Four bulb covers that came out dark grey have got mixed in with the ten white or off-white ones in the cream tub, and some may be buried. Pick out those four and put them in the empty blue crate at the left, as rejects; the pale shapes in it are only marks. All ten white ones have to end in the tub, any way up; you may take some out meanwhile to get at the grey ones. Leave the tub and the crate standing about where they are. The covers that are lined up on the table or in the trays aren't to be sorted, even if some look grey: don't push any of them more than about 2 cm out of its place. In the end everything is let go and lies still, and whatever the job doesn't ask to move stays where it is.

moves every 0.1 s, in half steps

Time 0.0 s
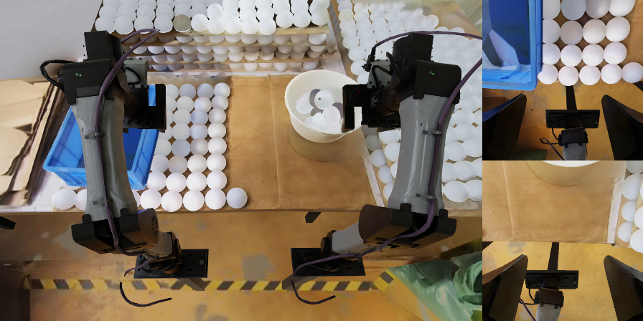C560 R583640354500588547600499501087 L448637351497587550600502502087

R500508526502502500500
R501518552504502500500
R503526578508504500500
R500532592510504501500
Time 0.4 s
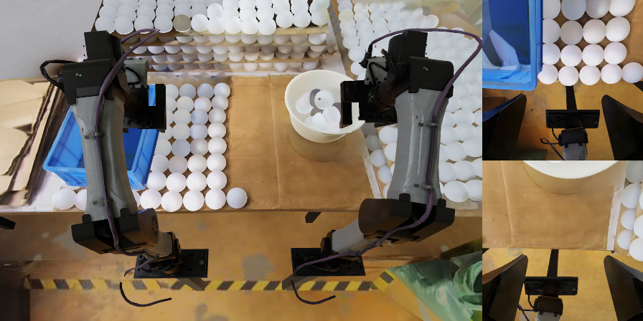C560 R584643361500588548600499502087 L448637351497587550600502502087

R502530596512506501500
R502518570510506501500
R504518572510508499500
R503518578512508499500
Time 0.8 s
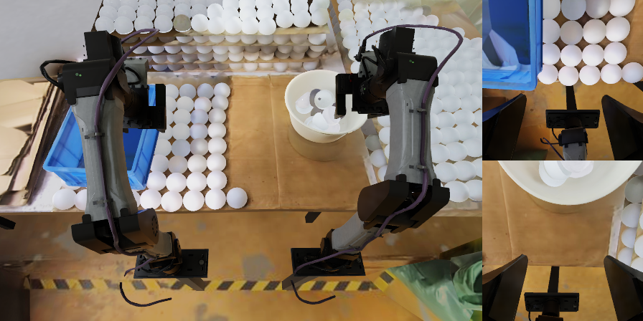C560 R584647370500587550600500501087 L448637351497587550600502502087

R502524592512508499500
R504516572510508499500
R505512574512508499500
R505504580516508499500
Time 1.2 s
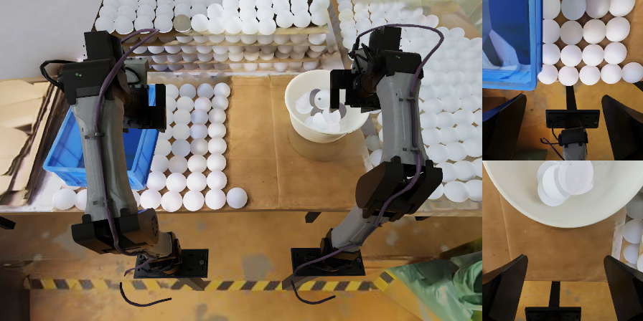C560 R584653382501586551600500499087 L448637351497587550600502502087

R506506597518508499500
R503502578516508499500
R503504578516508499500
R503500582516508497500
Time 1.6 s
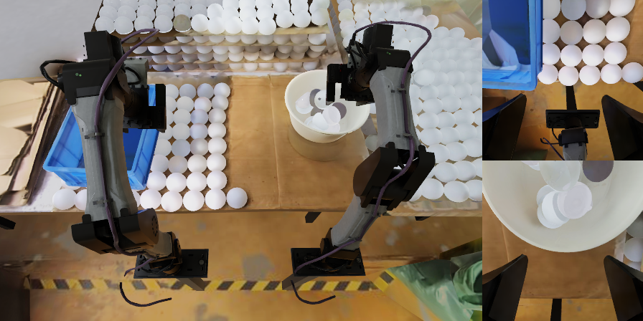C560 R584657392502584555600500497087 L448637351497587550600502502087

R504504598518508497500
R505504578514508499500
R505506574514508499500
R506500570514508499500
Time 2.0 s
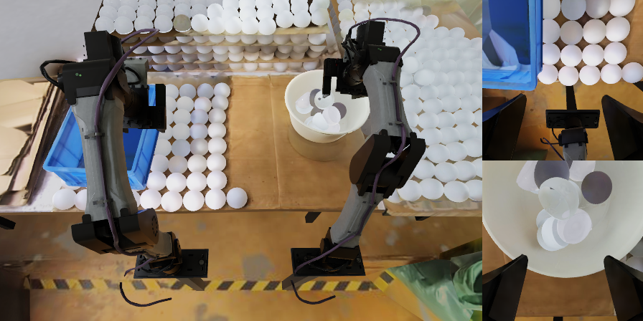C560 R585661403503582557600500495087 L448637351497587550600502502087

R505496576516508499500
R502502570514508499500
R500502558512506499500
R501498550512506499500
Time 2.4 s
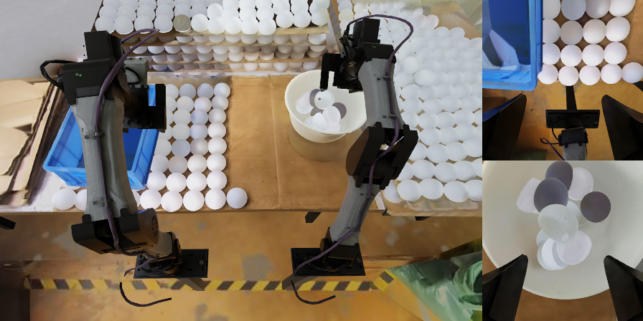C560 R585663411503580560600500494087 L448637351497587550600502502087

R501492544512506499500
R504490540510506499500
R502492538510506499500
R502494536508506498500
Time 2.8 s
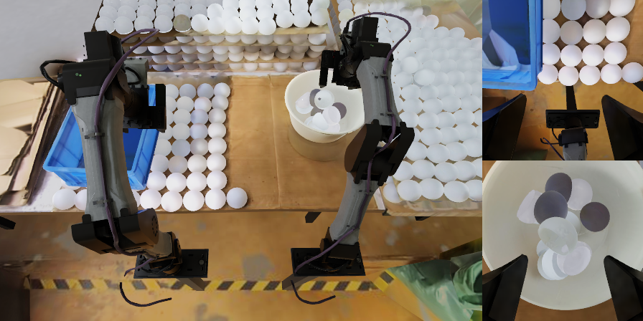C560 R585664415504578562600500493087 L448637351497587550600502502087

R500496534508504498500
R500496534508504498500
R500494526506504498500
R501492522506504498500
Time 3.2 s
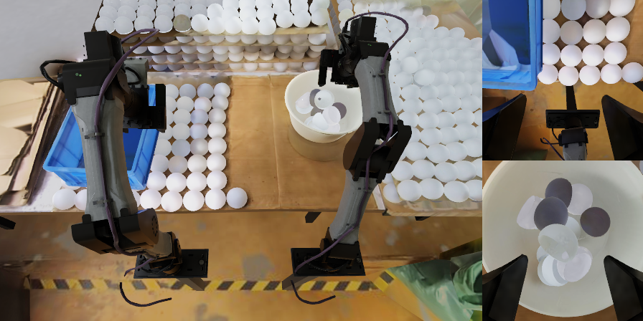C560 R585664418504578562600500493087 L448637351497587550600502502087

R501490518506504498500
R499492514506504498500
R499492514506504498500
R499492514506504500500
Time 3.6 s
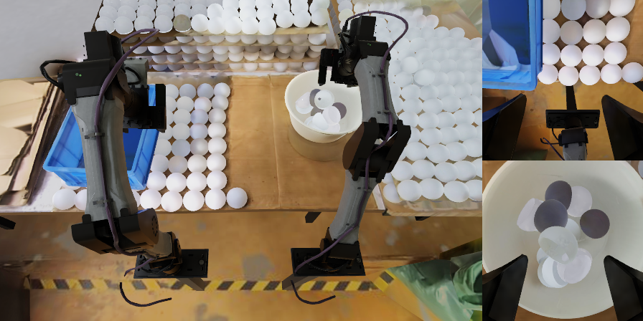C560 R585664418505577563600500492087 L448637351497587550600502502087

R501492512
R501494510
R502496506
hold
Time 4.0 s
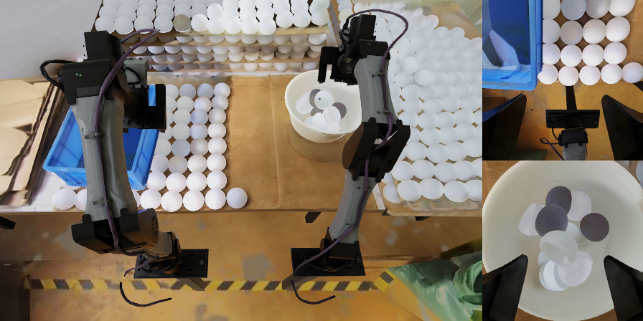C560 R585663420506576565600500491087 L448637351497587550600502502087

hold
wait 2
R498508500496492494500
R496512502495484490500
R492520504493472482500
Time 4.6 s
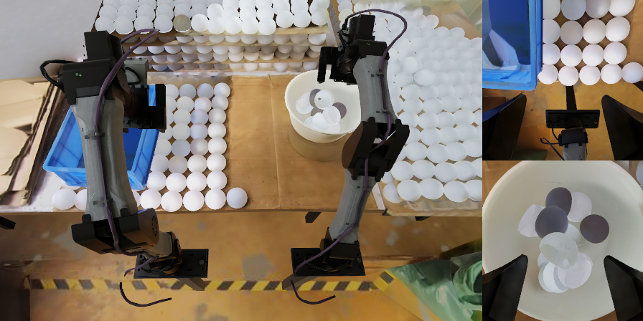C560 R585664421506576565600499493087 L448637351497587550600502502087

R490524501492462473500
R488524499490456469500
R488526499490452467500
R490530499488450467500
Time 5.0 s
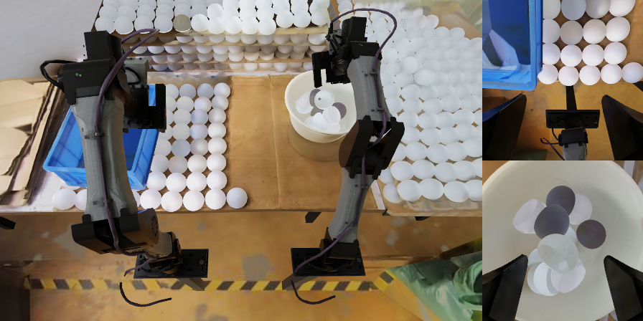C560 R583667422503578563599487511087 L448637351497587550600502502087

R492530498488450465500
R492530498488450465500
R490528497488448465500
R490532497486448465500
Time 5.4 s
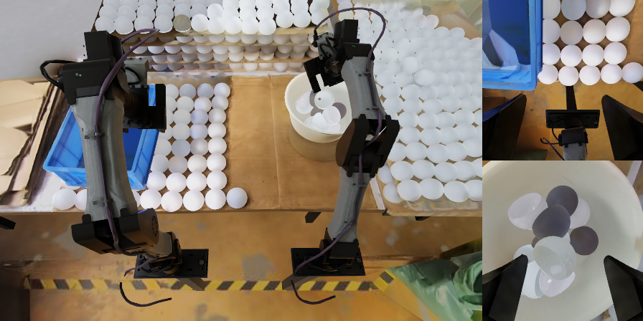C560 R581669423502579561592475530087 L448637351497587550600502502087

R492536496484448465500
R494536496484450465500
R494532494486450465500
R494528492486450465500
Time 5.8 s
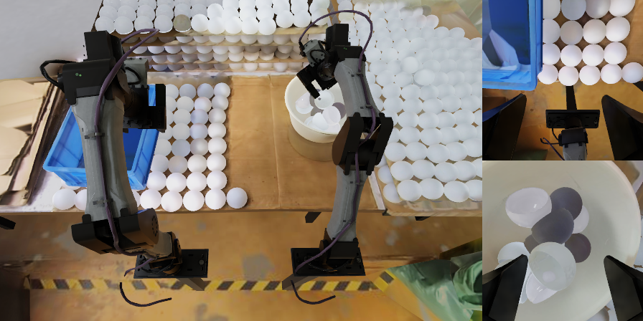C560 R579674425500581558577463552087 L448637351497587550600502502087

R495532490484450465500
R494544492482450465500
R494554492480450465500
R498566496480454467500
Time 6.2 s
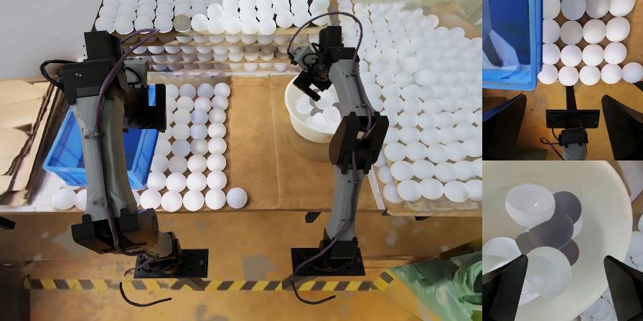C560 R577676426500583556558455568087 L448637351497587550600502502087

R502570498482458471500
R504568500483466475500
R506556500487472481500
R506546502491480485500
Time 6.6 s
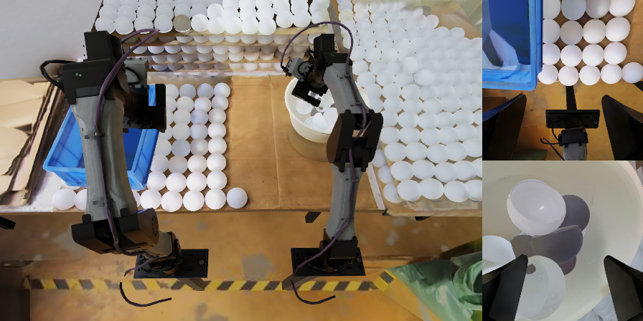C560 R577684428501586552543453577087 L448637351497587550600502502087

R506540500493486492500
R506538500492490494500
R506542498492492496500
R508546500492494496500
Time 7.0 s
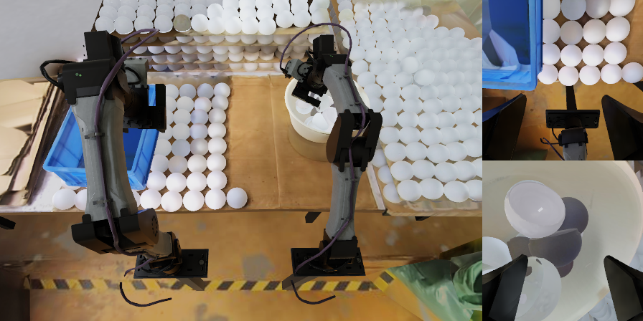C560 R577684428501585552541452578087 L448637351497587550600502502087

R508552502492494496500
R508556504492494496500
R508556504492494496500
R506556502492492496500
R506554502492492498500
R506556502490492497500
R506556502490492497500
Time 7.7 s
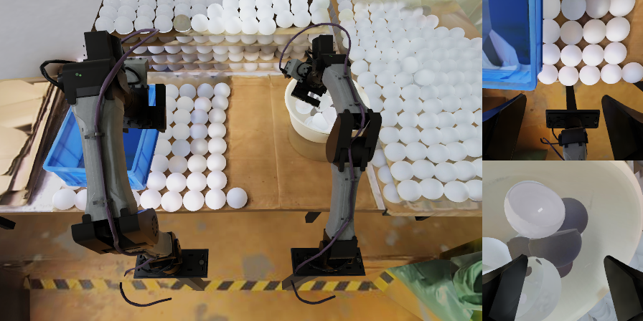C560 R577684429501585552540452578087 L448637351497587550600502502087

R506554502492492498500
R506554502492494498500
R506554502492494498500
R506554502492496498500
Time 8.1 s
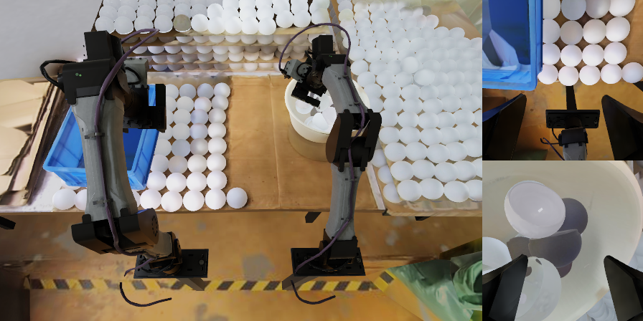C560 R577684429501585552539452578087 L448637351497587550600502502087

R506554502492496498500
R506554502492496498500
R506554502492496500500
R508554502492496500500
R500500500500500500500
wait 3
R502510502
R500518506
R500522506
R500528508
R499534510
R501540510
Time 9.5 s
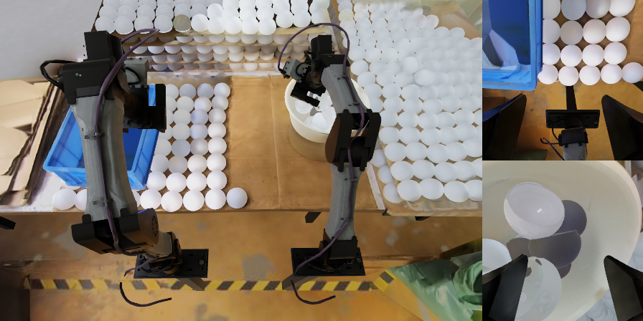C560 R576684429501585553539451578087 L448637351497587550600502502087

R501544510
R501544510
R502544508
R502542508
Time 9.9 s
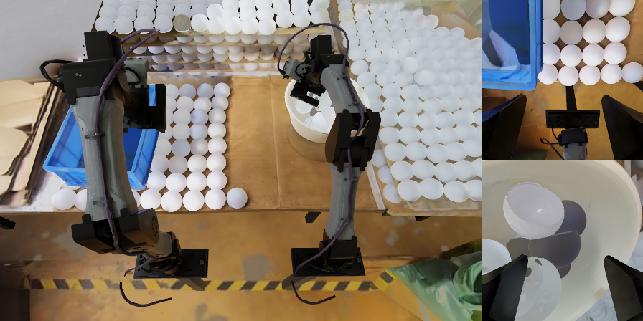C560 R576684429502585553539450578087 L448637351497587550600502502087

R502542508
R504542508
R504544508
R504542508
R504542508
R504542508
R502542508
R504542508
R504542508
R504544508
R500500500500500500500
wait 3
R489478491
R479456481
R476432470502510508500
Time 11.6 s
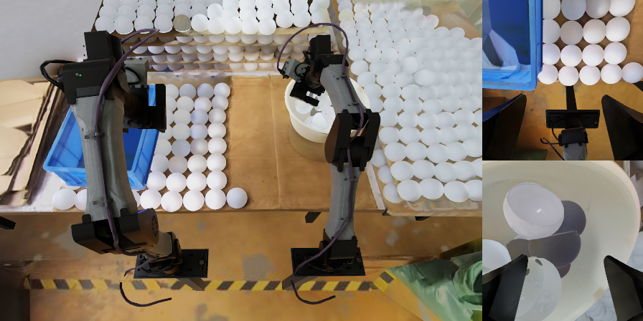C560 R576684429502585553538450578087 L448637351497587550600502502087

R476410460503522514500
R487410455505534522500
R501418452504540528500
R511428451504544530500
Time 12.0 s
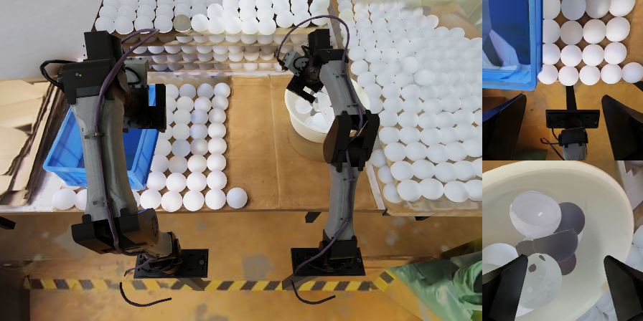C560 R573680428502584554552453571087 L448637351497587550600502502087

R515422455506546532500
R519414459510548535500
R524410461512550537500
R522412461514550537500
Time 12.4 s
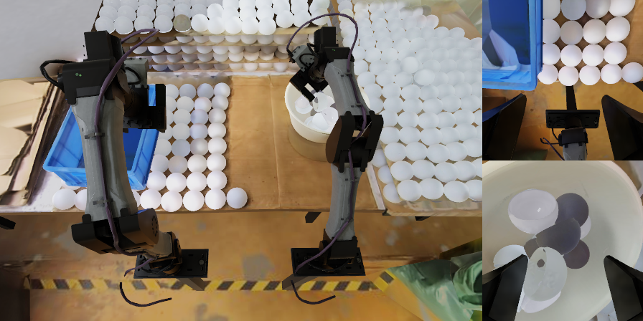C560 R576678426504583555572460556087 L448637351497587550600502502087

R518414463514548537500
R514416463514546539500
R512422465514546539500
R512426467514546539500
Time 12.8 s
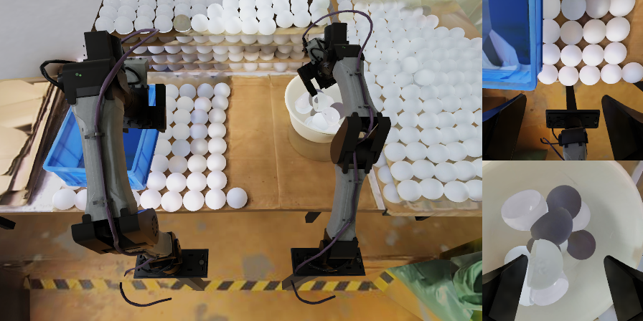C560 R580674425505581558586467539087 L448637351497587550600502502087

R512430467514546539500
R512432467514546541500
R512432469516546541500
R512430471516546539500
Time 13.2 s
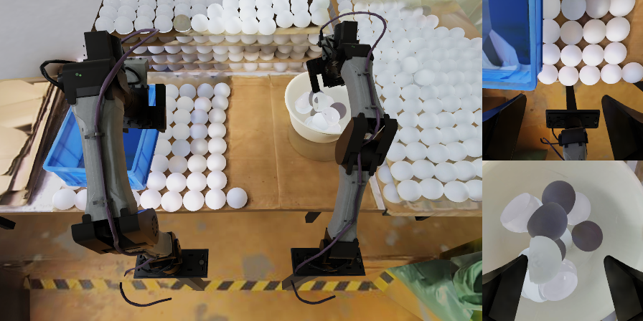C560 R584672423507580559597481514087 L448637351497587550600502502087

R510430473518544539500
R505430476516538535500
R503434476516532531500
R499436480513522523500
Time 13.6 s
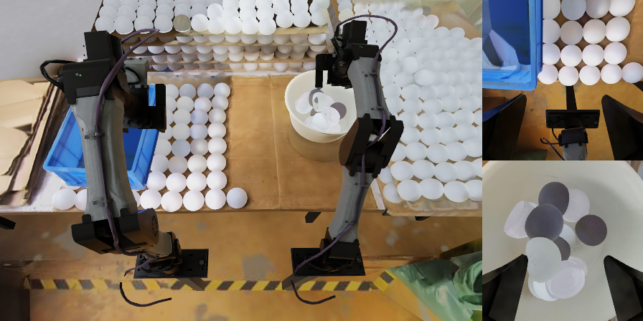C560 R586671422508579561600493495087 L448637351497587550600502502087

R493438480513512517500
R491438479511506511500
R491438479511502509500
R493440478510502507500
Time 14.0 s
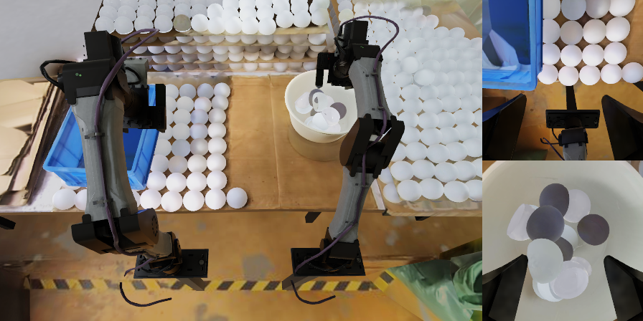C560 R586670422508579561600496491087 L448637351497587550600502502087

R493440478510502507500
R495446480508500506500
R497462482506500504500
R499486486
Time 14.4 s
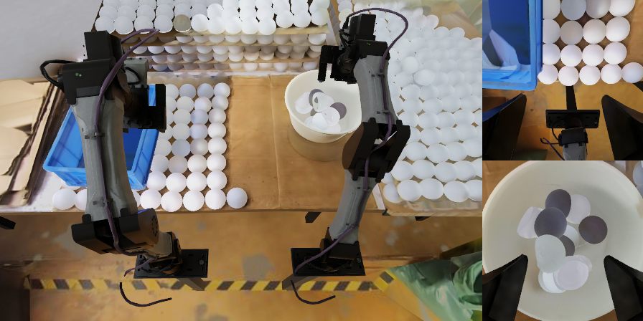C560 R586662420507575566600499491087 L448637351497587550600502502087

R499506490
R498514496494500500500
R498514496
R500512498
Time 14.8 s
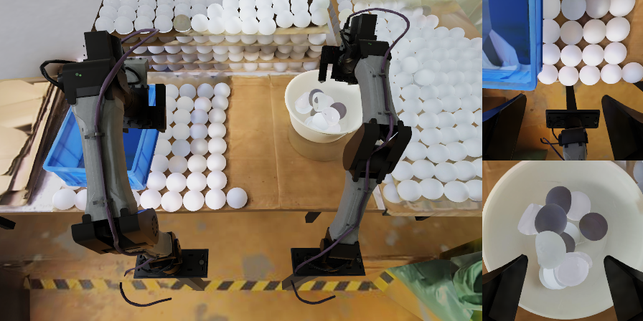C560 R585662419506575565600500491087 L448637351497587550600502502087

R500510502
R500508502
R500508504
R500508504
R500506504
R500506504
R500506504
R500506504
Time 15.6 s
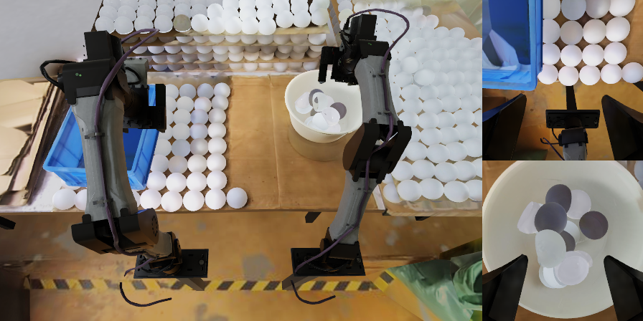C560 R585662419506576565600500491087 L448637351497587550600502502087

R502504504
hold
R502496502
R500494502
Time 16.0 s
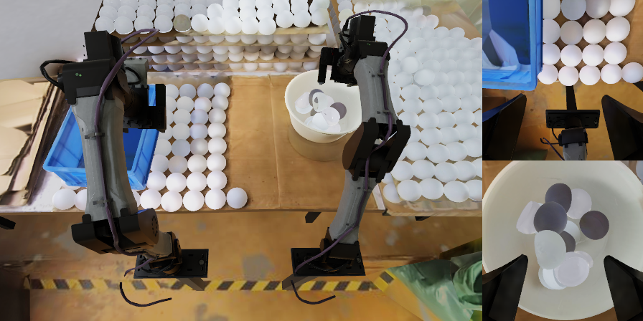C560 R585664419506577564600500491087 L448637351497587550600502502087

R500494502
R506502502502508502500
R512512503502518504500
R520526503500532508500
R528540504500544508500
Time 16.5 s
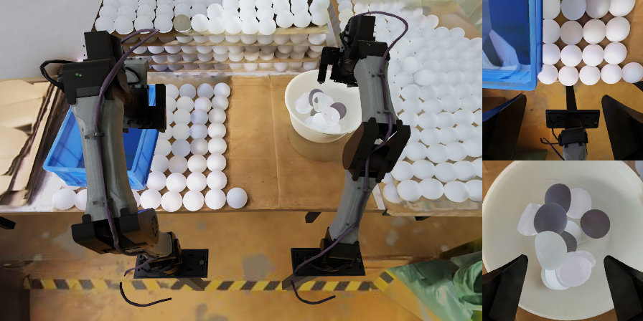C560 R586664419509577563599502484087 L448637351497587550600502502087

R536552506499550510500
R540558508497556510500
R541554511499558510500
R545556511500560508500
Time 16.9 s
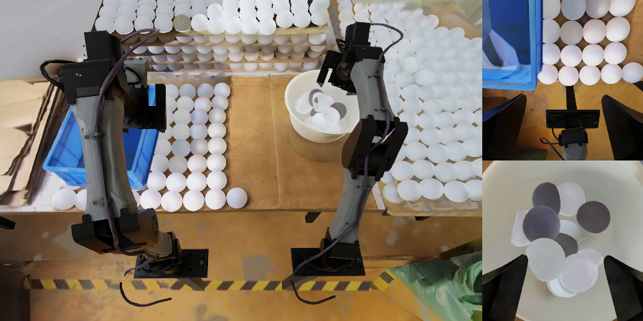C560 R589671419518579558592507462087 L448637351497587550600502502087

R548552509502560508500
R548550507502560508500
R550550507502560508500
R548552505502562508500
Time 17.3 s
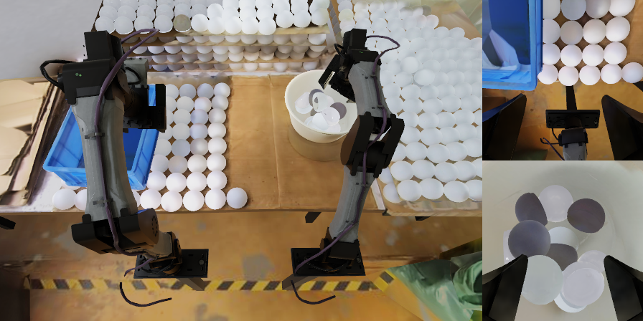C560 R593679419528581551579510439087 L448637351497587550600502502087

R548548505502562508500
R548542503502562508500
R548540499500560508500
R549546493496560508500
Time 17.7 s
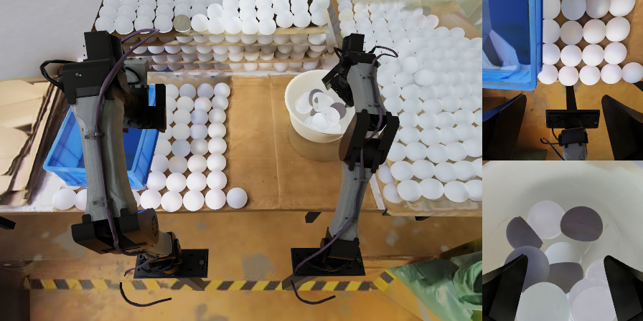C560 R598685422536582543560515421087 L448637351497587550600502502087

R545558491494554506500
R541564488494544506500
R537562486492536504500
R533552490494530502500
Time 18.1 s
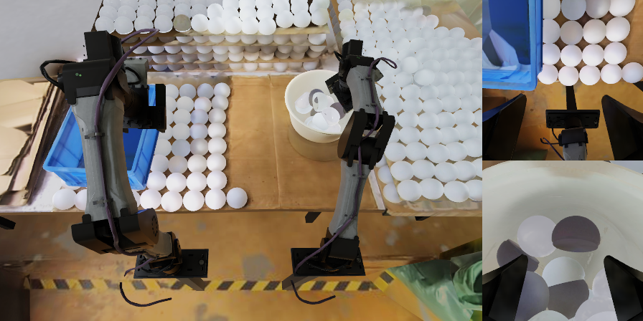C560 R601693422540585535543516411087 L448637351497587550600502502087

R529538490494522500500
R525530491496516498500
R523524491496512496500
R522526493496508496500
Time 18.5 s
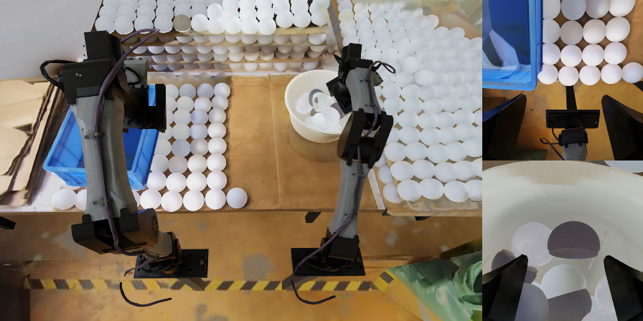C560 R602697423540585533538516409087 L448637351497587550600502502087

R522530495496508494500
R524536495496508496500
R524538497496506496500
R524540495496506496500
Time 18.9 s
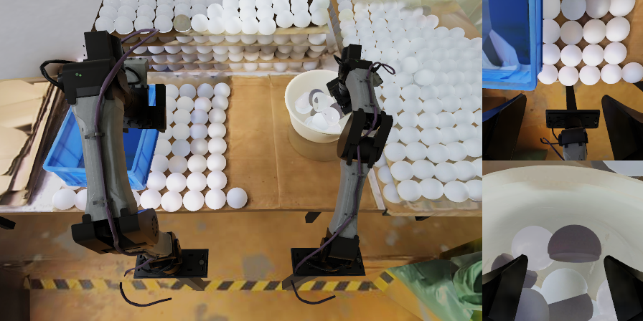C560 R603698423541585533538517409087 L448637351497587550600502502087

R520536493494506496500
R519534491494506496500
R517528491494506496500
R517524491496506496500
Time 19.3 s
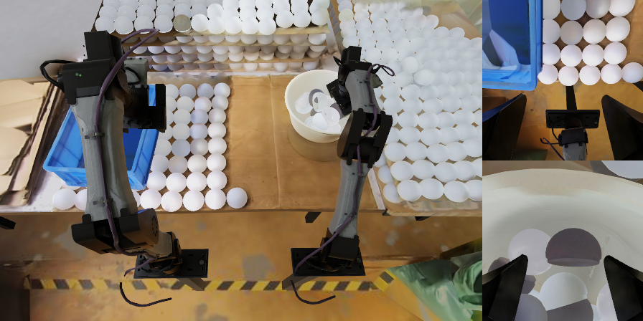C560 R603700423541585532538516409087 L448637351497587550600502502087

R517522491496506496500
R517522491496506496500
R515518491496504496500
R512512495
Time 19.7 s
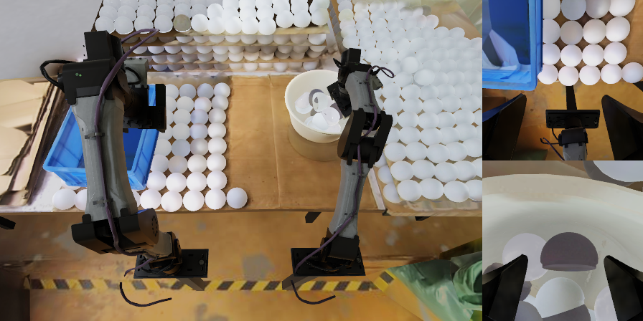C560 R605702422543585531536515408087 L448637351497587550600502502087

R508506496
hold
hold
hold
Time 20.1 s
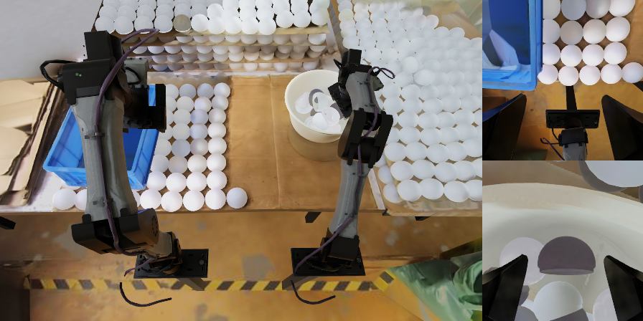C560 R606702422544585530536514408087 L448637351497587550600502502087

hold
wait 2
R498500500500500500460
R498502500500500500460
R498500500500500500460
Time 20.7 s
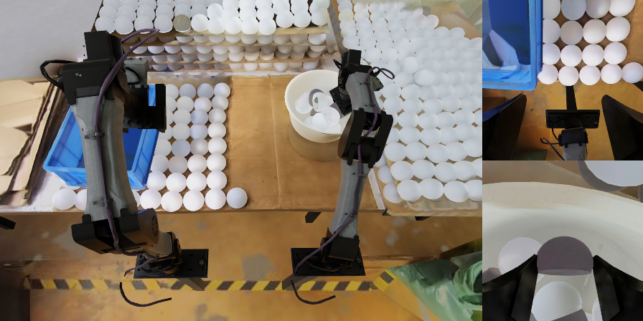C560 R606703422544585530536514408061 L448637351497587550600502502087

R498500500500500500460
R498498502500500500460
R498498502500500500460
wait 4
R498468502504500500490 L510504503498500494500
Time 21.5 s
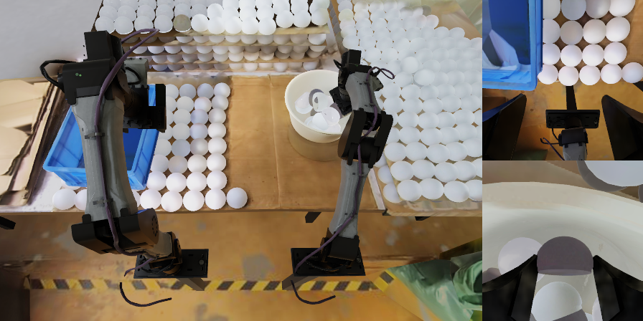C560 R606703422544585530536514408061 L448637351497587550600502502087

R498440502508500498490 L522508505497500488500
R496412500514496497490 L532512508493500482500
R494390498520492497490 L541516511491500475500
R492366496526488496490 L548518509490500471500
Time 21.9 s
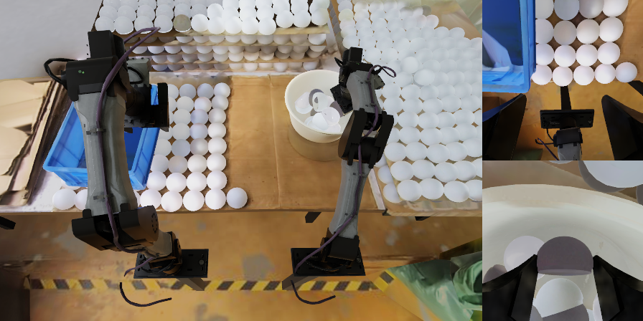C560 R606699422544584532536516408061 L450639353502588548600496503087

R492372500526490496490 L540512504493500476500
R488364507532484494490 L542512503491500475500
R486372507534480494490 L546514503490500473500
R482380503534476494490 L548518503490500471500
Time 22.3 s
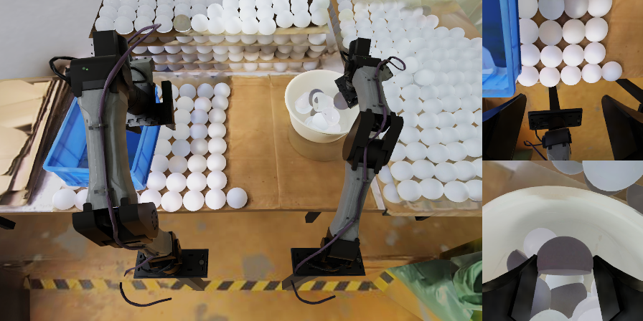C560 R606686421545579541539524411061 L455640354510588546599487504087

R472368502540470494490 L554520503488500467500
R460358504546462495490 L558520506486500463500
R462374506542466495490 L552514507490500469500
R450380499544460495490 L554516509490500465500
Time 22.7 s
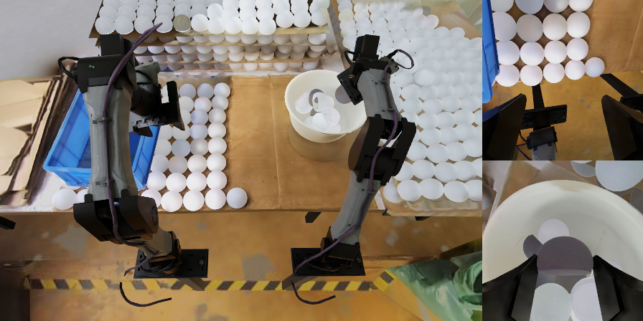C560 R603674419542572555548534419061 L460643355520589541597475506087

R436392490543454493490 L558516510490500463500
R440414490534458494490 L547510511492500469500
R428412492537454492490 L551510513492502467500
R419416487541448492490 L555510515492500465500
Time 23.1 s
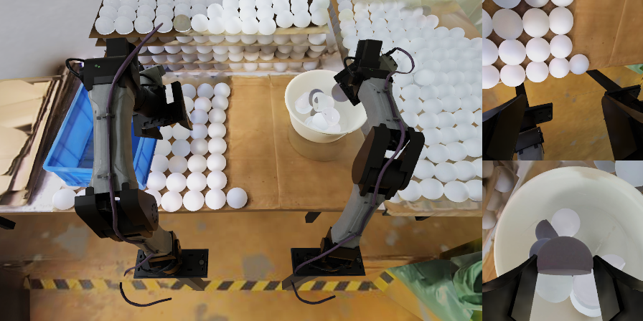C560 R597670415534566567560540430061 L465645356531587538593464508087

R427430482532454494490 L547508511494500470500
R421424479535452492490 L549508513492500467500
R415424479539448492490 L553508515492500465500
R423436475533454492490 L547508513494502470500
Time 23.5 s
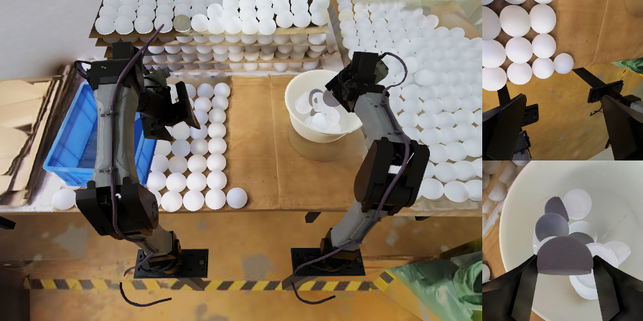C560 R587669410522561576571543444061 L470647357541585535588454510087

R417434473535450492490 L551510513492502465500
R413432475537446492490 L553508513492500463500
R423438473532452494490 L549504511492500467500
R418436471535448492490 L551504513492500465500
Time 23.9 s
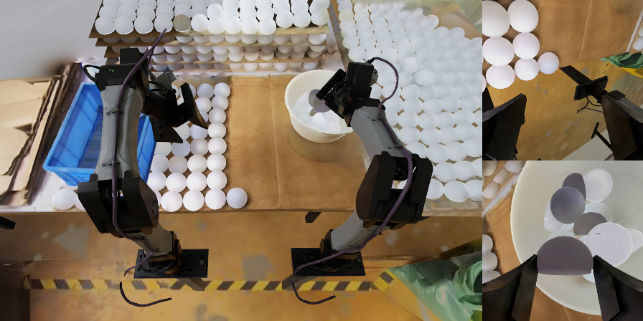C560 R579669405511557581579544458061 L475650358549581532583445512087

R412436467537446492490 L555504515492500463500
R424442469533452492490 L547504511492500467500
R416440467535450492490 L551504513492502465500
R414438463537446492490 L553502513492500463500
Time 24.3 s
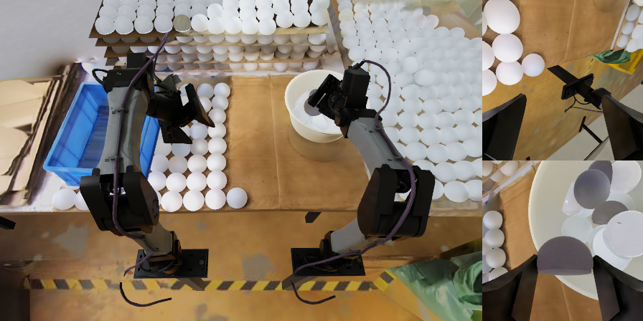C560 R569668400495551586586545478061 L481652360559575530575435515087

R424446465532452494490 L547502511492502467500
R418442461534448494490 L549502511490500465500
R414442459536446494490 L551502513490500461500
R422446461532452494490 L546500509492500465500
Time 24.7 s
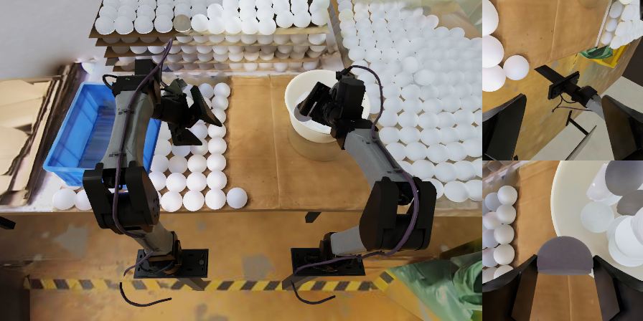C560 R560668394480547586589544496061 L486655361568568527566427519087

R416446457534448494490 L549500511492502465500
R415446453536446494490 L551498515492502463500
R425450455534452494490 L545498511492502467500
R419448453534450494490 L547500511490502463500
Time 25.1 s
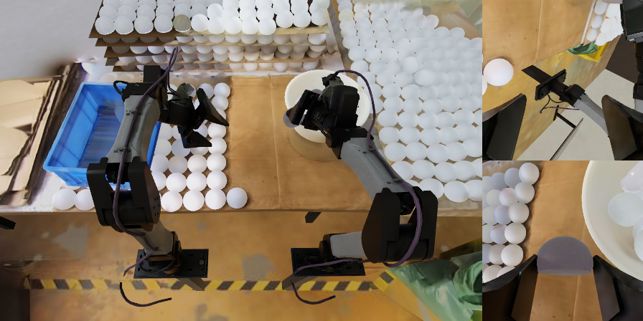C560 R550667389466543584589543514061 L492657362575561525557421522087

R415446449536446494490 L549498513490500461500
R425450453534452496490 L545496511492502465500
R421452447534450496490 L547494511492502465500
R419454445536448496490 L547492515492502463500
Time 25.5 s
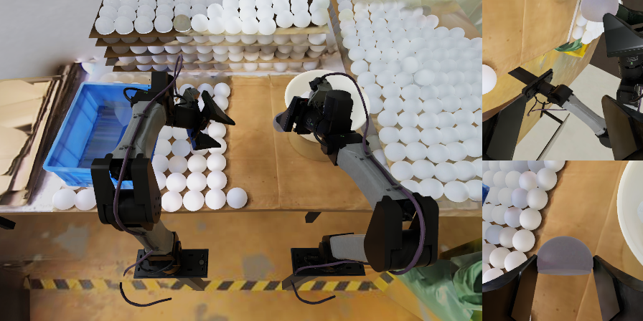C560 R540667383452539579586540532061 L497659364582552524547415526087

R425456447534452496490 L543494511492502465500
R429454448534454498490 L539494510492502467500
R437452452532458498490 L535490510494502470500
R439454452532460498490 L533490510496504472500
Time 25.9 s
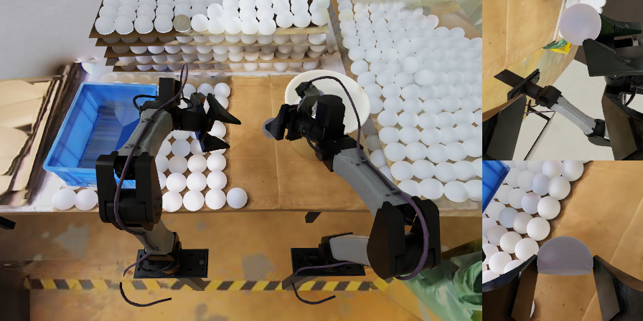C560 R531666378441536572580536548061 L502661365587544523537412530087

R445456457530464500490 L532490508496504474500
R454458461528468500490 L526490506495504476500
R462458466526472502490 L522490503495504480500
R466458468526474502490 L520488501497506482500
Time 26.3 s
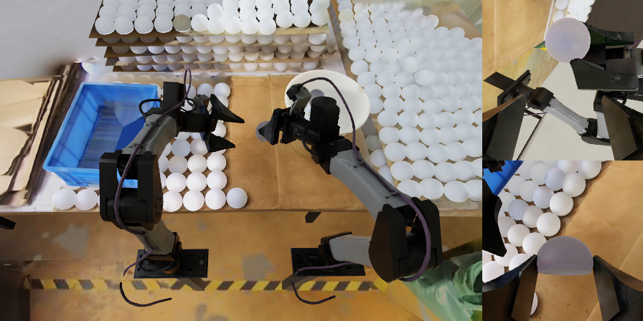C560 R526666375435535568576533556061 L505661366589538524530410531087

R468458468526474504490 L518490501497506484500
R468460468526474504490 L518494499497506484500
R468460468526474504490 L516496497497506484500
R468458468526476504490 L516496497497506486500
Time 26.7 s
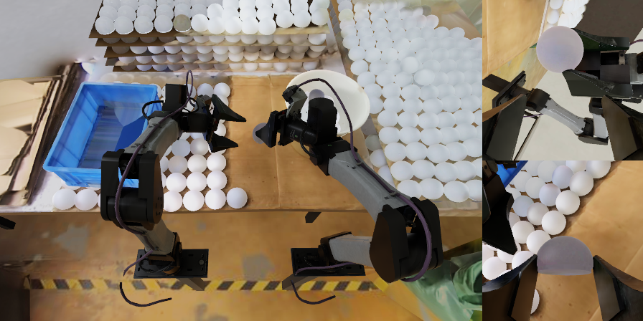C560 R524666373432535565573532560061 L507662367591535524527409532087

R474458472524478503490 L512492497497506488500
R480458475524482503490 L510492497499508490500
R483458479522484505490 L508494493499508490500
R485458479522484505490 L506494492498508492500
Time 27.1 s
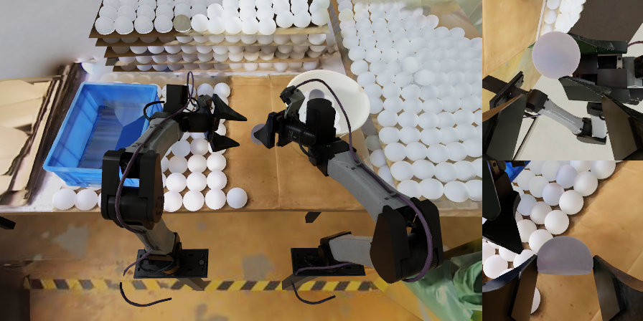C560 R523666372431534564572531562061 L507661368591534524525409532087

R485458479522484505490 L506494492498508492500
R485458479522484505490 L507494490498508492500
R487462483520486505490 L506494492498506494500
R489476489514490503490 L504494494498504496500
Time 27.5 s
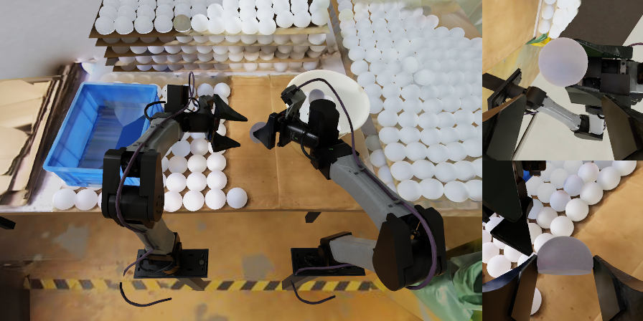C560 R521661370427528563569527568061 L508661367593531521524408532087

R492492496506494500490 L502498498
R496502498
R500504500
R502504500
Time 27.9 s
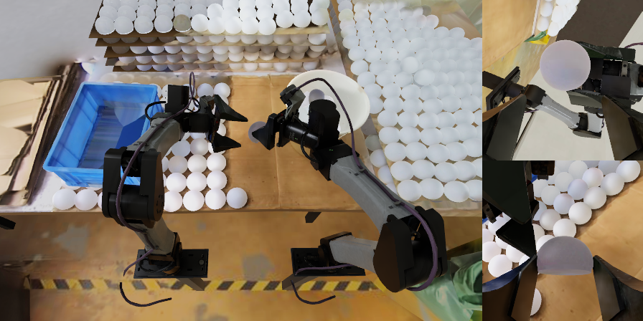C560 R520660370426526561567526570061 L508661367593530520523408532087

R502504502
R502504502
R502504500
R502504500
R502504500
R502504500
R502504500
R502504500 L508500504506504504500
R502504500 L515502509511510509500
R502504500 L533506512515514511500
R502504500 L541512513515514513500
R502504500 L542518509513510515500
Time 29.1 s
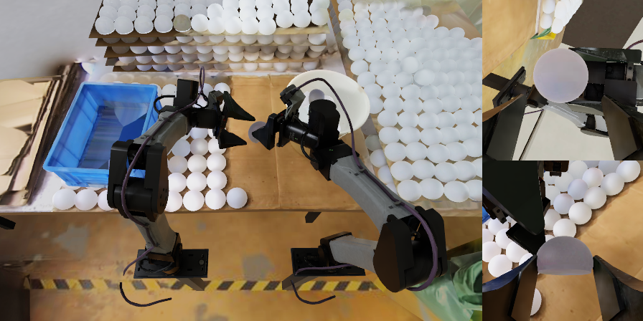C560 R520660370426526561567526570061 L513661368594531515527407525087

R502504500 L533520510511506515500
R502504500 L517514511507502512500
R502504500 L513512511505498510500
L511512511504496508500
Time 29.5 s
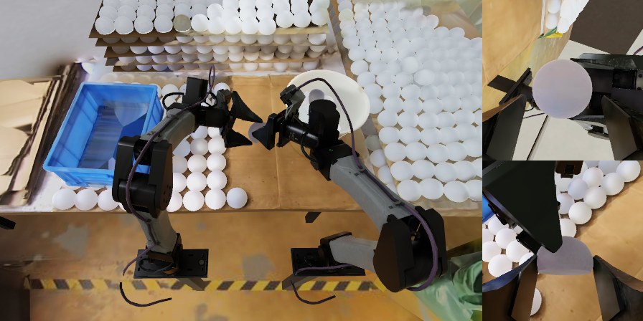C560 R520660370426526561567526570061 L518662368593534512531407520087

L515512509502496508500
L515512511502496506500
L515512513504496504500
L515512515504494504500
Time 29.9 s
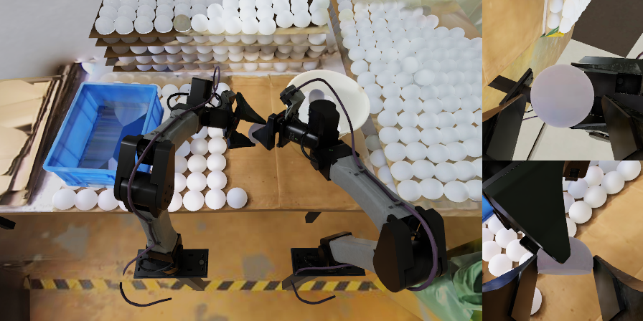C560 R520661370426527561567526570061 L521663368593535512532407520087

L513510515504494504500
L509512513502494504500
L503512512502494504500
L499512510502494504500
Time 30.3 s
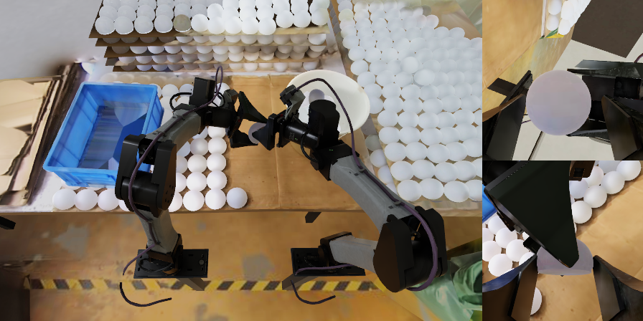C560 R520661370426527561567526570061 L522663369593535512532407519087

L499512510502496504500
L498514508502496506500
L498514508502496506500
L498510506
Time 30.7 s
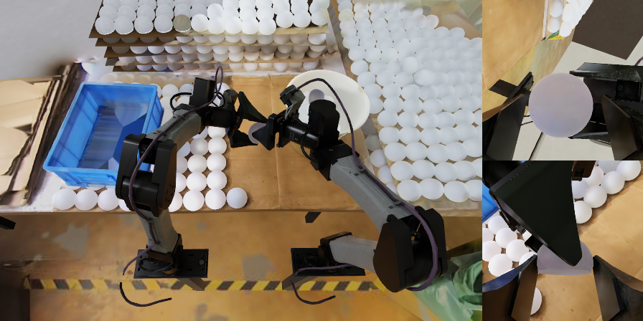C560 R520661370426527561567526570061 L522664369592536513533408520087

L498506504
L500504502
hold
hold
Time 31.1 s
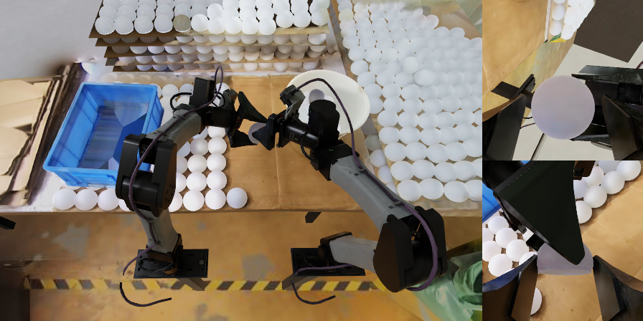C560 R520661370426527561567526570061 L522665370592537515534408520087

hold
hold
L500500498498500500460
L500500498498500500460
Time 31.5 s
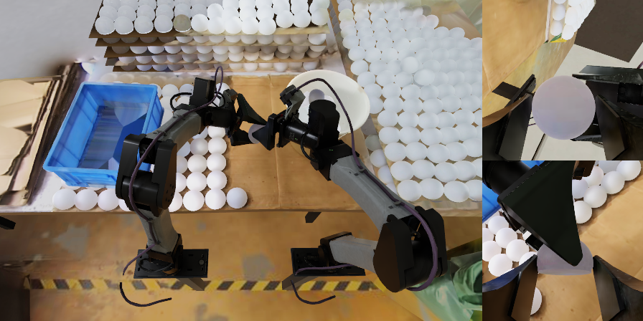C560 R520661370426527561567526570061 L522665370592537515534408519068

L500500498498500500460
L500500498498500500460
L500500498498500500460
L500500498498500500460
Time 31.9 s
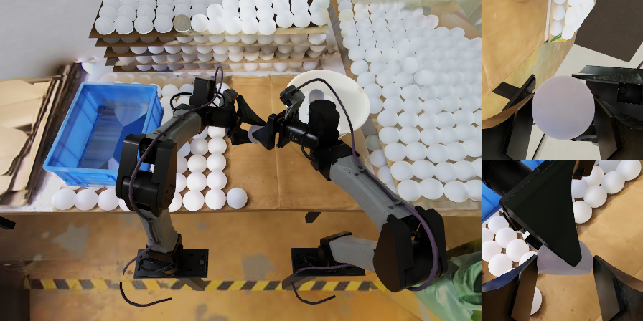C560 R520661370426527561567526570061 L522665370592537515534408519063

hold
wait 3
R500500502500500500528
R500500502500500500528
R500500500500500500525
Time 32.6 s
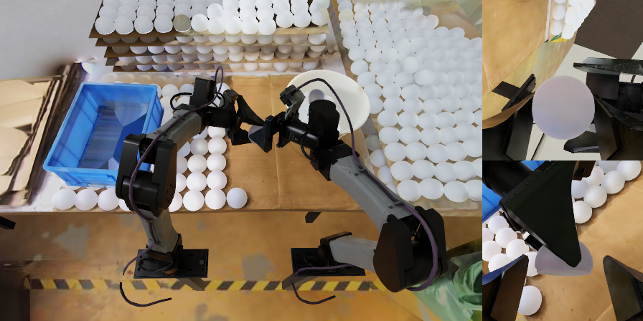C560 R520661370426527561567526570086 L522665370592537514534408519063

hold
hold
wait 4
R515494491 L474488498502498504490
R527490480 L450476497503496510490
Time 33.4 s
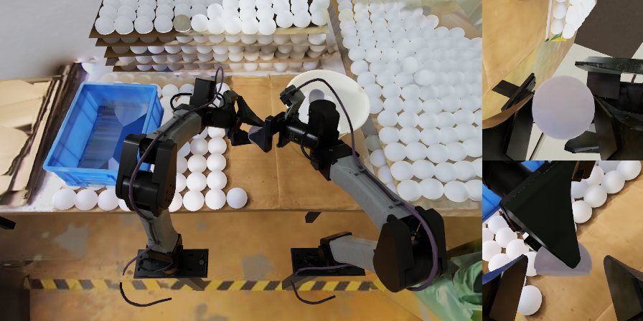C560 R520661370426527561567526570086 L522665369592538514534408520063

R543488485498504498500 L426466501507492516490
R553486491496506496500 L409454512515490519490
R554488497494506494500 L405450510519490523490
R550490507493506492500 L405456506520492525490
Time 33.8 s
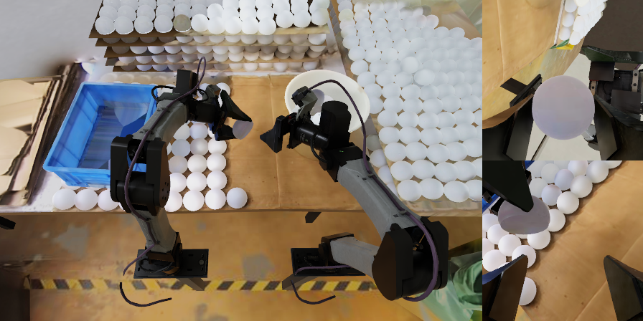C560 R530662370432532566573528562086 L509662373587546520541412523063

R543478515496506492500 L406464504518492527490
R539470522498506492500 L406470504518492527490
R538478528496508492500 L405472506518492529490
R538490532493510490500 L405476508516492529490
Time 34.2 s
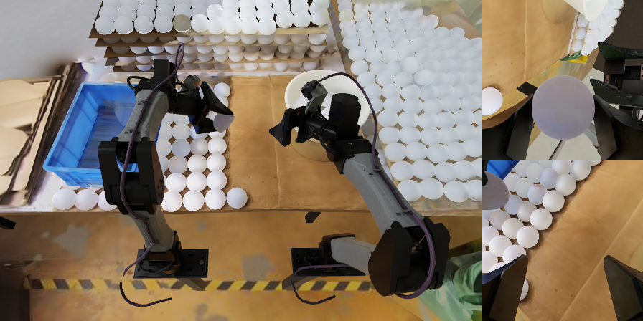C560 R536660373436535569577527558086 L496659376580553528549415520063

R540494535491510489500 L407478510516494529490
R542494539493512488500 L407484512514492531490
R546492541493516488500 L407492514512492531490
R546494541493516488500 L409500514510492529490
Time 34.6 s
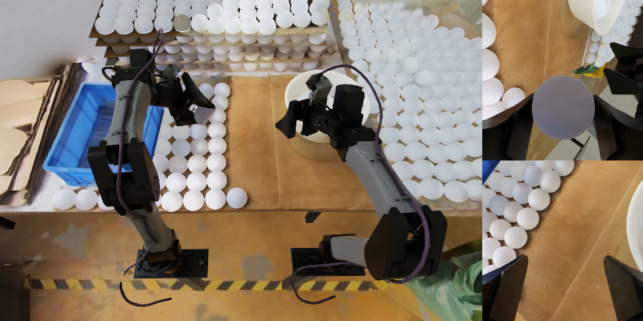C560 R542661378443542570582527550086 L481655380570561538560421516063

R546494541493516488500 L405500518508492529490
R547494543493516488500 L403498518510490531490
R545494543493516486500 L405494518510492531490
R547494543493518486500 L405494516510492531490
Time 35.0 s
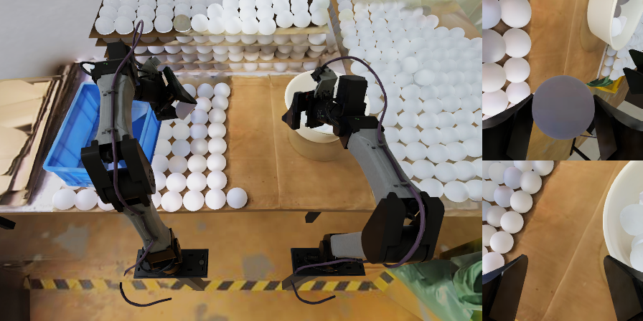C560 R548661384451548572587525542086 L467654384559567546568429516063

R547494543491518485500 L405494520510490531490
R550496541491518487500 L405496518510490529490
R550496541491518487500 L405496518510490531490
R552498539491518485500 L403494520510490531490
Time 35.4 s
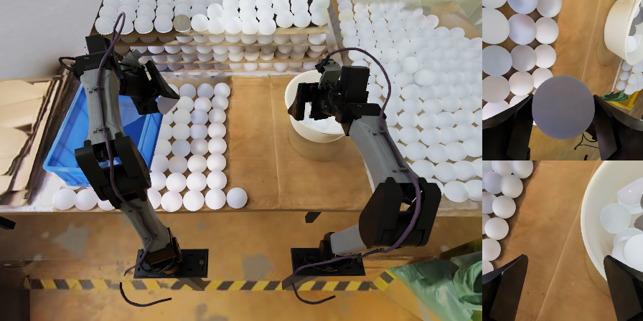C560 R554661390459554574591523534086 L453653387547571553576437517063

R550496539491516485500 L403494520510490531490
R550496539491518485500 L400494522510490531490
R552498539491518485500 L398498522510490531490
R550500537491518487500 L401498520508490531490
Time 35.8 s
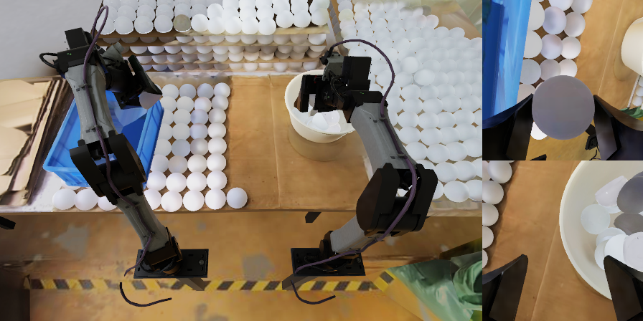C560 R560662396468559574595519525086 L440652391535573559582446519063

R552500537489518487500 L401510520506488532490
R552500539489518487500 L401522520506488532490
R552500537489518487500 L402530522506488532490
R550502535489518487500 L406544526506488532490
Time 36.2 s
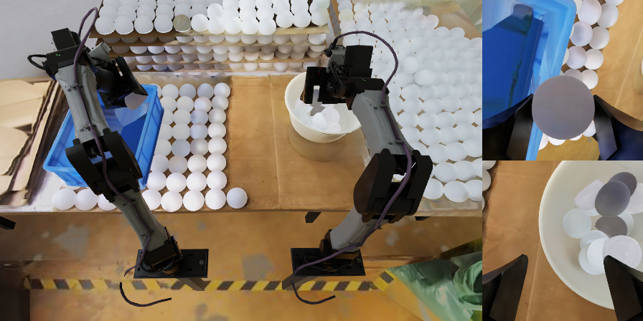C560 R566662403477564573597515516086 L428655393522576561586455524064

R552502533489518487500 L410560529504488532490
R552502535489520487500 L416576529500488532490
R554502535487520487500 L424584527498488530490
R552504533487520487500 L428586526498488530490
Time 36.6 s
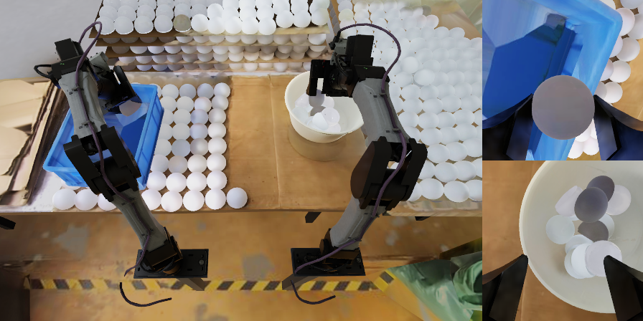C560 R572662409487568572599510508086 L420667394512580558588465531064

R552506533487520489500 L434588524498488528490
R541506519489516491500 L445560523503492524490
R541506519489516491500 L446558525503492522490
R541506517488516493500 L448554525503492522490
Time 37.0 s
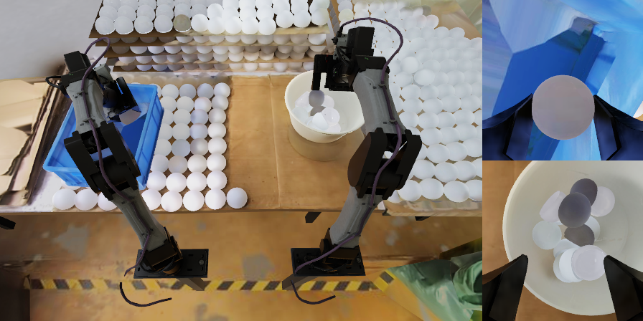C560 R577662413494571570600506502086 L416678395504583556589472535064

R541504523490516493500 L453560521501492522490
R539508518488516493500 L457560517499492520490
R533510512488514495500 L459548516501492518490
R528508508490512495500 L463536518503494516490
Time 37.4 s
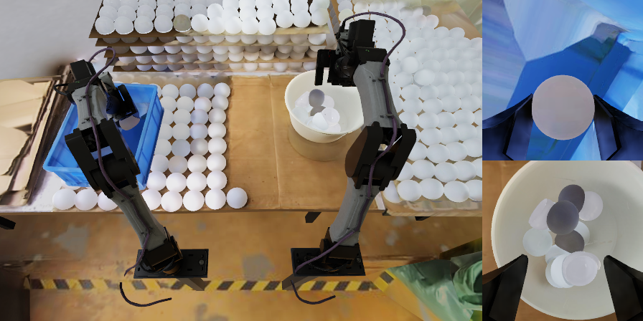C560 R581662417499573568600503498087 L413686396499585553589477538064

R526508504492512498500 L467530516503494514490
R524506503492512498500 L469526516503496514490
R524504507494512498500 L471526512501496512490
R524506507494510498500 L473526512501496512490
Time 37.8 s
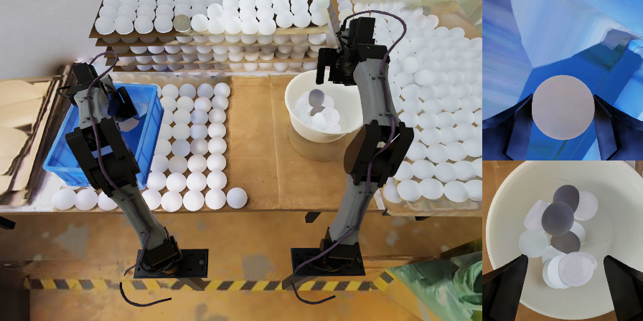C560 R583662418503574567600501495087 L410689397495585553589480540064

R522508505494510498500 L475526511501496512490
R522508505494510498500 L477526511501496510490
R520506503496508500500 L479520511501496510490
R518506503496508500500 L481514511501498510490
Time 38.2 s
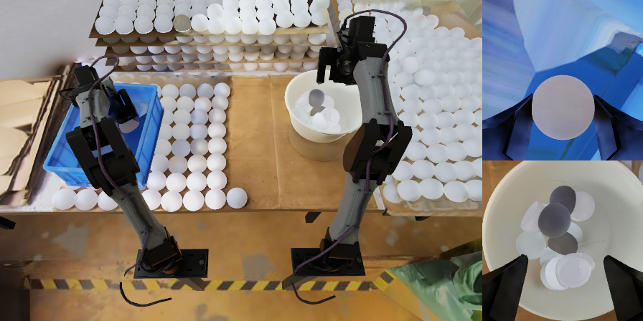C560 R584663419504575566600500494087 L410692397494585552589481541064

R516504501496508500500 L483510509504498508490
R514504501496506500500 L485508509504498508490
R512504501496506500500 L485508509504498508490
R512506501496506500500 L483504509504498508490
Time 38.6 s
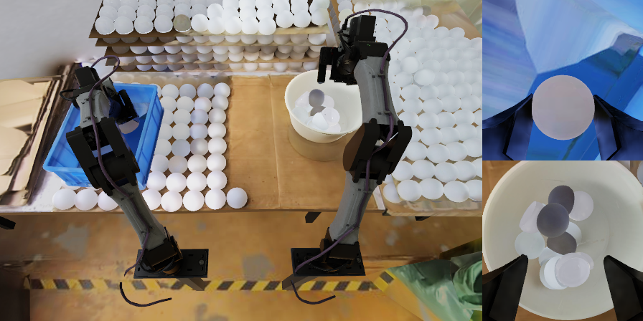C560 R585662419505576565600500493087 L409693397493585553589482541064

R510506501498506500500 L487502509502498506490
R508504498 L492502506
R504502498 L494504504
L498500504
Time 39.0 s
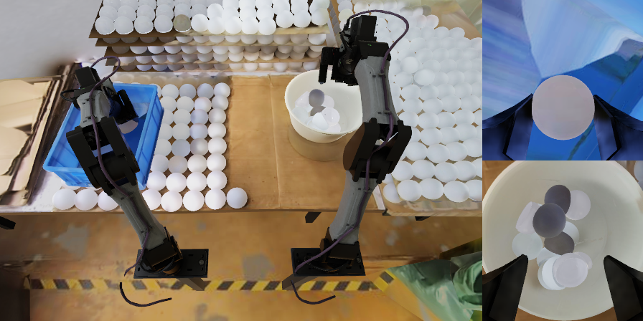C560 R586663419506576565600500490087 L408693398491585553589484542064

L500496502
L500494502
L500494502
L500494502
L500494502
L500494502
L500494502
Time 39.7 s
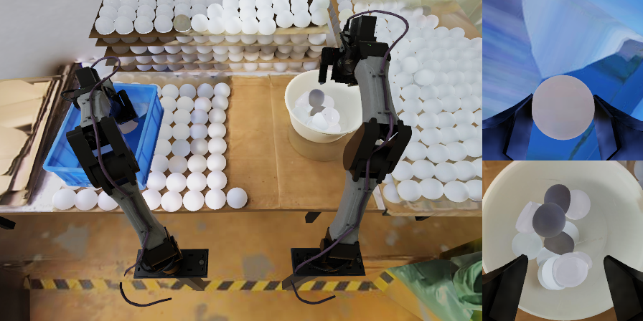C560 R586663419507576564600500490087 L408694398491585552589484542064

L500494502
L500494502
R500494502 L500496502
R500494502
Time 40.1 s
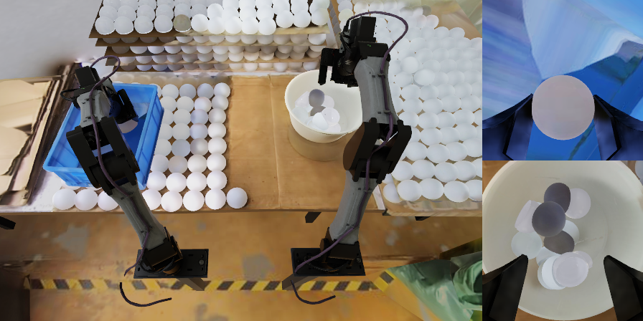C560 R586664419506577564600500490087 L408693398490584553589484542064

R500494502
R500494502
R496500504500490496500 L500500498500500500524
R494506508498482494500 L500500498500500500524
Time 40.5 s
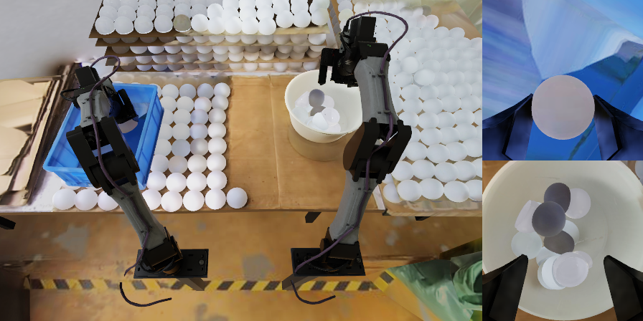C560 R586664419506577564600499491087 L408693398490584553589484542075

R487516511497470488500 L500500498500500500522
R483526515495458484500
R477536519493450480500 L500484498
R471540520493446480500 L500468498
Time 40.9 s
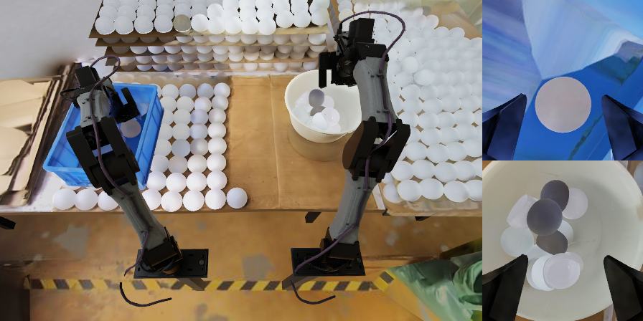C560 R587667419504578562600491504087 L407692398490584553589484542086

R469538522493442480500 L500442498
R465534522493440480500 L502426494
R460534524495440480500 L505420486
R461534520493440480500 L509424479494500498500
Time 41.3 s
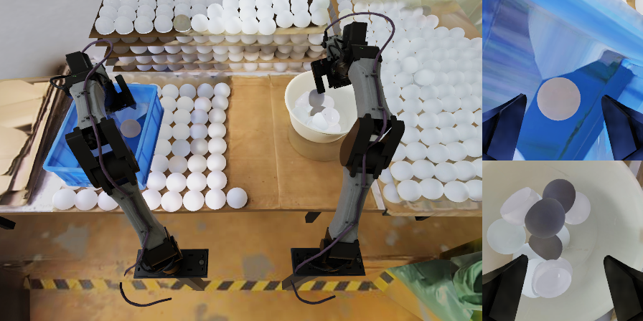C560 R585672422499580560595481526087 L406680401488581557590484541086

R461534518493440482500 L512430467492500500500
R461534516491438481500 L515434457492498504500
R461538512489438481500 L515428451496498508500
R461538510489438481500 L513414447499498514500
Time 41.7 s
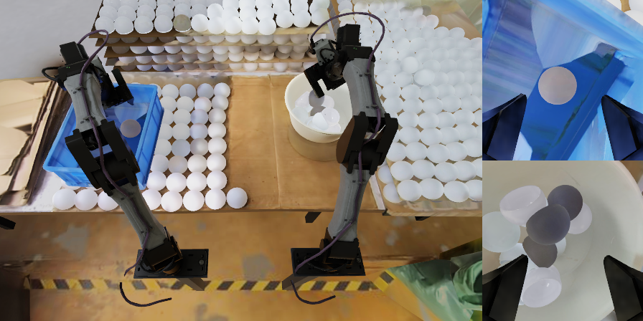C560 R583676425494582557583473548087 L407673398487583555590486542086

R459542510487438481500 L509396448505498518500
R459546510487440481500 L507392448509496521500
R464538504489452487500 L504422460505498516500
R466548502489458489500 L504436462503498514500
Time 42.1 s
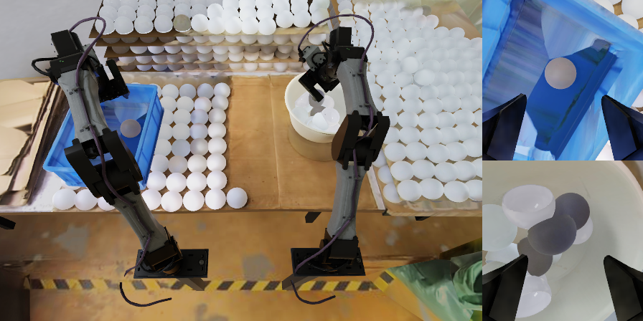C560 R580681427490585552568468565087 L408660394479578558590492543086

R470550506491464491500 L504450464501498512500
R471554510492466494500 L504450464501498512500
R471554512492468496500 L506446466503500512500
R471546514496474500500 L506450470503500510500
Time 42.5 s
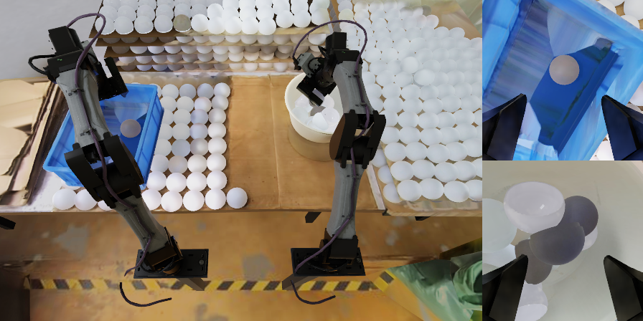C560 R580686428489587548560467573087 L407656392476577559590495544086

R473540514498480502500 L506458472502500508500
R473532514500484504500 L505466476500500508500
R473534514500486504500 L505464476502500508500
R475540513498488504500 L505462478502500508500
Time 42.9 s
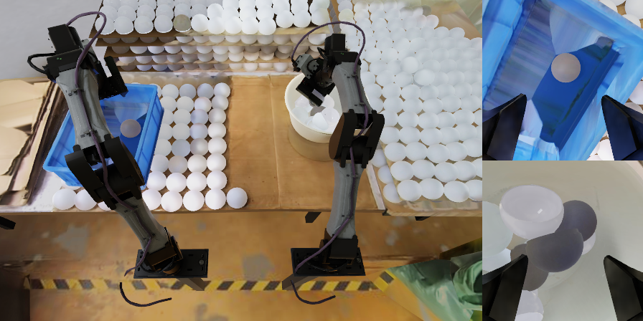C560 R580688429489586549558465574087 L408654391474577558589497545086

R475548511496488504500 L503460476504500508500
R475550509494488504500 L503460478504500508500
R476544505494488504500 L503464478504502506500
R476536503494488504500 L505468480504502506500
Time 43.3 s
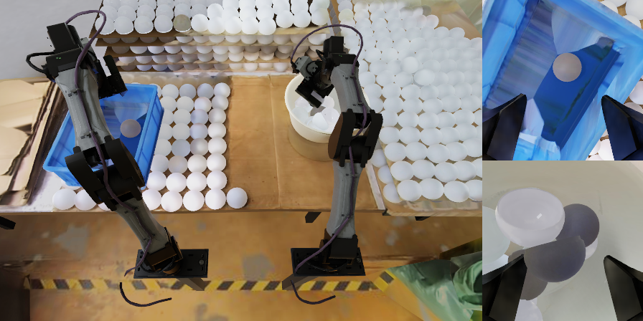C560 R580691430489587548557466574087 L408652390473576559589498545086

R474528502496488504500 L505470482
R474526502496488504500 L505472482
R476526503496488504500 L505472482
R474526502496488504500 L503478484
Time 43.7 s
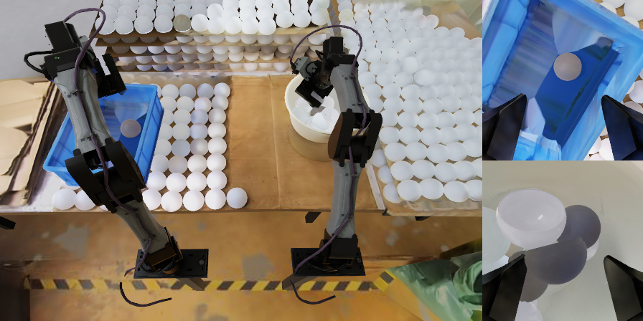C560 R579691430489587548557466575087 L408650389472575560590498544086

R478522503496490504500 L503488488
R484512503498492504500 L500502494
R492498502 L500510498
R498488502 L500512500
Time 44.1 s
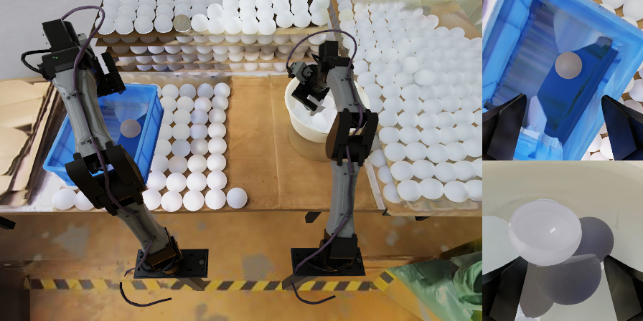C560 R576696430485588545554469579087 L408647388471574561590499544086

R502486502 L498510500
R504486500 L500510502
R504490498 L500510502
R504496496 L500510502
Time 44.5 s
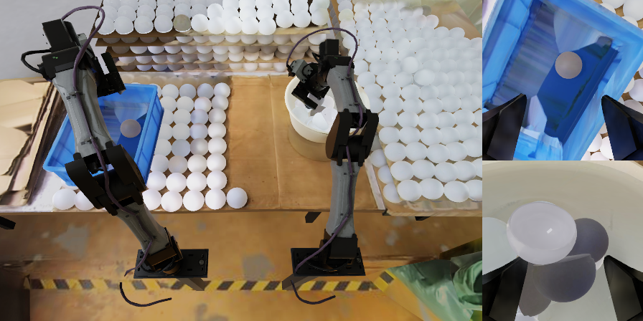C560 R576695431484587546553468578087 L408647388471574561590499544086

R502498496 L500510502
R502498496 L500508502
R500498496 L498506502
R500498496 L498506502
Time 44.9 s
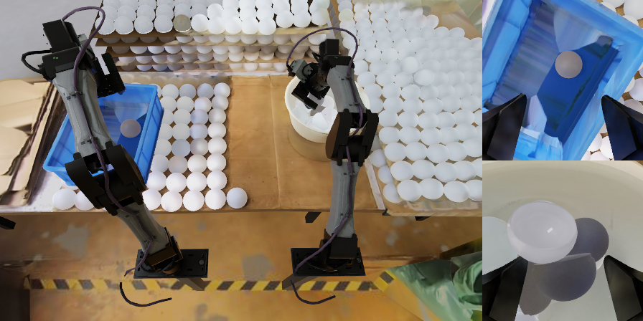C560 R576695431484587546553468578087 L408648387471574560590499544086

L498506502
L498506502
L498504502
L498504502
L498504502
L500504502
L500504502
L498504502
hold
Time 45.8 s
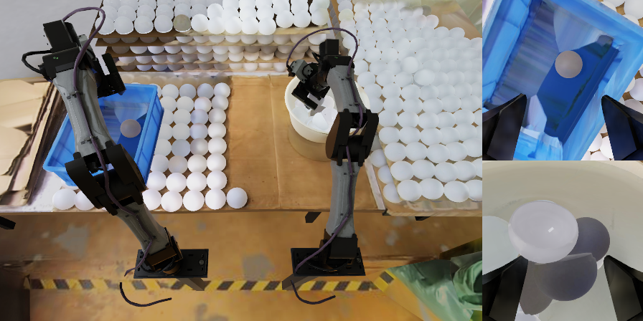C560 R576695431484588546553469579087 L408648387471575560590499544086

hold
hold
hold
hold
R502498500502502500460 L520500497500502492500
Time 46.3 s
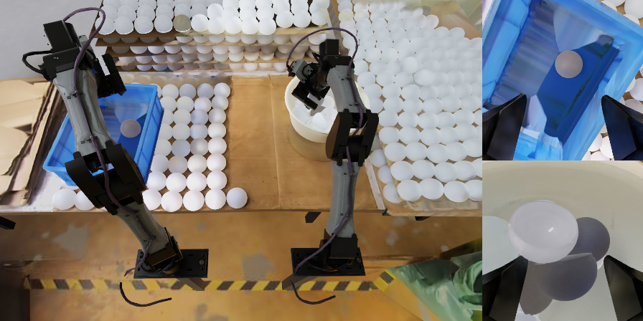C560 R576695431484588546553469579079 L408649388471575560590499544086

R502498500500502500460 L541504492501504486500
R502498500502500500460 L567506484499508476500
R500496500502500500460 L593504480502510466500
R500496500502500500460 L587486481506510470500
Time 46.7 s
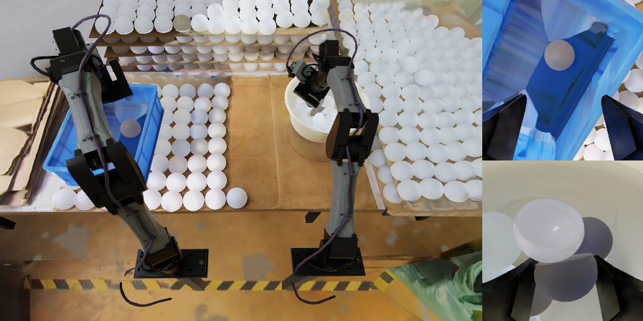C560 R576695430484588545553469579061 L413654387478579557590495543086

R500494504502500500460 L596474474508510468500
R502492504 L602468472510510467500
R500492504 L590470473508510470500
R500468504506500500490 L596474474508510466500
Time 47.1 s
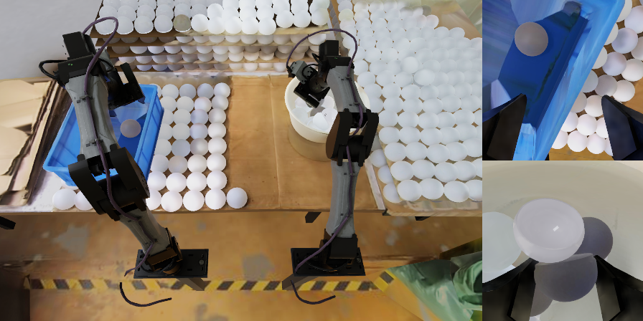C560 R576696430484588545553469579061 L425655384492581558590482538086

R500442504510500501490 L600476472508512462500
R500440504510500499490 L588478473506510466500
R502414502516500503490 L584472477508510468500
R502400498520498505490 L581470479508510468500
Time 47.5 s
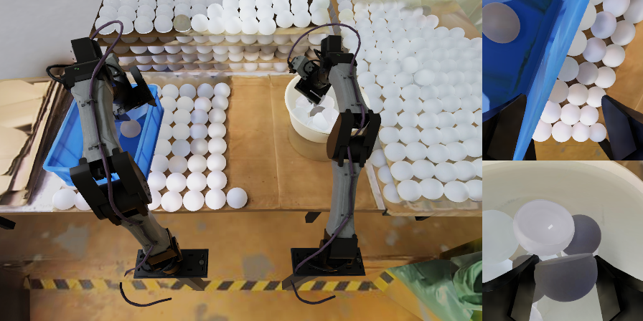C560 R576688431484586549553465577061 L434656382505581558589470535086

R504394494521498509490 L588474473508510466500
R493398480521494517490 L598472474508512464500
R488414467520490525490 L604472474510512461500
R486442471515490525490 L587466481512510467500
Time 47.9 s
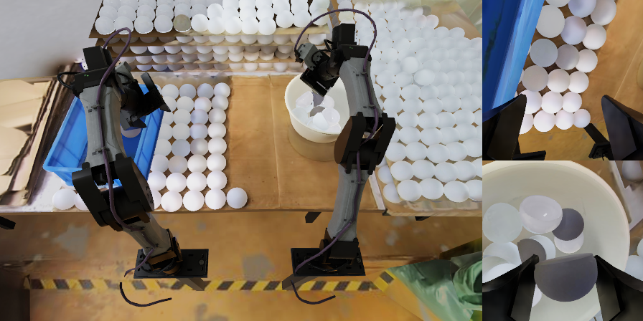C560 R575672426478579557554462575061 L446659377519581555585458533086

R466458472514488527490 L583466485512510467500
R448470469514488531490 L583464489514510467500
R440484458508488533490 L583466489514510467500
R432478460510488533490 L585464487514510465500
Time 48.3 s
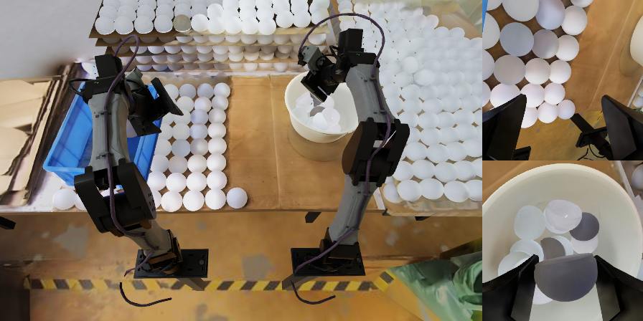C560 R570669418466575557555467576061 L456660375531578554579447530086

R426474461512486535490 L585462487514510465500
R424480459510486535490 L583462487514510465500
R418482457508484535490 L585462487514510465500
R417484455508484535490 L585462487514510463500
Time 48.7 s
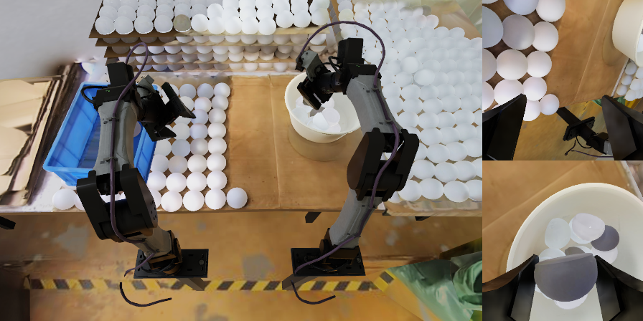C560 R561667408454568556556473579061 L466661373543573553572437528086

R419486455506486534490 L581460487514510465500
R419484453506486534490 L583460487514510463500
R419482453506486536490 L583458487516512463500
R421484453506486534490 L581460485514512463500
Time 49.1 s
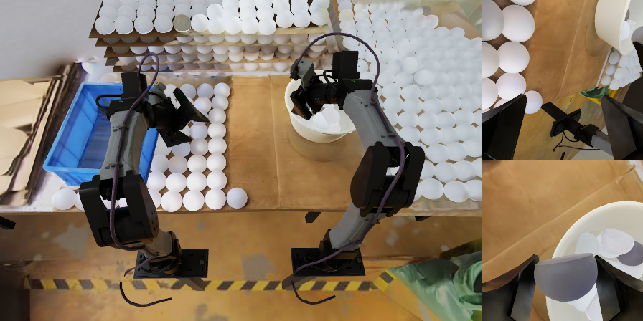C560 R551667398442561554555480581061 L476663370555566551564427526086

R421484451506484534490 L581458487514512463500
R419482451506484536490 L583456487514512463500
R421482451504484534490 L581456485514512463500
R421482449504484536490 L581454485514512463500
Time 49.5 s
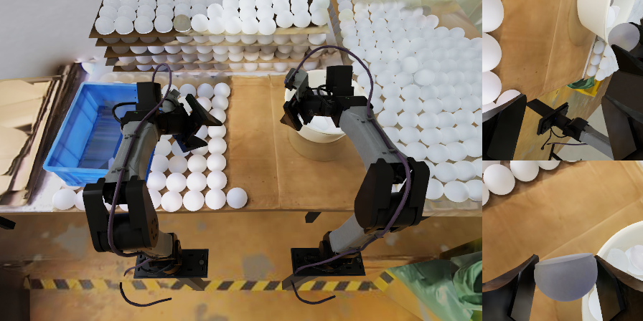C560 R540667389431552550552487584061 L487665368565558549554419524086

R421480447504484536490 L579454485516510463500
R423482447504486534490 L577452485516510463500
R425480451504486532490 L575450485516510463500
R432478458504486530490 L567448490516510465500
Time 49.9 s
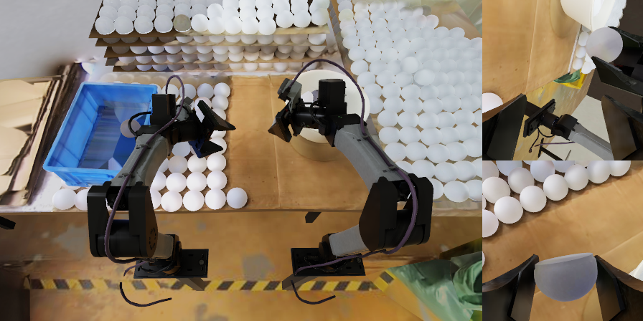C560 R531666380423544547549494587061 L496666366572550547545414523086

R442480464504488528490 L559448490516510469500
R452482471503490524490 L551446491516510473500
R457484477503490522490 L543446491516510475500
R463484482503490518490 L537450490515510479500
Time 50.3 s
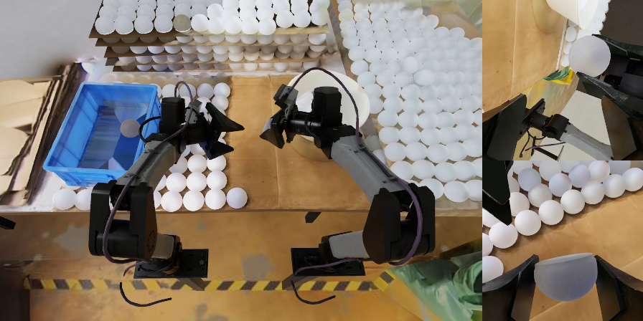C560 R524665374417535544546499589061 L504665365578541547535409521086

R469488484503492516490 L531454488513510481500
R471490484503492514490 L529456488513510483500
R473490486503492512490 L527460488511508485500
R475490486503492512490 L525462485511508485500
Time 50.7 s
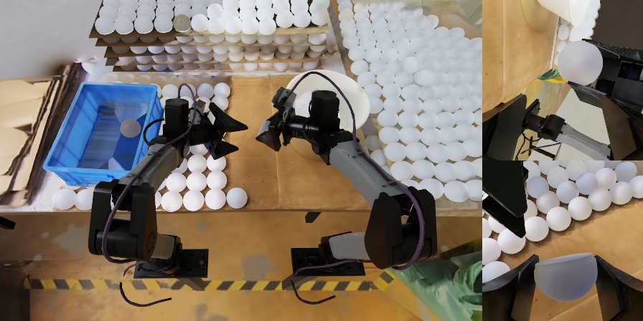C560 R521664371415531543545500589061 L507664365580537547531407519086

R477492487501492510490 L525464485509508487500
R479492487501494510490 L521464487511508487500
R483492491502494508490 L517464489511508489500
R486494495502494506490 L513466491511508491500
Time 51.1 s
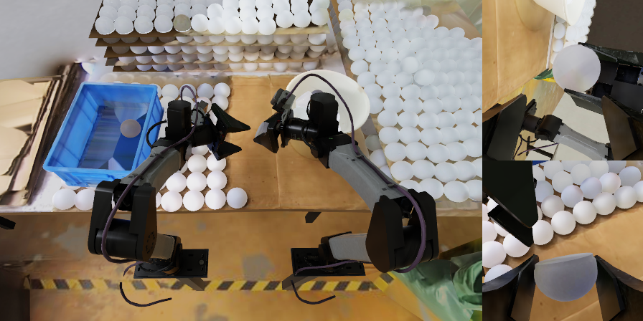C560 R519664370414529542544501590061 L509664364582534547529406519086

R488496497502496506490 L511468489508508493500
R488496497502496504490 L511470489508508493500
R488498497502494504490 L511470489508508493500
R490498499502494504490 L509472489508508494500
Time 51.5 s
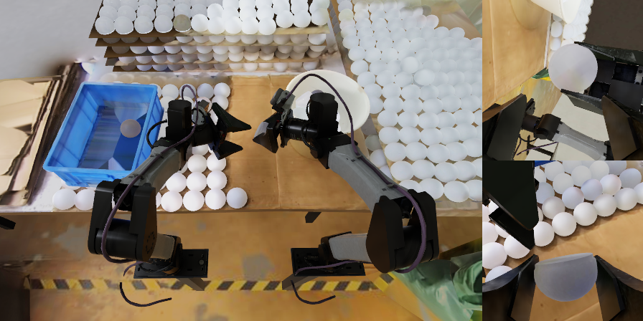C560 R518663369413528542543501590061 L510663364583532546527405517086

R492498500 L505478490506506496500
R494502500 L502482494504504498500
R496506500 L500488498
R498508500 L500494502
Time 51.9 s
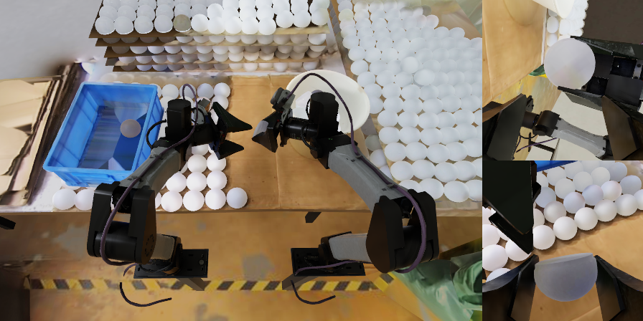C560 R518662369412525540542500591061 L510661363584530544526405515086

R500510500 L500496502
R500510502 L500496504
R500510502 L500496504
R502506502 L500496504
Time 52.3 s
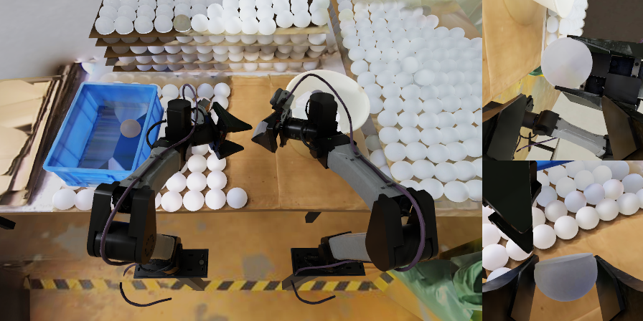C560 R517663369412526540542501591061 L510661363585530544526405515086

L500496504
hold
hold
hold
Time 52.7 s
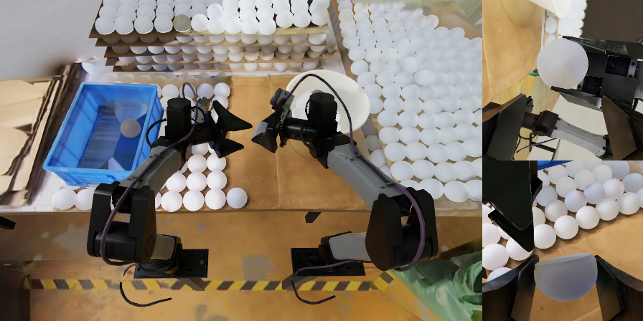C560 R517663369412526540542502591061 L510660363585529545526404514086

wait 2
L513508509
L529512516
L543518525
L540524536498494500500
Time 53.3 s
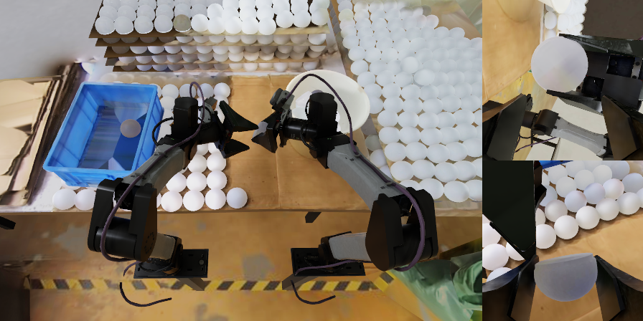C560 R517663369412526540542502591061 L515660363586530541527405514086

L534524540500490500500
L526516540502490500500
L522510537504490500500
L518508537506490500500
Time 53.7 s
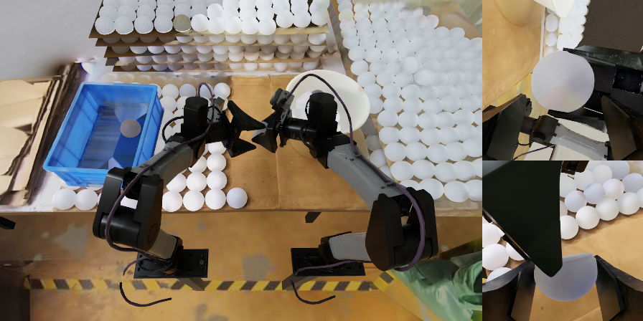C560 R517663369412526540542502591061 L520662365586531541527405515086

L516510533504492500500
L514512531504492500500
L514512531502492500500
L514512529502492498500
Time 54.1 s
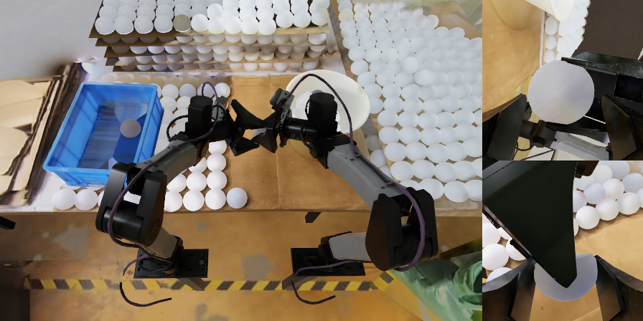C560 R517663369412526540542502591061 L522663367585531542527405514086

L510510527502492498500
L505510524502492500500
L501508522504492500500
L501508520504494500500
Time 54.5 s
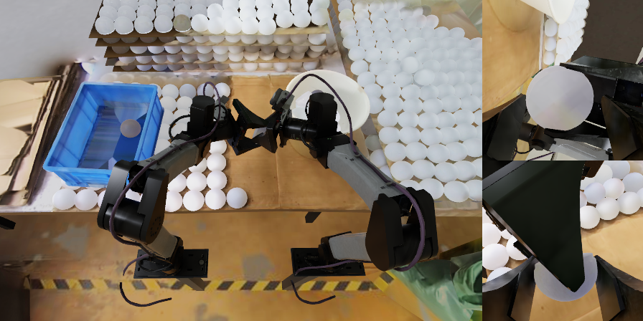C560 R517663369412526540542502591061 L523663367585530542527405515087

L501510520502494500500
L501510518502494500500
L501508516
L499504510
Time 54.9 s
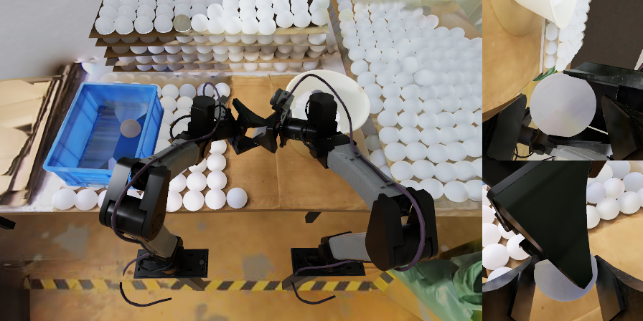C560 R517663369412526540542502591061 L523664369584530544527405514087

L500500506
hold
hold
hold
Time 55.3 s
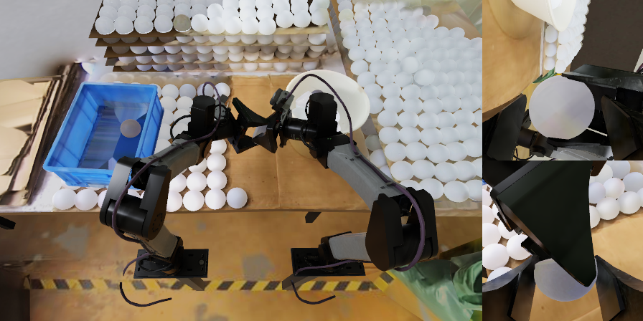C560 R517663369412526540542502591061 L523664370584530545526405514087

hold
L500502498500500500460
L500502498500500500460
L500502498500500500460
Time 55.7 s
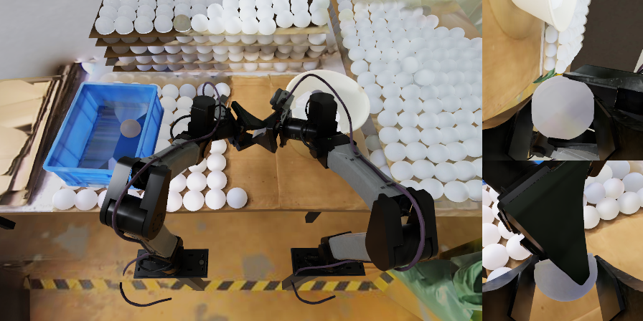C560 R517663369412526540542502591061 L523664370584530545527405514061

L500500498500500500460
L500500498500502500460
L500500498500502500460
hold
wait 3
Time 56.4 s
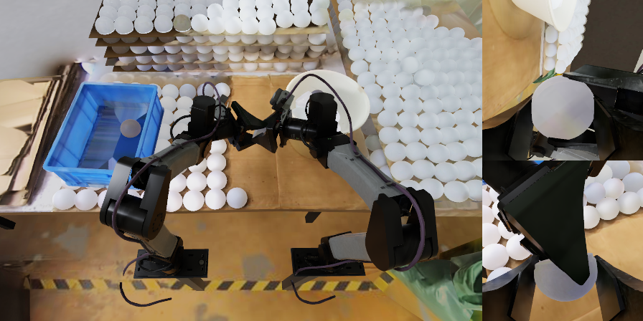C560 R517663369412526540542502591061 L523664370584530545526405514061

R500500500500500500527
R500500500500500500527
R500500500500500500524
hold
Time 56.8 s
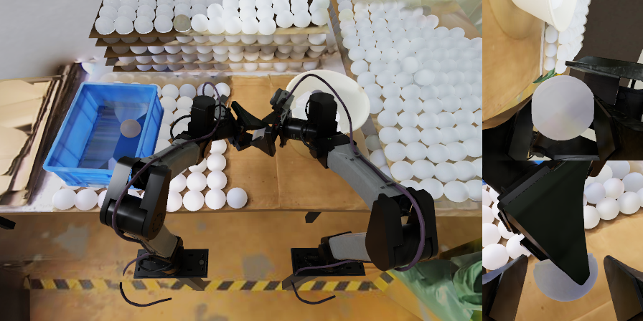C560 R517663369412526540542502591086 L523664370584530545527405514061

hold
hold
hold
hold
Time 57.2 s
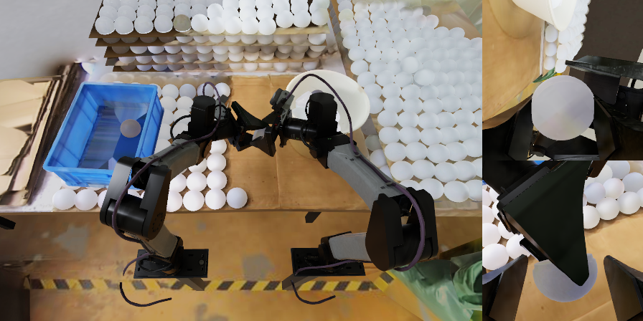C560 R517663369412526540542502591086 L523664370584530545526405514061

hold
R518496493 L477490491500500506490
R537490488500502500500 L453480483501500512490
R553486493498508498500 L427476480503500520490
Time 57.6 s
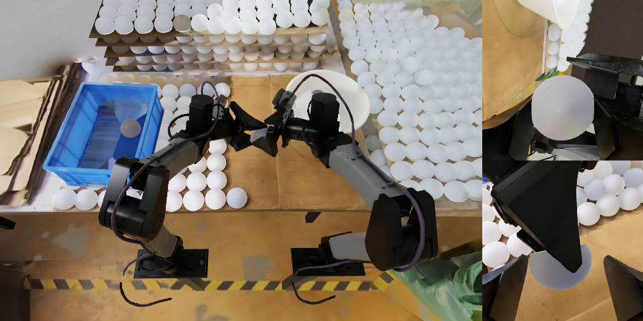C560 R520664369413527540543504590086 L520664370583533545529405514061

R560482500498512496500 L411466481507498524490
R558482506496514496500 L409472478506500528490
R553482515496516494500 L409488476502502530490
R549482521496518494500 L409500476500504532490
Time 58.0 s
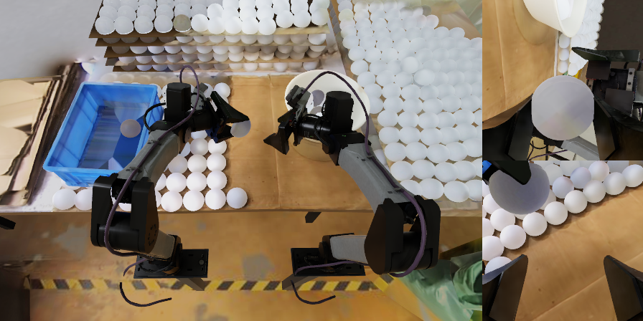C560 R529663371417531546551507586086 L506657372577539550540409509061

R547484525496518494500 L411504475498504532490
R548490531494522492500 L411504477500506532490
R550496537493524490500 L413504477500506532490
R548504539491526489500 L415508477498506530490
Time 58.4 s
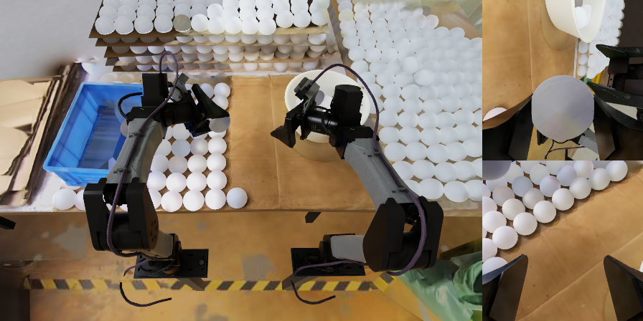C560 R535660375421533552557508581086 L491654373570547554554416504061

R550510541489528489500 L415516479496506530490
R550510541487530489500 L415522481492504530490
R550508541489530489500 L417520483492504530490
R550506541489530489500 L415518483494502532490
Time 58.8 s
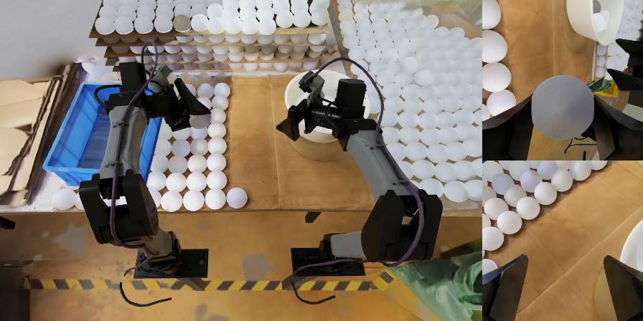C560 R541660380429539558566508575086 L478653375563554555564424501061

R550506541487532491500 L411518485494502534490
R550506541487532491500 L411518483494500534490
R552506541484532493500 L409518484494500534490
R552508539484532493500 L409518482494500534490
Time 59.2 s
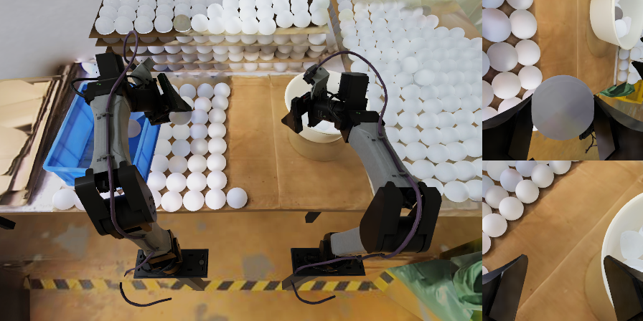C560 R546661386437545564574509566086 L464651377554560559575434498061

R552508539486532493500 L413518485492500532490
R552508537487532491500 L411518485492500532490
R552506539487532491500 L411516485492498532490
R552504539487532491500 L413516483492498530490
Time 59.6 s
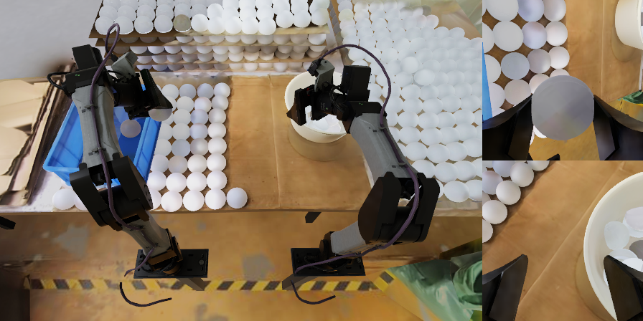C560 R552661391446550568582510557086 L449650379544565562584446497061

R554506539487534491500 L413514483492498532490
R554510537484534493500 L411514485492498532490
R554510535484534493500 L413514487492498530490
R556508535486534493500 L411516487492498530490
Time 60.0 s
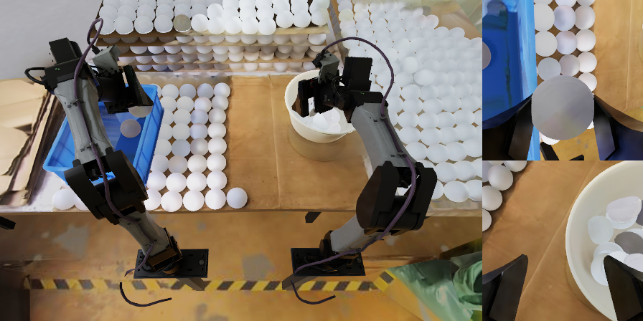C560 R557661396456556571588510546086 L435649381532568566592460496061

R556508535487534491500 L409518486492498530490
R554506535487534491500 L411520485492498530490
R556508535487534491500 L413530487490498529490
R556508535485534491500 L413542487488498529490
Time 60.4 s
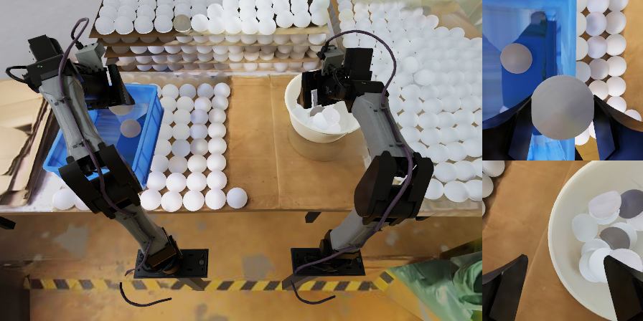C560 R562661401465560572592510537086 L423649383523570568596472496061

R556510533485534491500 L417548489488498529490
R558510534487534491500 L421564489486498529490
R558512530485534491500 L424572493488496531490
R560512530485534491500 L426582495488496531490
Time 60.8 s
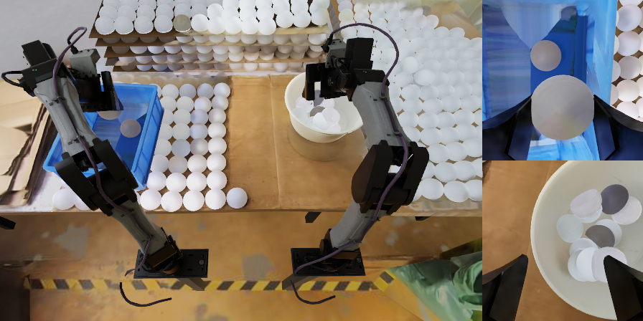C560 R568661407477565572597508524086 L412656383513574566599486497061

R558510532487534491500 L436600494486496527490
R558514528485534491500 L440606494484496525490
R558514528485534491500 L446608495484496525490
R549512519488528493500 L456582493489496521490
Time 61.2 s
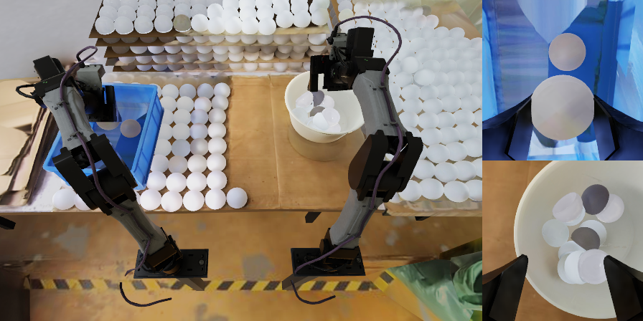C560 R574661413487569571599506513086 L406670383505578562600495498061

R549514517488528493500 L460578494489494519490
R547514515486526493500 L462574494489494519490
R547510521489526491500 L466578492487494517490
R545514517488524493500 L469578490487496515490
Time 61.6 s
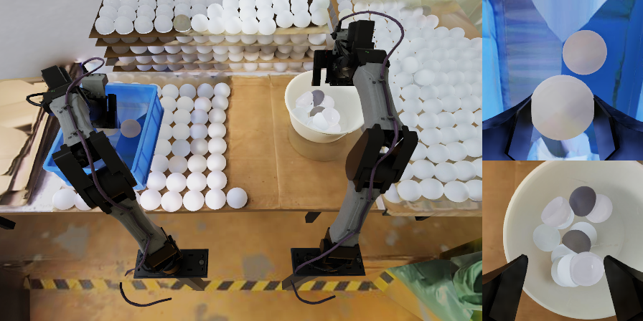C560 R577661416493572569600504505086 L402678384499580560600502499061

R542516509488524493500 L473570488487496513490
R540516506490522493500 L477558489489496513490
R536514506492520494500 L481552487489496511490
R534514506492518494500 L485548485489496509490
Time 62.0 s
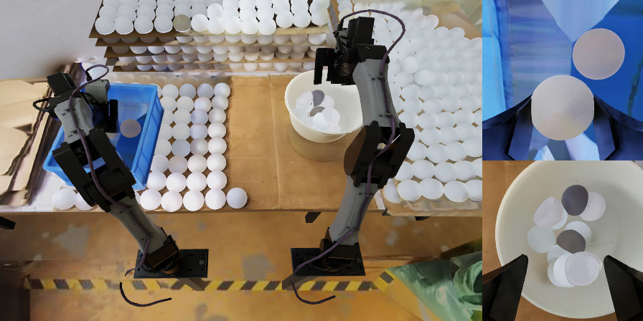C560 R580661417498574567600503500086 L399684384495580559600506499061

R532512506494516496500 L487546485488496507490
R532512506494516496500 L489546483488496507490
R532512506494516496500 L491548483488496507490
R532512508494516494500 L493548482488498507490
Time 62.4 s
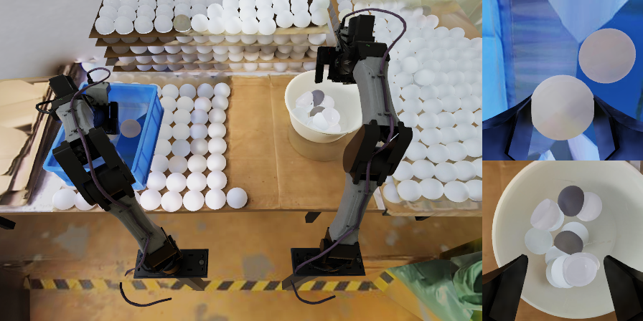C560 R581661418500575567600503497086 L398686385493581559600509500061

R528514504494514494500 L495542482488498505490
R526514502494512496500 L497536482488498503490
R524514499494512496500 L499530482490498503490
R524512501496510496500 L501530482490498503490
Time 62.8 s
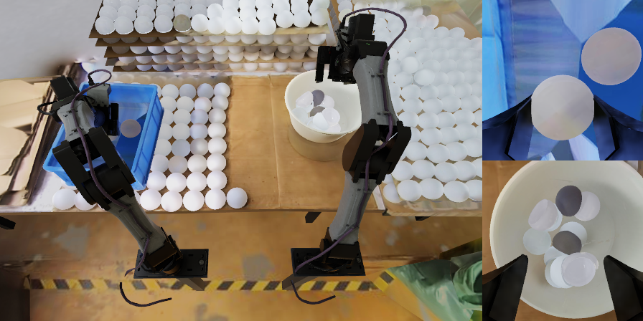C560 R582661419502575566600502496086 L397688385492581559600510500061

R524512501496510496500 L501528482490498503490
R520510501496508496500 L501528480488498501490
R512506501498506498500 L501522484490498501490
R504502500 L501516490494498502490
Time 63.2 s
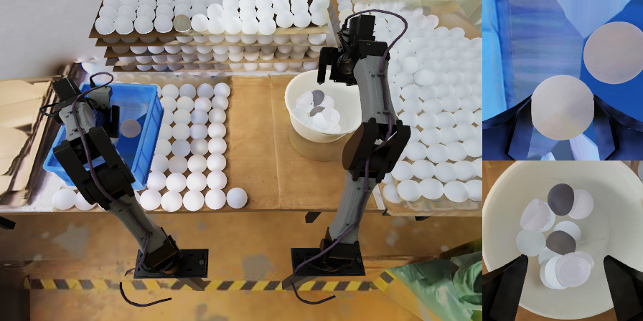C560 R585663419505576564600500492086 L397690383491582556599511500061

L503512490
L502506496
hold
L500496502
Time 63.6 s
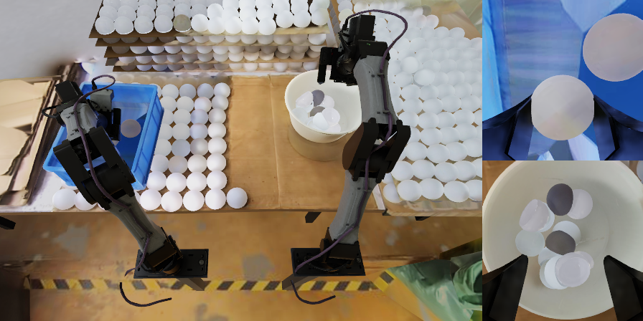C560 R585663419506577564600500491086 L397692382490584554599511500061

L500496502
L500496502
L500496502
L500496502
L500496502
L500496502
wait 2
R500506494498506504500 L500496502500500500527
R503512488496512508500 L500496502500500500527
R505520478493522514500 L500496502500500500524
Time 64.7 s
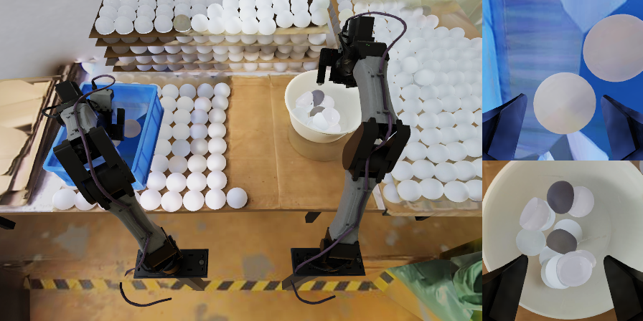C560 R584665418506578562599502489087 L397692382490583554599511500086

R510522471493530518500
R514518467493538518500 L500470502
R518504467497540518500 L500442502
R516488473501538516500 L502416498
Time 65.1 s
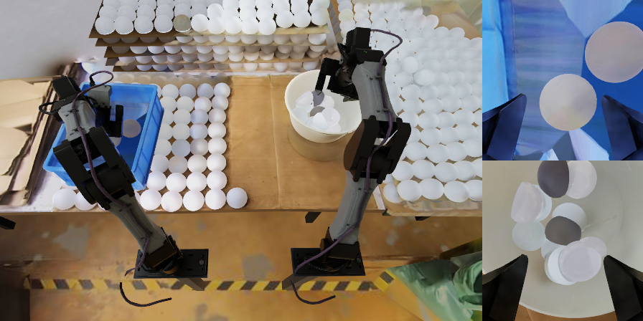C560 R585674413507584554596509473087 L396687384489582556599513501087

R514482475501534514500 L507408490498498496500
R513484477501532512500 L513408481496496494500
R509484481502524508500 L517438477494496494500
R512492475499526510500 L522438471496484492500
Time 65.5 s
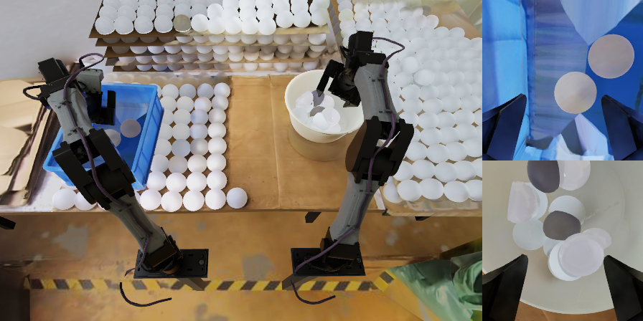C560 R586676410509586551591514460087 L395675386488581558599514502087

R512494471497528512500 L528430468501472490500
R514492473497526510500 L524426471504472492500
R514496471497530512500 L522404473512464495500
R512502467495532514500 L520400471514458497500
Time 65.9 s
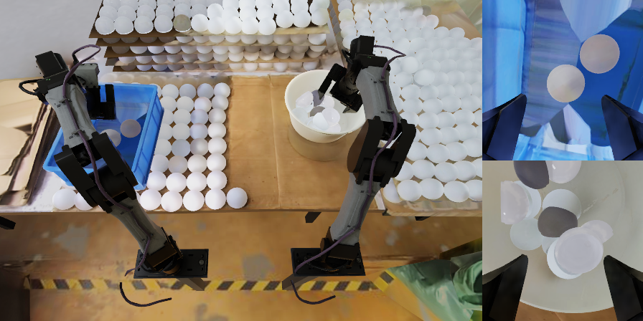C560 R587679407510588547584518449087 L398667384484580558599509514087

R510498471495526512500 L516420475510464497500
R509508481497522510500 L516426475510464497500
R505514486500518508500 L511436477508466496500
R503524488498516506500 L512438475508468496500
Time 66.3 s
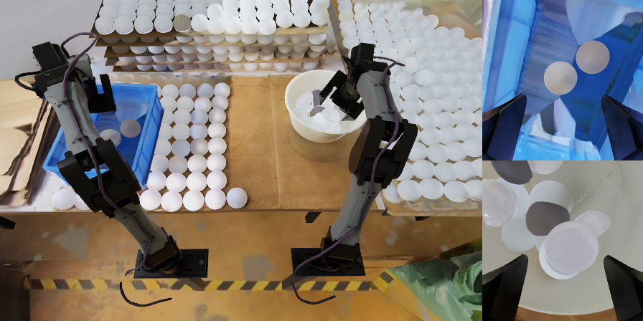C560 R588684403510591541577520439087 L400659383477578559596507528087

R502516496502514506500 L509438477508472498500
R506500504506512502500 L507446476508478498500
R506502506506508500500 L507452478506480500500
R506500506506506500500 L507458478504484500500
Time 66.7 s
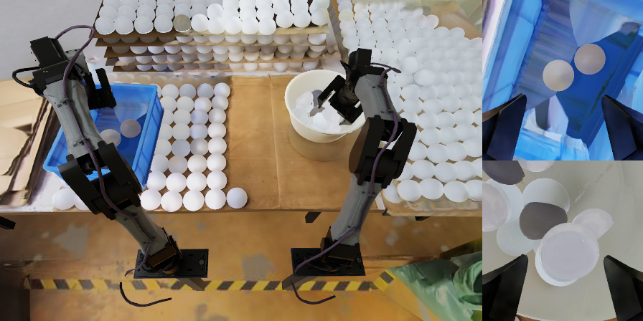C560 R587688403509591540574521436087 L401655382473576559593505537087

R506504506506504498500 L507458480504484500500
R506504508504504498500 L507456480506486500500
R504506508 L505456480506486500500
R504506508 L507456478506486502500
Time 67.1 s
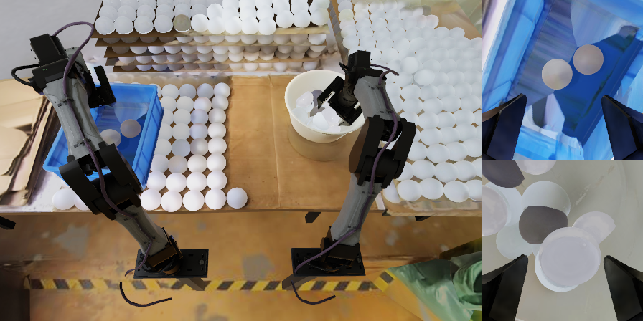C560 R587689404510590542573522435087 L401653382471576558591504541087

R504506506 L507458480506488502500
R504506502 L507462480504490502500
R504504502 L503468482504492502500
R504504502 L503470482502494502500
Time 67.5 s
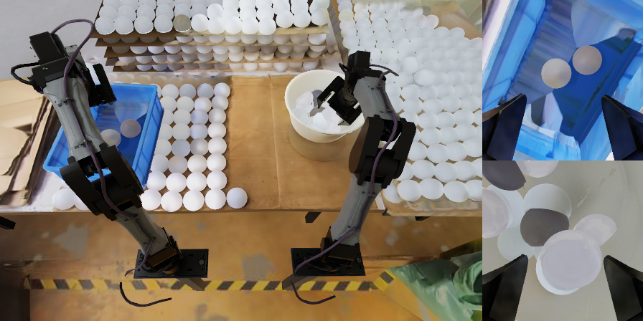C560 R588689405510590542573523435087 L401652382470575558590503543087

R504504500 L503472482502494502500
R504504500 L503472482502496502500
R502504500 L503476486
R502504500 L501482490
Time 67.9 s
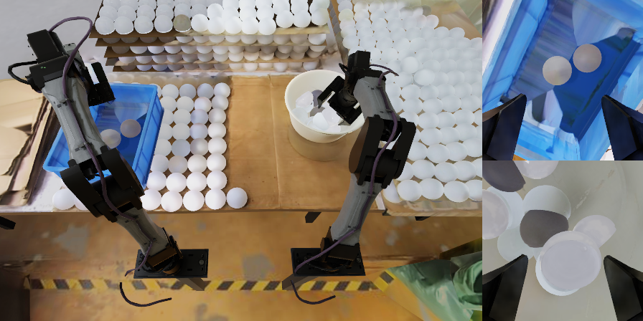C560 R588689405511590542573522435087 L402649380468575558590503544087

R500504498 L498490494
R500504500 L498500498
L498506500
L498504500
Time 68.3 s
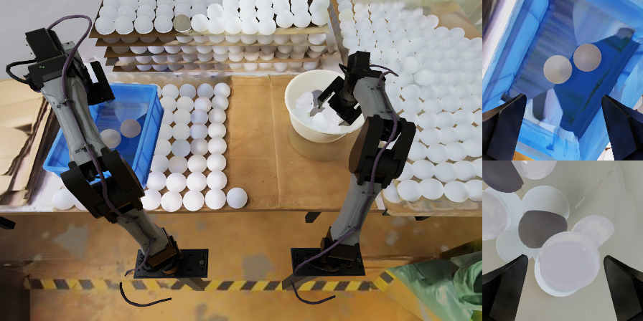C560 R588690404511590542573522435087 L402648380468575558589504544087

L498504500
L498504502
L498504502
L500504502
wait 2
L498504502
R500500500500498500460
R500500500500500500460
R500500500500500500460 L500504502
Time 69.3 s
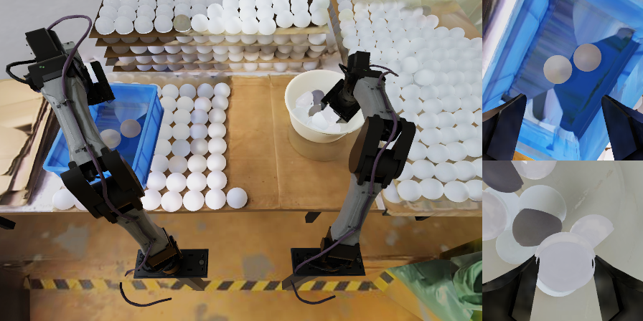C560 R588690404511590542573522435060 L402648380468575558589504544087

R498500500500498500460
R500500500500498500460
R500500500500500500460
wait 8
R515484509
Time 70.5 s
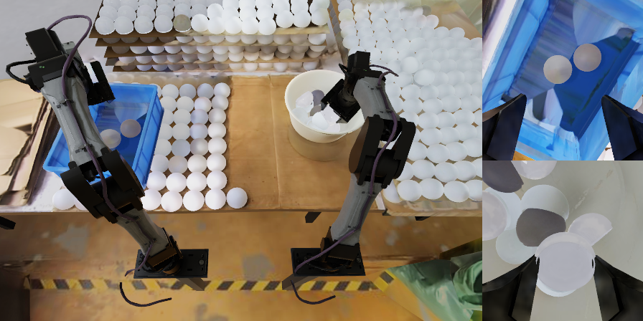C560 R588690405511590542573522435060 L402648380468575558589504544087

R531470520500502498490
R554468537495508490490
R570476540489514481490
R559490522485514481490
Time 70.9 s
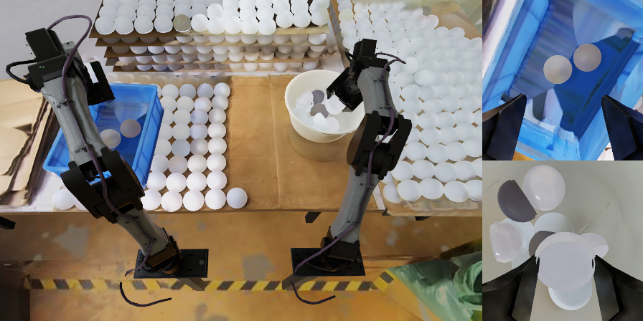C560 R594685414516588545571522433060 L402648380468575558589504544087

R556514507477518477490
R558526508476522472490
R550542507480520475490
R533558488481518481490
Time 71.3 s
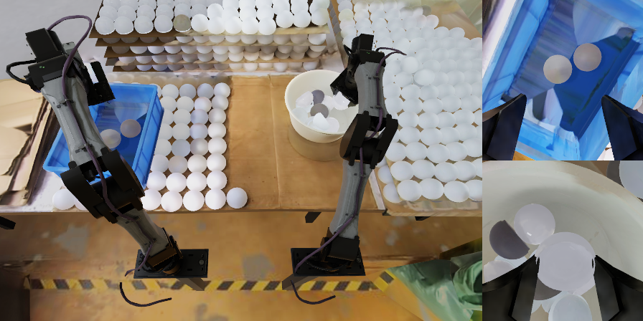C560 R603690421530588538567508426060 L402648380468575558589504544087

R520556473481514487490
R513546481489512489490
R510532495495510490490
R504532496496508492490
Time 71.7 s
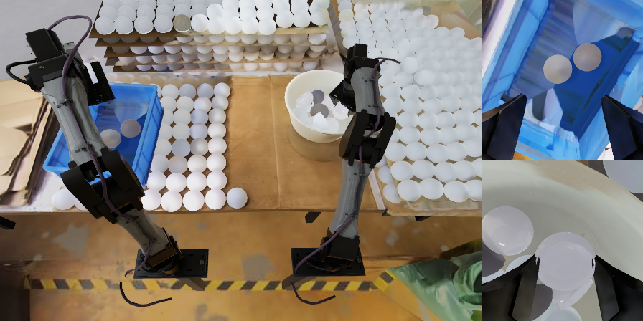C560 R605698417535589529564500423060 L402648380468575558589504544087

R502520502500506492490
R500522500500504494490
R500518500500504494490
R500512502502504496490
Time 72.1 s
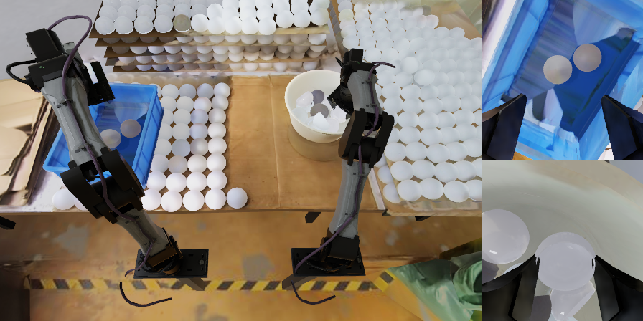C560 R605702417537589528563498422060 L402648380468575558589504544087

R500508502502504494490
R500506500
hold
R500494500
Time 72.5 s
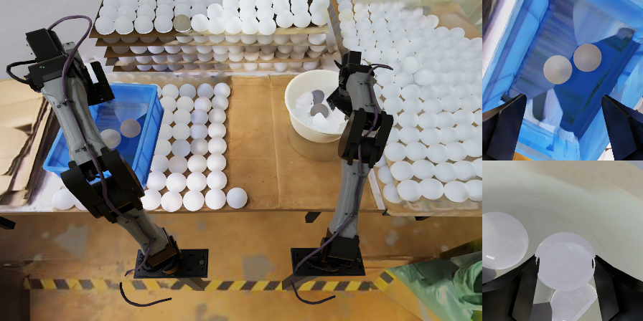C560 R605704418538588528563498422060 L402648380468575558589504544087

R500492500
R500492498
R500492498
R500492498
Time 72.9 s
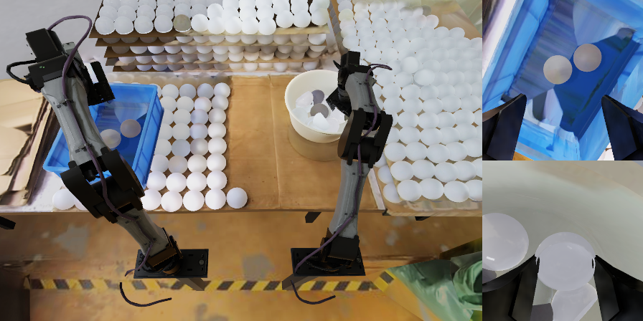C560 R605704418539588528562497422060 L402648380468575558589504544087

R500490498
R500492498
R500492498
R500492498
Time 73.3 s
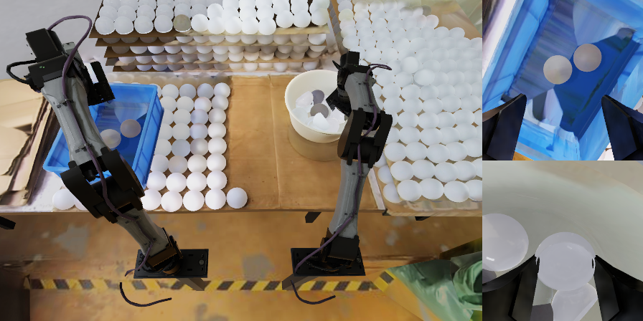C560 R605704418540588528562497421060 L402648380468575558589504544087

R500492498
R500492498
R500492498
R500492500500500502521
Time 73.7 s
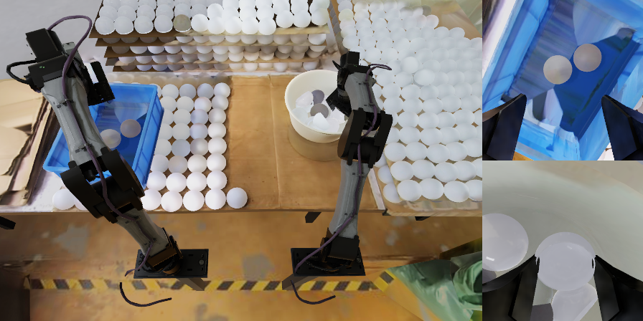C560 R605704417540587528562497421060 L402648380468575558589504544087

R500492500500500502521
R500492500500500502519
R500492502
R500492502
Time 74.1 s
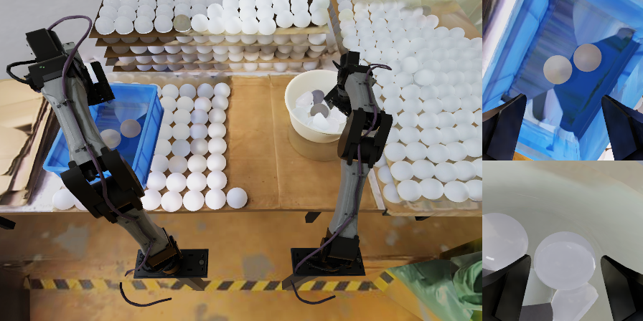C560 R605704417540588528562497421080 L402648380468575558589504544087

R500492504
R498496502
hold
R496504500
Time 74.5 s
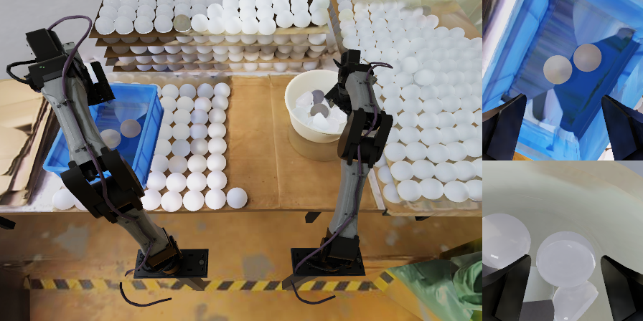C560 R605703418540587528562497421080 L402648380468575558589504544087

R492480496
R486454493500498500500
R476422493504486498500
R466404492506474498500
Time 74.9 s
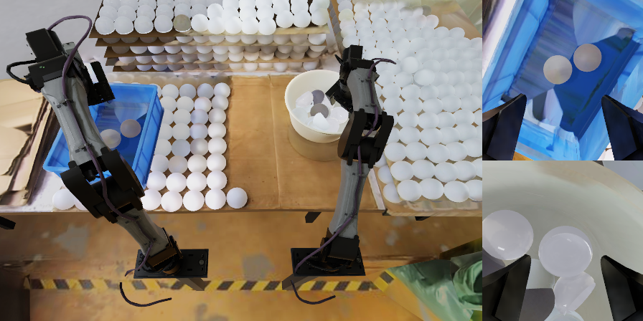C560 R604696417539587529562498422080 L402648380468575558589504544087

R456404491508460496500
R456412495510450495500
R458432497508446493500
R461450508508444493500
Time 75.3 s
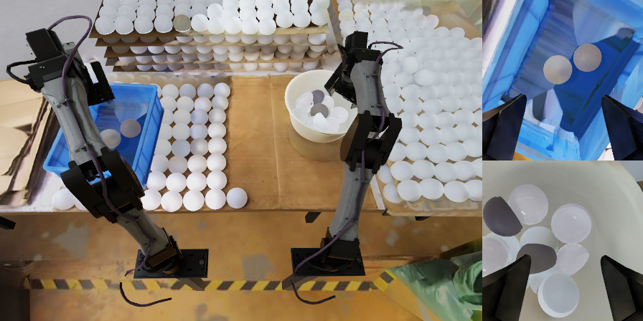C560 R599682415535585539574501433080 L402648380468575558589504544087

R463458516510442493500
R461458518510440493500
R461452518514440493500
R459444520517440491500
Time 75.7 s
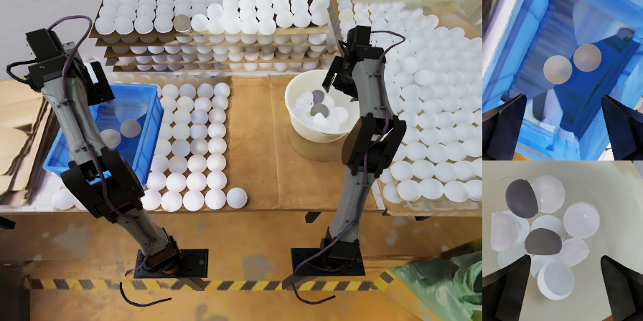C560 R594674416524583551589501455080 L402648380468575558589504544087

R459442520517440491500
R457440521519440491500
R461450522516446493500
R467454522516452493500
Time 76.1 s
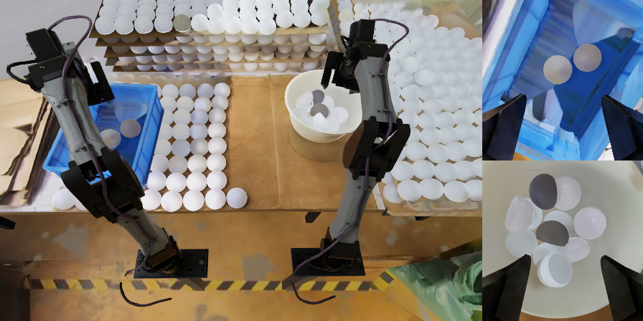C560 R589667416513580558597501477080 L402648380468575558589504544087

R477464521514466495500
R483468521514476495500
R487472519514484497500
R489474519512488497500
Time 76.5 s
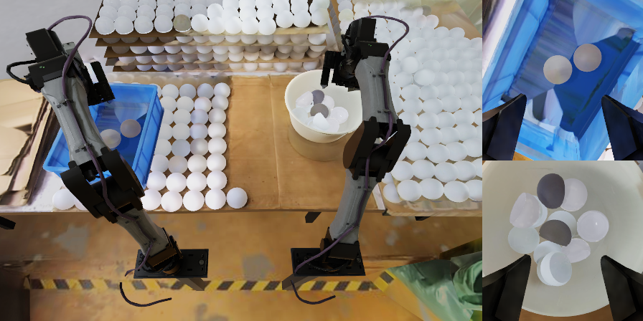C560 R588666417509580559599500485080 L402648380468575558589504544087

R489474519512488497500
R491474519512490497500
R491480515510492499500
R495486512508494498500
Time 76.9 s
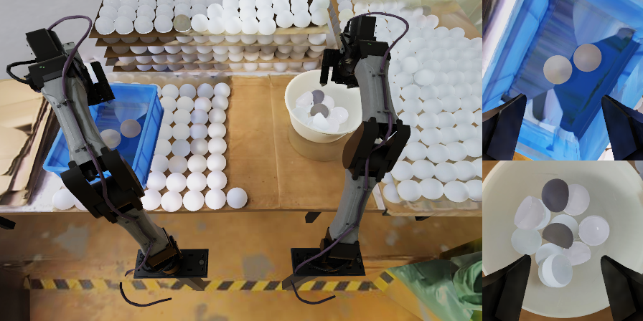C560 R586664418507578562599500489080 L402648380468575558589504544087

R499488510506498498500
R502492506
hold
hold
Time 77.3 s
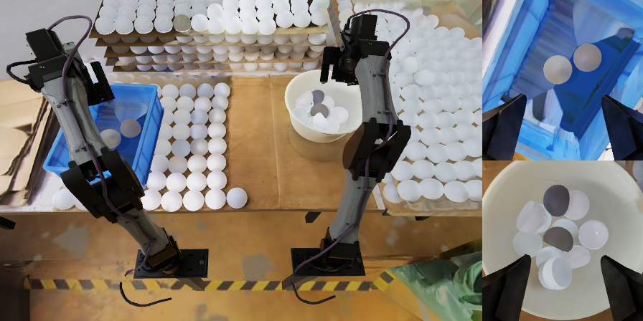C560 R586663419507576564599500490080 L402648380468575558589504544087

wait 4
R500504500
R500504498
R500506498
R502506498
R502504498
R498524496500508500507
R496544492498514498507
R493570484498526496505
R495580486500536492500
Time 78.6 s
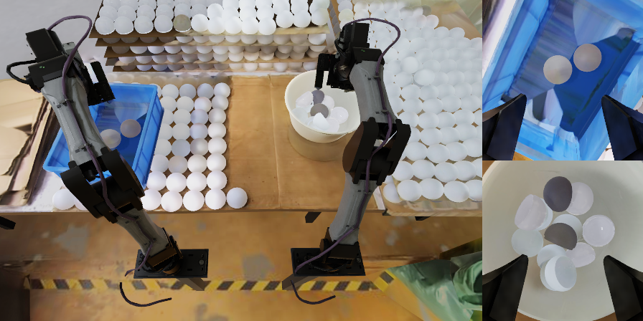C560 R584670417510578562599498486086 L402648380468575558589504544087

R500560492502534492500
R506556498507536490500
R510560497509540491500
R513556491504536492500
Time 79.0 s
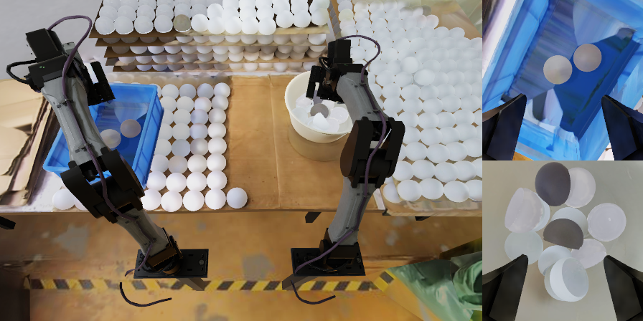C560 R582681414521578559596495473086 L402648380468575558589504544087

R516558499504532494500
R521550509506526494500
R524560507502522494500
R520566503498520494500
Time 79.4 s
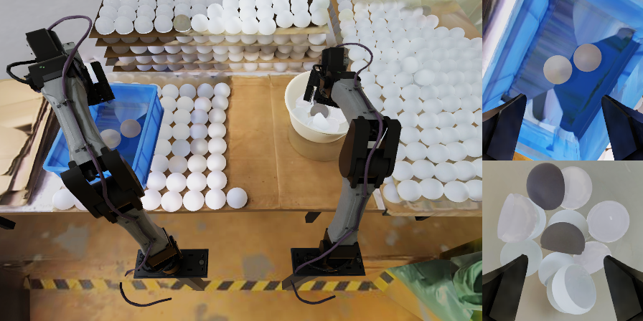C560 R583685416527575561593495465086 L402648380468575558589504544087

R518568503496516496500
R516572501492514496500
R516578499490510497500
R516578497488510497500
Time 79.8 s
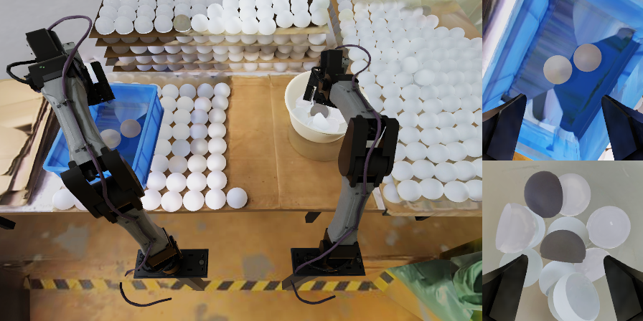C560 R584687418529573562592495462086 L402648380468575558589504544087

R516576495488508497500
R516574495488508497500
R518576495488508497500
R518574493486508497500
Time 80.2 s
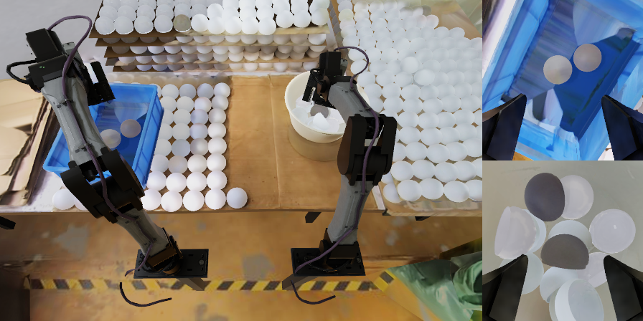C560 R584689419529572562592495462086 L402648380468575558589504544087

R517570489486508497500
R515564487486508497500
R515558487488508497500
R515556487488508497500
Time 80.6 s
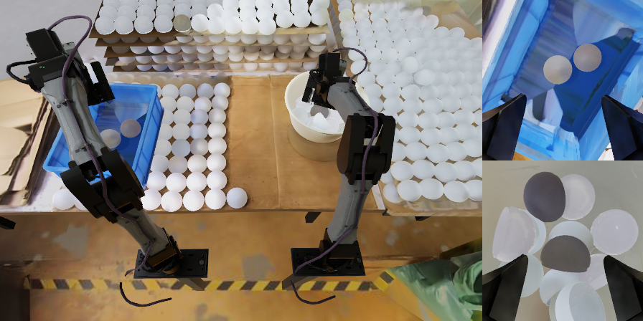C560 R584690419530573562592495462086 L402648380468575558589504544087

R515558485488508497500
R513552485488506497500
R511536489490504499500
R508512496
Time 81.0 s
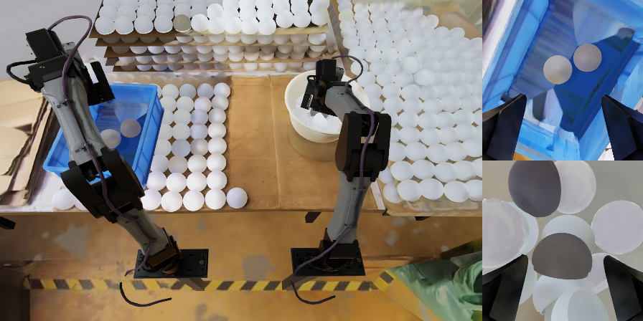C560 R584698418531576557592492461086 L402648380468575558589504544087

R508498498
R506494498
R504494500
R500494500
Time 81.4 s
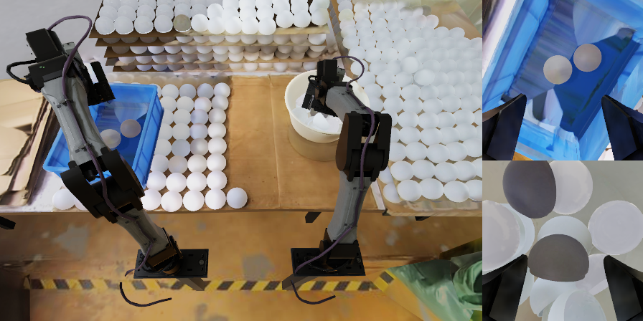C560 R585698417532576557591492460086 L402648380468575558589504544087

R498494500
R498494500
R498494500
R498494500
R498494500
R498494500
R498494502
R498494502
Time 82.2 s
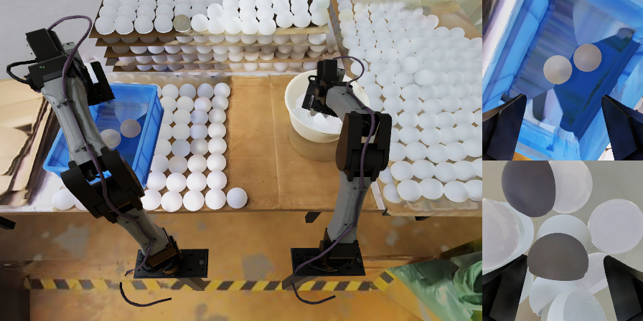C560 R586698417532576556591492460086 L402648380468575558589504544087

R498494502
R498496502
R498496502
R498496502502500500460
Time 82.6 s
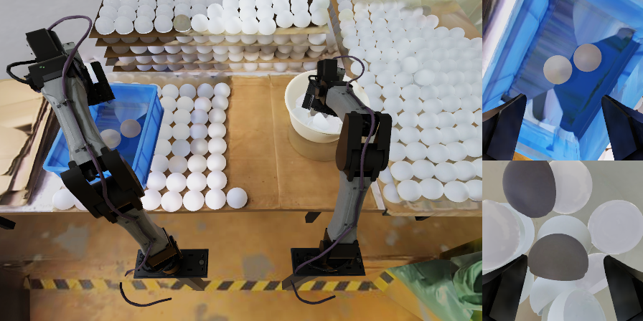C560 R586698417532576556591492460086 L402648380468575558589504544087

R500496500502500500460
R500498500502500500460
R500498500502500500460
R498498500502500500460
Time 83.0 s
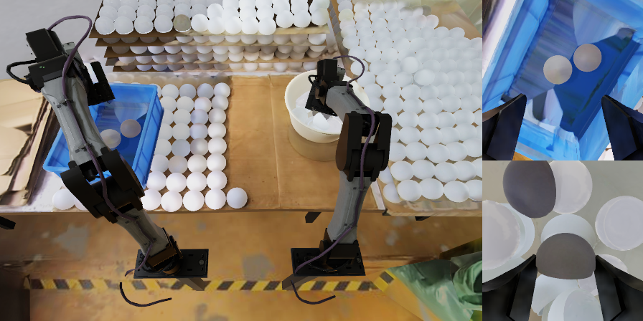C560 R585698417532576557591492460062 L402648380468575558589504544087

R500498500502500500460
hold
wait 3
R500470500 L524502497498502494500
R500440500 L548504495497506486500
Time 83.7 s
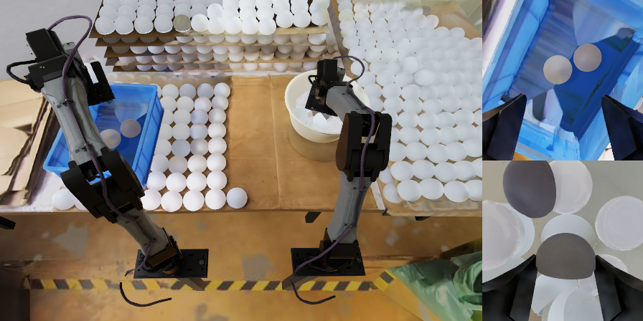C560 R586698417532576556591492460062 L402648380468575558590504544087

R500412500502496500490 L571506490495510480500
R500386504506494502490 L591508486492512473500
R500376500506490502490 L601508480492514469500
R498408492502490504490 L584502477494510474500
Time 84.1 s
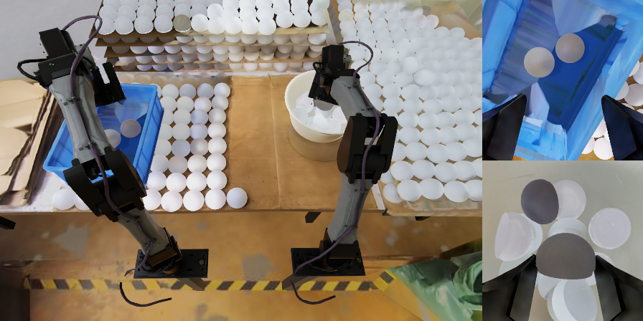C560 R585683420531573561591495459062 L411651381478579557592497540087

R493420484500482506490 L588498473494510472500
R485426475498476508490 L596494470494512468500
R479420477502470508490 L604490470494514468500
R464420470507466510490 L614490467494516464500
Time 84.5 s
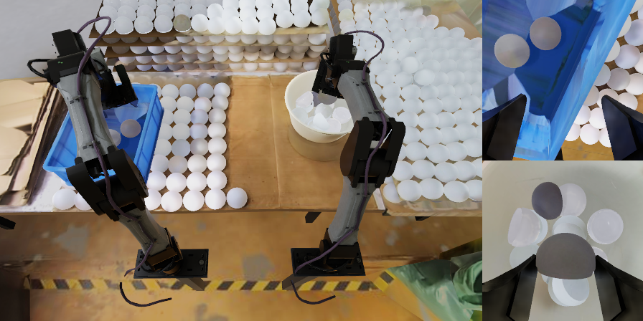C560 R584673418525573564594498466062 L422653380490583555593488535087

R446430461511460513490 L618488465494516462500
R445452457511462511490 L610488465494514464500
R433476456511458513490 L612486465492514463500
R424488461515456513490 L614488463492516461500
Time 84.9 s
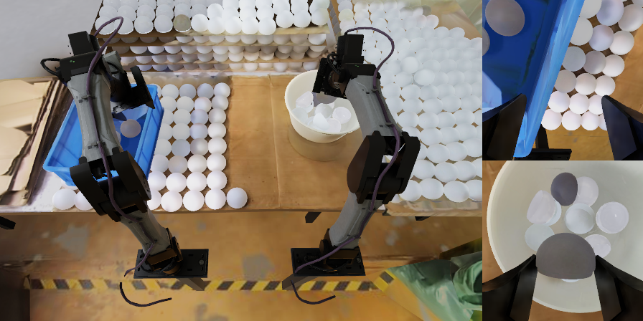C560 R579666409512570570597505478062 L435654379505585553593476529087

R426490469515458513490 L606488464492514463500
R416482471519456513490 L610488463492514461500
R410476472523456513490 L612484463492514461500
R418478471523458511490 L606482462492514463500
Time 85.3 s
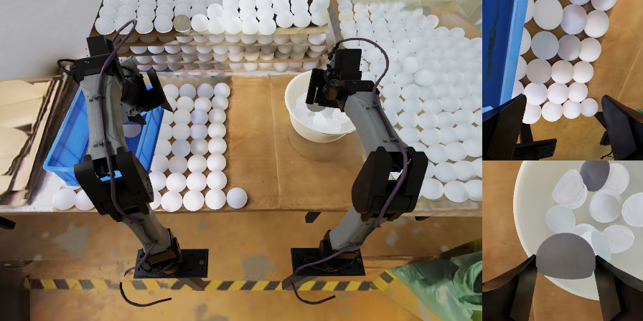C560 R569667401496567574599513494062 L448656377521585549590464524087

R416478469523456513490 L608480463492514461500
R416478469525456514490 L611480461490514459500
R420480471523458513490 L603480460492514463500
R416478469523456513490 L606478462492514461500
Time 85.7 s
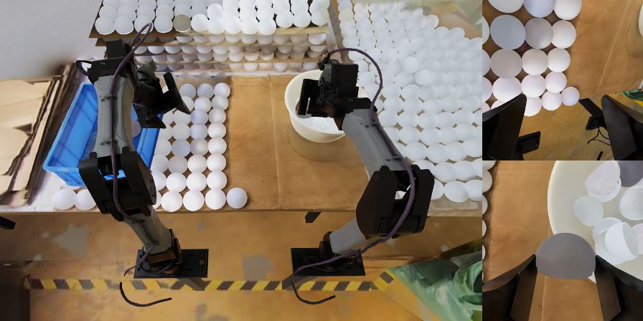C560 R559666395480561577598519510062 L461657375536583543586452520087

R412476467525456514490 L606476464492514459500
R420478467523458513490 L598474470494514464500
R416478463525456514490 L602474474496514462500
R414476463525456514490 L604472476498514460500
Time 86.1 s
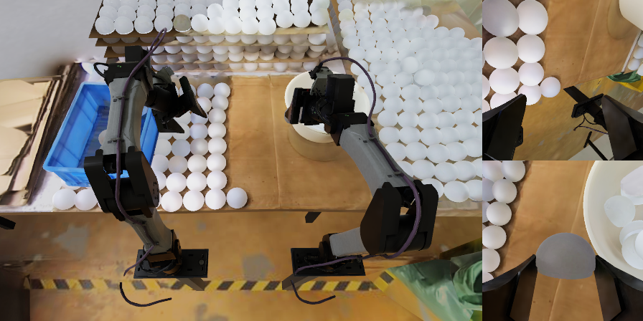C560 R549666388465553577593524526062 L474658372550579535579442517087

R418478463523458511490 L598474476498512462500
R414476461525456514490 L600470478498514462500
R416476457527456514490 L602466478500514460500
R420480457525458514490 L595466480500512462500
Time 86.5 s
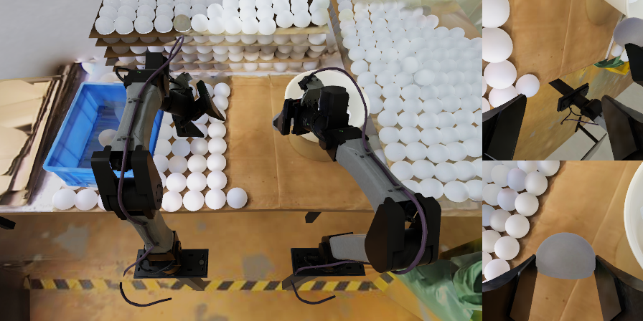C560 R538666381450545574586527542062 L488660371563572528572432515087

R422476459523460513490 L590466477498512464500
R428474466523464511490 L581462481500510466500
R436476466521466511490 L573462482500510468500
R444478471519470511490 L565464482500510470500
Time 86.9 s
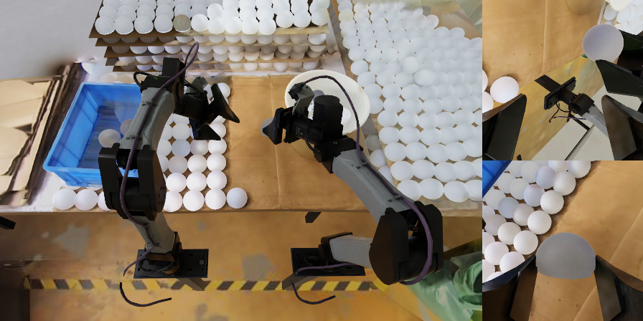C560 R530665375438537569579528555062 L499661369572565524564424514087

R453480475517474509490 L553464483502508474500
R457480479516476507490 L545466483501508476500
R461480482514478507490 L539468482499506478500
R465482482512480507490 L535468482501506480500
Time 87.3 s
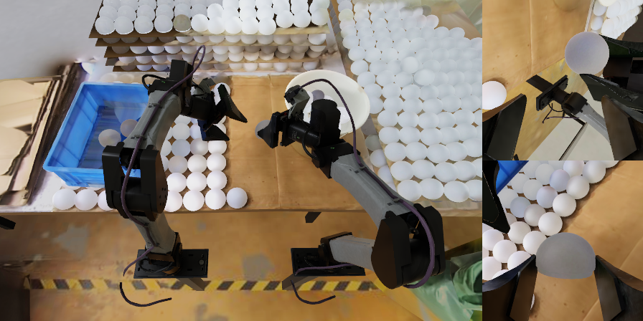C560 R525664373433532567574527561062 L504661369576561522559421513087

R467486482510482507490 L533468482501506482500
R467486480510482507490 L531468480501508482500
R467486482510482507490 L531466480501508482500
R473486484508484504490 L525468482501508484500
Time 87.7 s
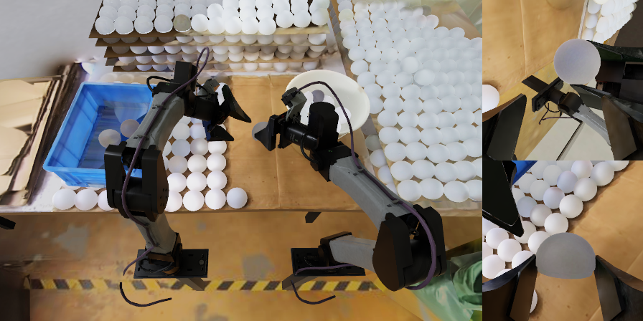C560 R523664371430530565572527565062 L507660369579558521556418513087

R477486489508486504490 L521470481501506486500
R481488489506488504490 L515470481501506488500
R483488491506488504490 L513472481501506490500
R483490491506488504490 L511470481501506490500
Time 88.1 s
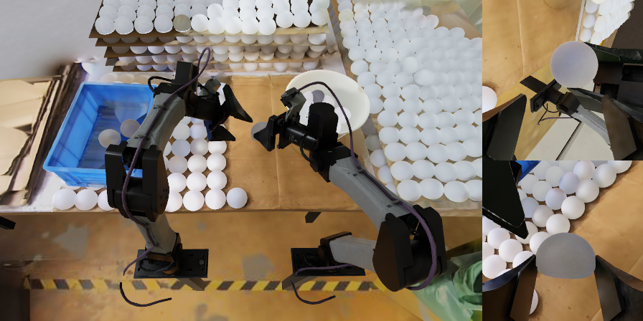C560 R522664371429529564571526566062 L508660369580557521555418512087

R483488491504488502490 L511470481501506490500
R487492491504490502490 L509474483500504492500
R490494495502494502490 L507478486500502494500
R496496500 L503486490
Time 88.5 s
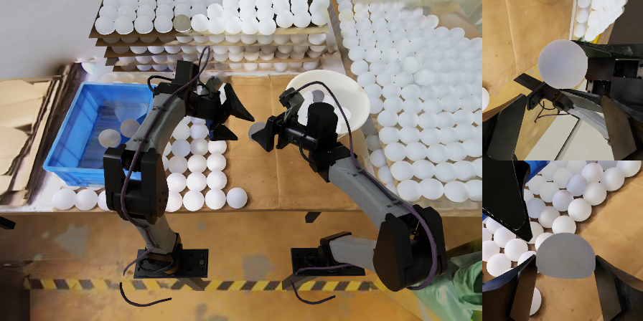C560 R520663370426527562568527569062 L509657368582554520553416511087

L500496494
L500504498
L498506498
L498506500
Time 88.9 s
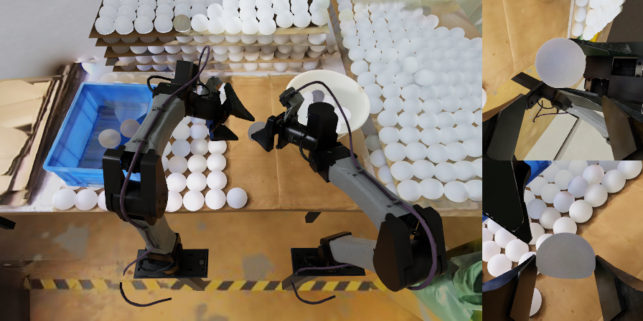C560 R520662370426526561567527570062 L510656367583553520552415511087

L500504500
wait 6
L512514507
L523526511
L537534516
L538536526
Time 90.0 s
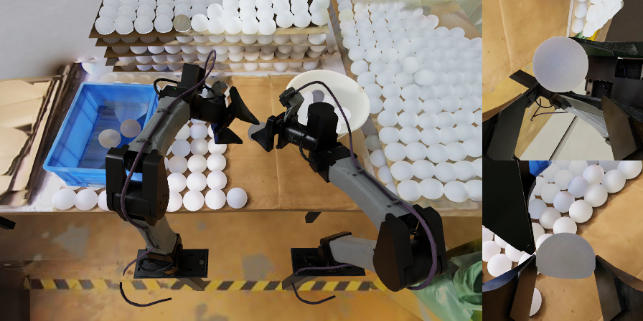C560 R520662370426526561567527570062 L513658365583553517552415512087

L534534532
L528534536504496502500
L522534535504494502500
L518532533504494502500
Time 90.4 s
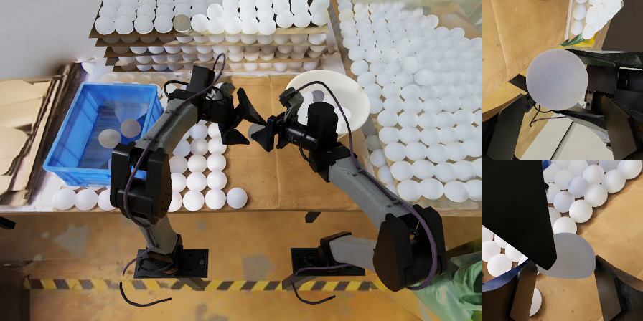C560 R520662370426526561567527570062 L519660366584552517551415512087

L516530529504494504500
L516528529504496504500
L516530529504496504500
L514532529504496504500
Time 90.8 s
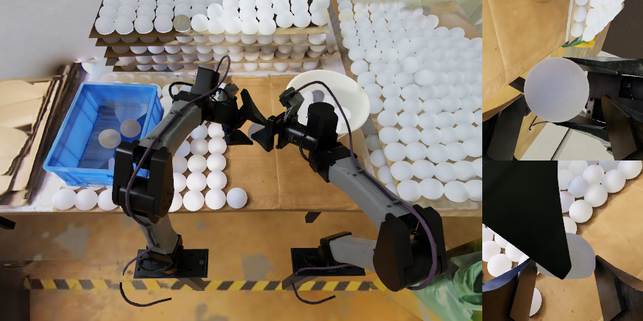C560 R520662370426526561567527570062 L521662367583552517551415512087

L510528527504496502500
L505524524504496502500
L503522524504496504500
L501522522502496504500
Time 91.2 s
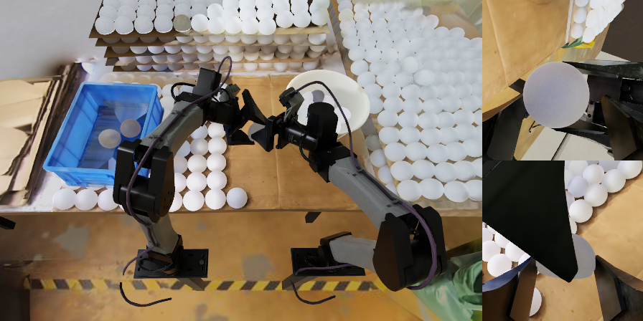C560 R520662370426526561567527569062 L522663368584552517551415511087

L501522522502496504500
L501520522
L501516520
L499506514
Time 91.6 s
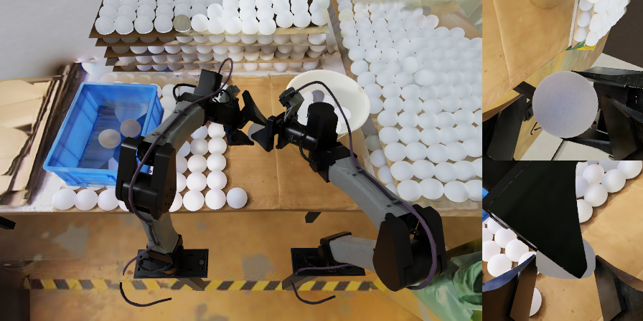C560 R520662370426526561567527569062 L522666369582554518552416513087

L500498508
L500494506
L500494504
L500494502
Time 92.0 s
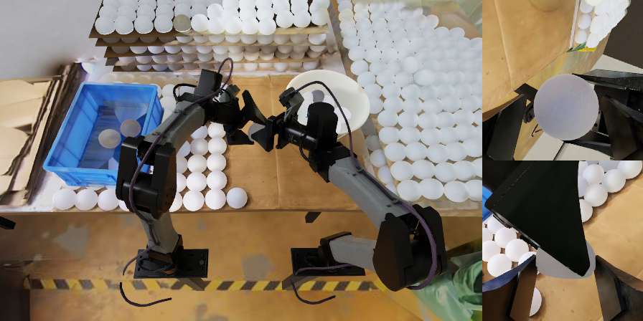C560 R520662370426526561567527569062 L522666370582554519553416512087

L500494502
L500494502
L500494502
L500496502
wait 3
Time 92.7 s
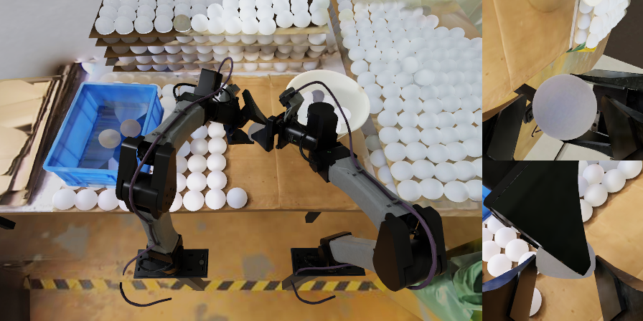C560 R520662370426526561567527569062 L522665370582554519552416512087

L500498500500500500460
L500498500500500500460
L500500500500500500460
L500500500500500500460
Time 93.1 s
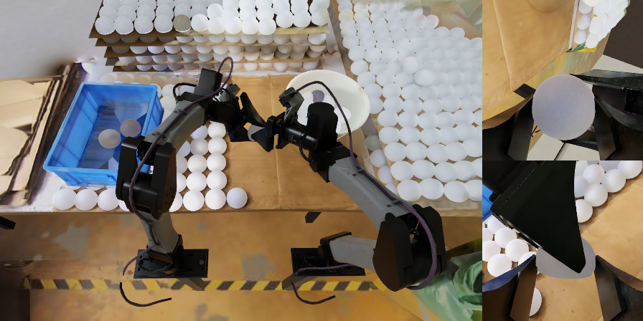C560 R520663370426526561567527569062 L522665370582554519552416512062

L500500500500500500460
L500500500500500500460
hold
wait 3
R500500500500500498526
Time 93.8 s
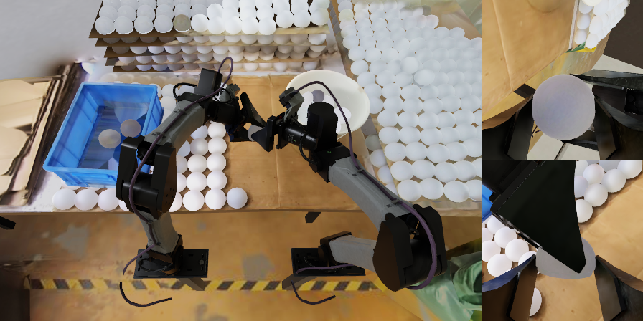C560 R520663370426526561567527569063 L522665370582554519552416512062

R500500500500500500526
R500500500500500500523
hold
hold
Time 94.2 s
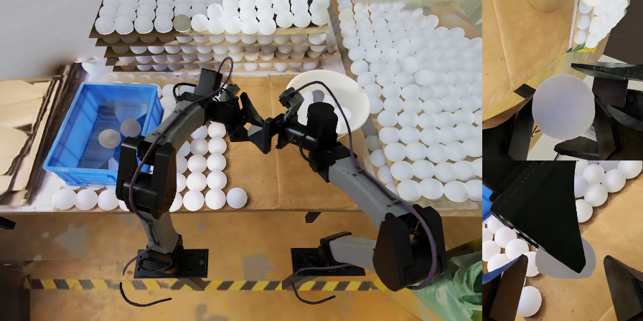C560 R520663370426526561567527569086 L522665370582554519552416512062

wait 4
R515494489 L476484497502498504490
R531490478 L452468493502496508490
R547488483496504496500 L427462488503496514490
R559486490494508494500 L409462480505494520490
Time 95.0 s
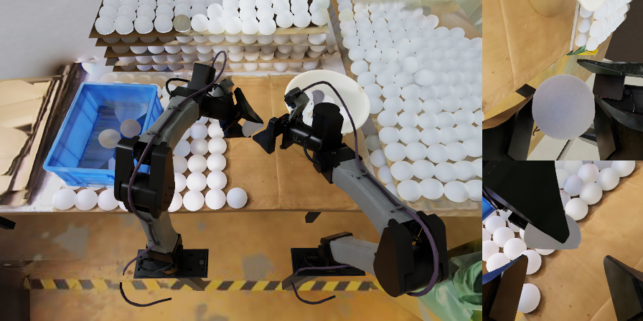C560 R524662369428528564569527567086 L516662373580556522554417512062

R558490498493508492500 L404464470507496522490
R540488496494504494500 L428472464505498520490
R536478506498504494500 L426480463505498520490
R535476512498504494500 L420486465505498522490
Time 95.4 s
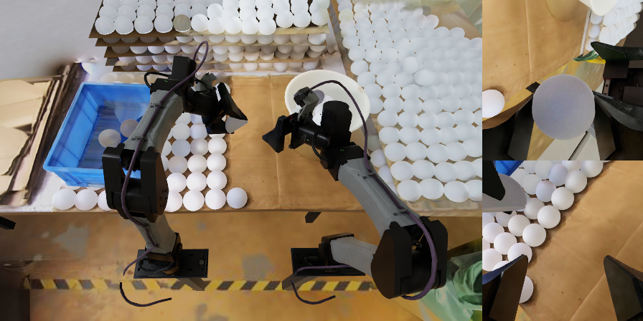C560 R532663370433534567575528560086 L504659372574561527561422511062

R543474523496508492500 L408484468507496524490
R533480520498504494500 L426484471505498520490
R531492522494506492500 L428482468507500520490
R537498524493508492500 L424486467507500522490
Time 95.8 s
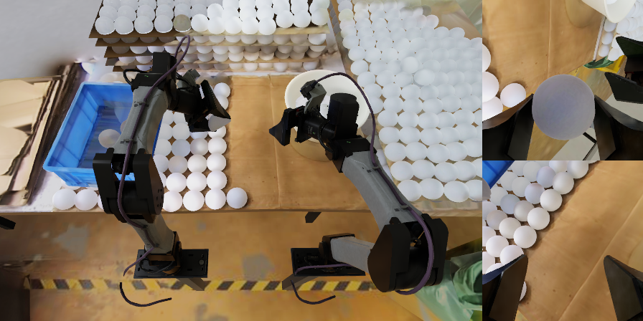C560 R537662374437537569578527556086 L492657373567567533568427510062

R544494533491512489500 L412484467509498525490
R538490526495510490500 L428484468507498520490
R536492526495512490500 L430484466507498520490
R540496529493514490500 L428486466507498522490
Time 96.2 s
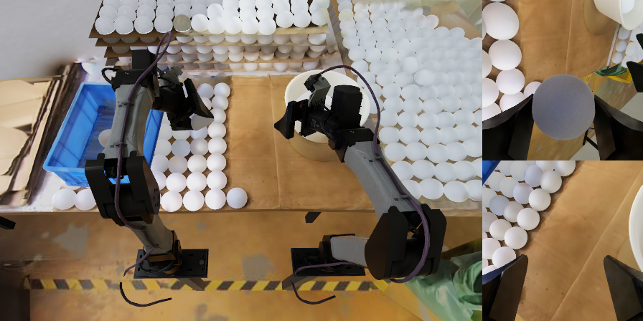C560 R541661378442542570581527552086 L479656373559571539574433510062

R548496539491518487500 L416484467507498524490
R542496531493514490500 L432484470505498520490
R542496529493514490500 L434484468507498522490
R544496529493514488500 L430488466505498522490
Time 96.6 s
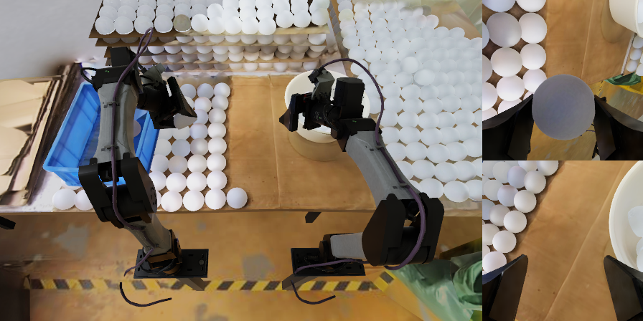C560 R546662383449547572586526545086 L467655373550574545580440510062

R550494537493518488500 L418484467507498524490
R542494529495514490500 L434484470507498520490
R542498527493514490500 L436486468505500520490
R544498529491516487500 L434490468505498522490
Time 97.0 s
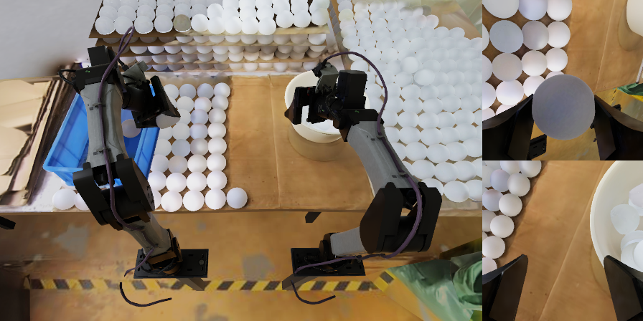C560 R551662388456552573590524538086 L455654372541576550585448510062

R550496537491518487500 L420484469507498524490
R542496527493514488500 L436488470505498520490
R547498525491514487500 L438488472505498520490
R548498527491514487500 L436492472503498520490
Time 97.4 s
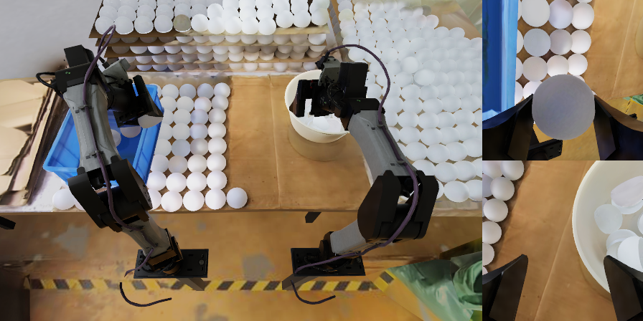C560 R556662394463556574593521531086 L443652372531577555589456511062

R554496535491518487500 L421490475505498522490
R545500525491514489500 L437492476503498518490
R543500523491514489500 L439510478499498518490
R547500525489516489500 L435526478495498518490
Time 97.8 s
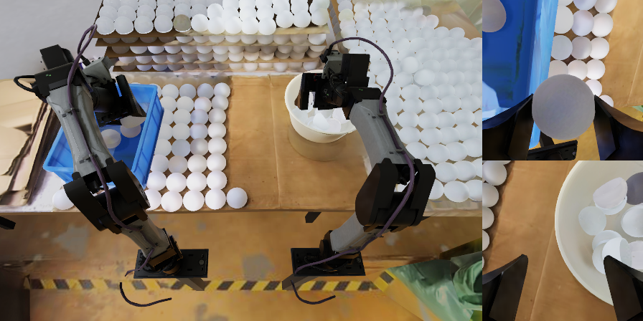C560 R561662399470560574595518524086 L432650370522577560592464513062

R552498531489518487500 L421532481495496520490
R547500523491516489500 L431530486493496518490
R547502521489516489500 L438546492491496515490
R549502523489516489500 L442560494489498515490
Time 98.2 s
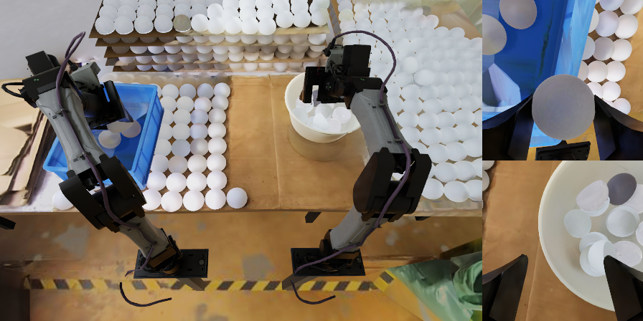C560 R566662404478564573598514516086 L422654369514580559594471517062

R554500531489518489500 L436572494487496515490
R547502521489516489500 L446570491485496511490
R547504519487516489500 L456580491481496509490
R549504521487518489500 L465588490479496509490
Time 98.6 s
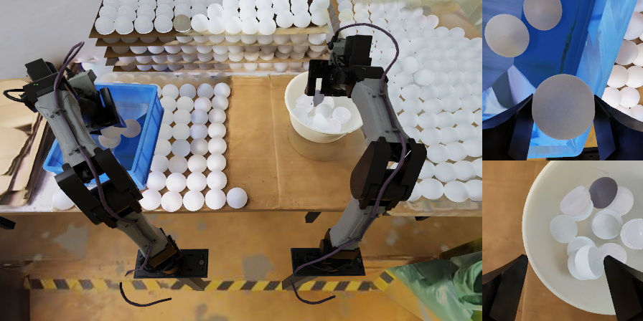C560 R571662409486568572599511510086 L415662369508583555595476521062

R554502527487520489500 L467602488476496507490
R547506517487518491500 L473588488480496505490
R549508513487518491500 L473586488480496505490
R547508513486518493500 L475580486480496507490
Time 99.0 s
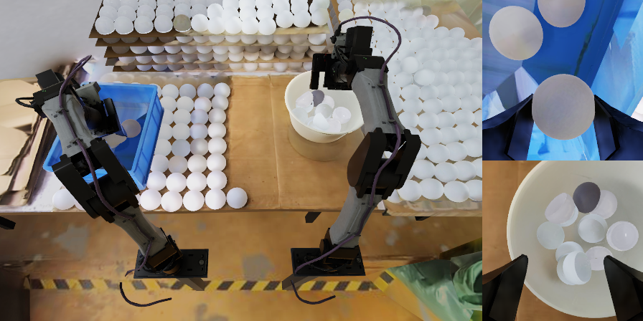C560 R576662414493571571600506503086 L411674369506588548595480525062

R547506517486518493500 L475582486480496505490
R545508513486518493500 L479580485478496503490
R538508504488516495500 L485570483482496503490
R534508500488514497500 L489558481484496503490
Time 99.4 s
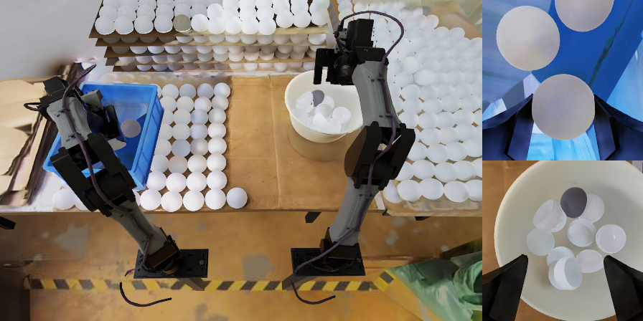C560 R580662418499573569600503498087 L408683370503591542595484528062

R532506500490512497500 L493550482486496501490
R530506500490512497500 L493544484486498501490
R528508498490512497500 L497544482486498499490
R526508498490512497500 L499544480486498499490
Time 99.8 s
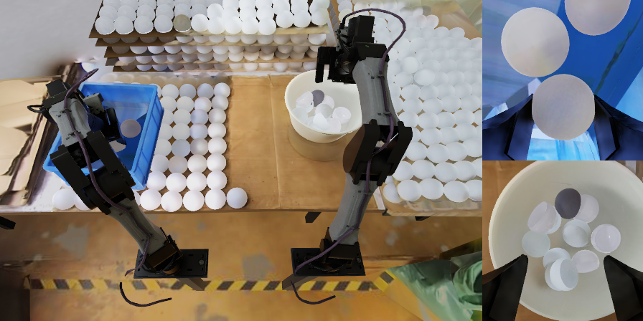C560 R582662419502574567600501496087 L406686370502592540595486529062

R524508497492510500500 L499542480486498499490
R524508497492510500500 L499544478484498499490
R522508495492510500500 L501540478486498497490
R522508495494510500500 L505534478488498497490
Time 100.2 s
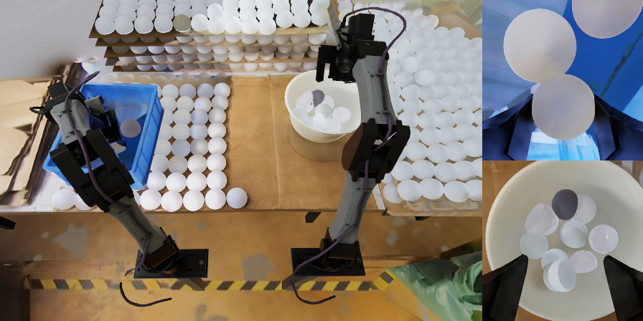C560 R583662420504575566600500494087 L405689370501593538594487530062

R519508491494508500500 L507526480490498497490
R519508491494508500500 L507524478490498497490
R519508491494508500500 L507522478490498497490
R517506491494508500500 L507522478488498497490
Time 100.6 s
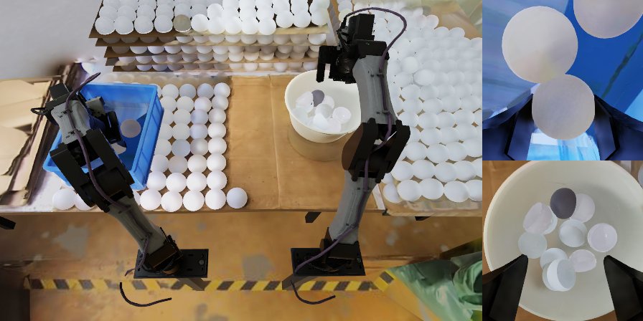C560 R584662420504575566600500494087 L405690370501593537594487530062

R514506495496506502500 L507518482490498497490
R510504497 L505512488494498498490
R504502498 L505510488494500498490
L504506492
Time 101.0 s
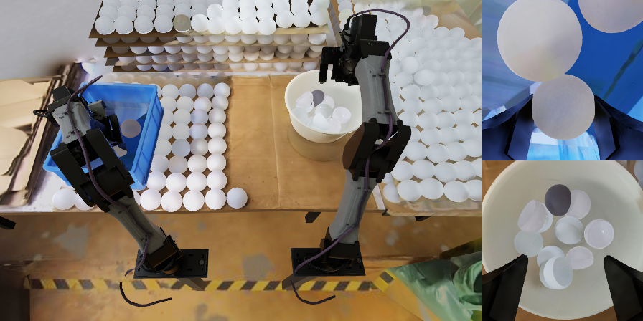C560 R586663419506576564600500490087 L406692368501594534594488531062

L502502496
R498498502
R498498502
hold
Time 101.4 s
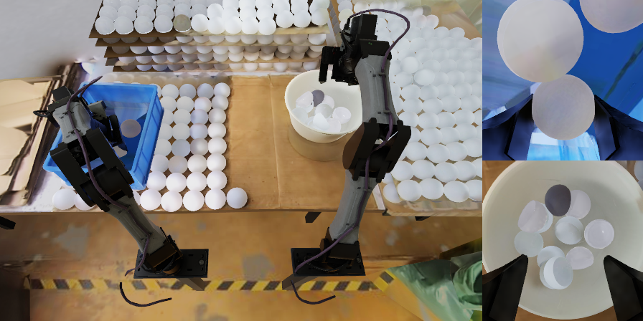C560 R586663419506576564600500490087 L406692368501594534594488531062

hold
hold
R498506506502490496500 L500498500500500500526
R495510512504482494500 L500498500500500500526
R495518520509468489500 L500498500500500498524
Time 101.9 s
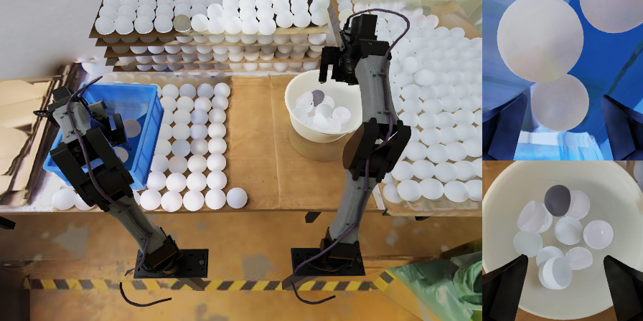C560 R586663419506576564600499492087 L406692368501594534594488531086

R494526526511458485500
R492524530513450483500 L502484500
R494510536519444481500 L500466502
R492504540523442481500 L500442504
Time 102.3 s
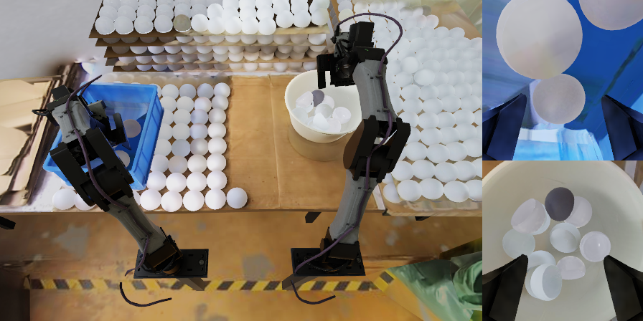C560 R586669422498575566599492512087 L406690368501594533594488531087

R492510538521440481500 L500428504
R490510535521440481500 L502422498502500500500
R488512535521440481500 L506422494
R488522535519438481500 L508424493502496502500
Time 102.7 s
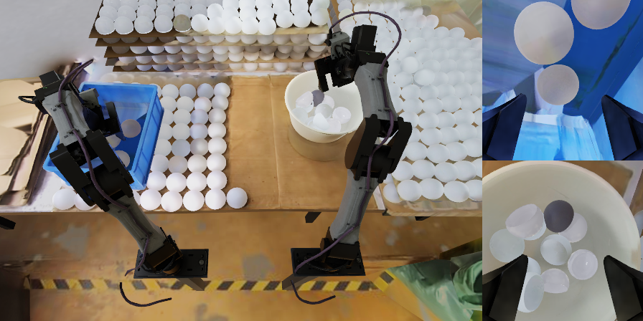C560 R586669426489571570594484531087 L405680369500594535594488531087

R486530533517438481500 L508422494506494504500
R486534533517438481500 L508428496509490509500
R486530531519438481500 L506422498515486513500
R484526533519438481500 L506414504519486517500
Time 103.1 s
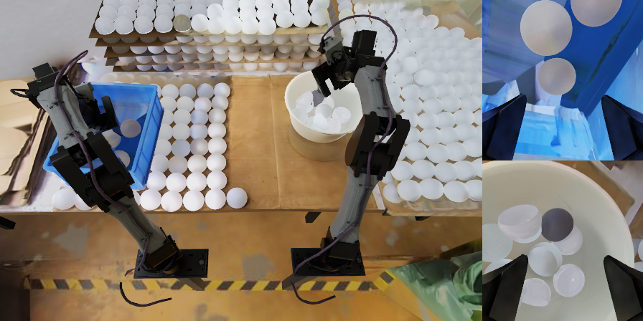C560 R585675430476569568579474555087 L405673369497593537593490535087

R484522533521438483500 L506406508525486522500
R484518533521438483500 L505408512527486524500
R484510533523438483500 L501412514527484524500
R484508531521438483500 L497416516527484524500
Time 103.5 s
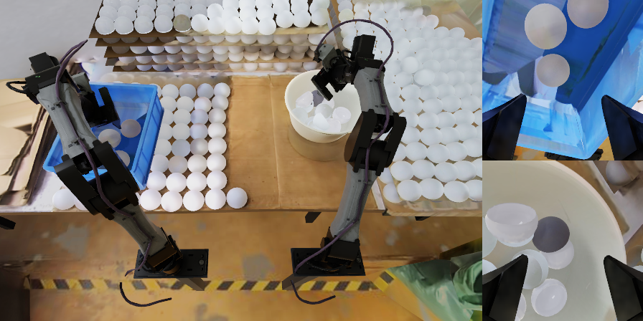C560 R584679435466568565564465569087 L407664369490590542592493539087

R482518525517438483500 L493420520528484526500
R481536517511442485500 L493422522528484526500
R480546507507446488500 L493424522528486526500
R478548499502452492500 L493432520527488522500
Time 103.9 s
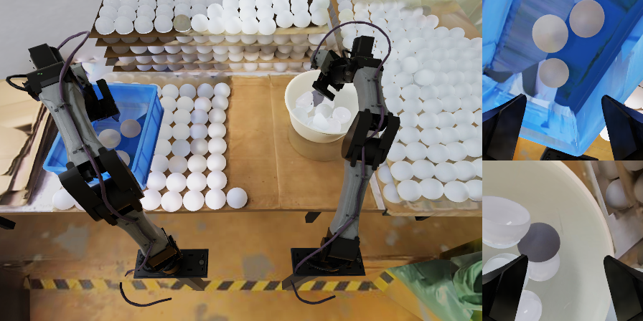C560 R584684440456567560540455580087 L407656370479586547590497544087

R480532495502464496500 L491444517523490517500
R483524491500474500500 L489454515521492515500
R483518491500480502500 L491456515519494515500
R484516493500484504500 L493456516519494515500
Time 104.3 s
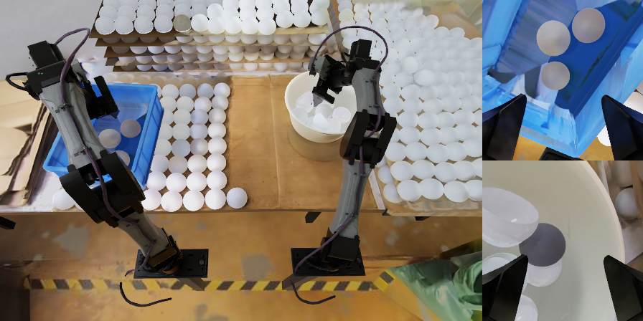C560 R583688440453569555531454583087 L406654370475584548588499547087

R486520493498486504500 L495454514519496513500
R486522493496488506500 L495454514519496513500
R486522493496490506500 L495454514519496513500
R487522491496490506500 L495454514519496513500
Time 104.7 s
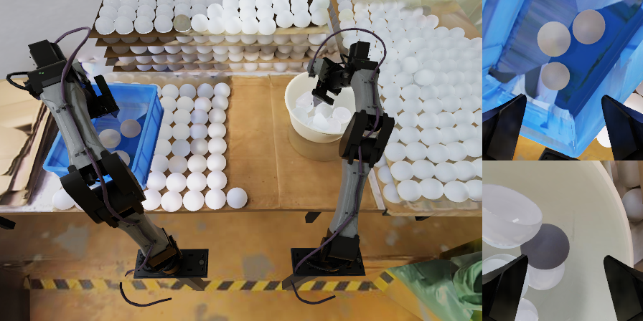C560 R583691440453570554530456584087 L406654370474584548588499548087

R487514491498490506500 L495454514519496513500
R487512491500490506500 L495456514519498513500
R487510491500490506500 L495456514519498513500
R487510491500490506500 L495458514519498513500
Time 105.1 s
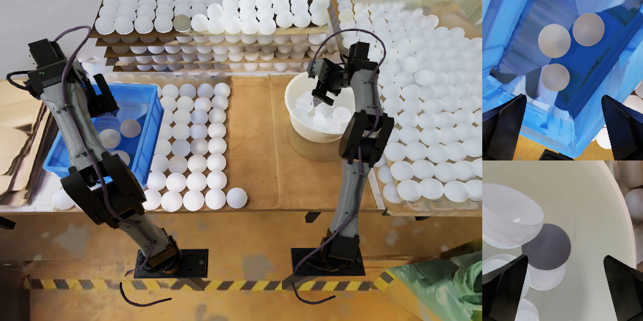C560 R583692440452570553530456585087 L406652371472582551587500548087

R487510491500490506500 L495464512517498511500
R487510491500490506500 L495478510512498507500
R488508493498492506500 L494494508
R492504496500496504500 L496506506
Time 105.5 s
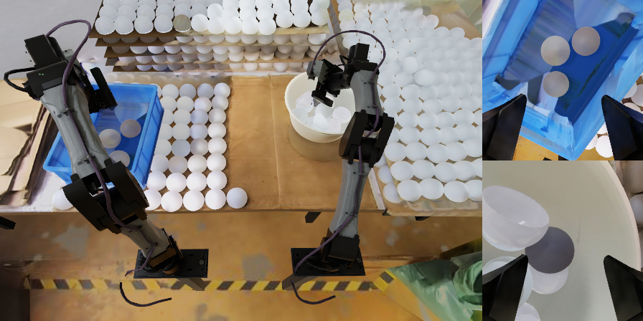C560 R581692439450569552528456586087 L406647372468577556587500549087

R494502496 L498508502
R496502498 L500508500
R500494502 L500506500
R502486506 L500504500
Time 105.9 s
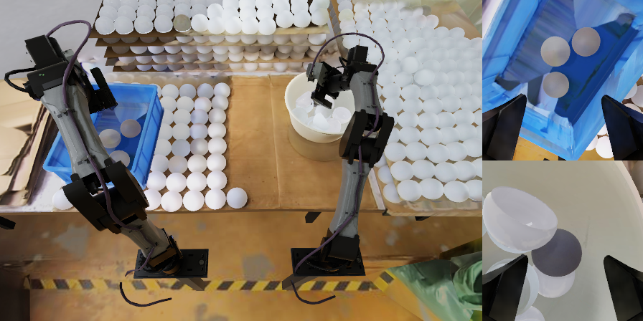C560 R581694438448569550528458587087 L406648372468577556587500549087

R502486506 L500504500
R502488506 L500504500
R502488506 L500504500
R502488504 L500504500
R502488504 L500504500
R502490502 L500504500
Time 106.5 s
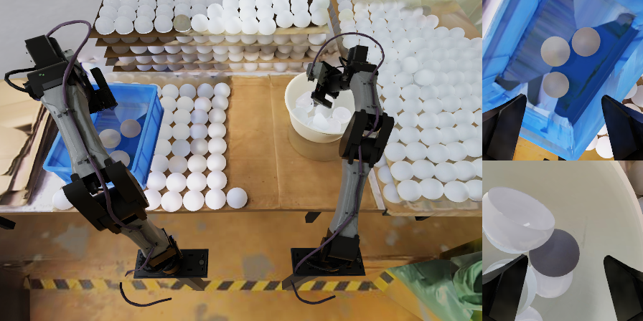C560 R581694439448569551527457586087 L406648372468577556587500549087

R500490500
R500490500
R500502498
R500512496
R500522494
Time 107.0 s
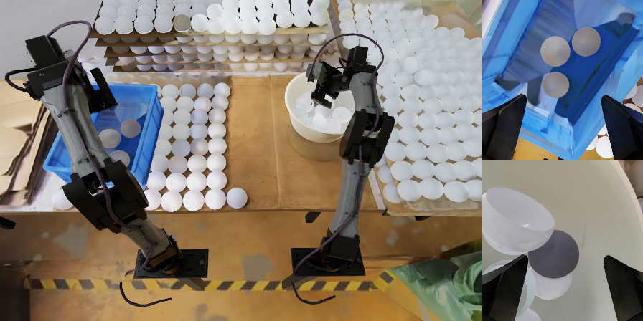C560 R581694439448568552527456586087 L406648372468577556587500549087

R502526492
R502532492
R503538490494500498500
R505540486490502497500
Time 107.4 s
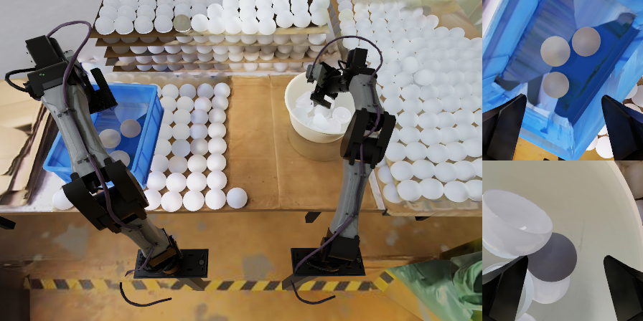C560 R580695440447566554527453584087 L406648372469577555587500549087

R505544484490502497500
R505548482488502497500
R505546484490502497500
R506528492494502496500
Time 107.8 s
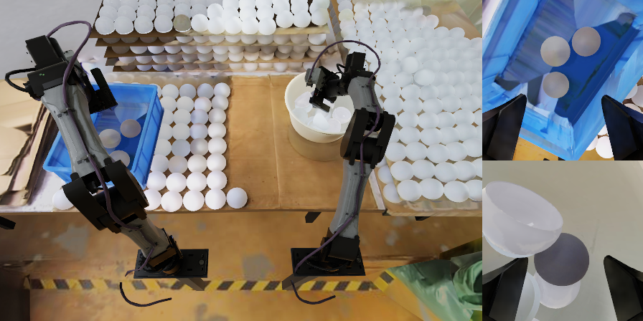C560 R580699438447567551527456586087 L406648372469577555587500549087

R508524494496502496500
R508518496
R508518496
R508516496
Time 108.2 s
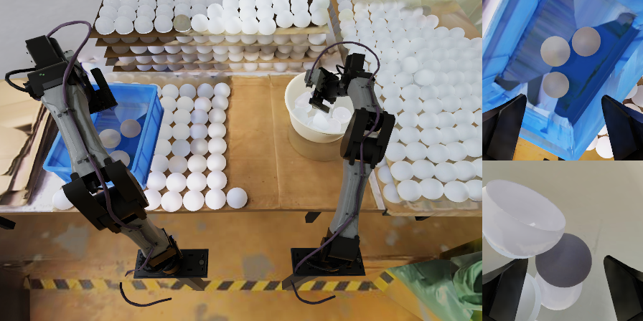C560 R580700438447567551527456586087 L406648372469577555587500549087

R508516496
R508516496
R506514496
R504512496
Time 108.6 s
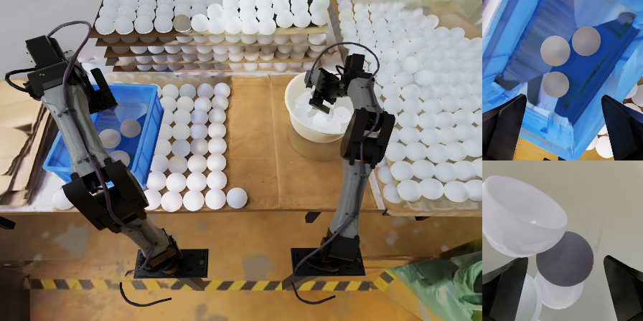C560 R580700438448568551527456586087 L406648372469577555587500549087

R502508498
R502506498
hold
hold
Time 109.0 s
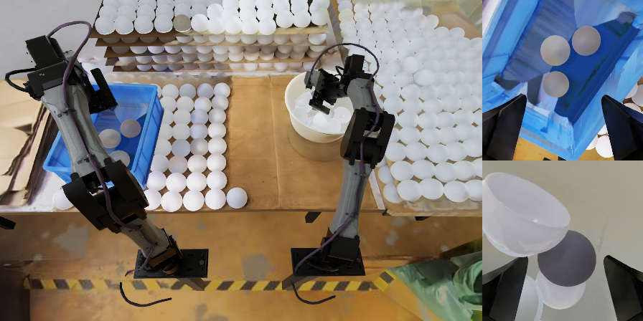C560 R581701438448569551527457586087 L406648372469577555587500549087

R500502500500500500460
R502502500500500500460
R500502500500500500460
R498502498498500502460
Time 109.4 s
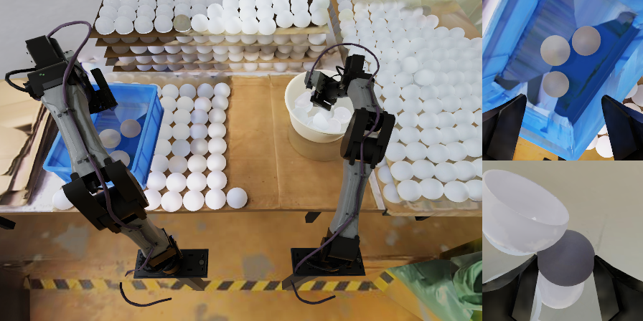C560 R581701438449569551527456586060 L406648372469577555587500549087

R498502498498500502460
R498502498498500502460
R496502498
R498502498
R498502498
R498502498
R498502498
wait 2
R498474498 L522502499502508496500
R498444500 L544504497504514494500
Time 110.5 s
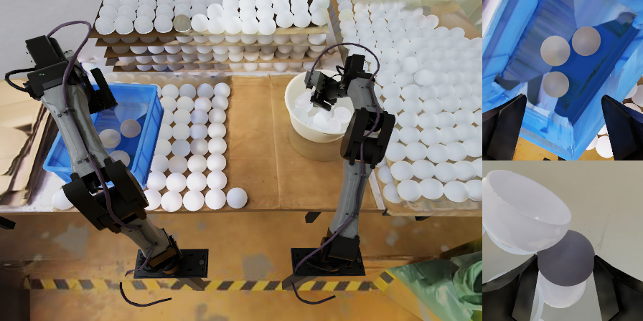C560 R581700437449569551527457586060 L406648372469577555587500549087

R498416500506500500490 L564508494507520490500
R498406500512498501490 L581506493511526487500
R497410490510498503490 L584494495517530487500
R496410492512498503490 L564486500519524491500
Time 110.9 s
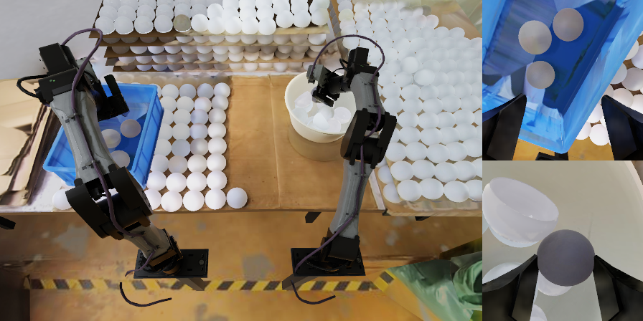C560 R582694437449569550527457586060 L416651370480579557591494541087

R496378498522496501490 L564486504520526493500
R494356500530496502490 L566490508521526491500
R492340500536494502490 L576494505521530489500
R492362500532494502490 L560488508518524493500
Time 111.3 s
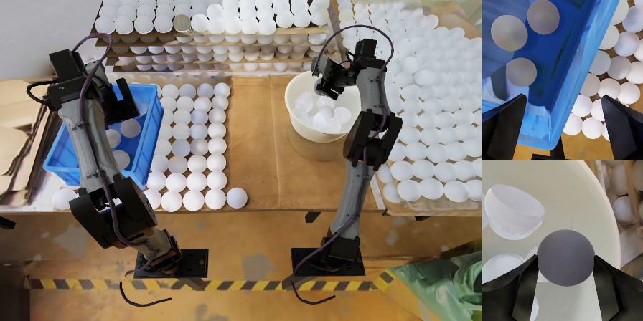C560 R582681437449565555527451583060 L425652369490578562594487532087

R490370497532494502490 L562488506520526493500
R490380495532492502490 L566488506523528491500
R490376495534492502490 L578494503523532487500
R492390500532494502490 L560488506521526491500
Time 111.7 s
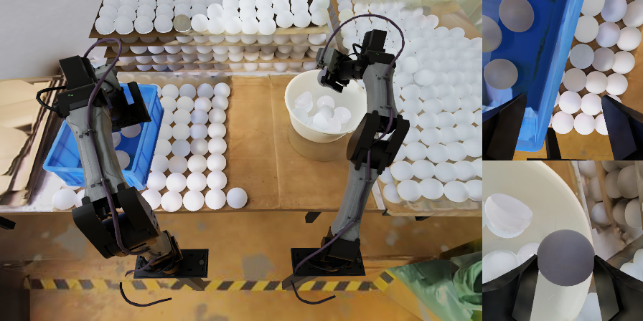C560 R582670435447560560527445579060 L433653368500575566596480522087

R481384489534492502490 L562486506521526491500
R469382476536488504490 L568488506523528491500
R462376468538486504490 L580494501523532487500
R450382459540484506490 L582492499523532487500
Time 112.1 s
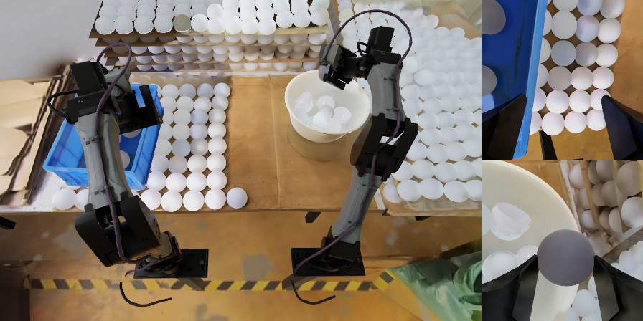C560 R579660431444554563526440575060 L442654368511572568596474511087

R439396450538484506490 L580488501525532485500
R429416444532482508490 L582490503525534485500
R444428467528486506490 L562488504521526489500
R436442466526484508490 L562488502521526489500
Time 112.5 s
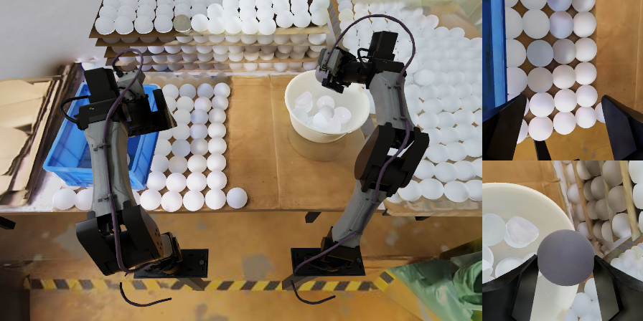C560 R573654422440548564524435572060 L452654367524568570595468498087

R430458458522484507490 L564488502523526487500
R422470439517484509490 L576492497523530485500
R435456456520486507490 L562488498521526487500
R435450456521486509490 L562486500521526487500
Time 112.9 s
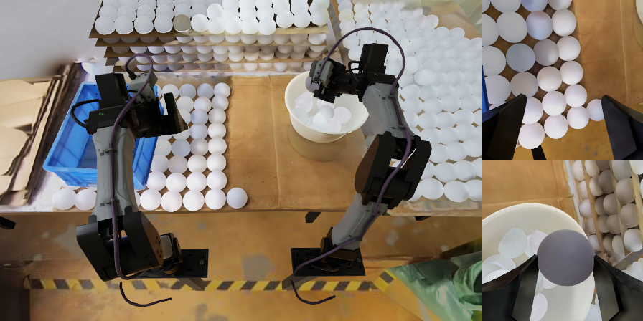C560 R565656413435546560522435573060 L460655367534563570592464487087

R435454454521486509490 L566486498523526485500
R426468439517484511490 L578490495523530483500
R437462456517486509490 L562488496519524487500
R437460456517486509490 L562484498521522485500
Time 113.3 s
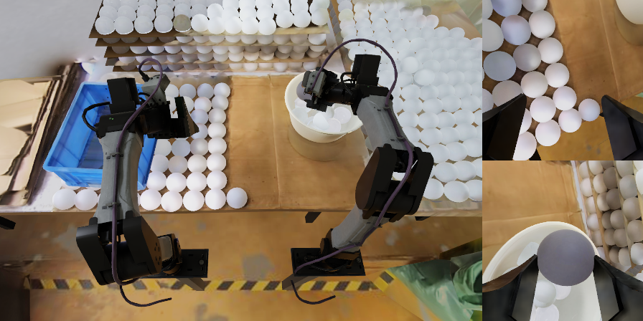C560 R557657405430543558520435573060 L468656366545558568589460476087

R437464450517486511490 L566486496521524483500
R426474435515484511490 L577490491521528481500
R439468450515486511490 L562486494519524485500
R439466454517486511490 L562484494519522483500
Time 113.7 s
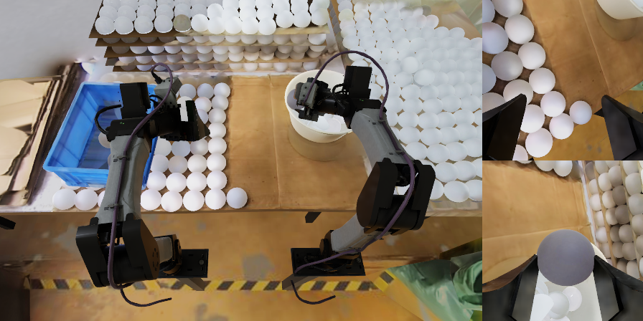C560 R549659396426541554519436574060 L476657366554553565583457465087

R437470450517486511490 L566484494521524483500
R426478435513484513490 L577488489521528481500
R439470450515486511490 L561484492519524483500
R443466452515488511490 L561482492519524483500
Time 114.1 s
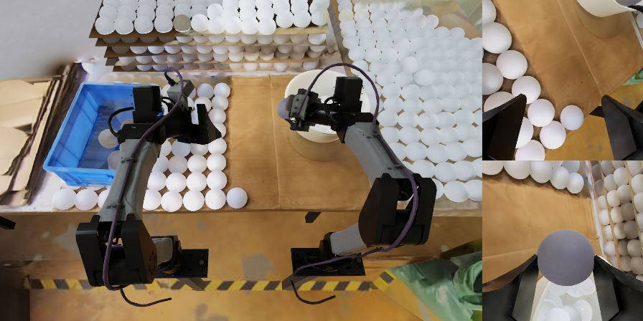C560 R541660388422538550517436575060 L485658365563547562577454456087

R441472448515488511490 L565482492521524483500
R430482434513486513490 L577488487519528481500
R443476450513488511490 L561488488517524483500
R449474455515490511490 L559486490517522483500
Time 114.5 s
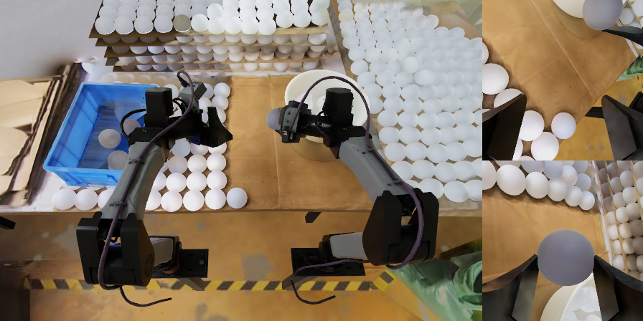C560 R532662379418535545514437576060 L494658364572540557570452446087

R452474459515492511490 L559488492517522483500
R449480453513490511490 L561494488515524483500
R454476459513492511490 L555494489513522485500
R466474472513496509490 L545496493511518487500
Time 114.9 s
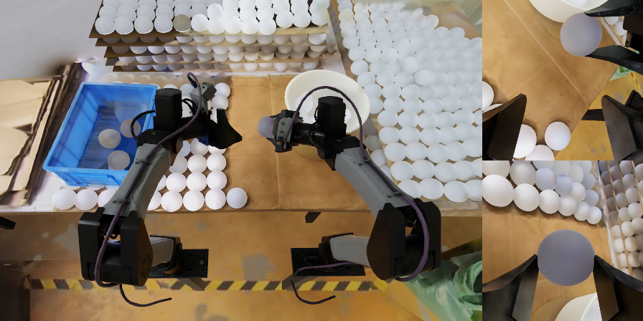C560 R526663371414532540512437577060 L501657363578534553562452438087

R471476476514498507490 L539496492511516489500
R477476483514500507490 L533498490509514489500
R481476487514500507490 L529500490509514491500
R483476489514502507490 L527502490507512490500
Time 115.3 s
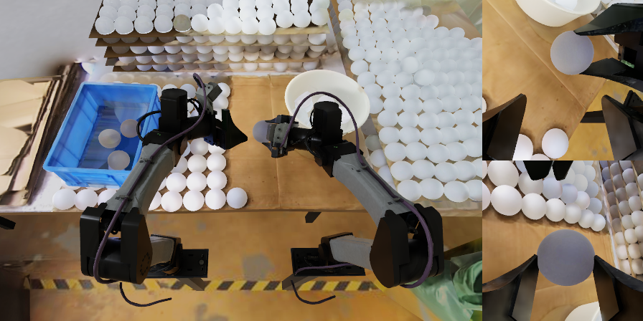C560 R522663368413531538511437577060 L505657363581530550559452435087

R483476489514502505490 L525502489506512492500
R483476487514500505490 L525502487506512492500
R485476489514500505490 L525502487506512492500
R488476493514502505490 L519502487504512492500
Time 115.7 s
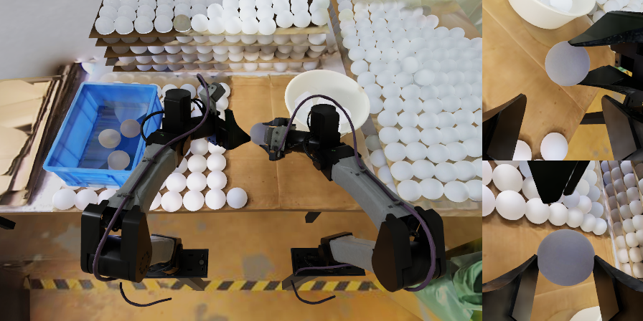C560 R520664366412530537511437577060 L507657363582528549556452433087

R492476498512502505490 L515504489504510492500
R494476500512504505490 L511504489502508494500
R496474500512504505490 L509502489502508494500
R496476500514504505490 L509502487502508494500
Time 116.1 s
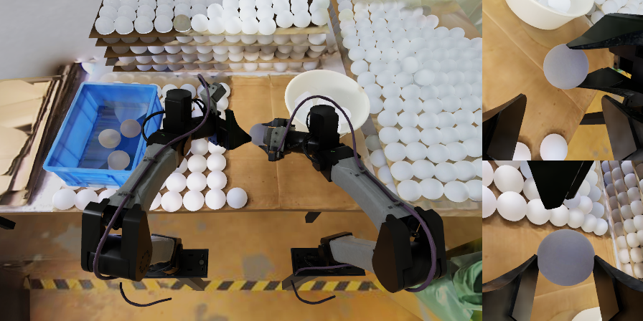C560 R520664366412530537511437577060 L508657363583527548555452432087

R496476500514502505490 L509502487502508494500
R496478502512502503490 L507502490502506496500
R498482506508502502490 L506498492
R498490504 L504496496
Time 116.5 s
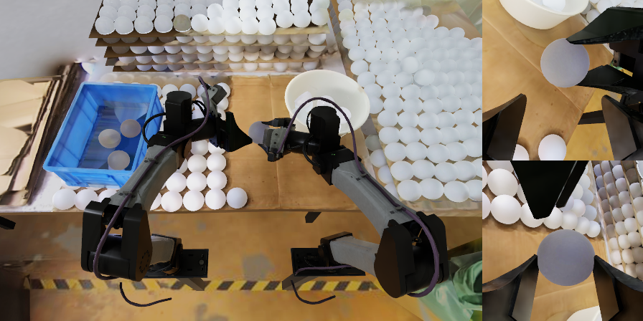C560 R519661366412527539513433574060 L509657362585526546553451430087

R500496502 L502498498
hold
hold
hold
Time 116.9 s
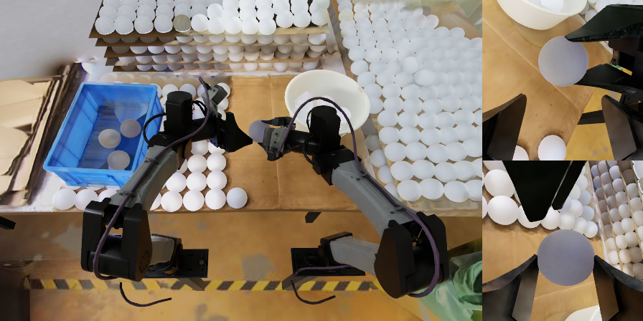C560 R519660366412526540513433573060 L509657362585525546552451430087

hold
L512500505500494506500
L523502511499490510500
L537506522499486512500
L534508536501482512500
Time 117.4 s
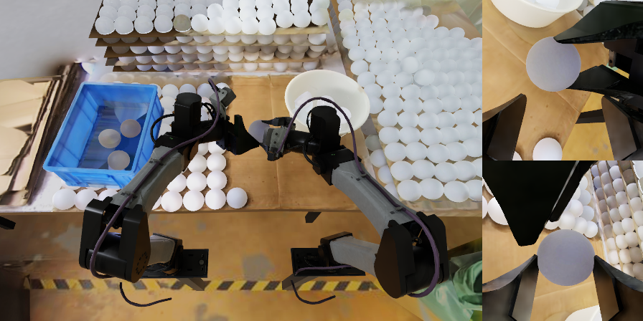C560 R519660366412526540513433573060 L514659360585528544552452429087

L529508546501480512500
L523502551503480510500
L517494549506482506500
R494498494 L517490545506484504500
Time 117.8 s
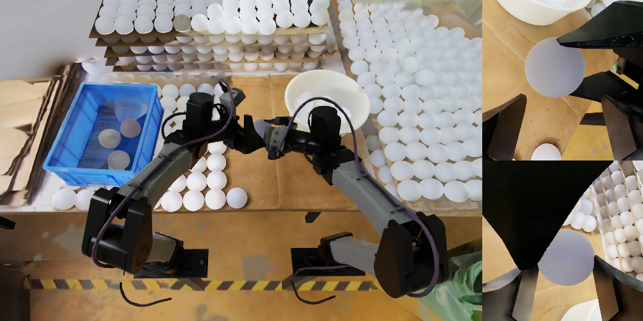C560 R521661368414527544515433572060 L518662363582533546557453433087

R489496489500492502490 L518490541508488502500
R485494485500488504490 L520490541508488502500
R481492483500486504490 L522490541510490503500
R477490481500484504490 L525490544510490501500
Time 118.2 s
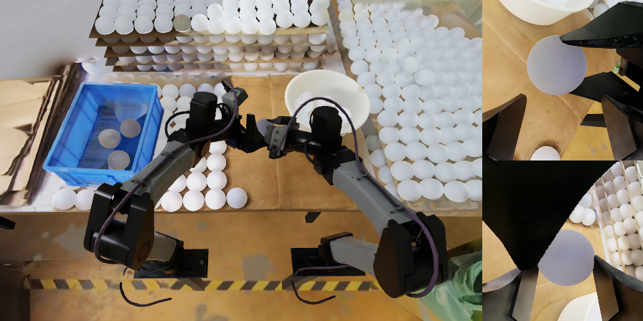C560 R523662369416529546517433572060 L519663364582534547558452434087

R473488478500484506490 L523488544510490501500
R469486476500482508490 L520486541512490501500
R466482474502478508490 L518482539512490501500
R464482472501476510490 L516482537512490501500
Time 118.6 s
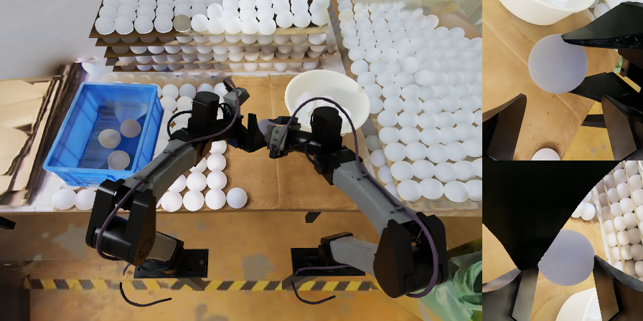C560 R525663370418530549518432572060 L521664364582534546558452434087

R464482472501476510490 L516482537512490501500
R464480472501476510490 L516482537512490501500
R462480472501476510490 L516480537512490501500
R462480472501476510490 L516480537512490501500
R462480472501476510490 L516480537512490501500
R462480472501476510490 L516480537512490501500
R462480472501476510490 L514480537512490501500
R462480472501476510490 L514480537512490501500
R462480472501476510490 L514480537512490501500
R462480472501476510490 L514480535512490501500
R462480472501476510490 L500500500500500500500
R462480470501476510490
R462480472501476510490
R462480472501476510490
R462480472501476510490
R462480472501476510490 L490496495502496502500
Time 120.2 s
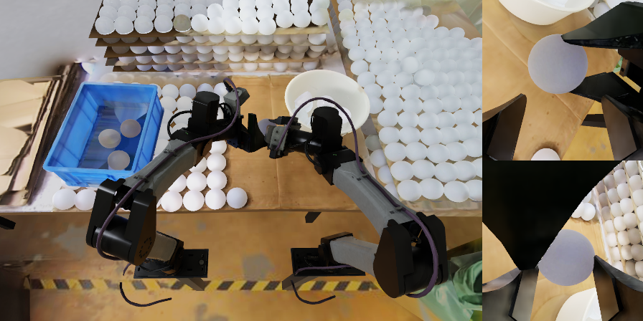C560 R525663370418530548518432572060 L521664364582534546557452434087

R464480472501478510490 L481490489504496502500
R464480474501478510490 L465480478506492502500
R471482478502482508490 L459474475508492502500
R485486487502490506490 L465476480508494502500
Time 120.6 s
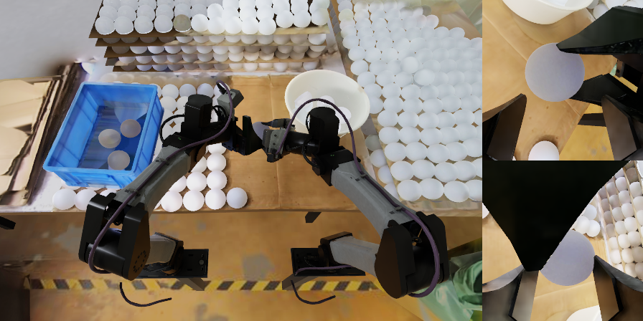C560 R518661364411526537511433574060 L517660361581532549558453434087

R502492502 L470472502506494502500
R519496519502510498490 L469476520502494506500
R521502521500512496490 L470476528500494506500
R519504521500512496490 L480466533504496504500
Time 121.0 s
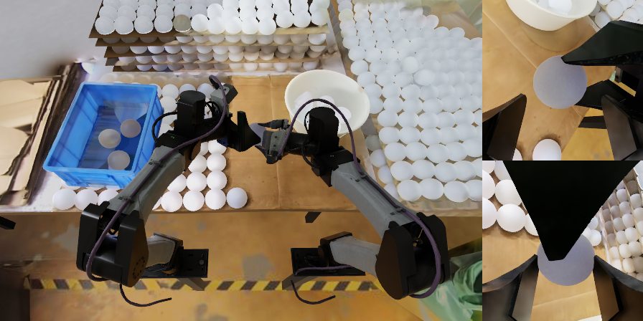C560 R517660363409524535510433574060 L514657362580531552560455434087

R517504519500512496490 L489480523
R513504517500510496490 L491496513
R509504513500508496490 L492502507
R507504510500506496490 L492498507
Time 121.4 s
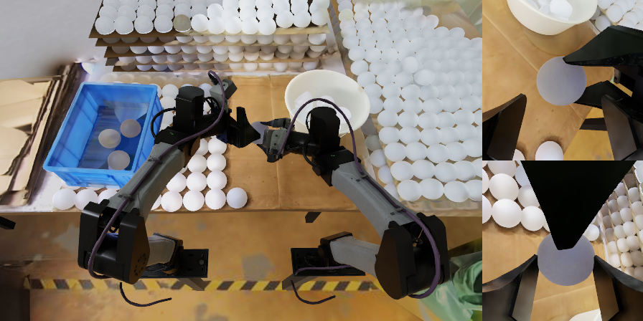C560 R519660365411525538512433573060 L513654364580530552560455434087

R504502506 L491498509
R502502504 L494498508
R500504500 L496498504
R500508498
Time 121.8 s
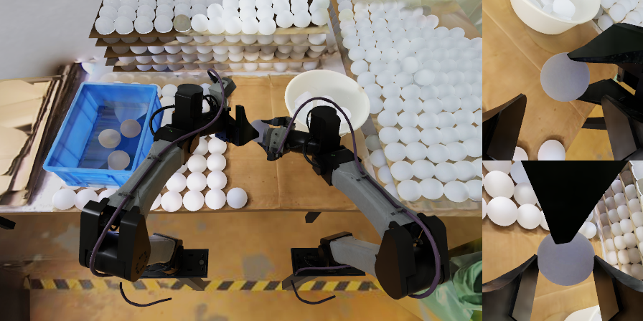C560 R519660366412525540513432572060 L512654365579532553561456434087

R500506498
R498506498
R498504498
hold
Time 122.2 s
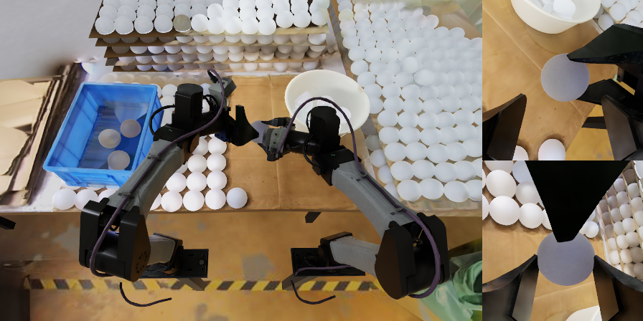C560 R519660366412526540513433573060 L512654365579532552561456434087

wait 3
L510506505
L519512509500498496500
L527516514
L531514518504498492500
L529514518504496492500
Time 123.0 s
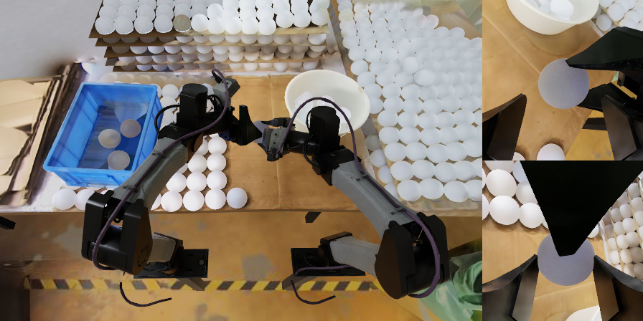C560 R519660366412526540513433573060 L515656367580531551560455434087

L523516517504494494500
L517518513502492496500
L515520511502492496500
L515520511502492496500
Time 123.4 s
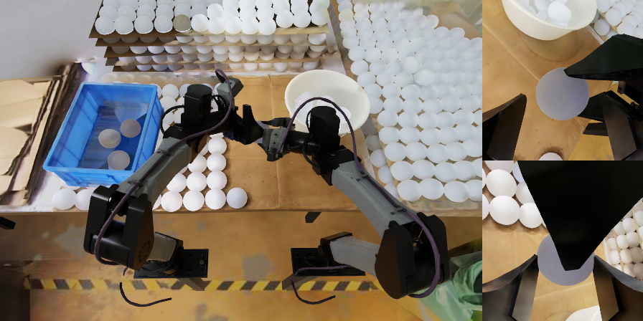C560 R519660366412526540513433573060 L518657368581529551559454433087

L515524513500492496500
L513520511500492496500
L509518509500492498500
L506514506500492498500
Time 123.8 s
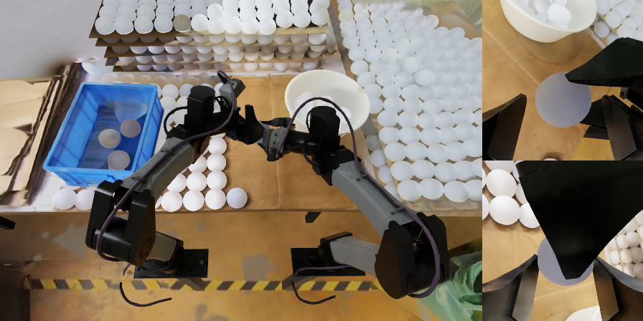C560 R519660366412526540513433573060 L519658369581527552558454433087

L504514504502492500500
L502516504500492500500
L502516502500494500500
L500512502
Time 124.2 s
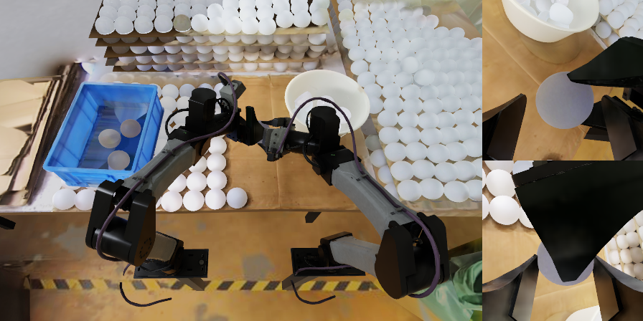C560 R519660366412526540513433573060 L520659369580528553559454434087

L500504504
hold
hold
hold
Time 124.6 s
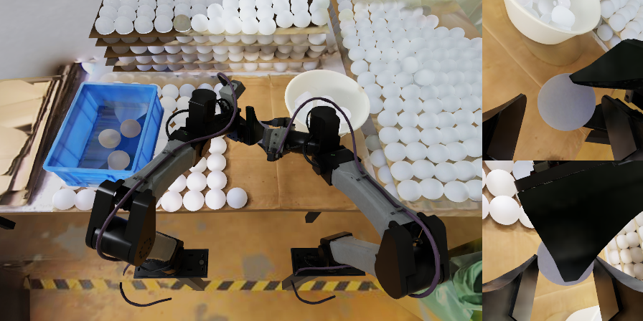C560 R519660366412526540513433573060 L520659370580527554560454435087

hold
hold
L500502498500500500460
L500502498500500500460
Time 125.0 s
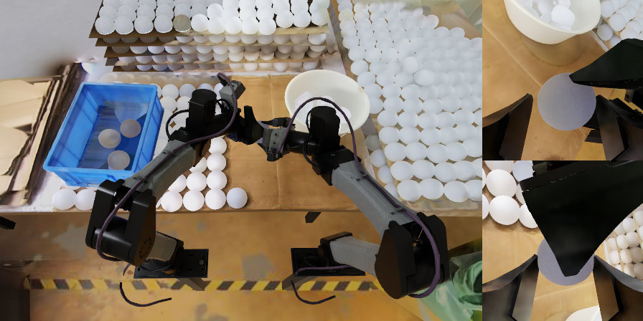C560 R519661366412527540513433573060 L520659369580527554560454434068

L500502500500500500460
L496502502500498502460
L498502502500498502460
L498502502500498502460
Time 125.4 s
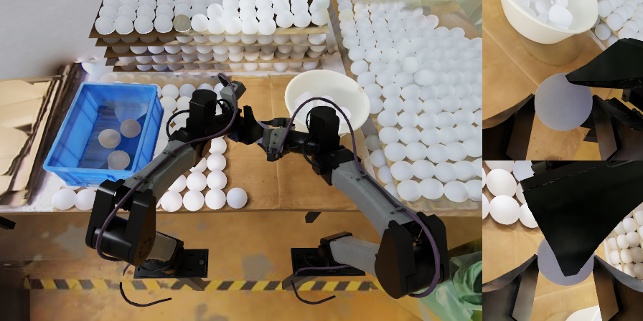C560 R519661366412527540513433573059 L520659369580526553559453434064

hold
hold
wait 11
R500498500500498502529
R500498500500498502529
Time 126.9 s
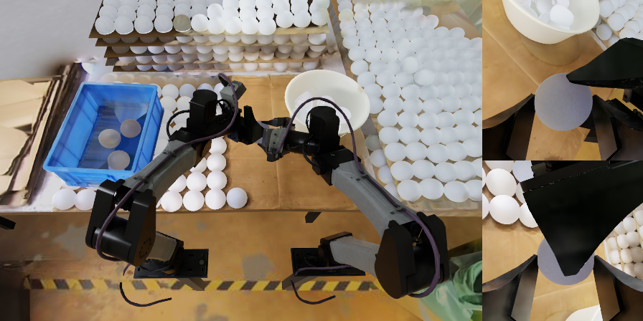C560 R519661365412527539513433573073 L520660370579528555561454435064

R498498500500498502526
R502500502 L504494494500506496490
L506490492500508494490
R502500504 L509490491500508494490
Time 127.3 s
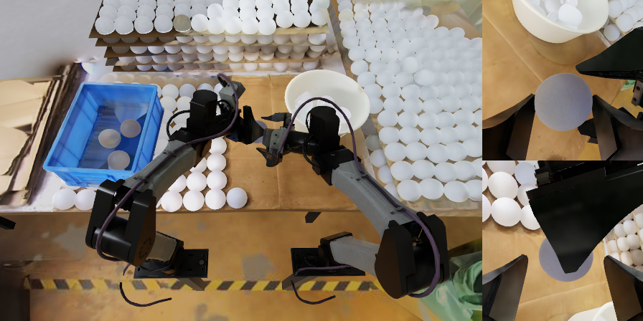C560 R519660365411526538512433573087 L519661370577529557563455437064

R502502502 L511490489500508494490
R502502502 L509490491500508494490
R502502502 L506492494500506496490
R506502500 L481482487500500500490
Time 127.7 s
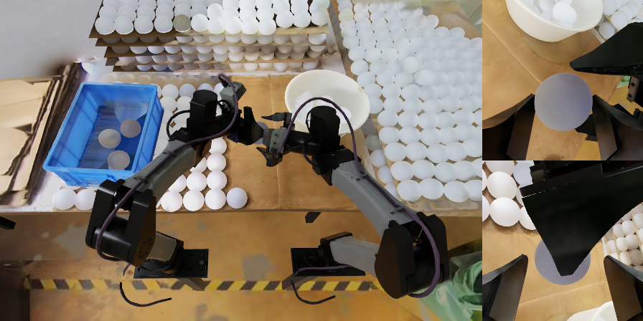C560 R519660365411526539512433573087 L520660369579528554561454435064

R510502499 L457472479498494504490
R512500495 L429466486498488508490
R513500491 L414464491497486512490
R511498487 L410472497497486516490
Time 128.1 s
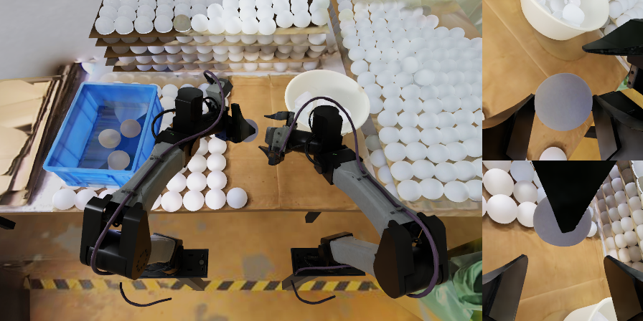C560 R521660366412525540514433573087 L509656369575530559566455440064

R511498483 L410478504495486518490
R511498481 L411480507495488518490
R513502481 L411482511497488518490
R509506483 L442488502497494514490
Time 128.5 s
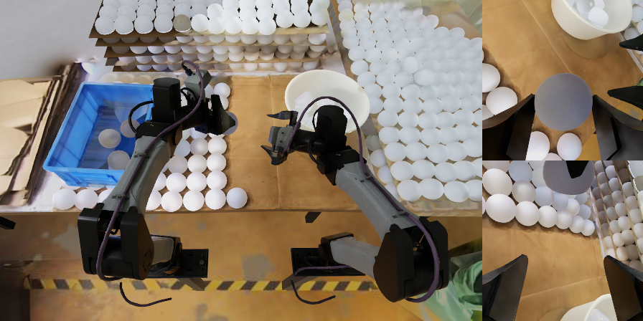C560 R522658366412524541515433572087 L496653372567535565574458446064

R509506481 L444494505495494514490
R509504481 L437496510495494514490
R511502479 L419492521495490514490
R509504481 L439498514495492512490
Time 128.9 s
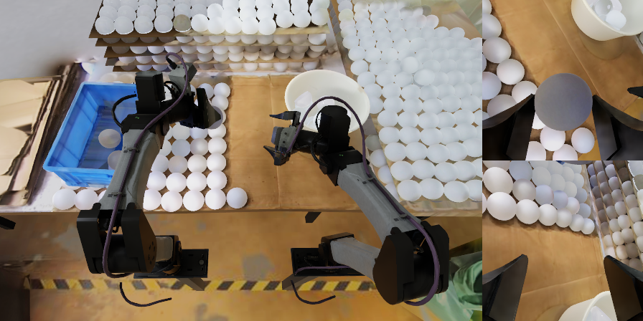C560 R524658365412524541515433572087 L484651376560539570580463452064

R507504480 L443502511493494512490
R509504483 L439502512493494514490
R511502481 L421496521493490514490
R509502483 L439498514493492512490
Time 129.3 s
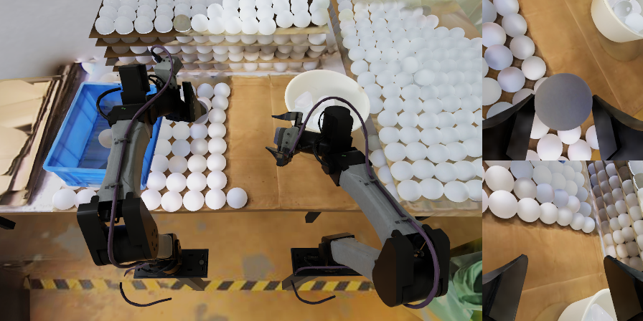C560 R526658364412525541515433573087 L474649380554543573584467457064

R507498482 L443500511493492512490
R507498482 L439502512491492511490
R511496481 L421498521493488514490
R507494482 L437502514493490512490
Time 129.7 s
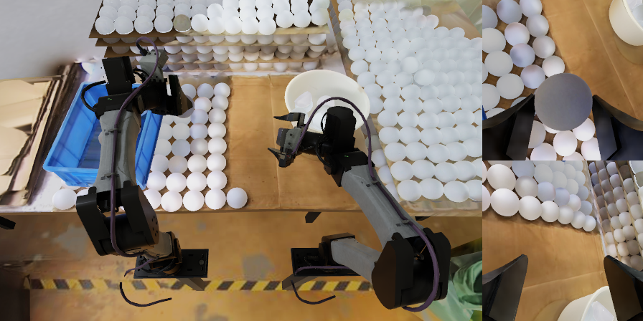C560 R527658364412525540515433573087 L463648384548545575588471462064

R507492482 L439504510491492513490
R507492482 L433502514491490513490
R511490483 L416498523491486515490
R507492484 L433504512491488513490
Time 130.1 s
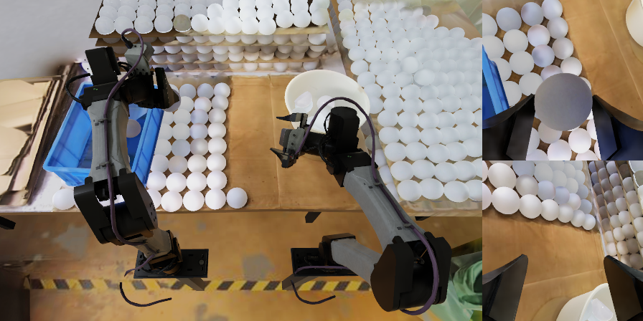C560 R529657363412525541515433573087 L454646388542548577591475466064

R505492484 L435508510489488513490
R505492482 L429508512489486515490
R509490483 L410504523491482517490
R507490484 L427508514491484513490
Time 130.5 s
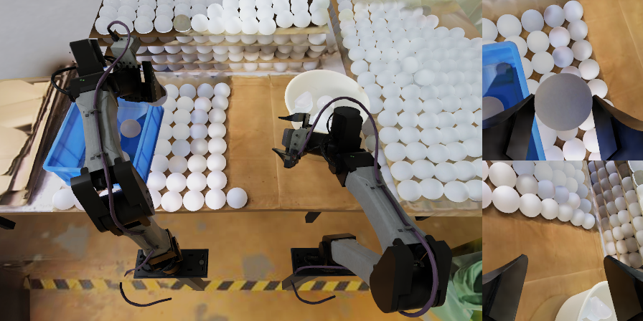C560 R530656362412525541515433573087 L443645392535550579594479472064

R505490482 L429510512489486513490
R505492482 L427508514487486515490
R509490481 L409504520489482517490
R507490482 L429510510489484513490
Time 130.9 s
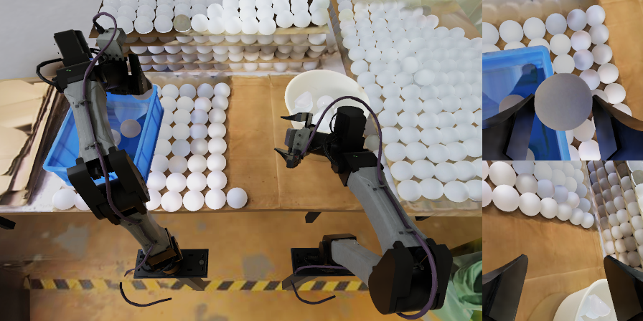C560 R532655362412525541515433573087 L433644396527552581596484478064

R505490482 L430518506487484513490
R505492480 L425518509485484513490
R507492480 L409516520487480515490
R509490481 L401534518485478517490
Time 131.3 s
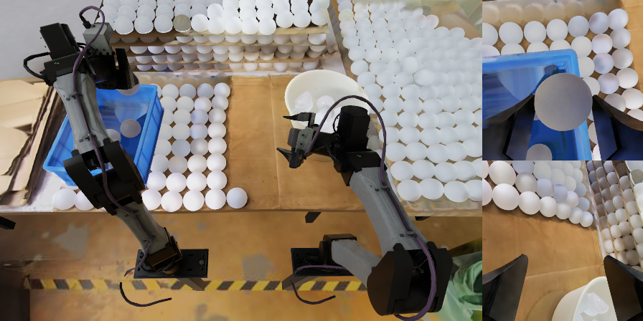C560 R533654361412525541515433573087 L422644401519554582598489485064

R507490480 L407552512481478517490
R507490480 L413560511479478517490
R507490478 L421574509479478517490
R507490478 L430584506479478515490
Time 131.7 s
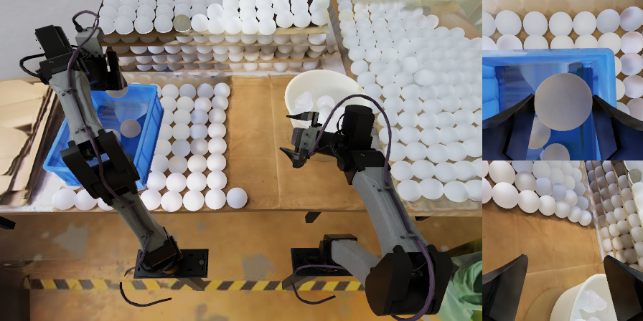C560 R535653361412525541515433573087 L411651404509560580600494494064

R507490478 L436590504479478515490
R505490476 L440600506479478515490
R505490476 L443610507479478515490
R505490476 L448614505481478515490
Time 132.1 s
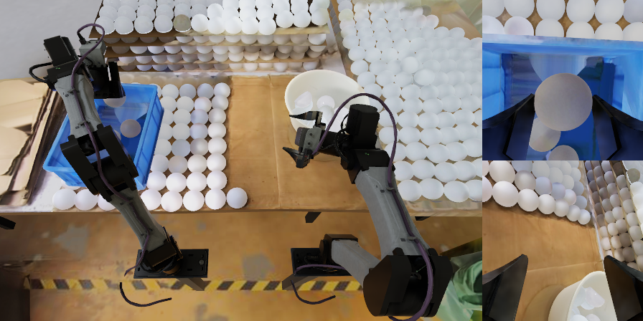C560 R537652360412525541515433572087 L405664404500567574600498502064

R503492478 L458582503485484511490
R501494478 L460576506487484511490
R501494478 L461570508489484511490
R503494480 L464576506489484511490
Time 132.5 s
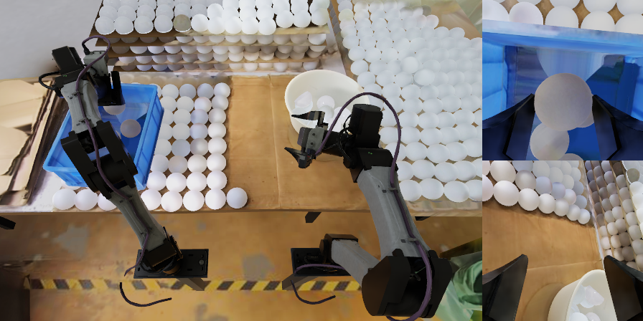C560 R538651360412525541515433572087 L402674405494570571600501506064

R503492480 L468578502487484509490
R501494480 L472568502488484507490
R499496480 L474556502490486507490
R497496480 L478548503490488507490
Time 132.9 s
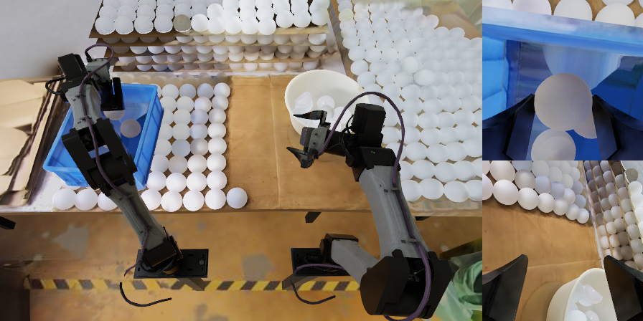C560 R539650359412525541514432572087 L399681406490572569599504510064

R497496480 L482546499490490507490
R497496482 L486546497490490505490
R497496482 L488546497490490505490
R497494482 L488548497490490503490
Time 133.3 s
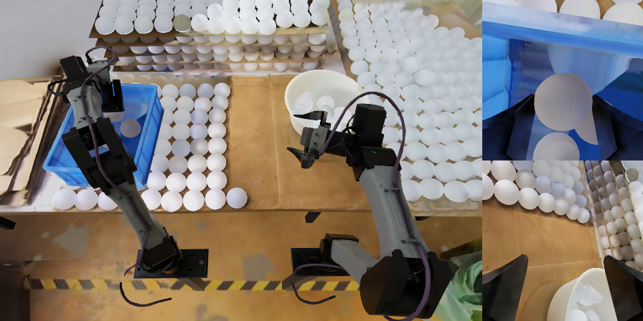C560 R539650359412525541514433573087 L397683406488573568599505512064

R497494482 L490548497490490503490
R499496486 L492544498490492503490
R499500490 L494536496492492504490
R498504492 L494530496492494504490
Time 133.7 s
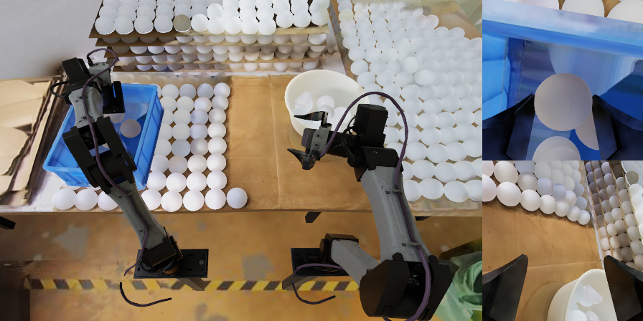C560 R539649357412525540513433573087 L397686406487573567599506513064

R498502494 L494528496492494504490
R498502496 L494526496492494504490
L494526496492494504490
L496524496494494502490
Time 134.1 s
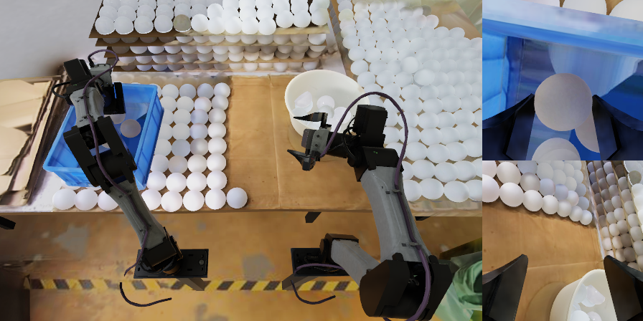C560 R539650357412526539513434574087 L397687406486574565599507514064

L496518496496496502490
L498510498
hold
hold
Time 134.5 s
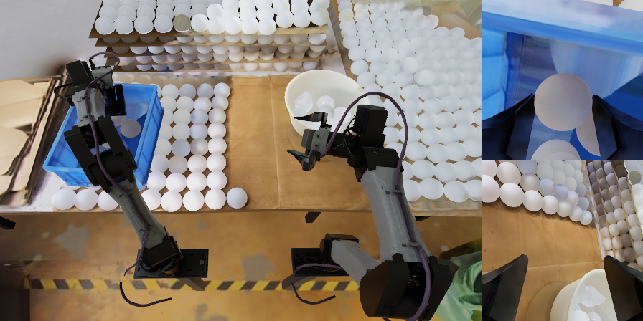C560 R539650357412526539513434574087 L396689406484575564598508516064

hold
hold
hold
L502500498500500498524
L502500498500500498524
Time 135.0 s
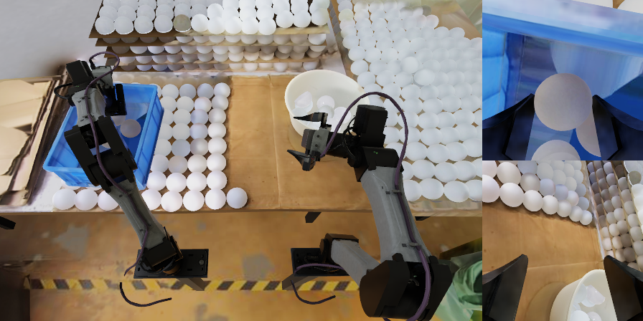C560 R539650357412526539513434574087 L396689406484575564598508516075

L500500498500500500522
hold
hold
hold
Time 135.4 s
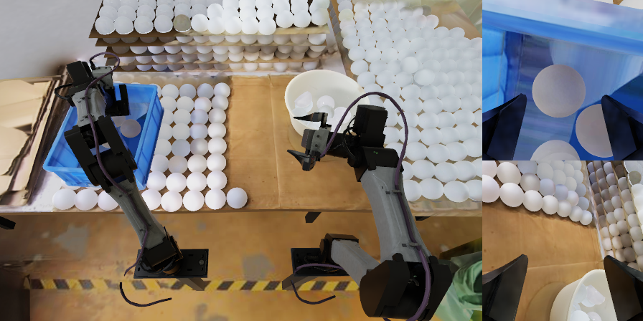C560 R539650357412526539513434574087 L396690406484575564598507516087

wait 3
L500468500
L500442500
L502396494500498500500
L505360488500494498500
L516354463500484496500
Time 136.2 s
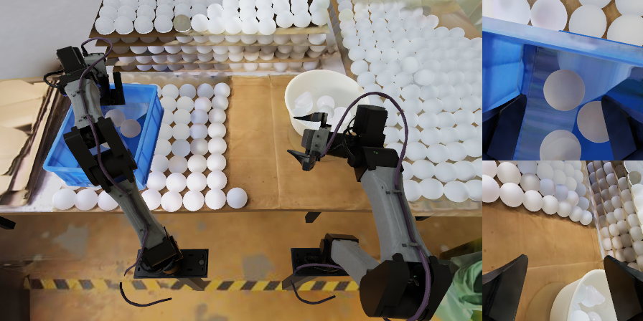C560 R539650357412526539513434574087 L395675408482572567598509518087

L528368436496474492500
L540384408495464488500
L540364402501458490500
L531380426504468496500
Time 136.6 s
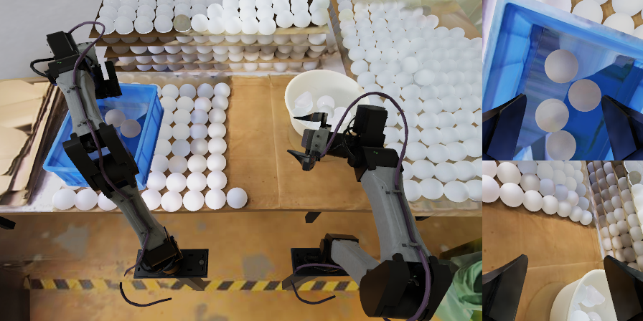C560 R539650357412526539513434574087 L398661399475574562595505532087

L524394437506472498500
L519416445504476496500
L517442455500482496500
L514448465502488498500
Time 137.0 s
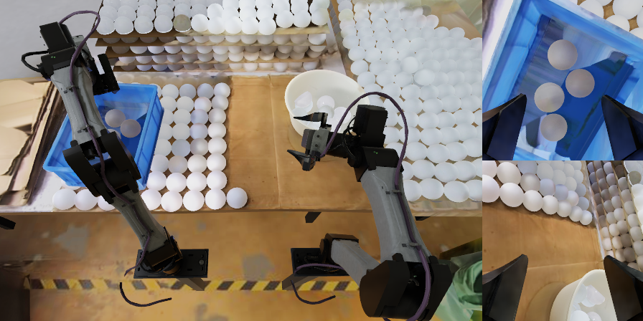C560 R539650357412526539513434574087 L400654395470574560591503541087

L512450473502494500500
L511452477
L511452479504498502500
L509458481
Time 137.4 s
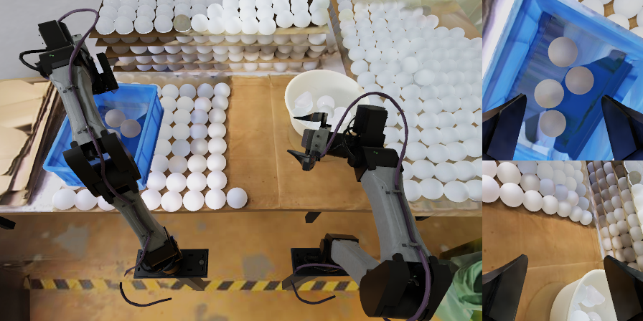C560 R539650357412526539513434574087 L400652393470575559590503543087

L509462483
L507468488
L502484492
L500500498
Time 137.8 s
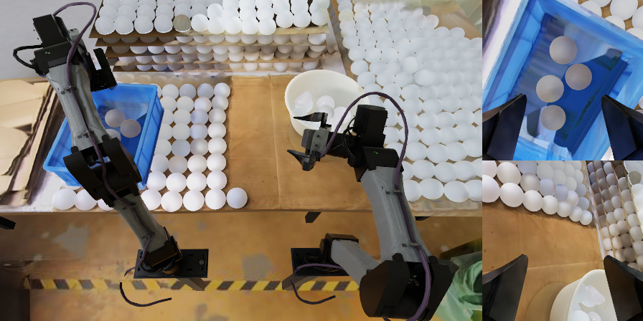C560 R539650357412526539513434574087 L401647391468573561590503543087

L498508502
L498508502
L498508504
L498508504
L498508504
L498506504
L498506504
L498506504
L498506504
L498506504
L498506504
L498506504
L498506504
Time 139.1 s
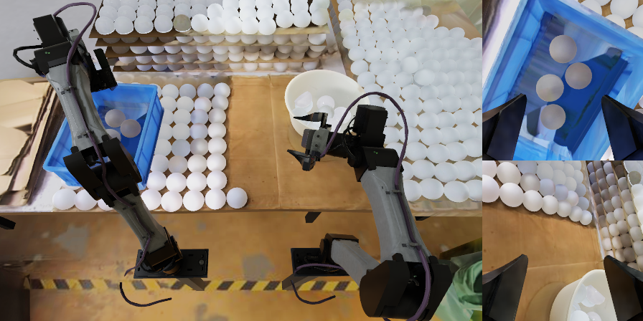C560 R539649357412526539513433573087 L402647391469573561590503543087

L498506504
hold
hold
hold
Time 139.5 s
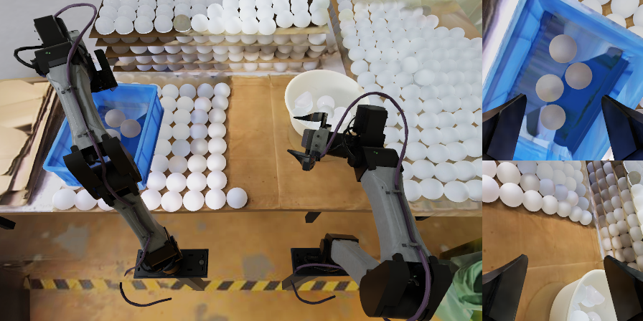C560 R539649357412526539513433573087 L401648391469574560590503543087

hold
hold
hold
hold
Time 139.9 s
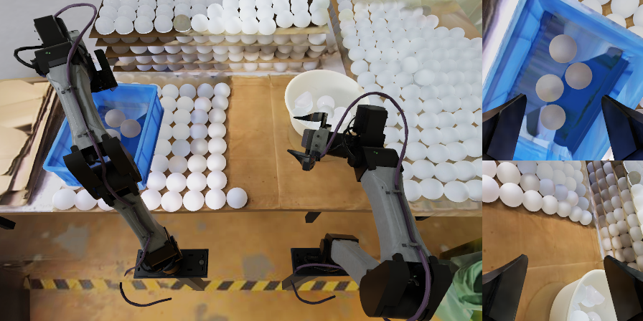C560 R539649357412526539513433573087 L401648391469574560590503543087

done
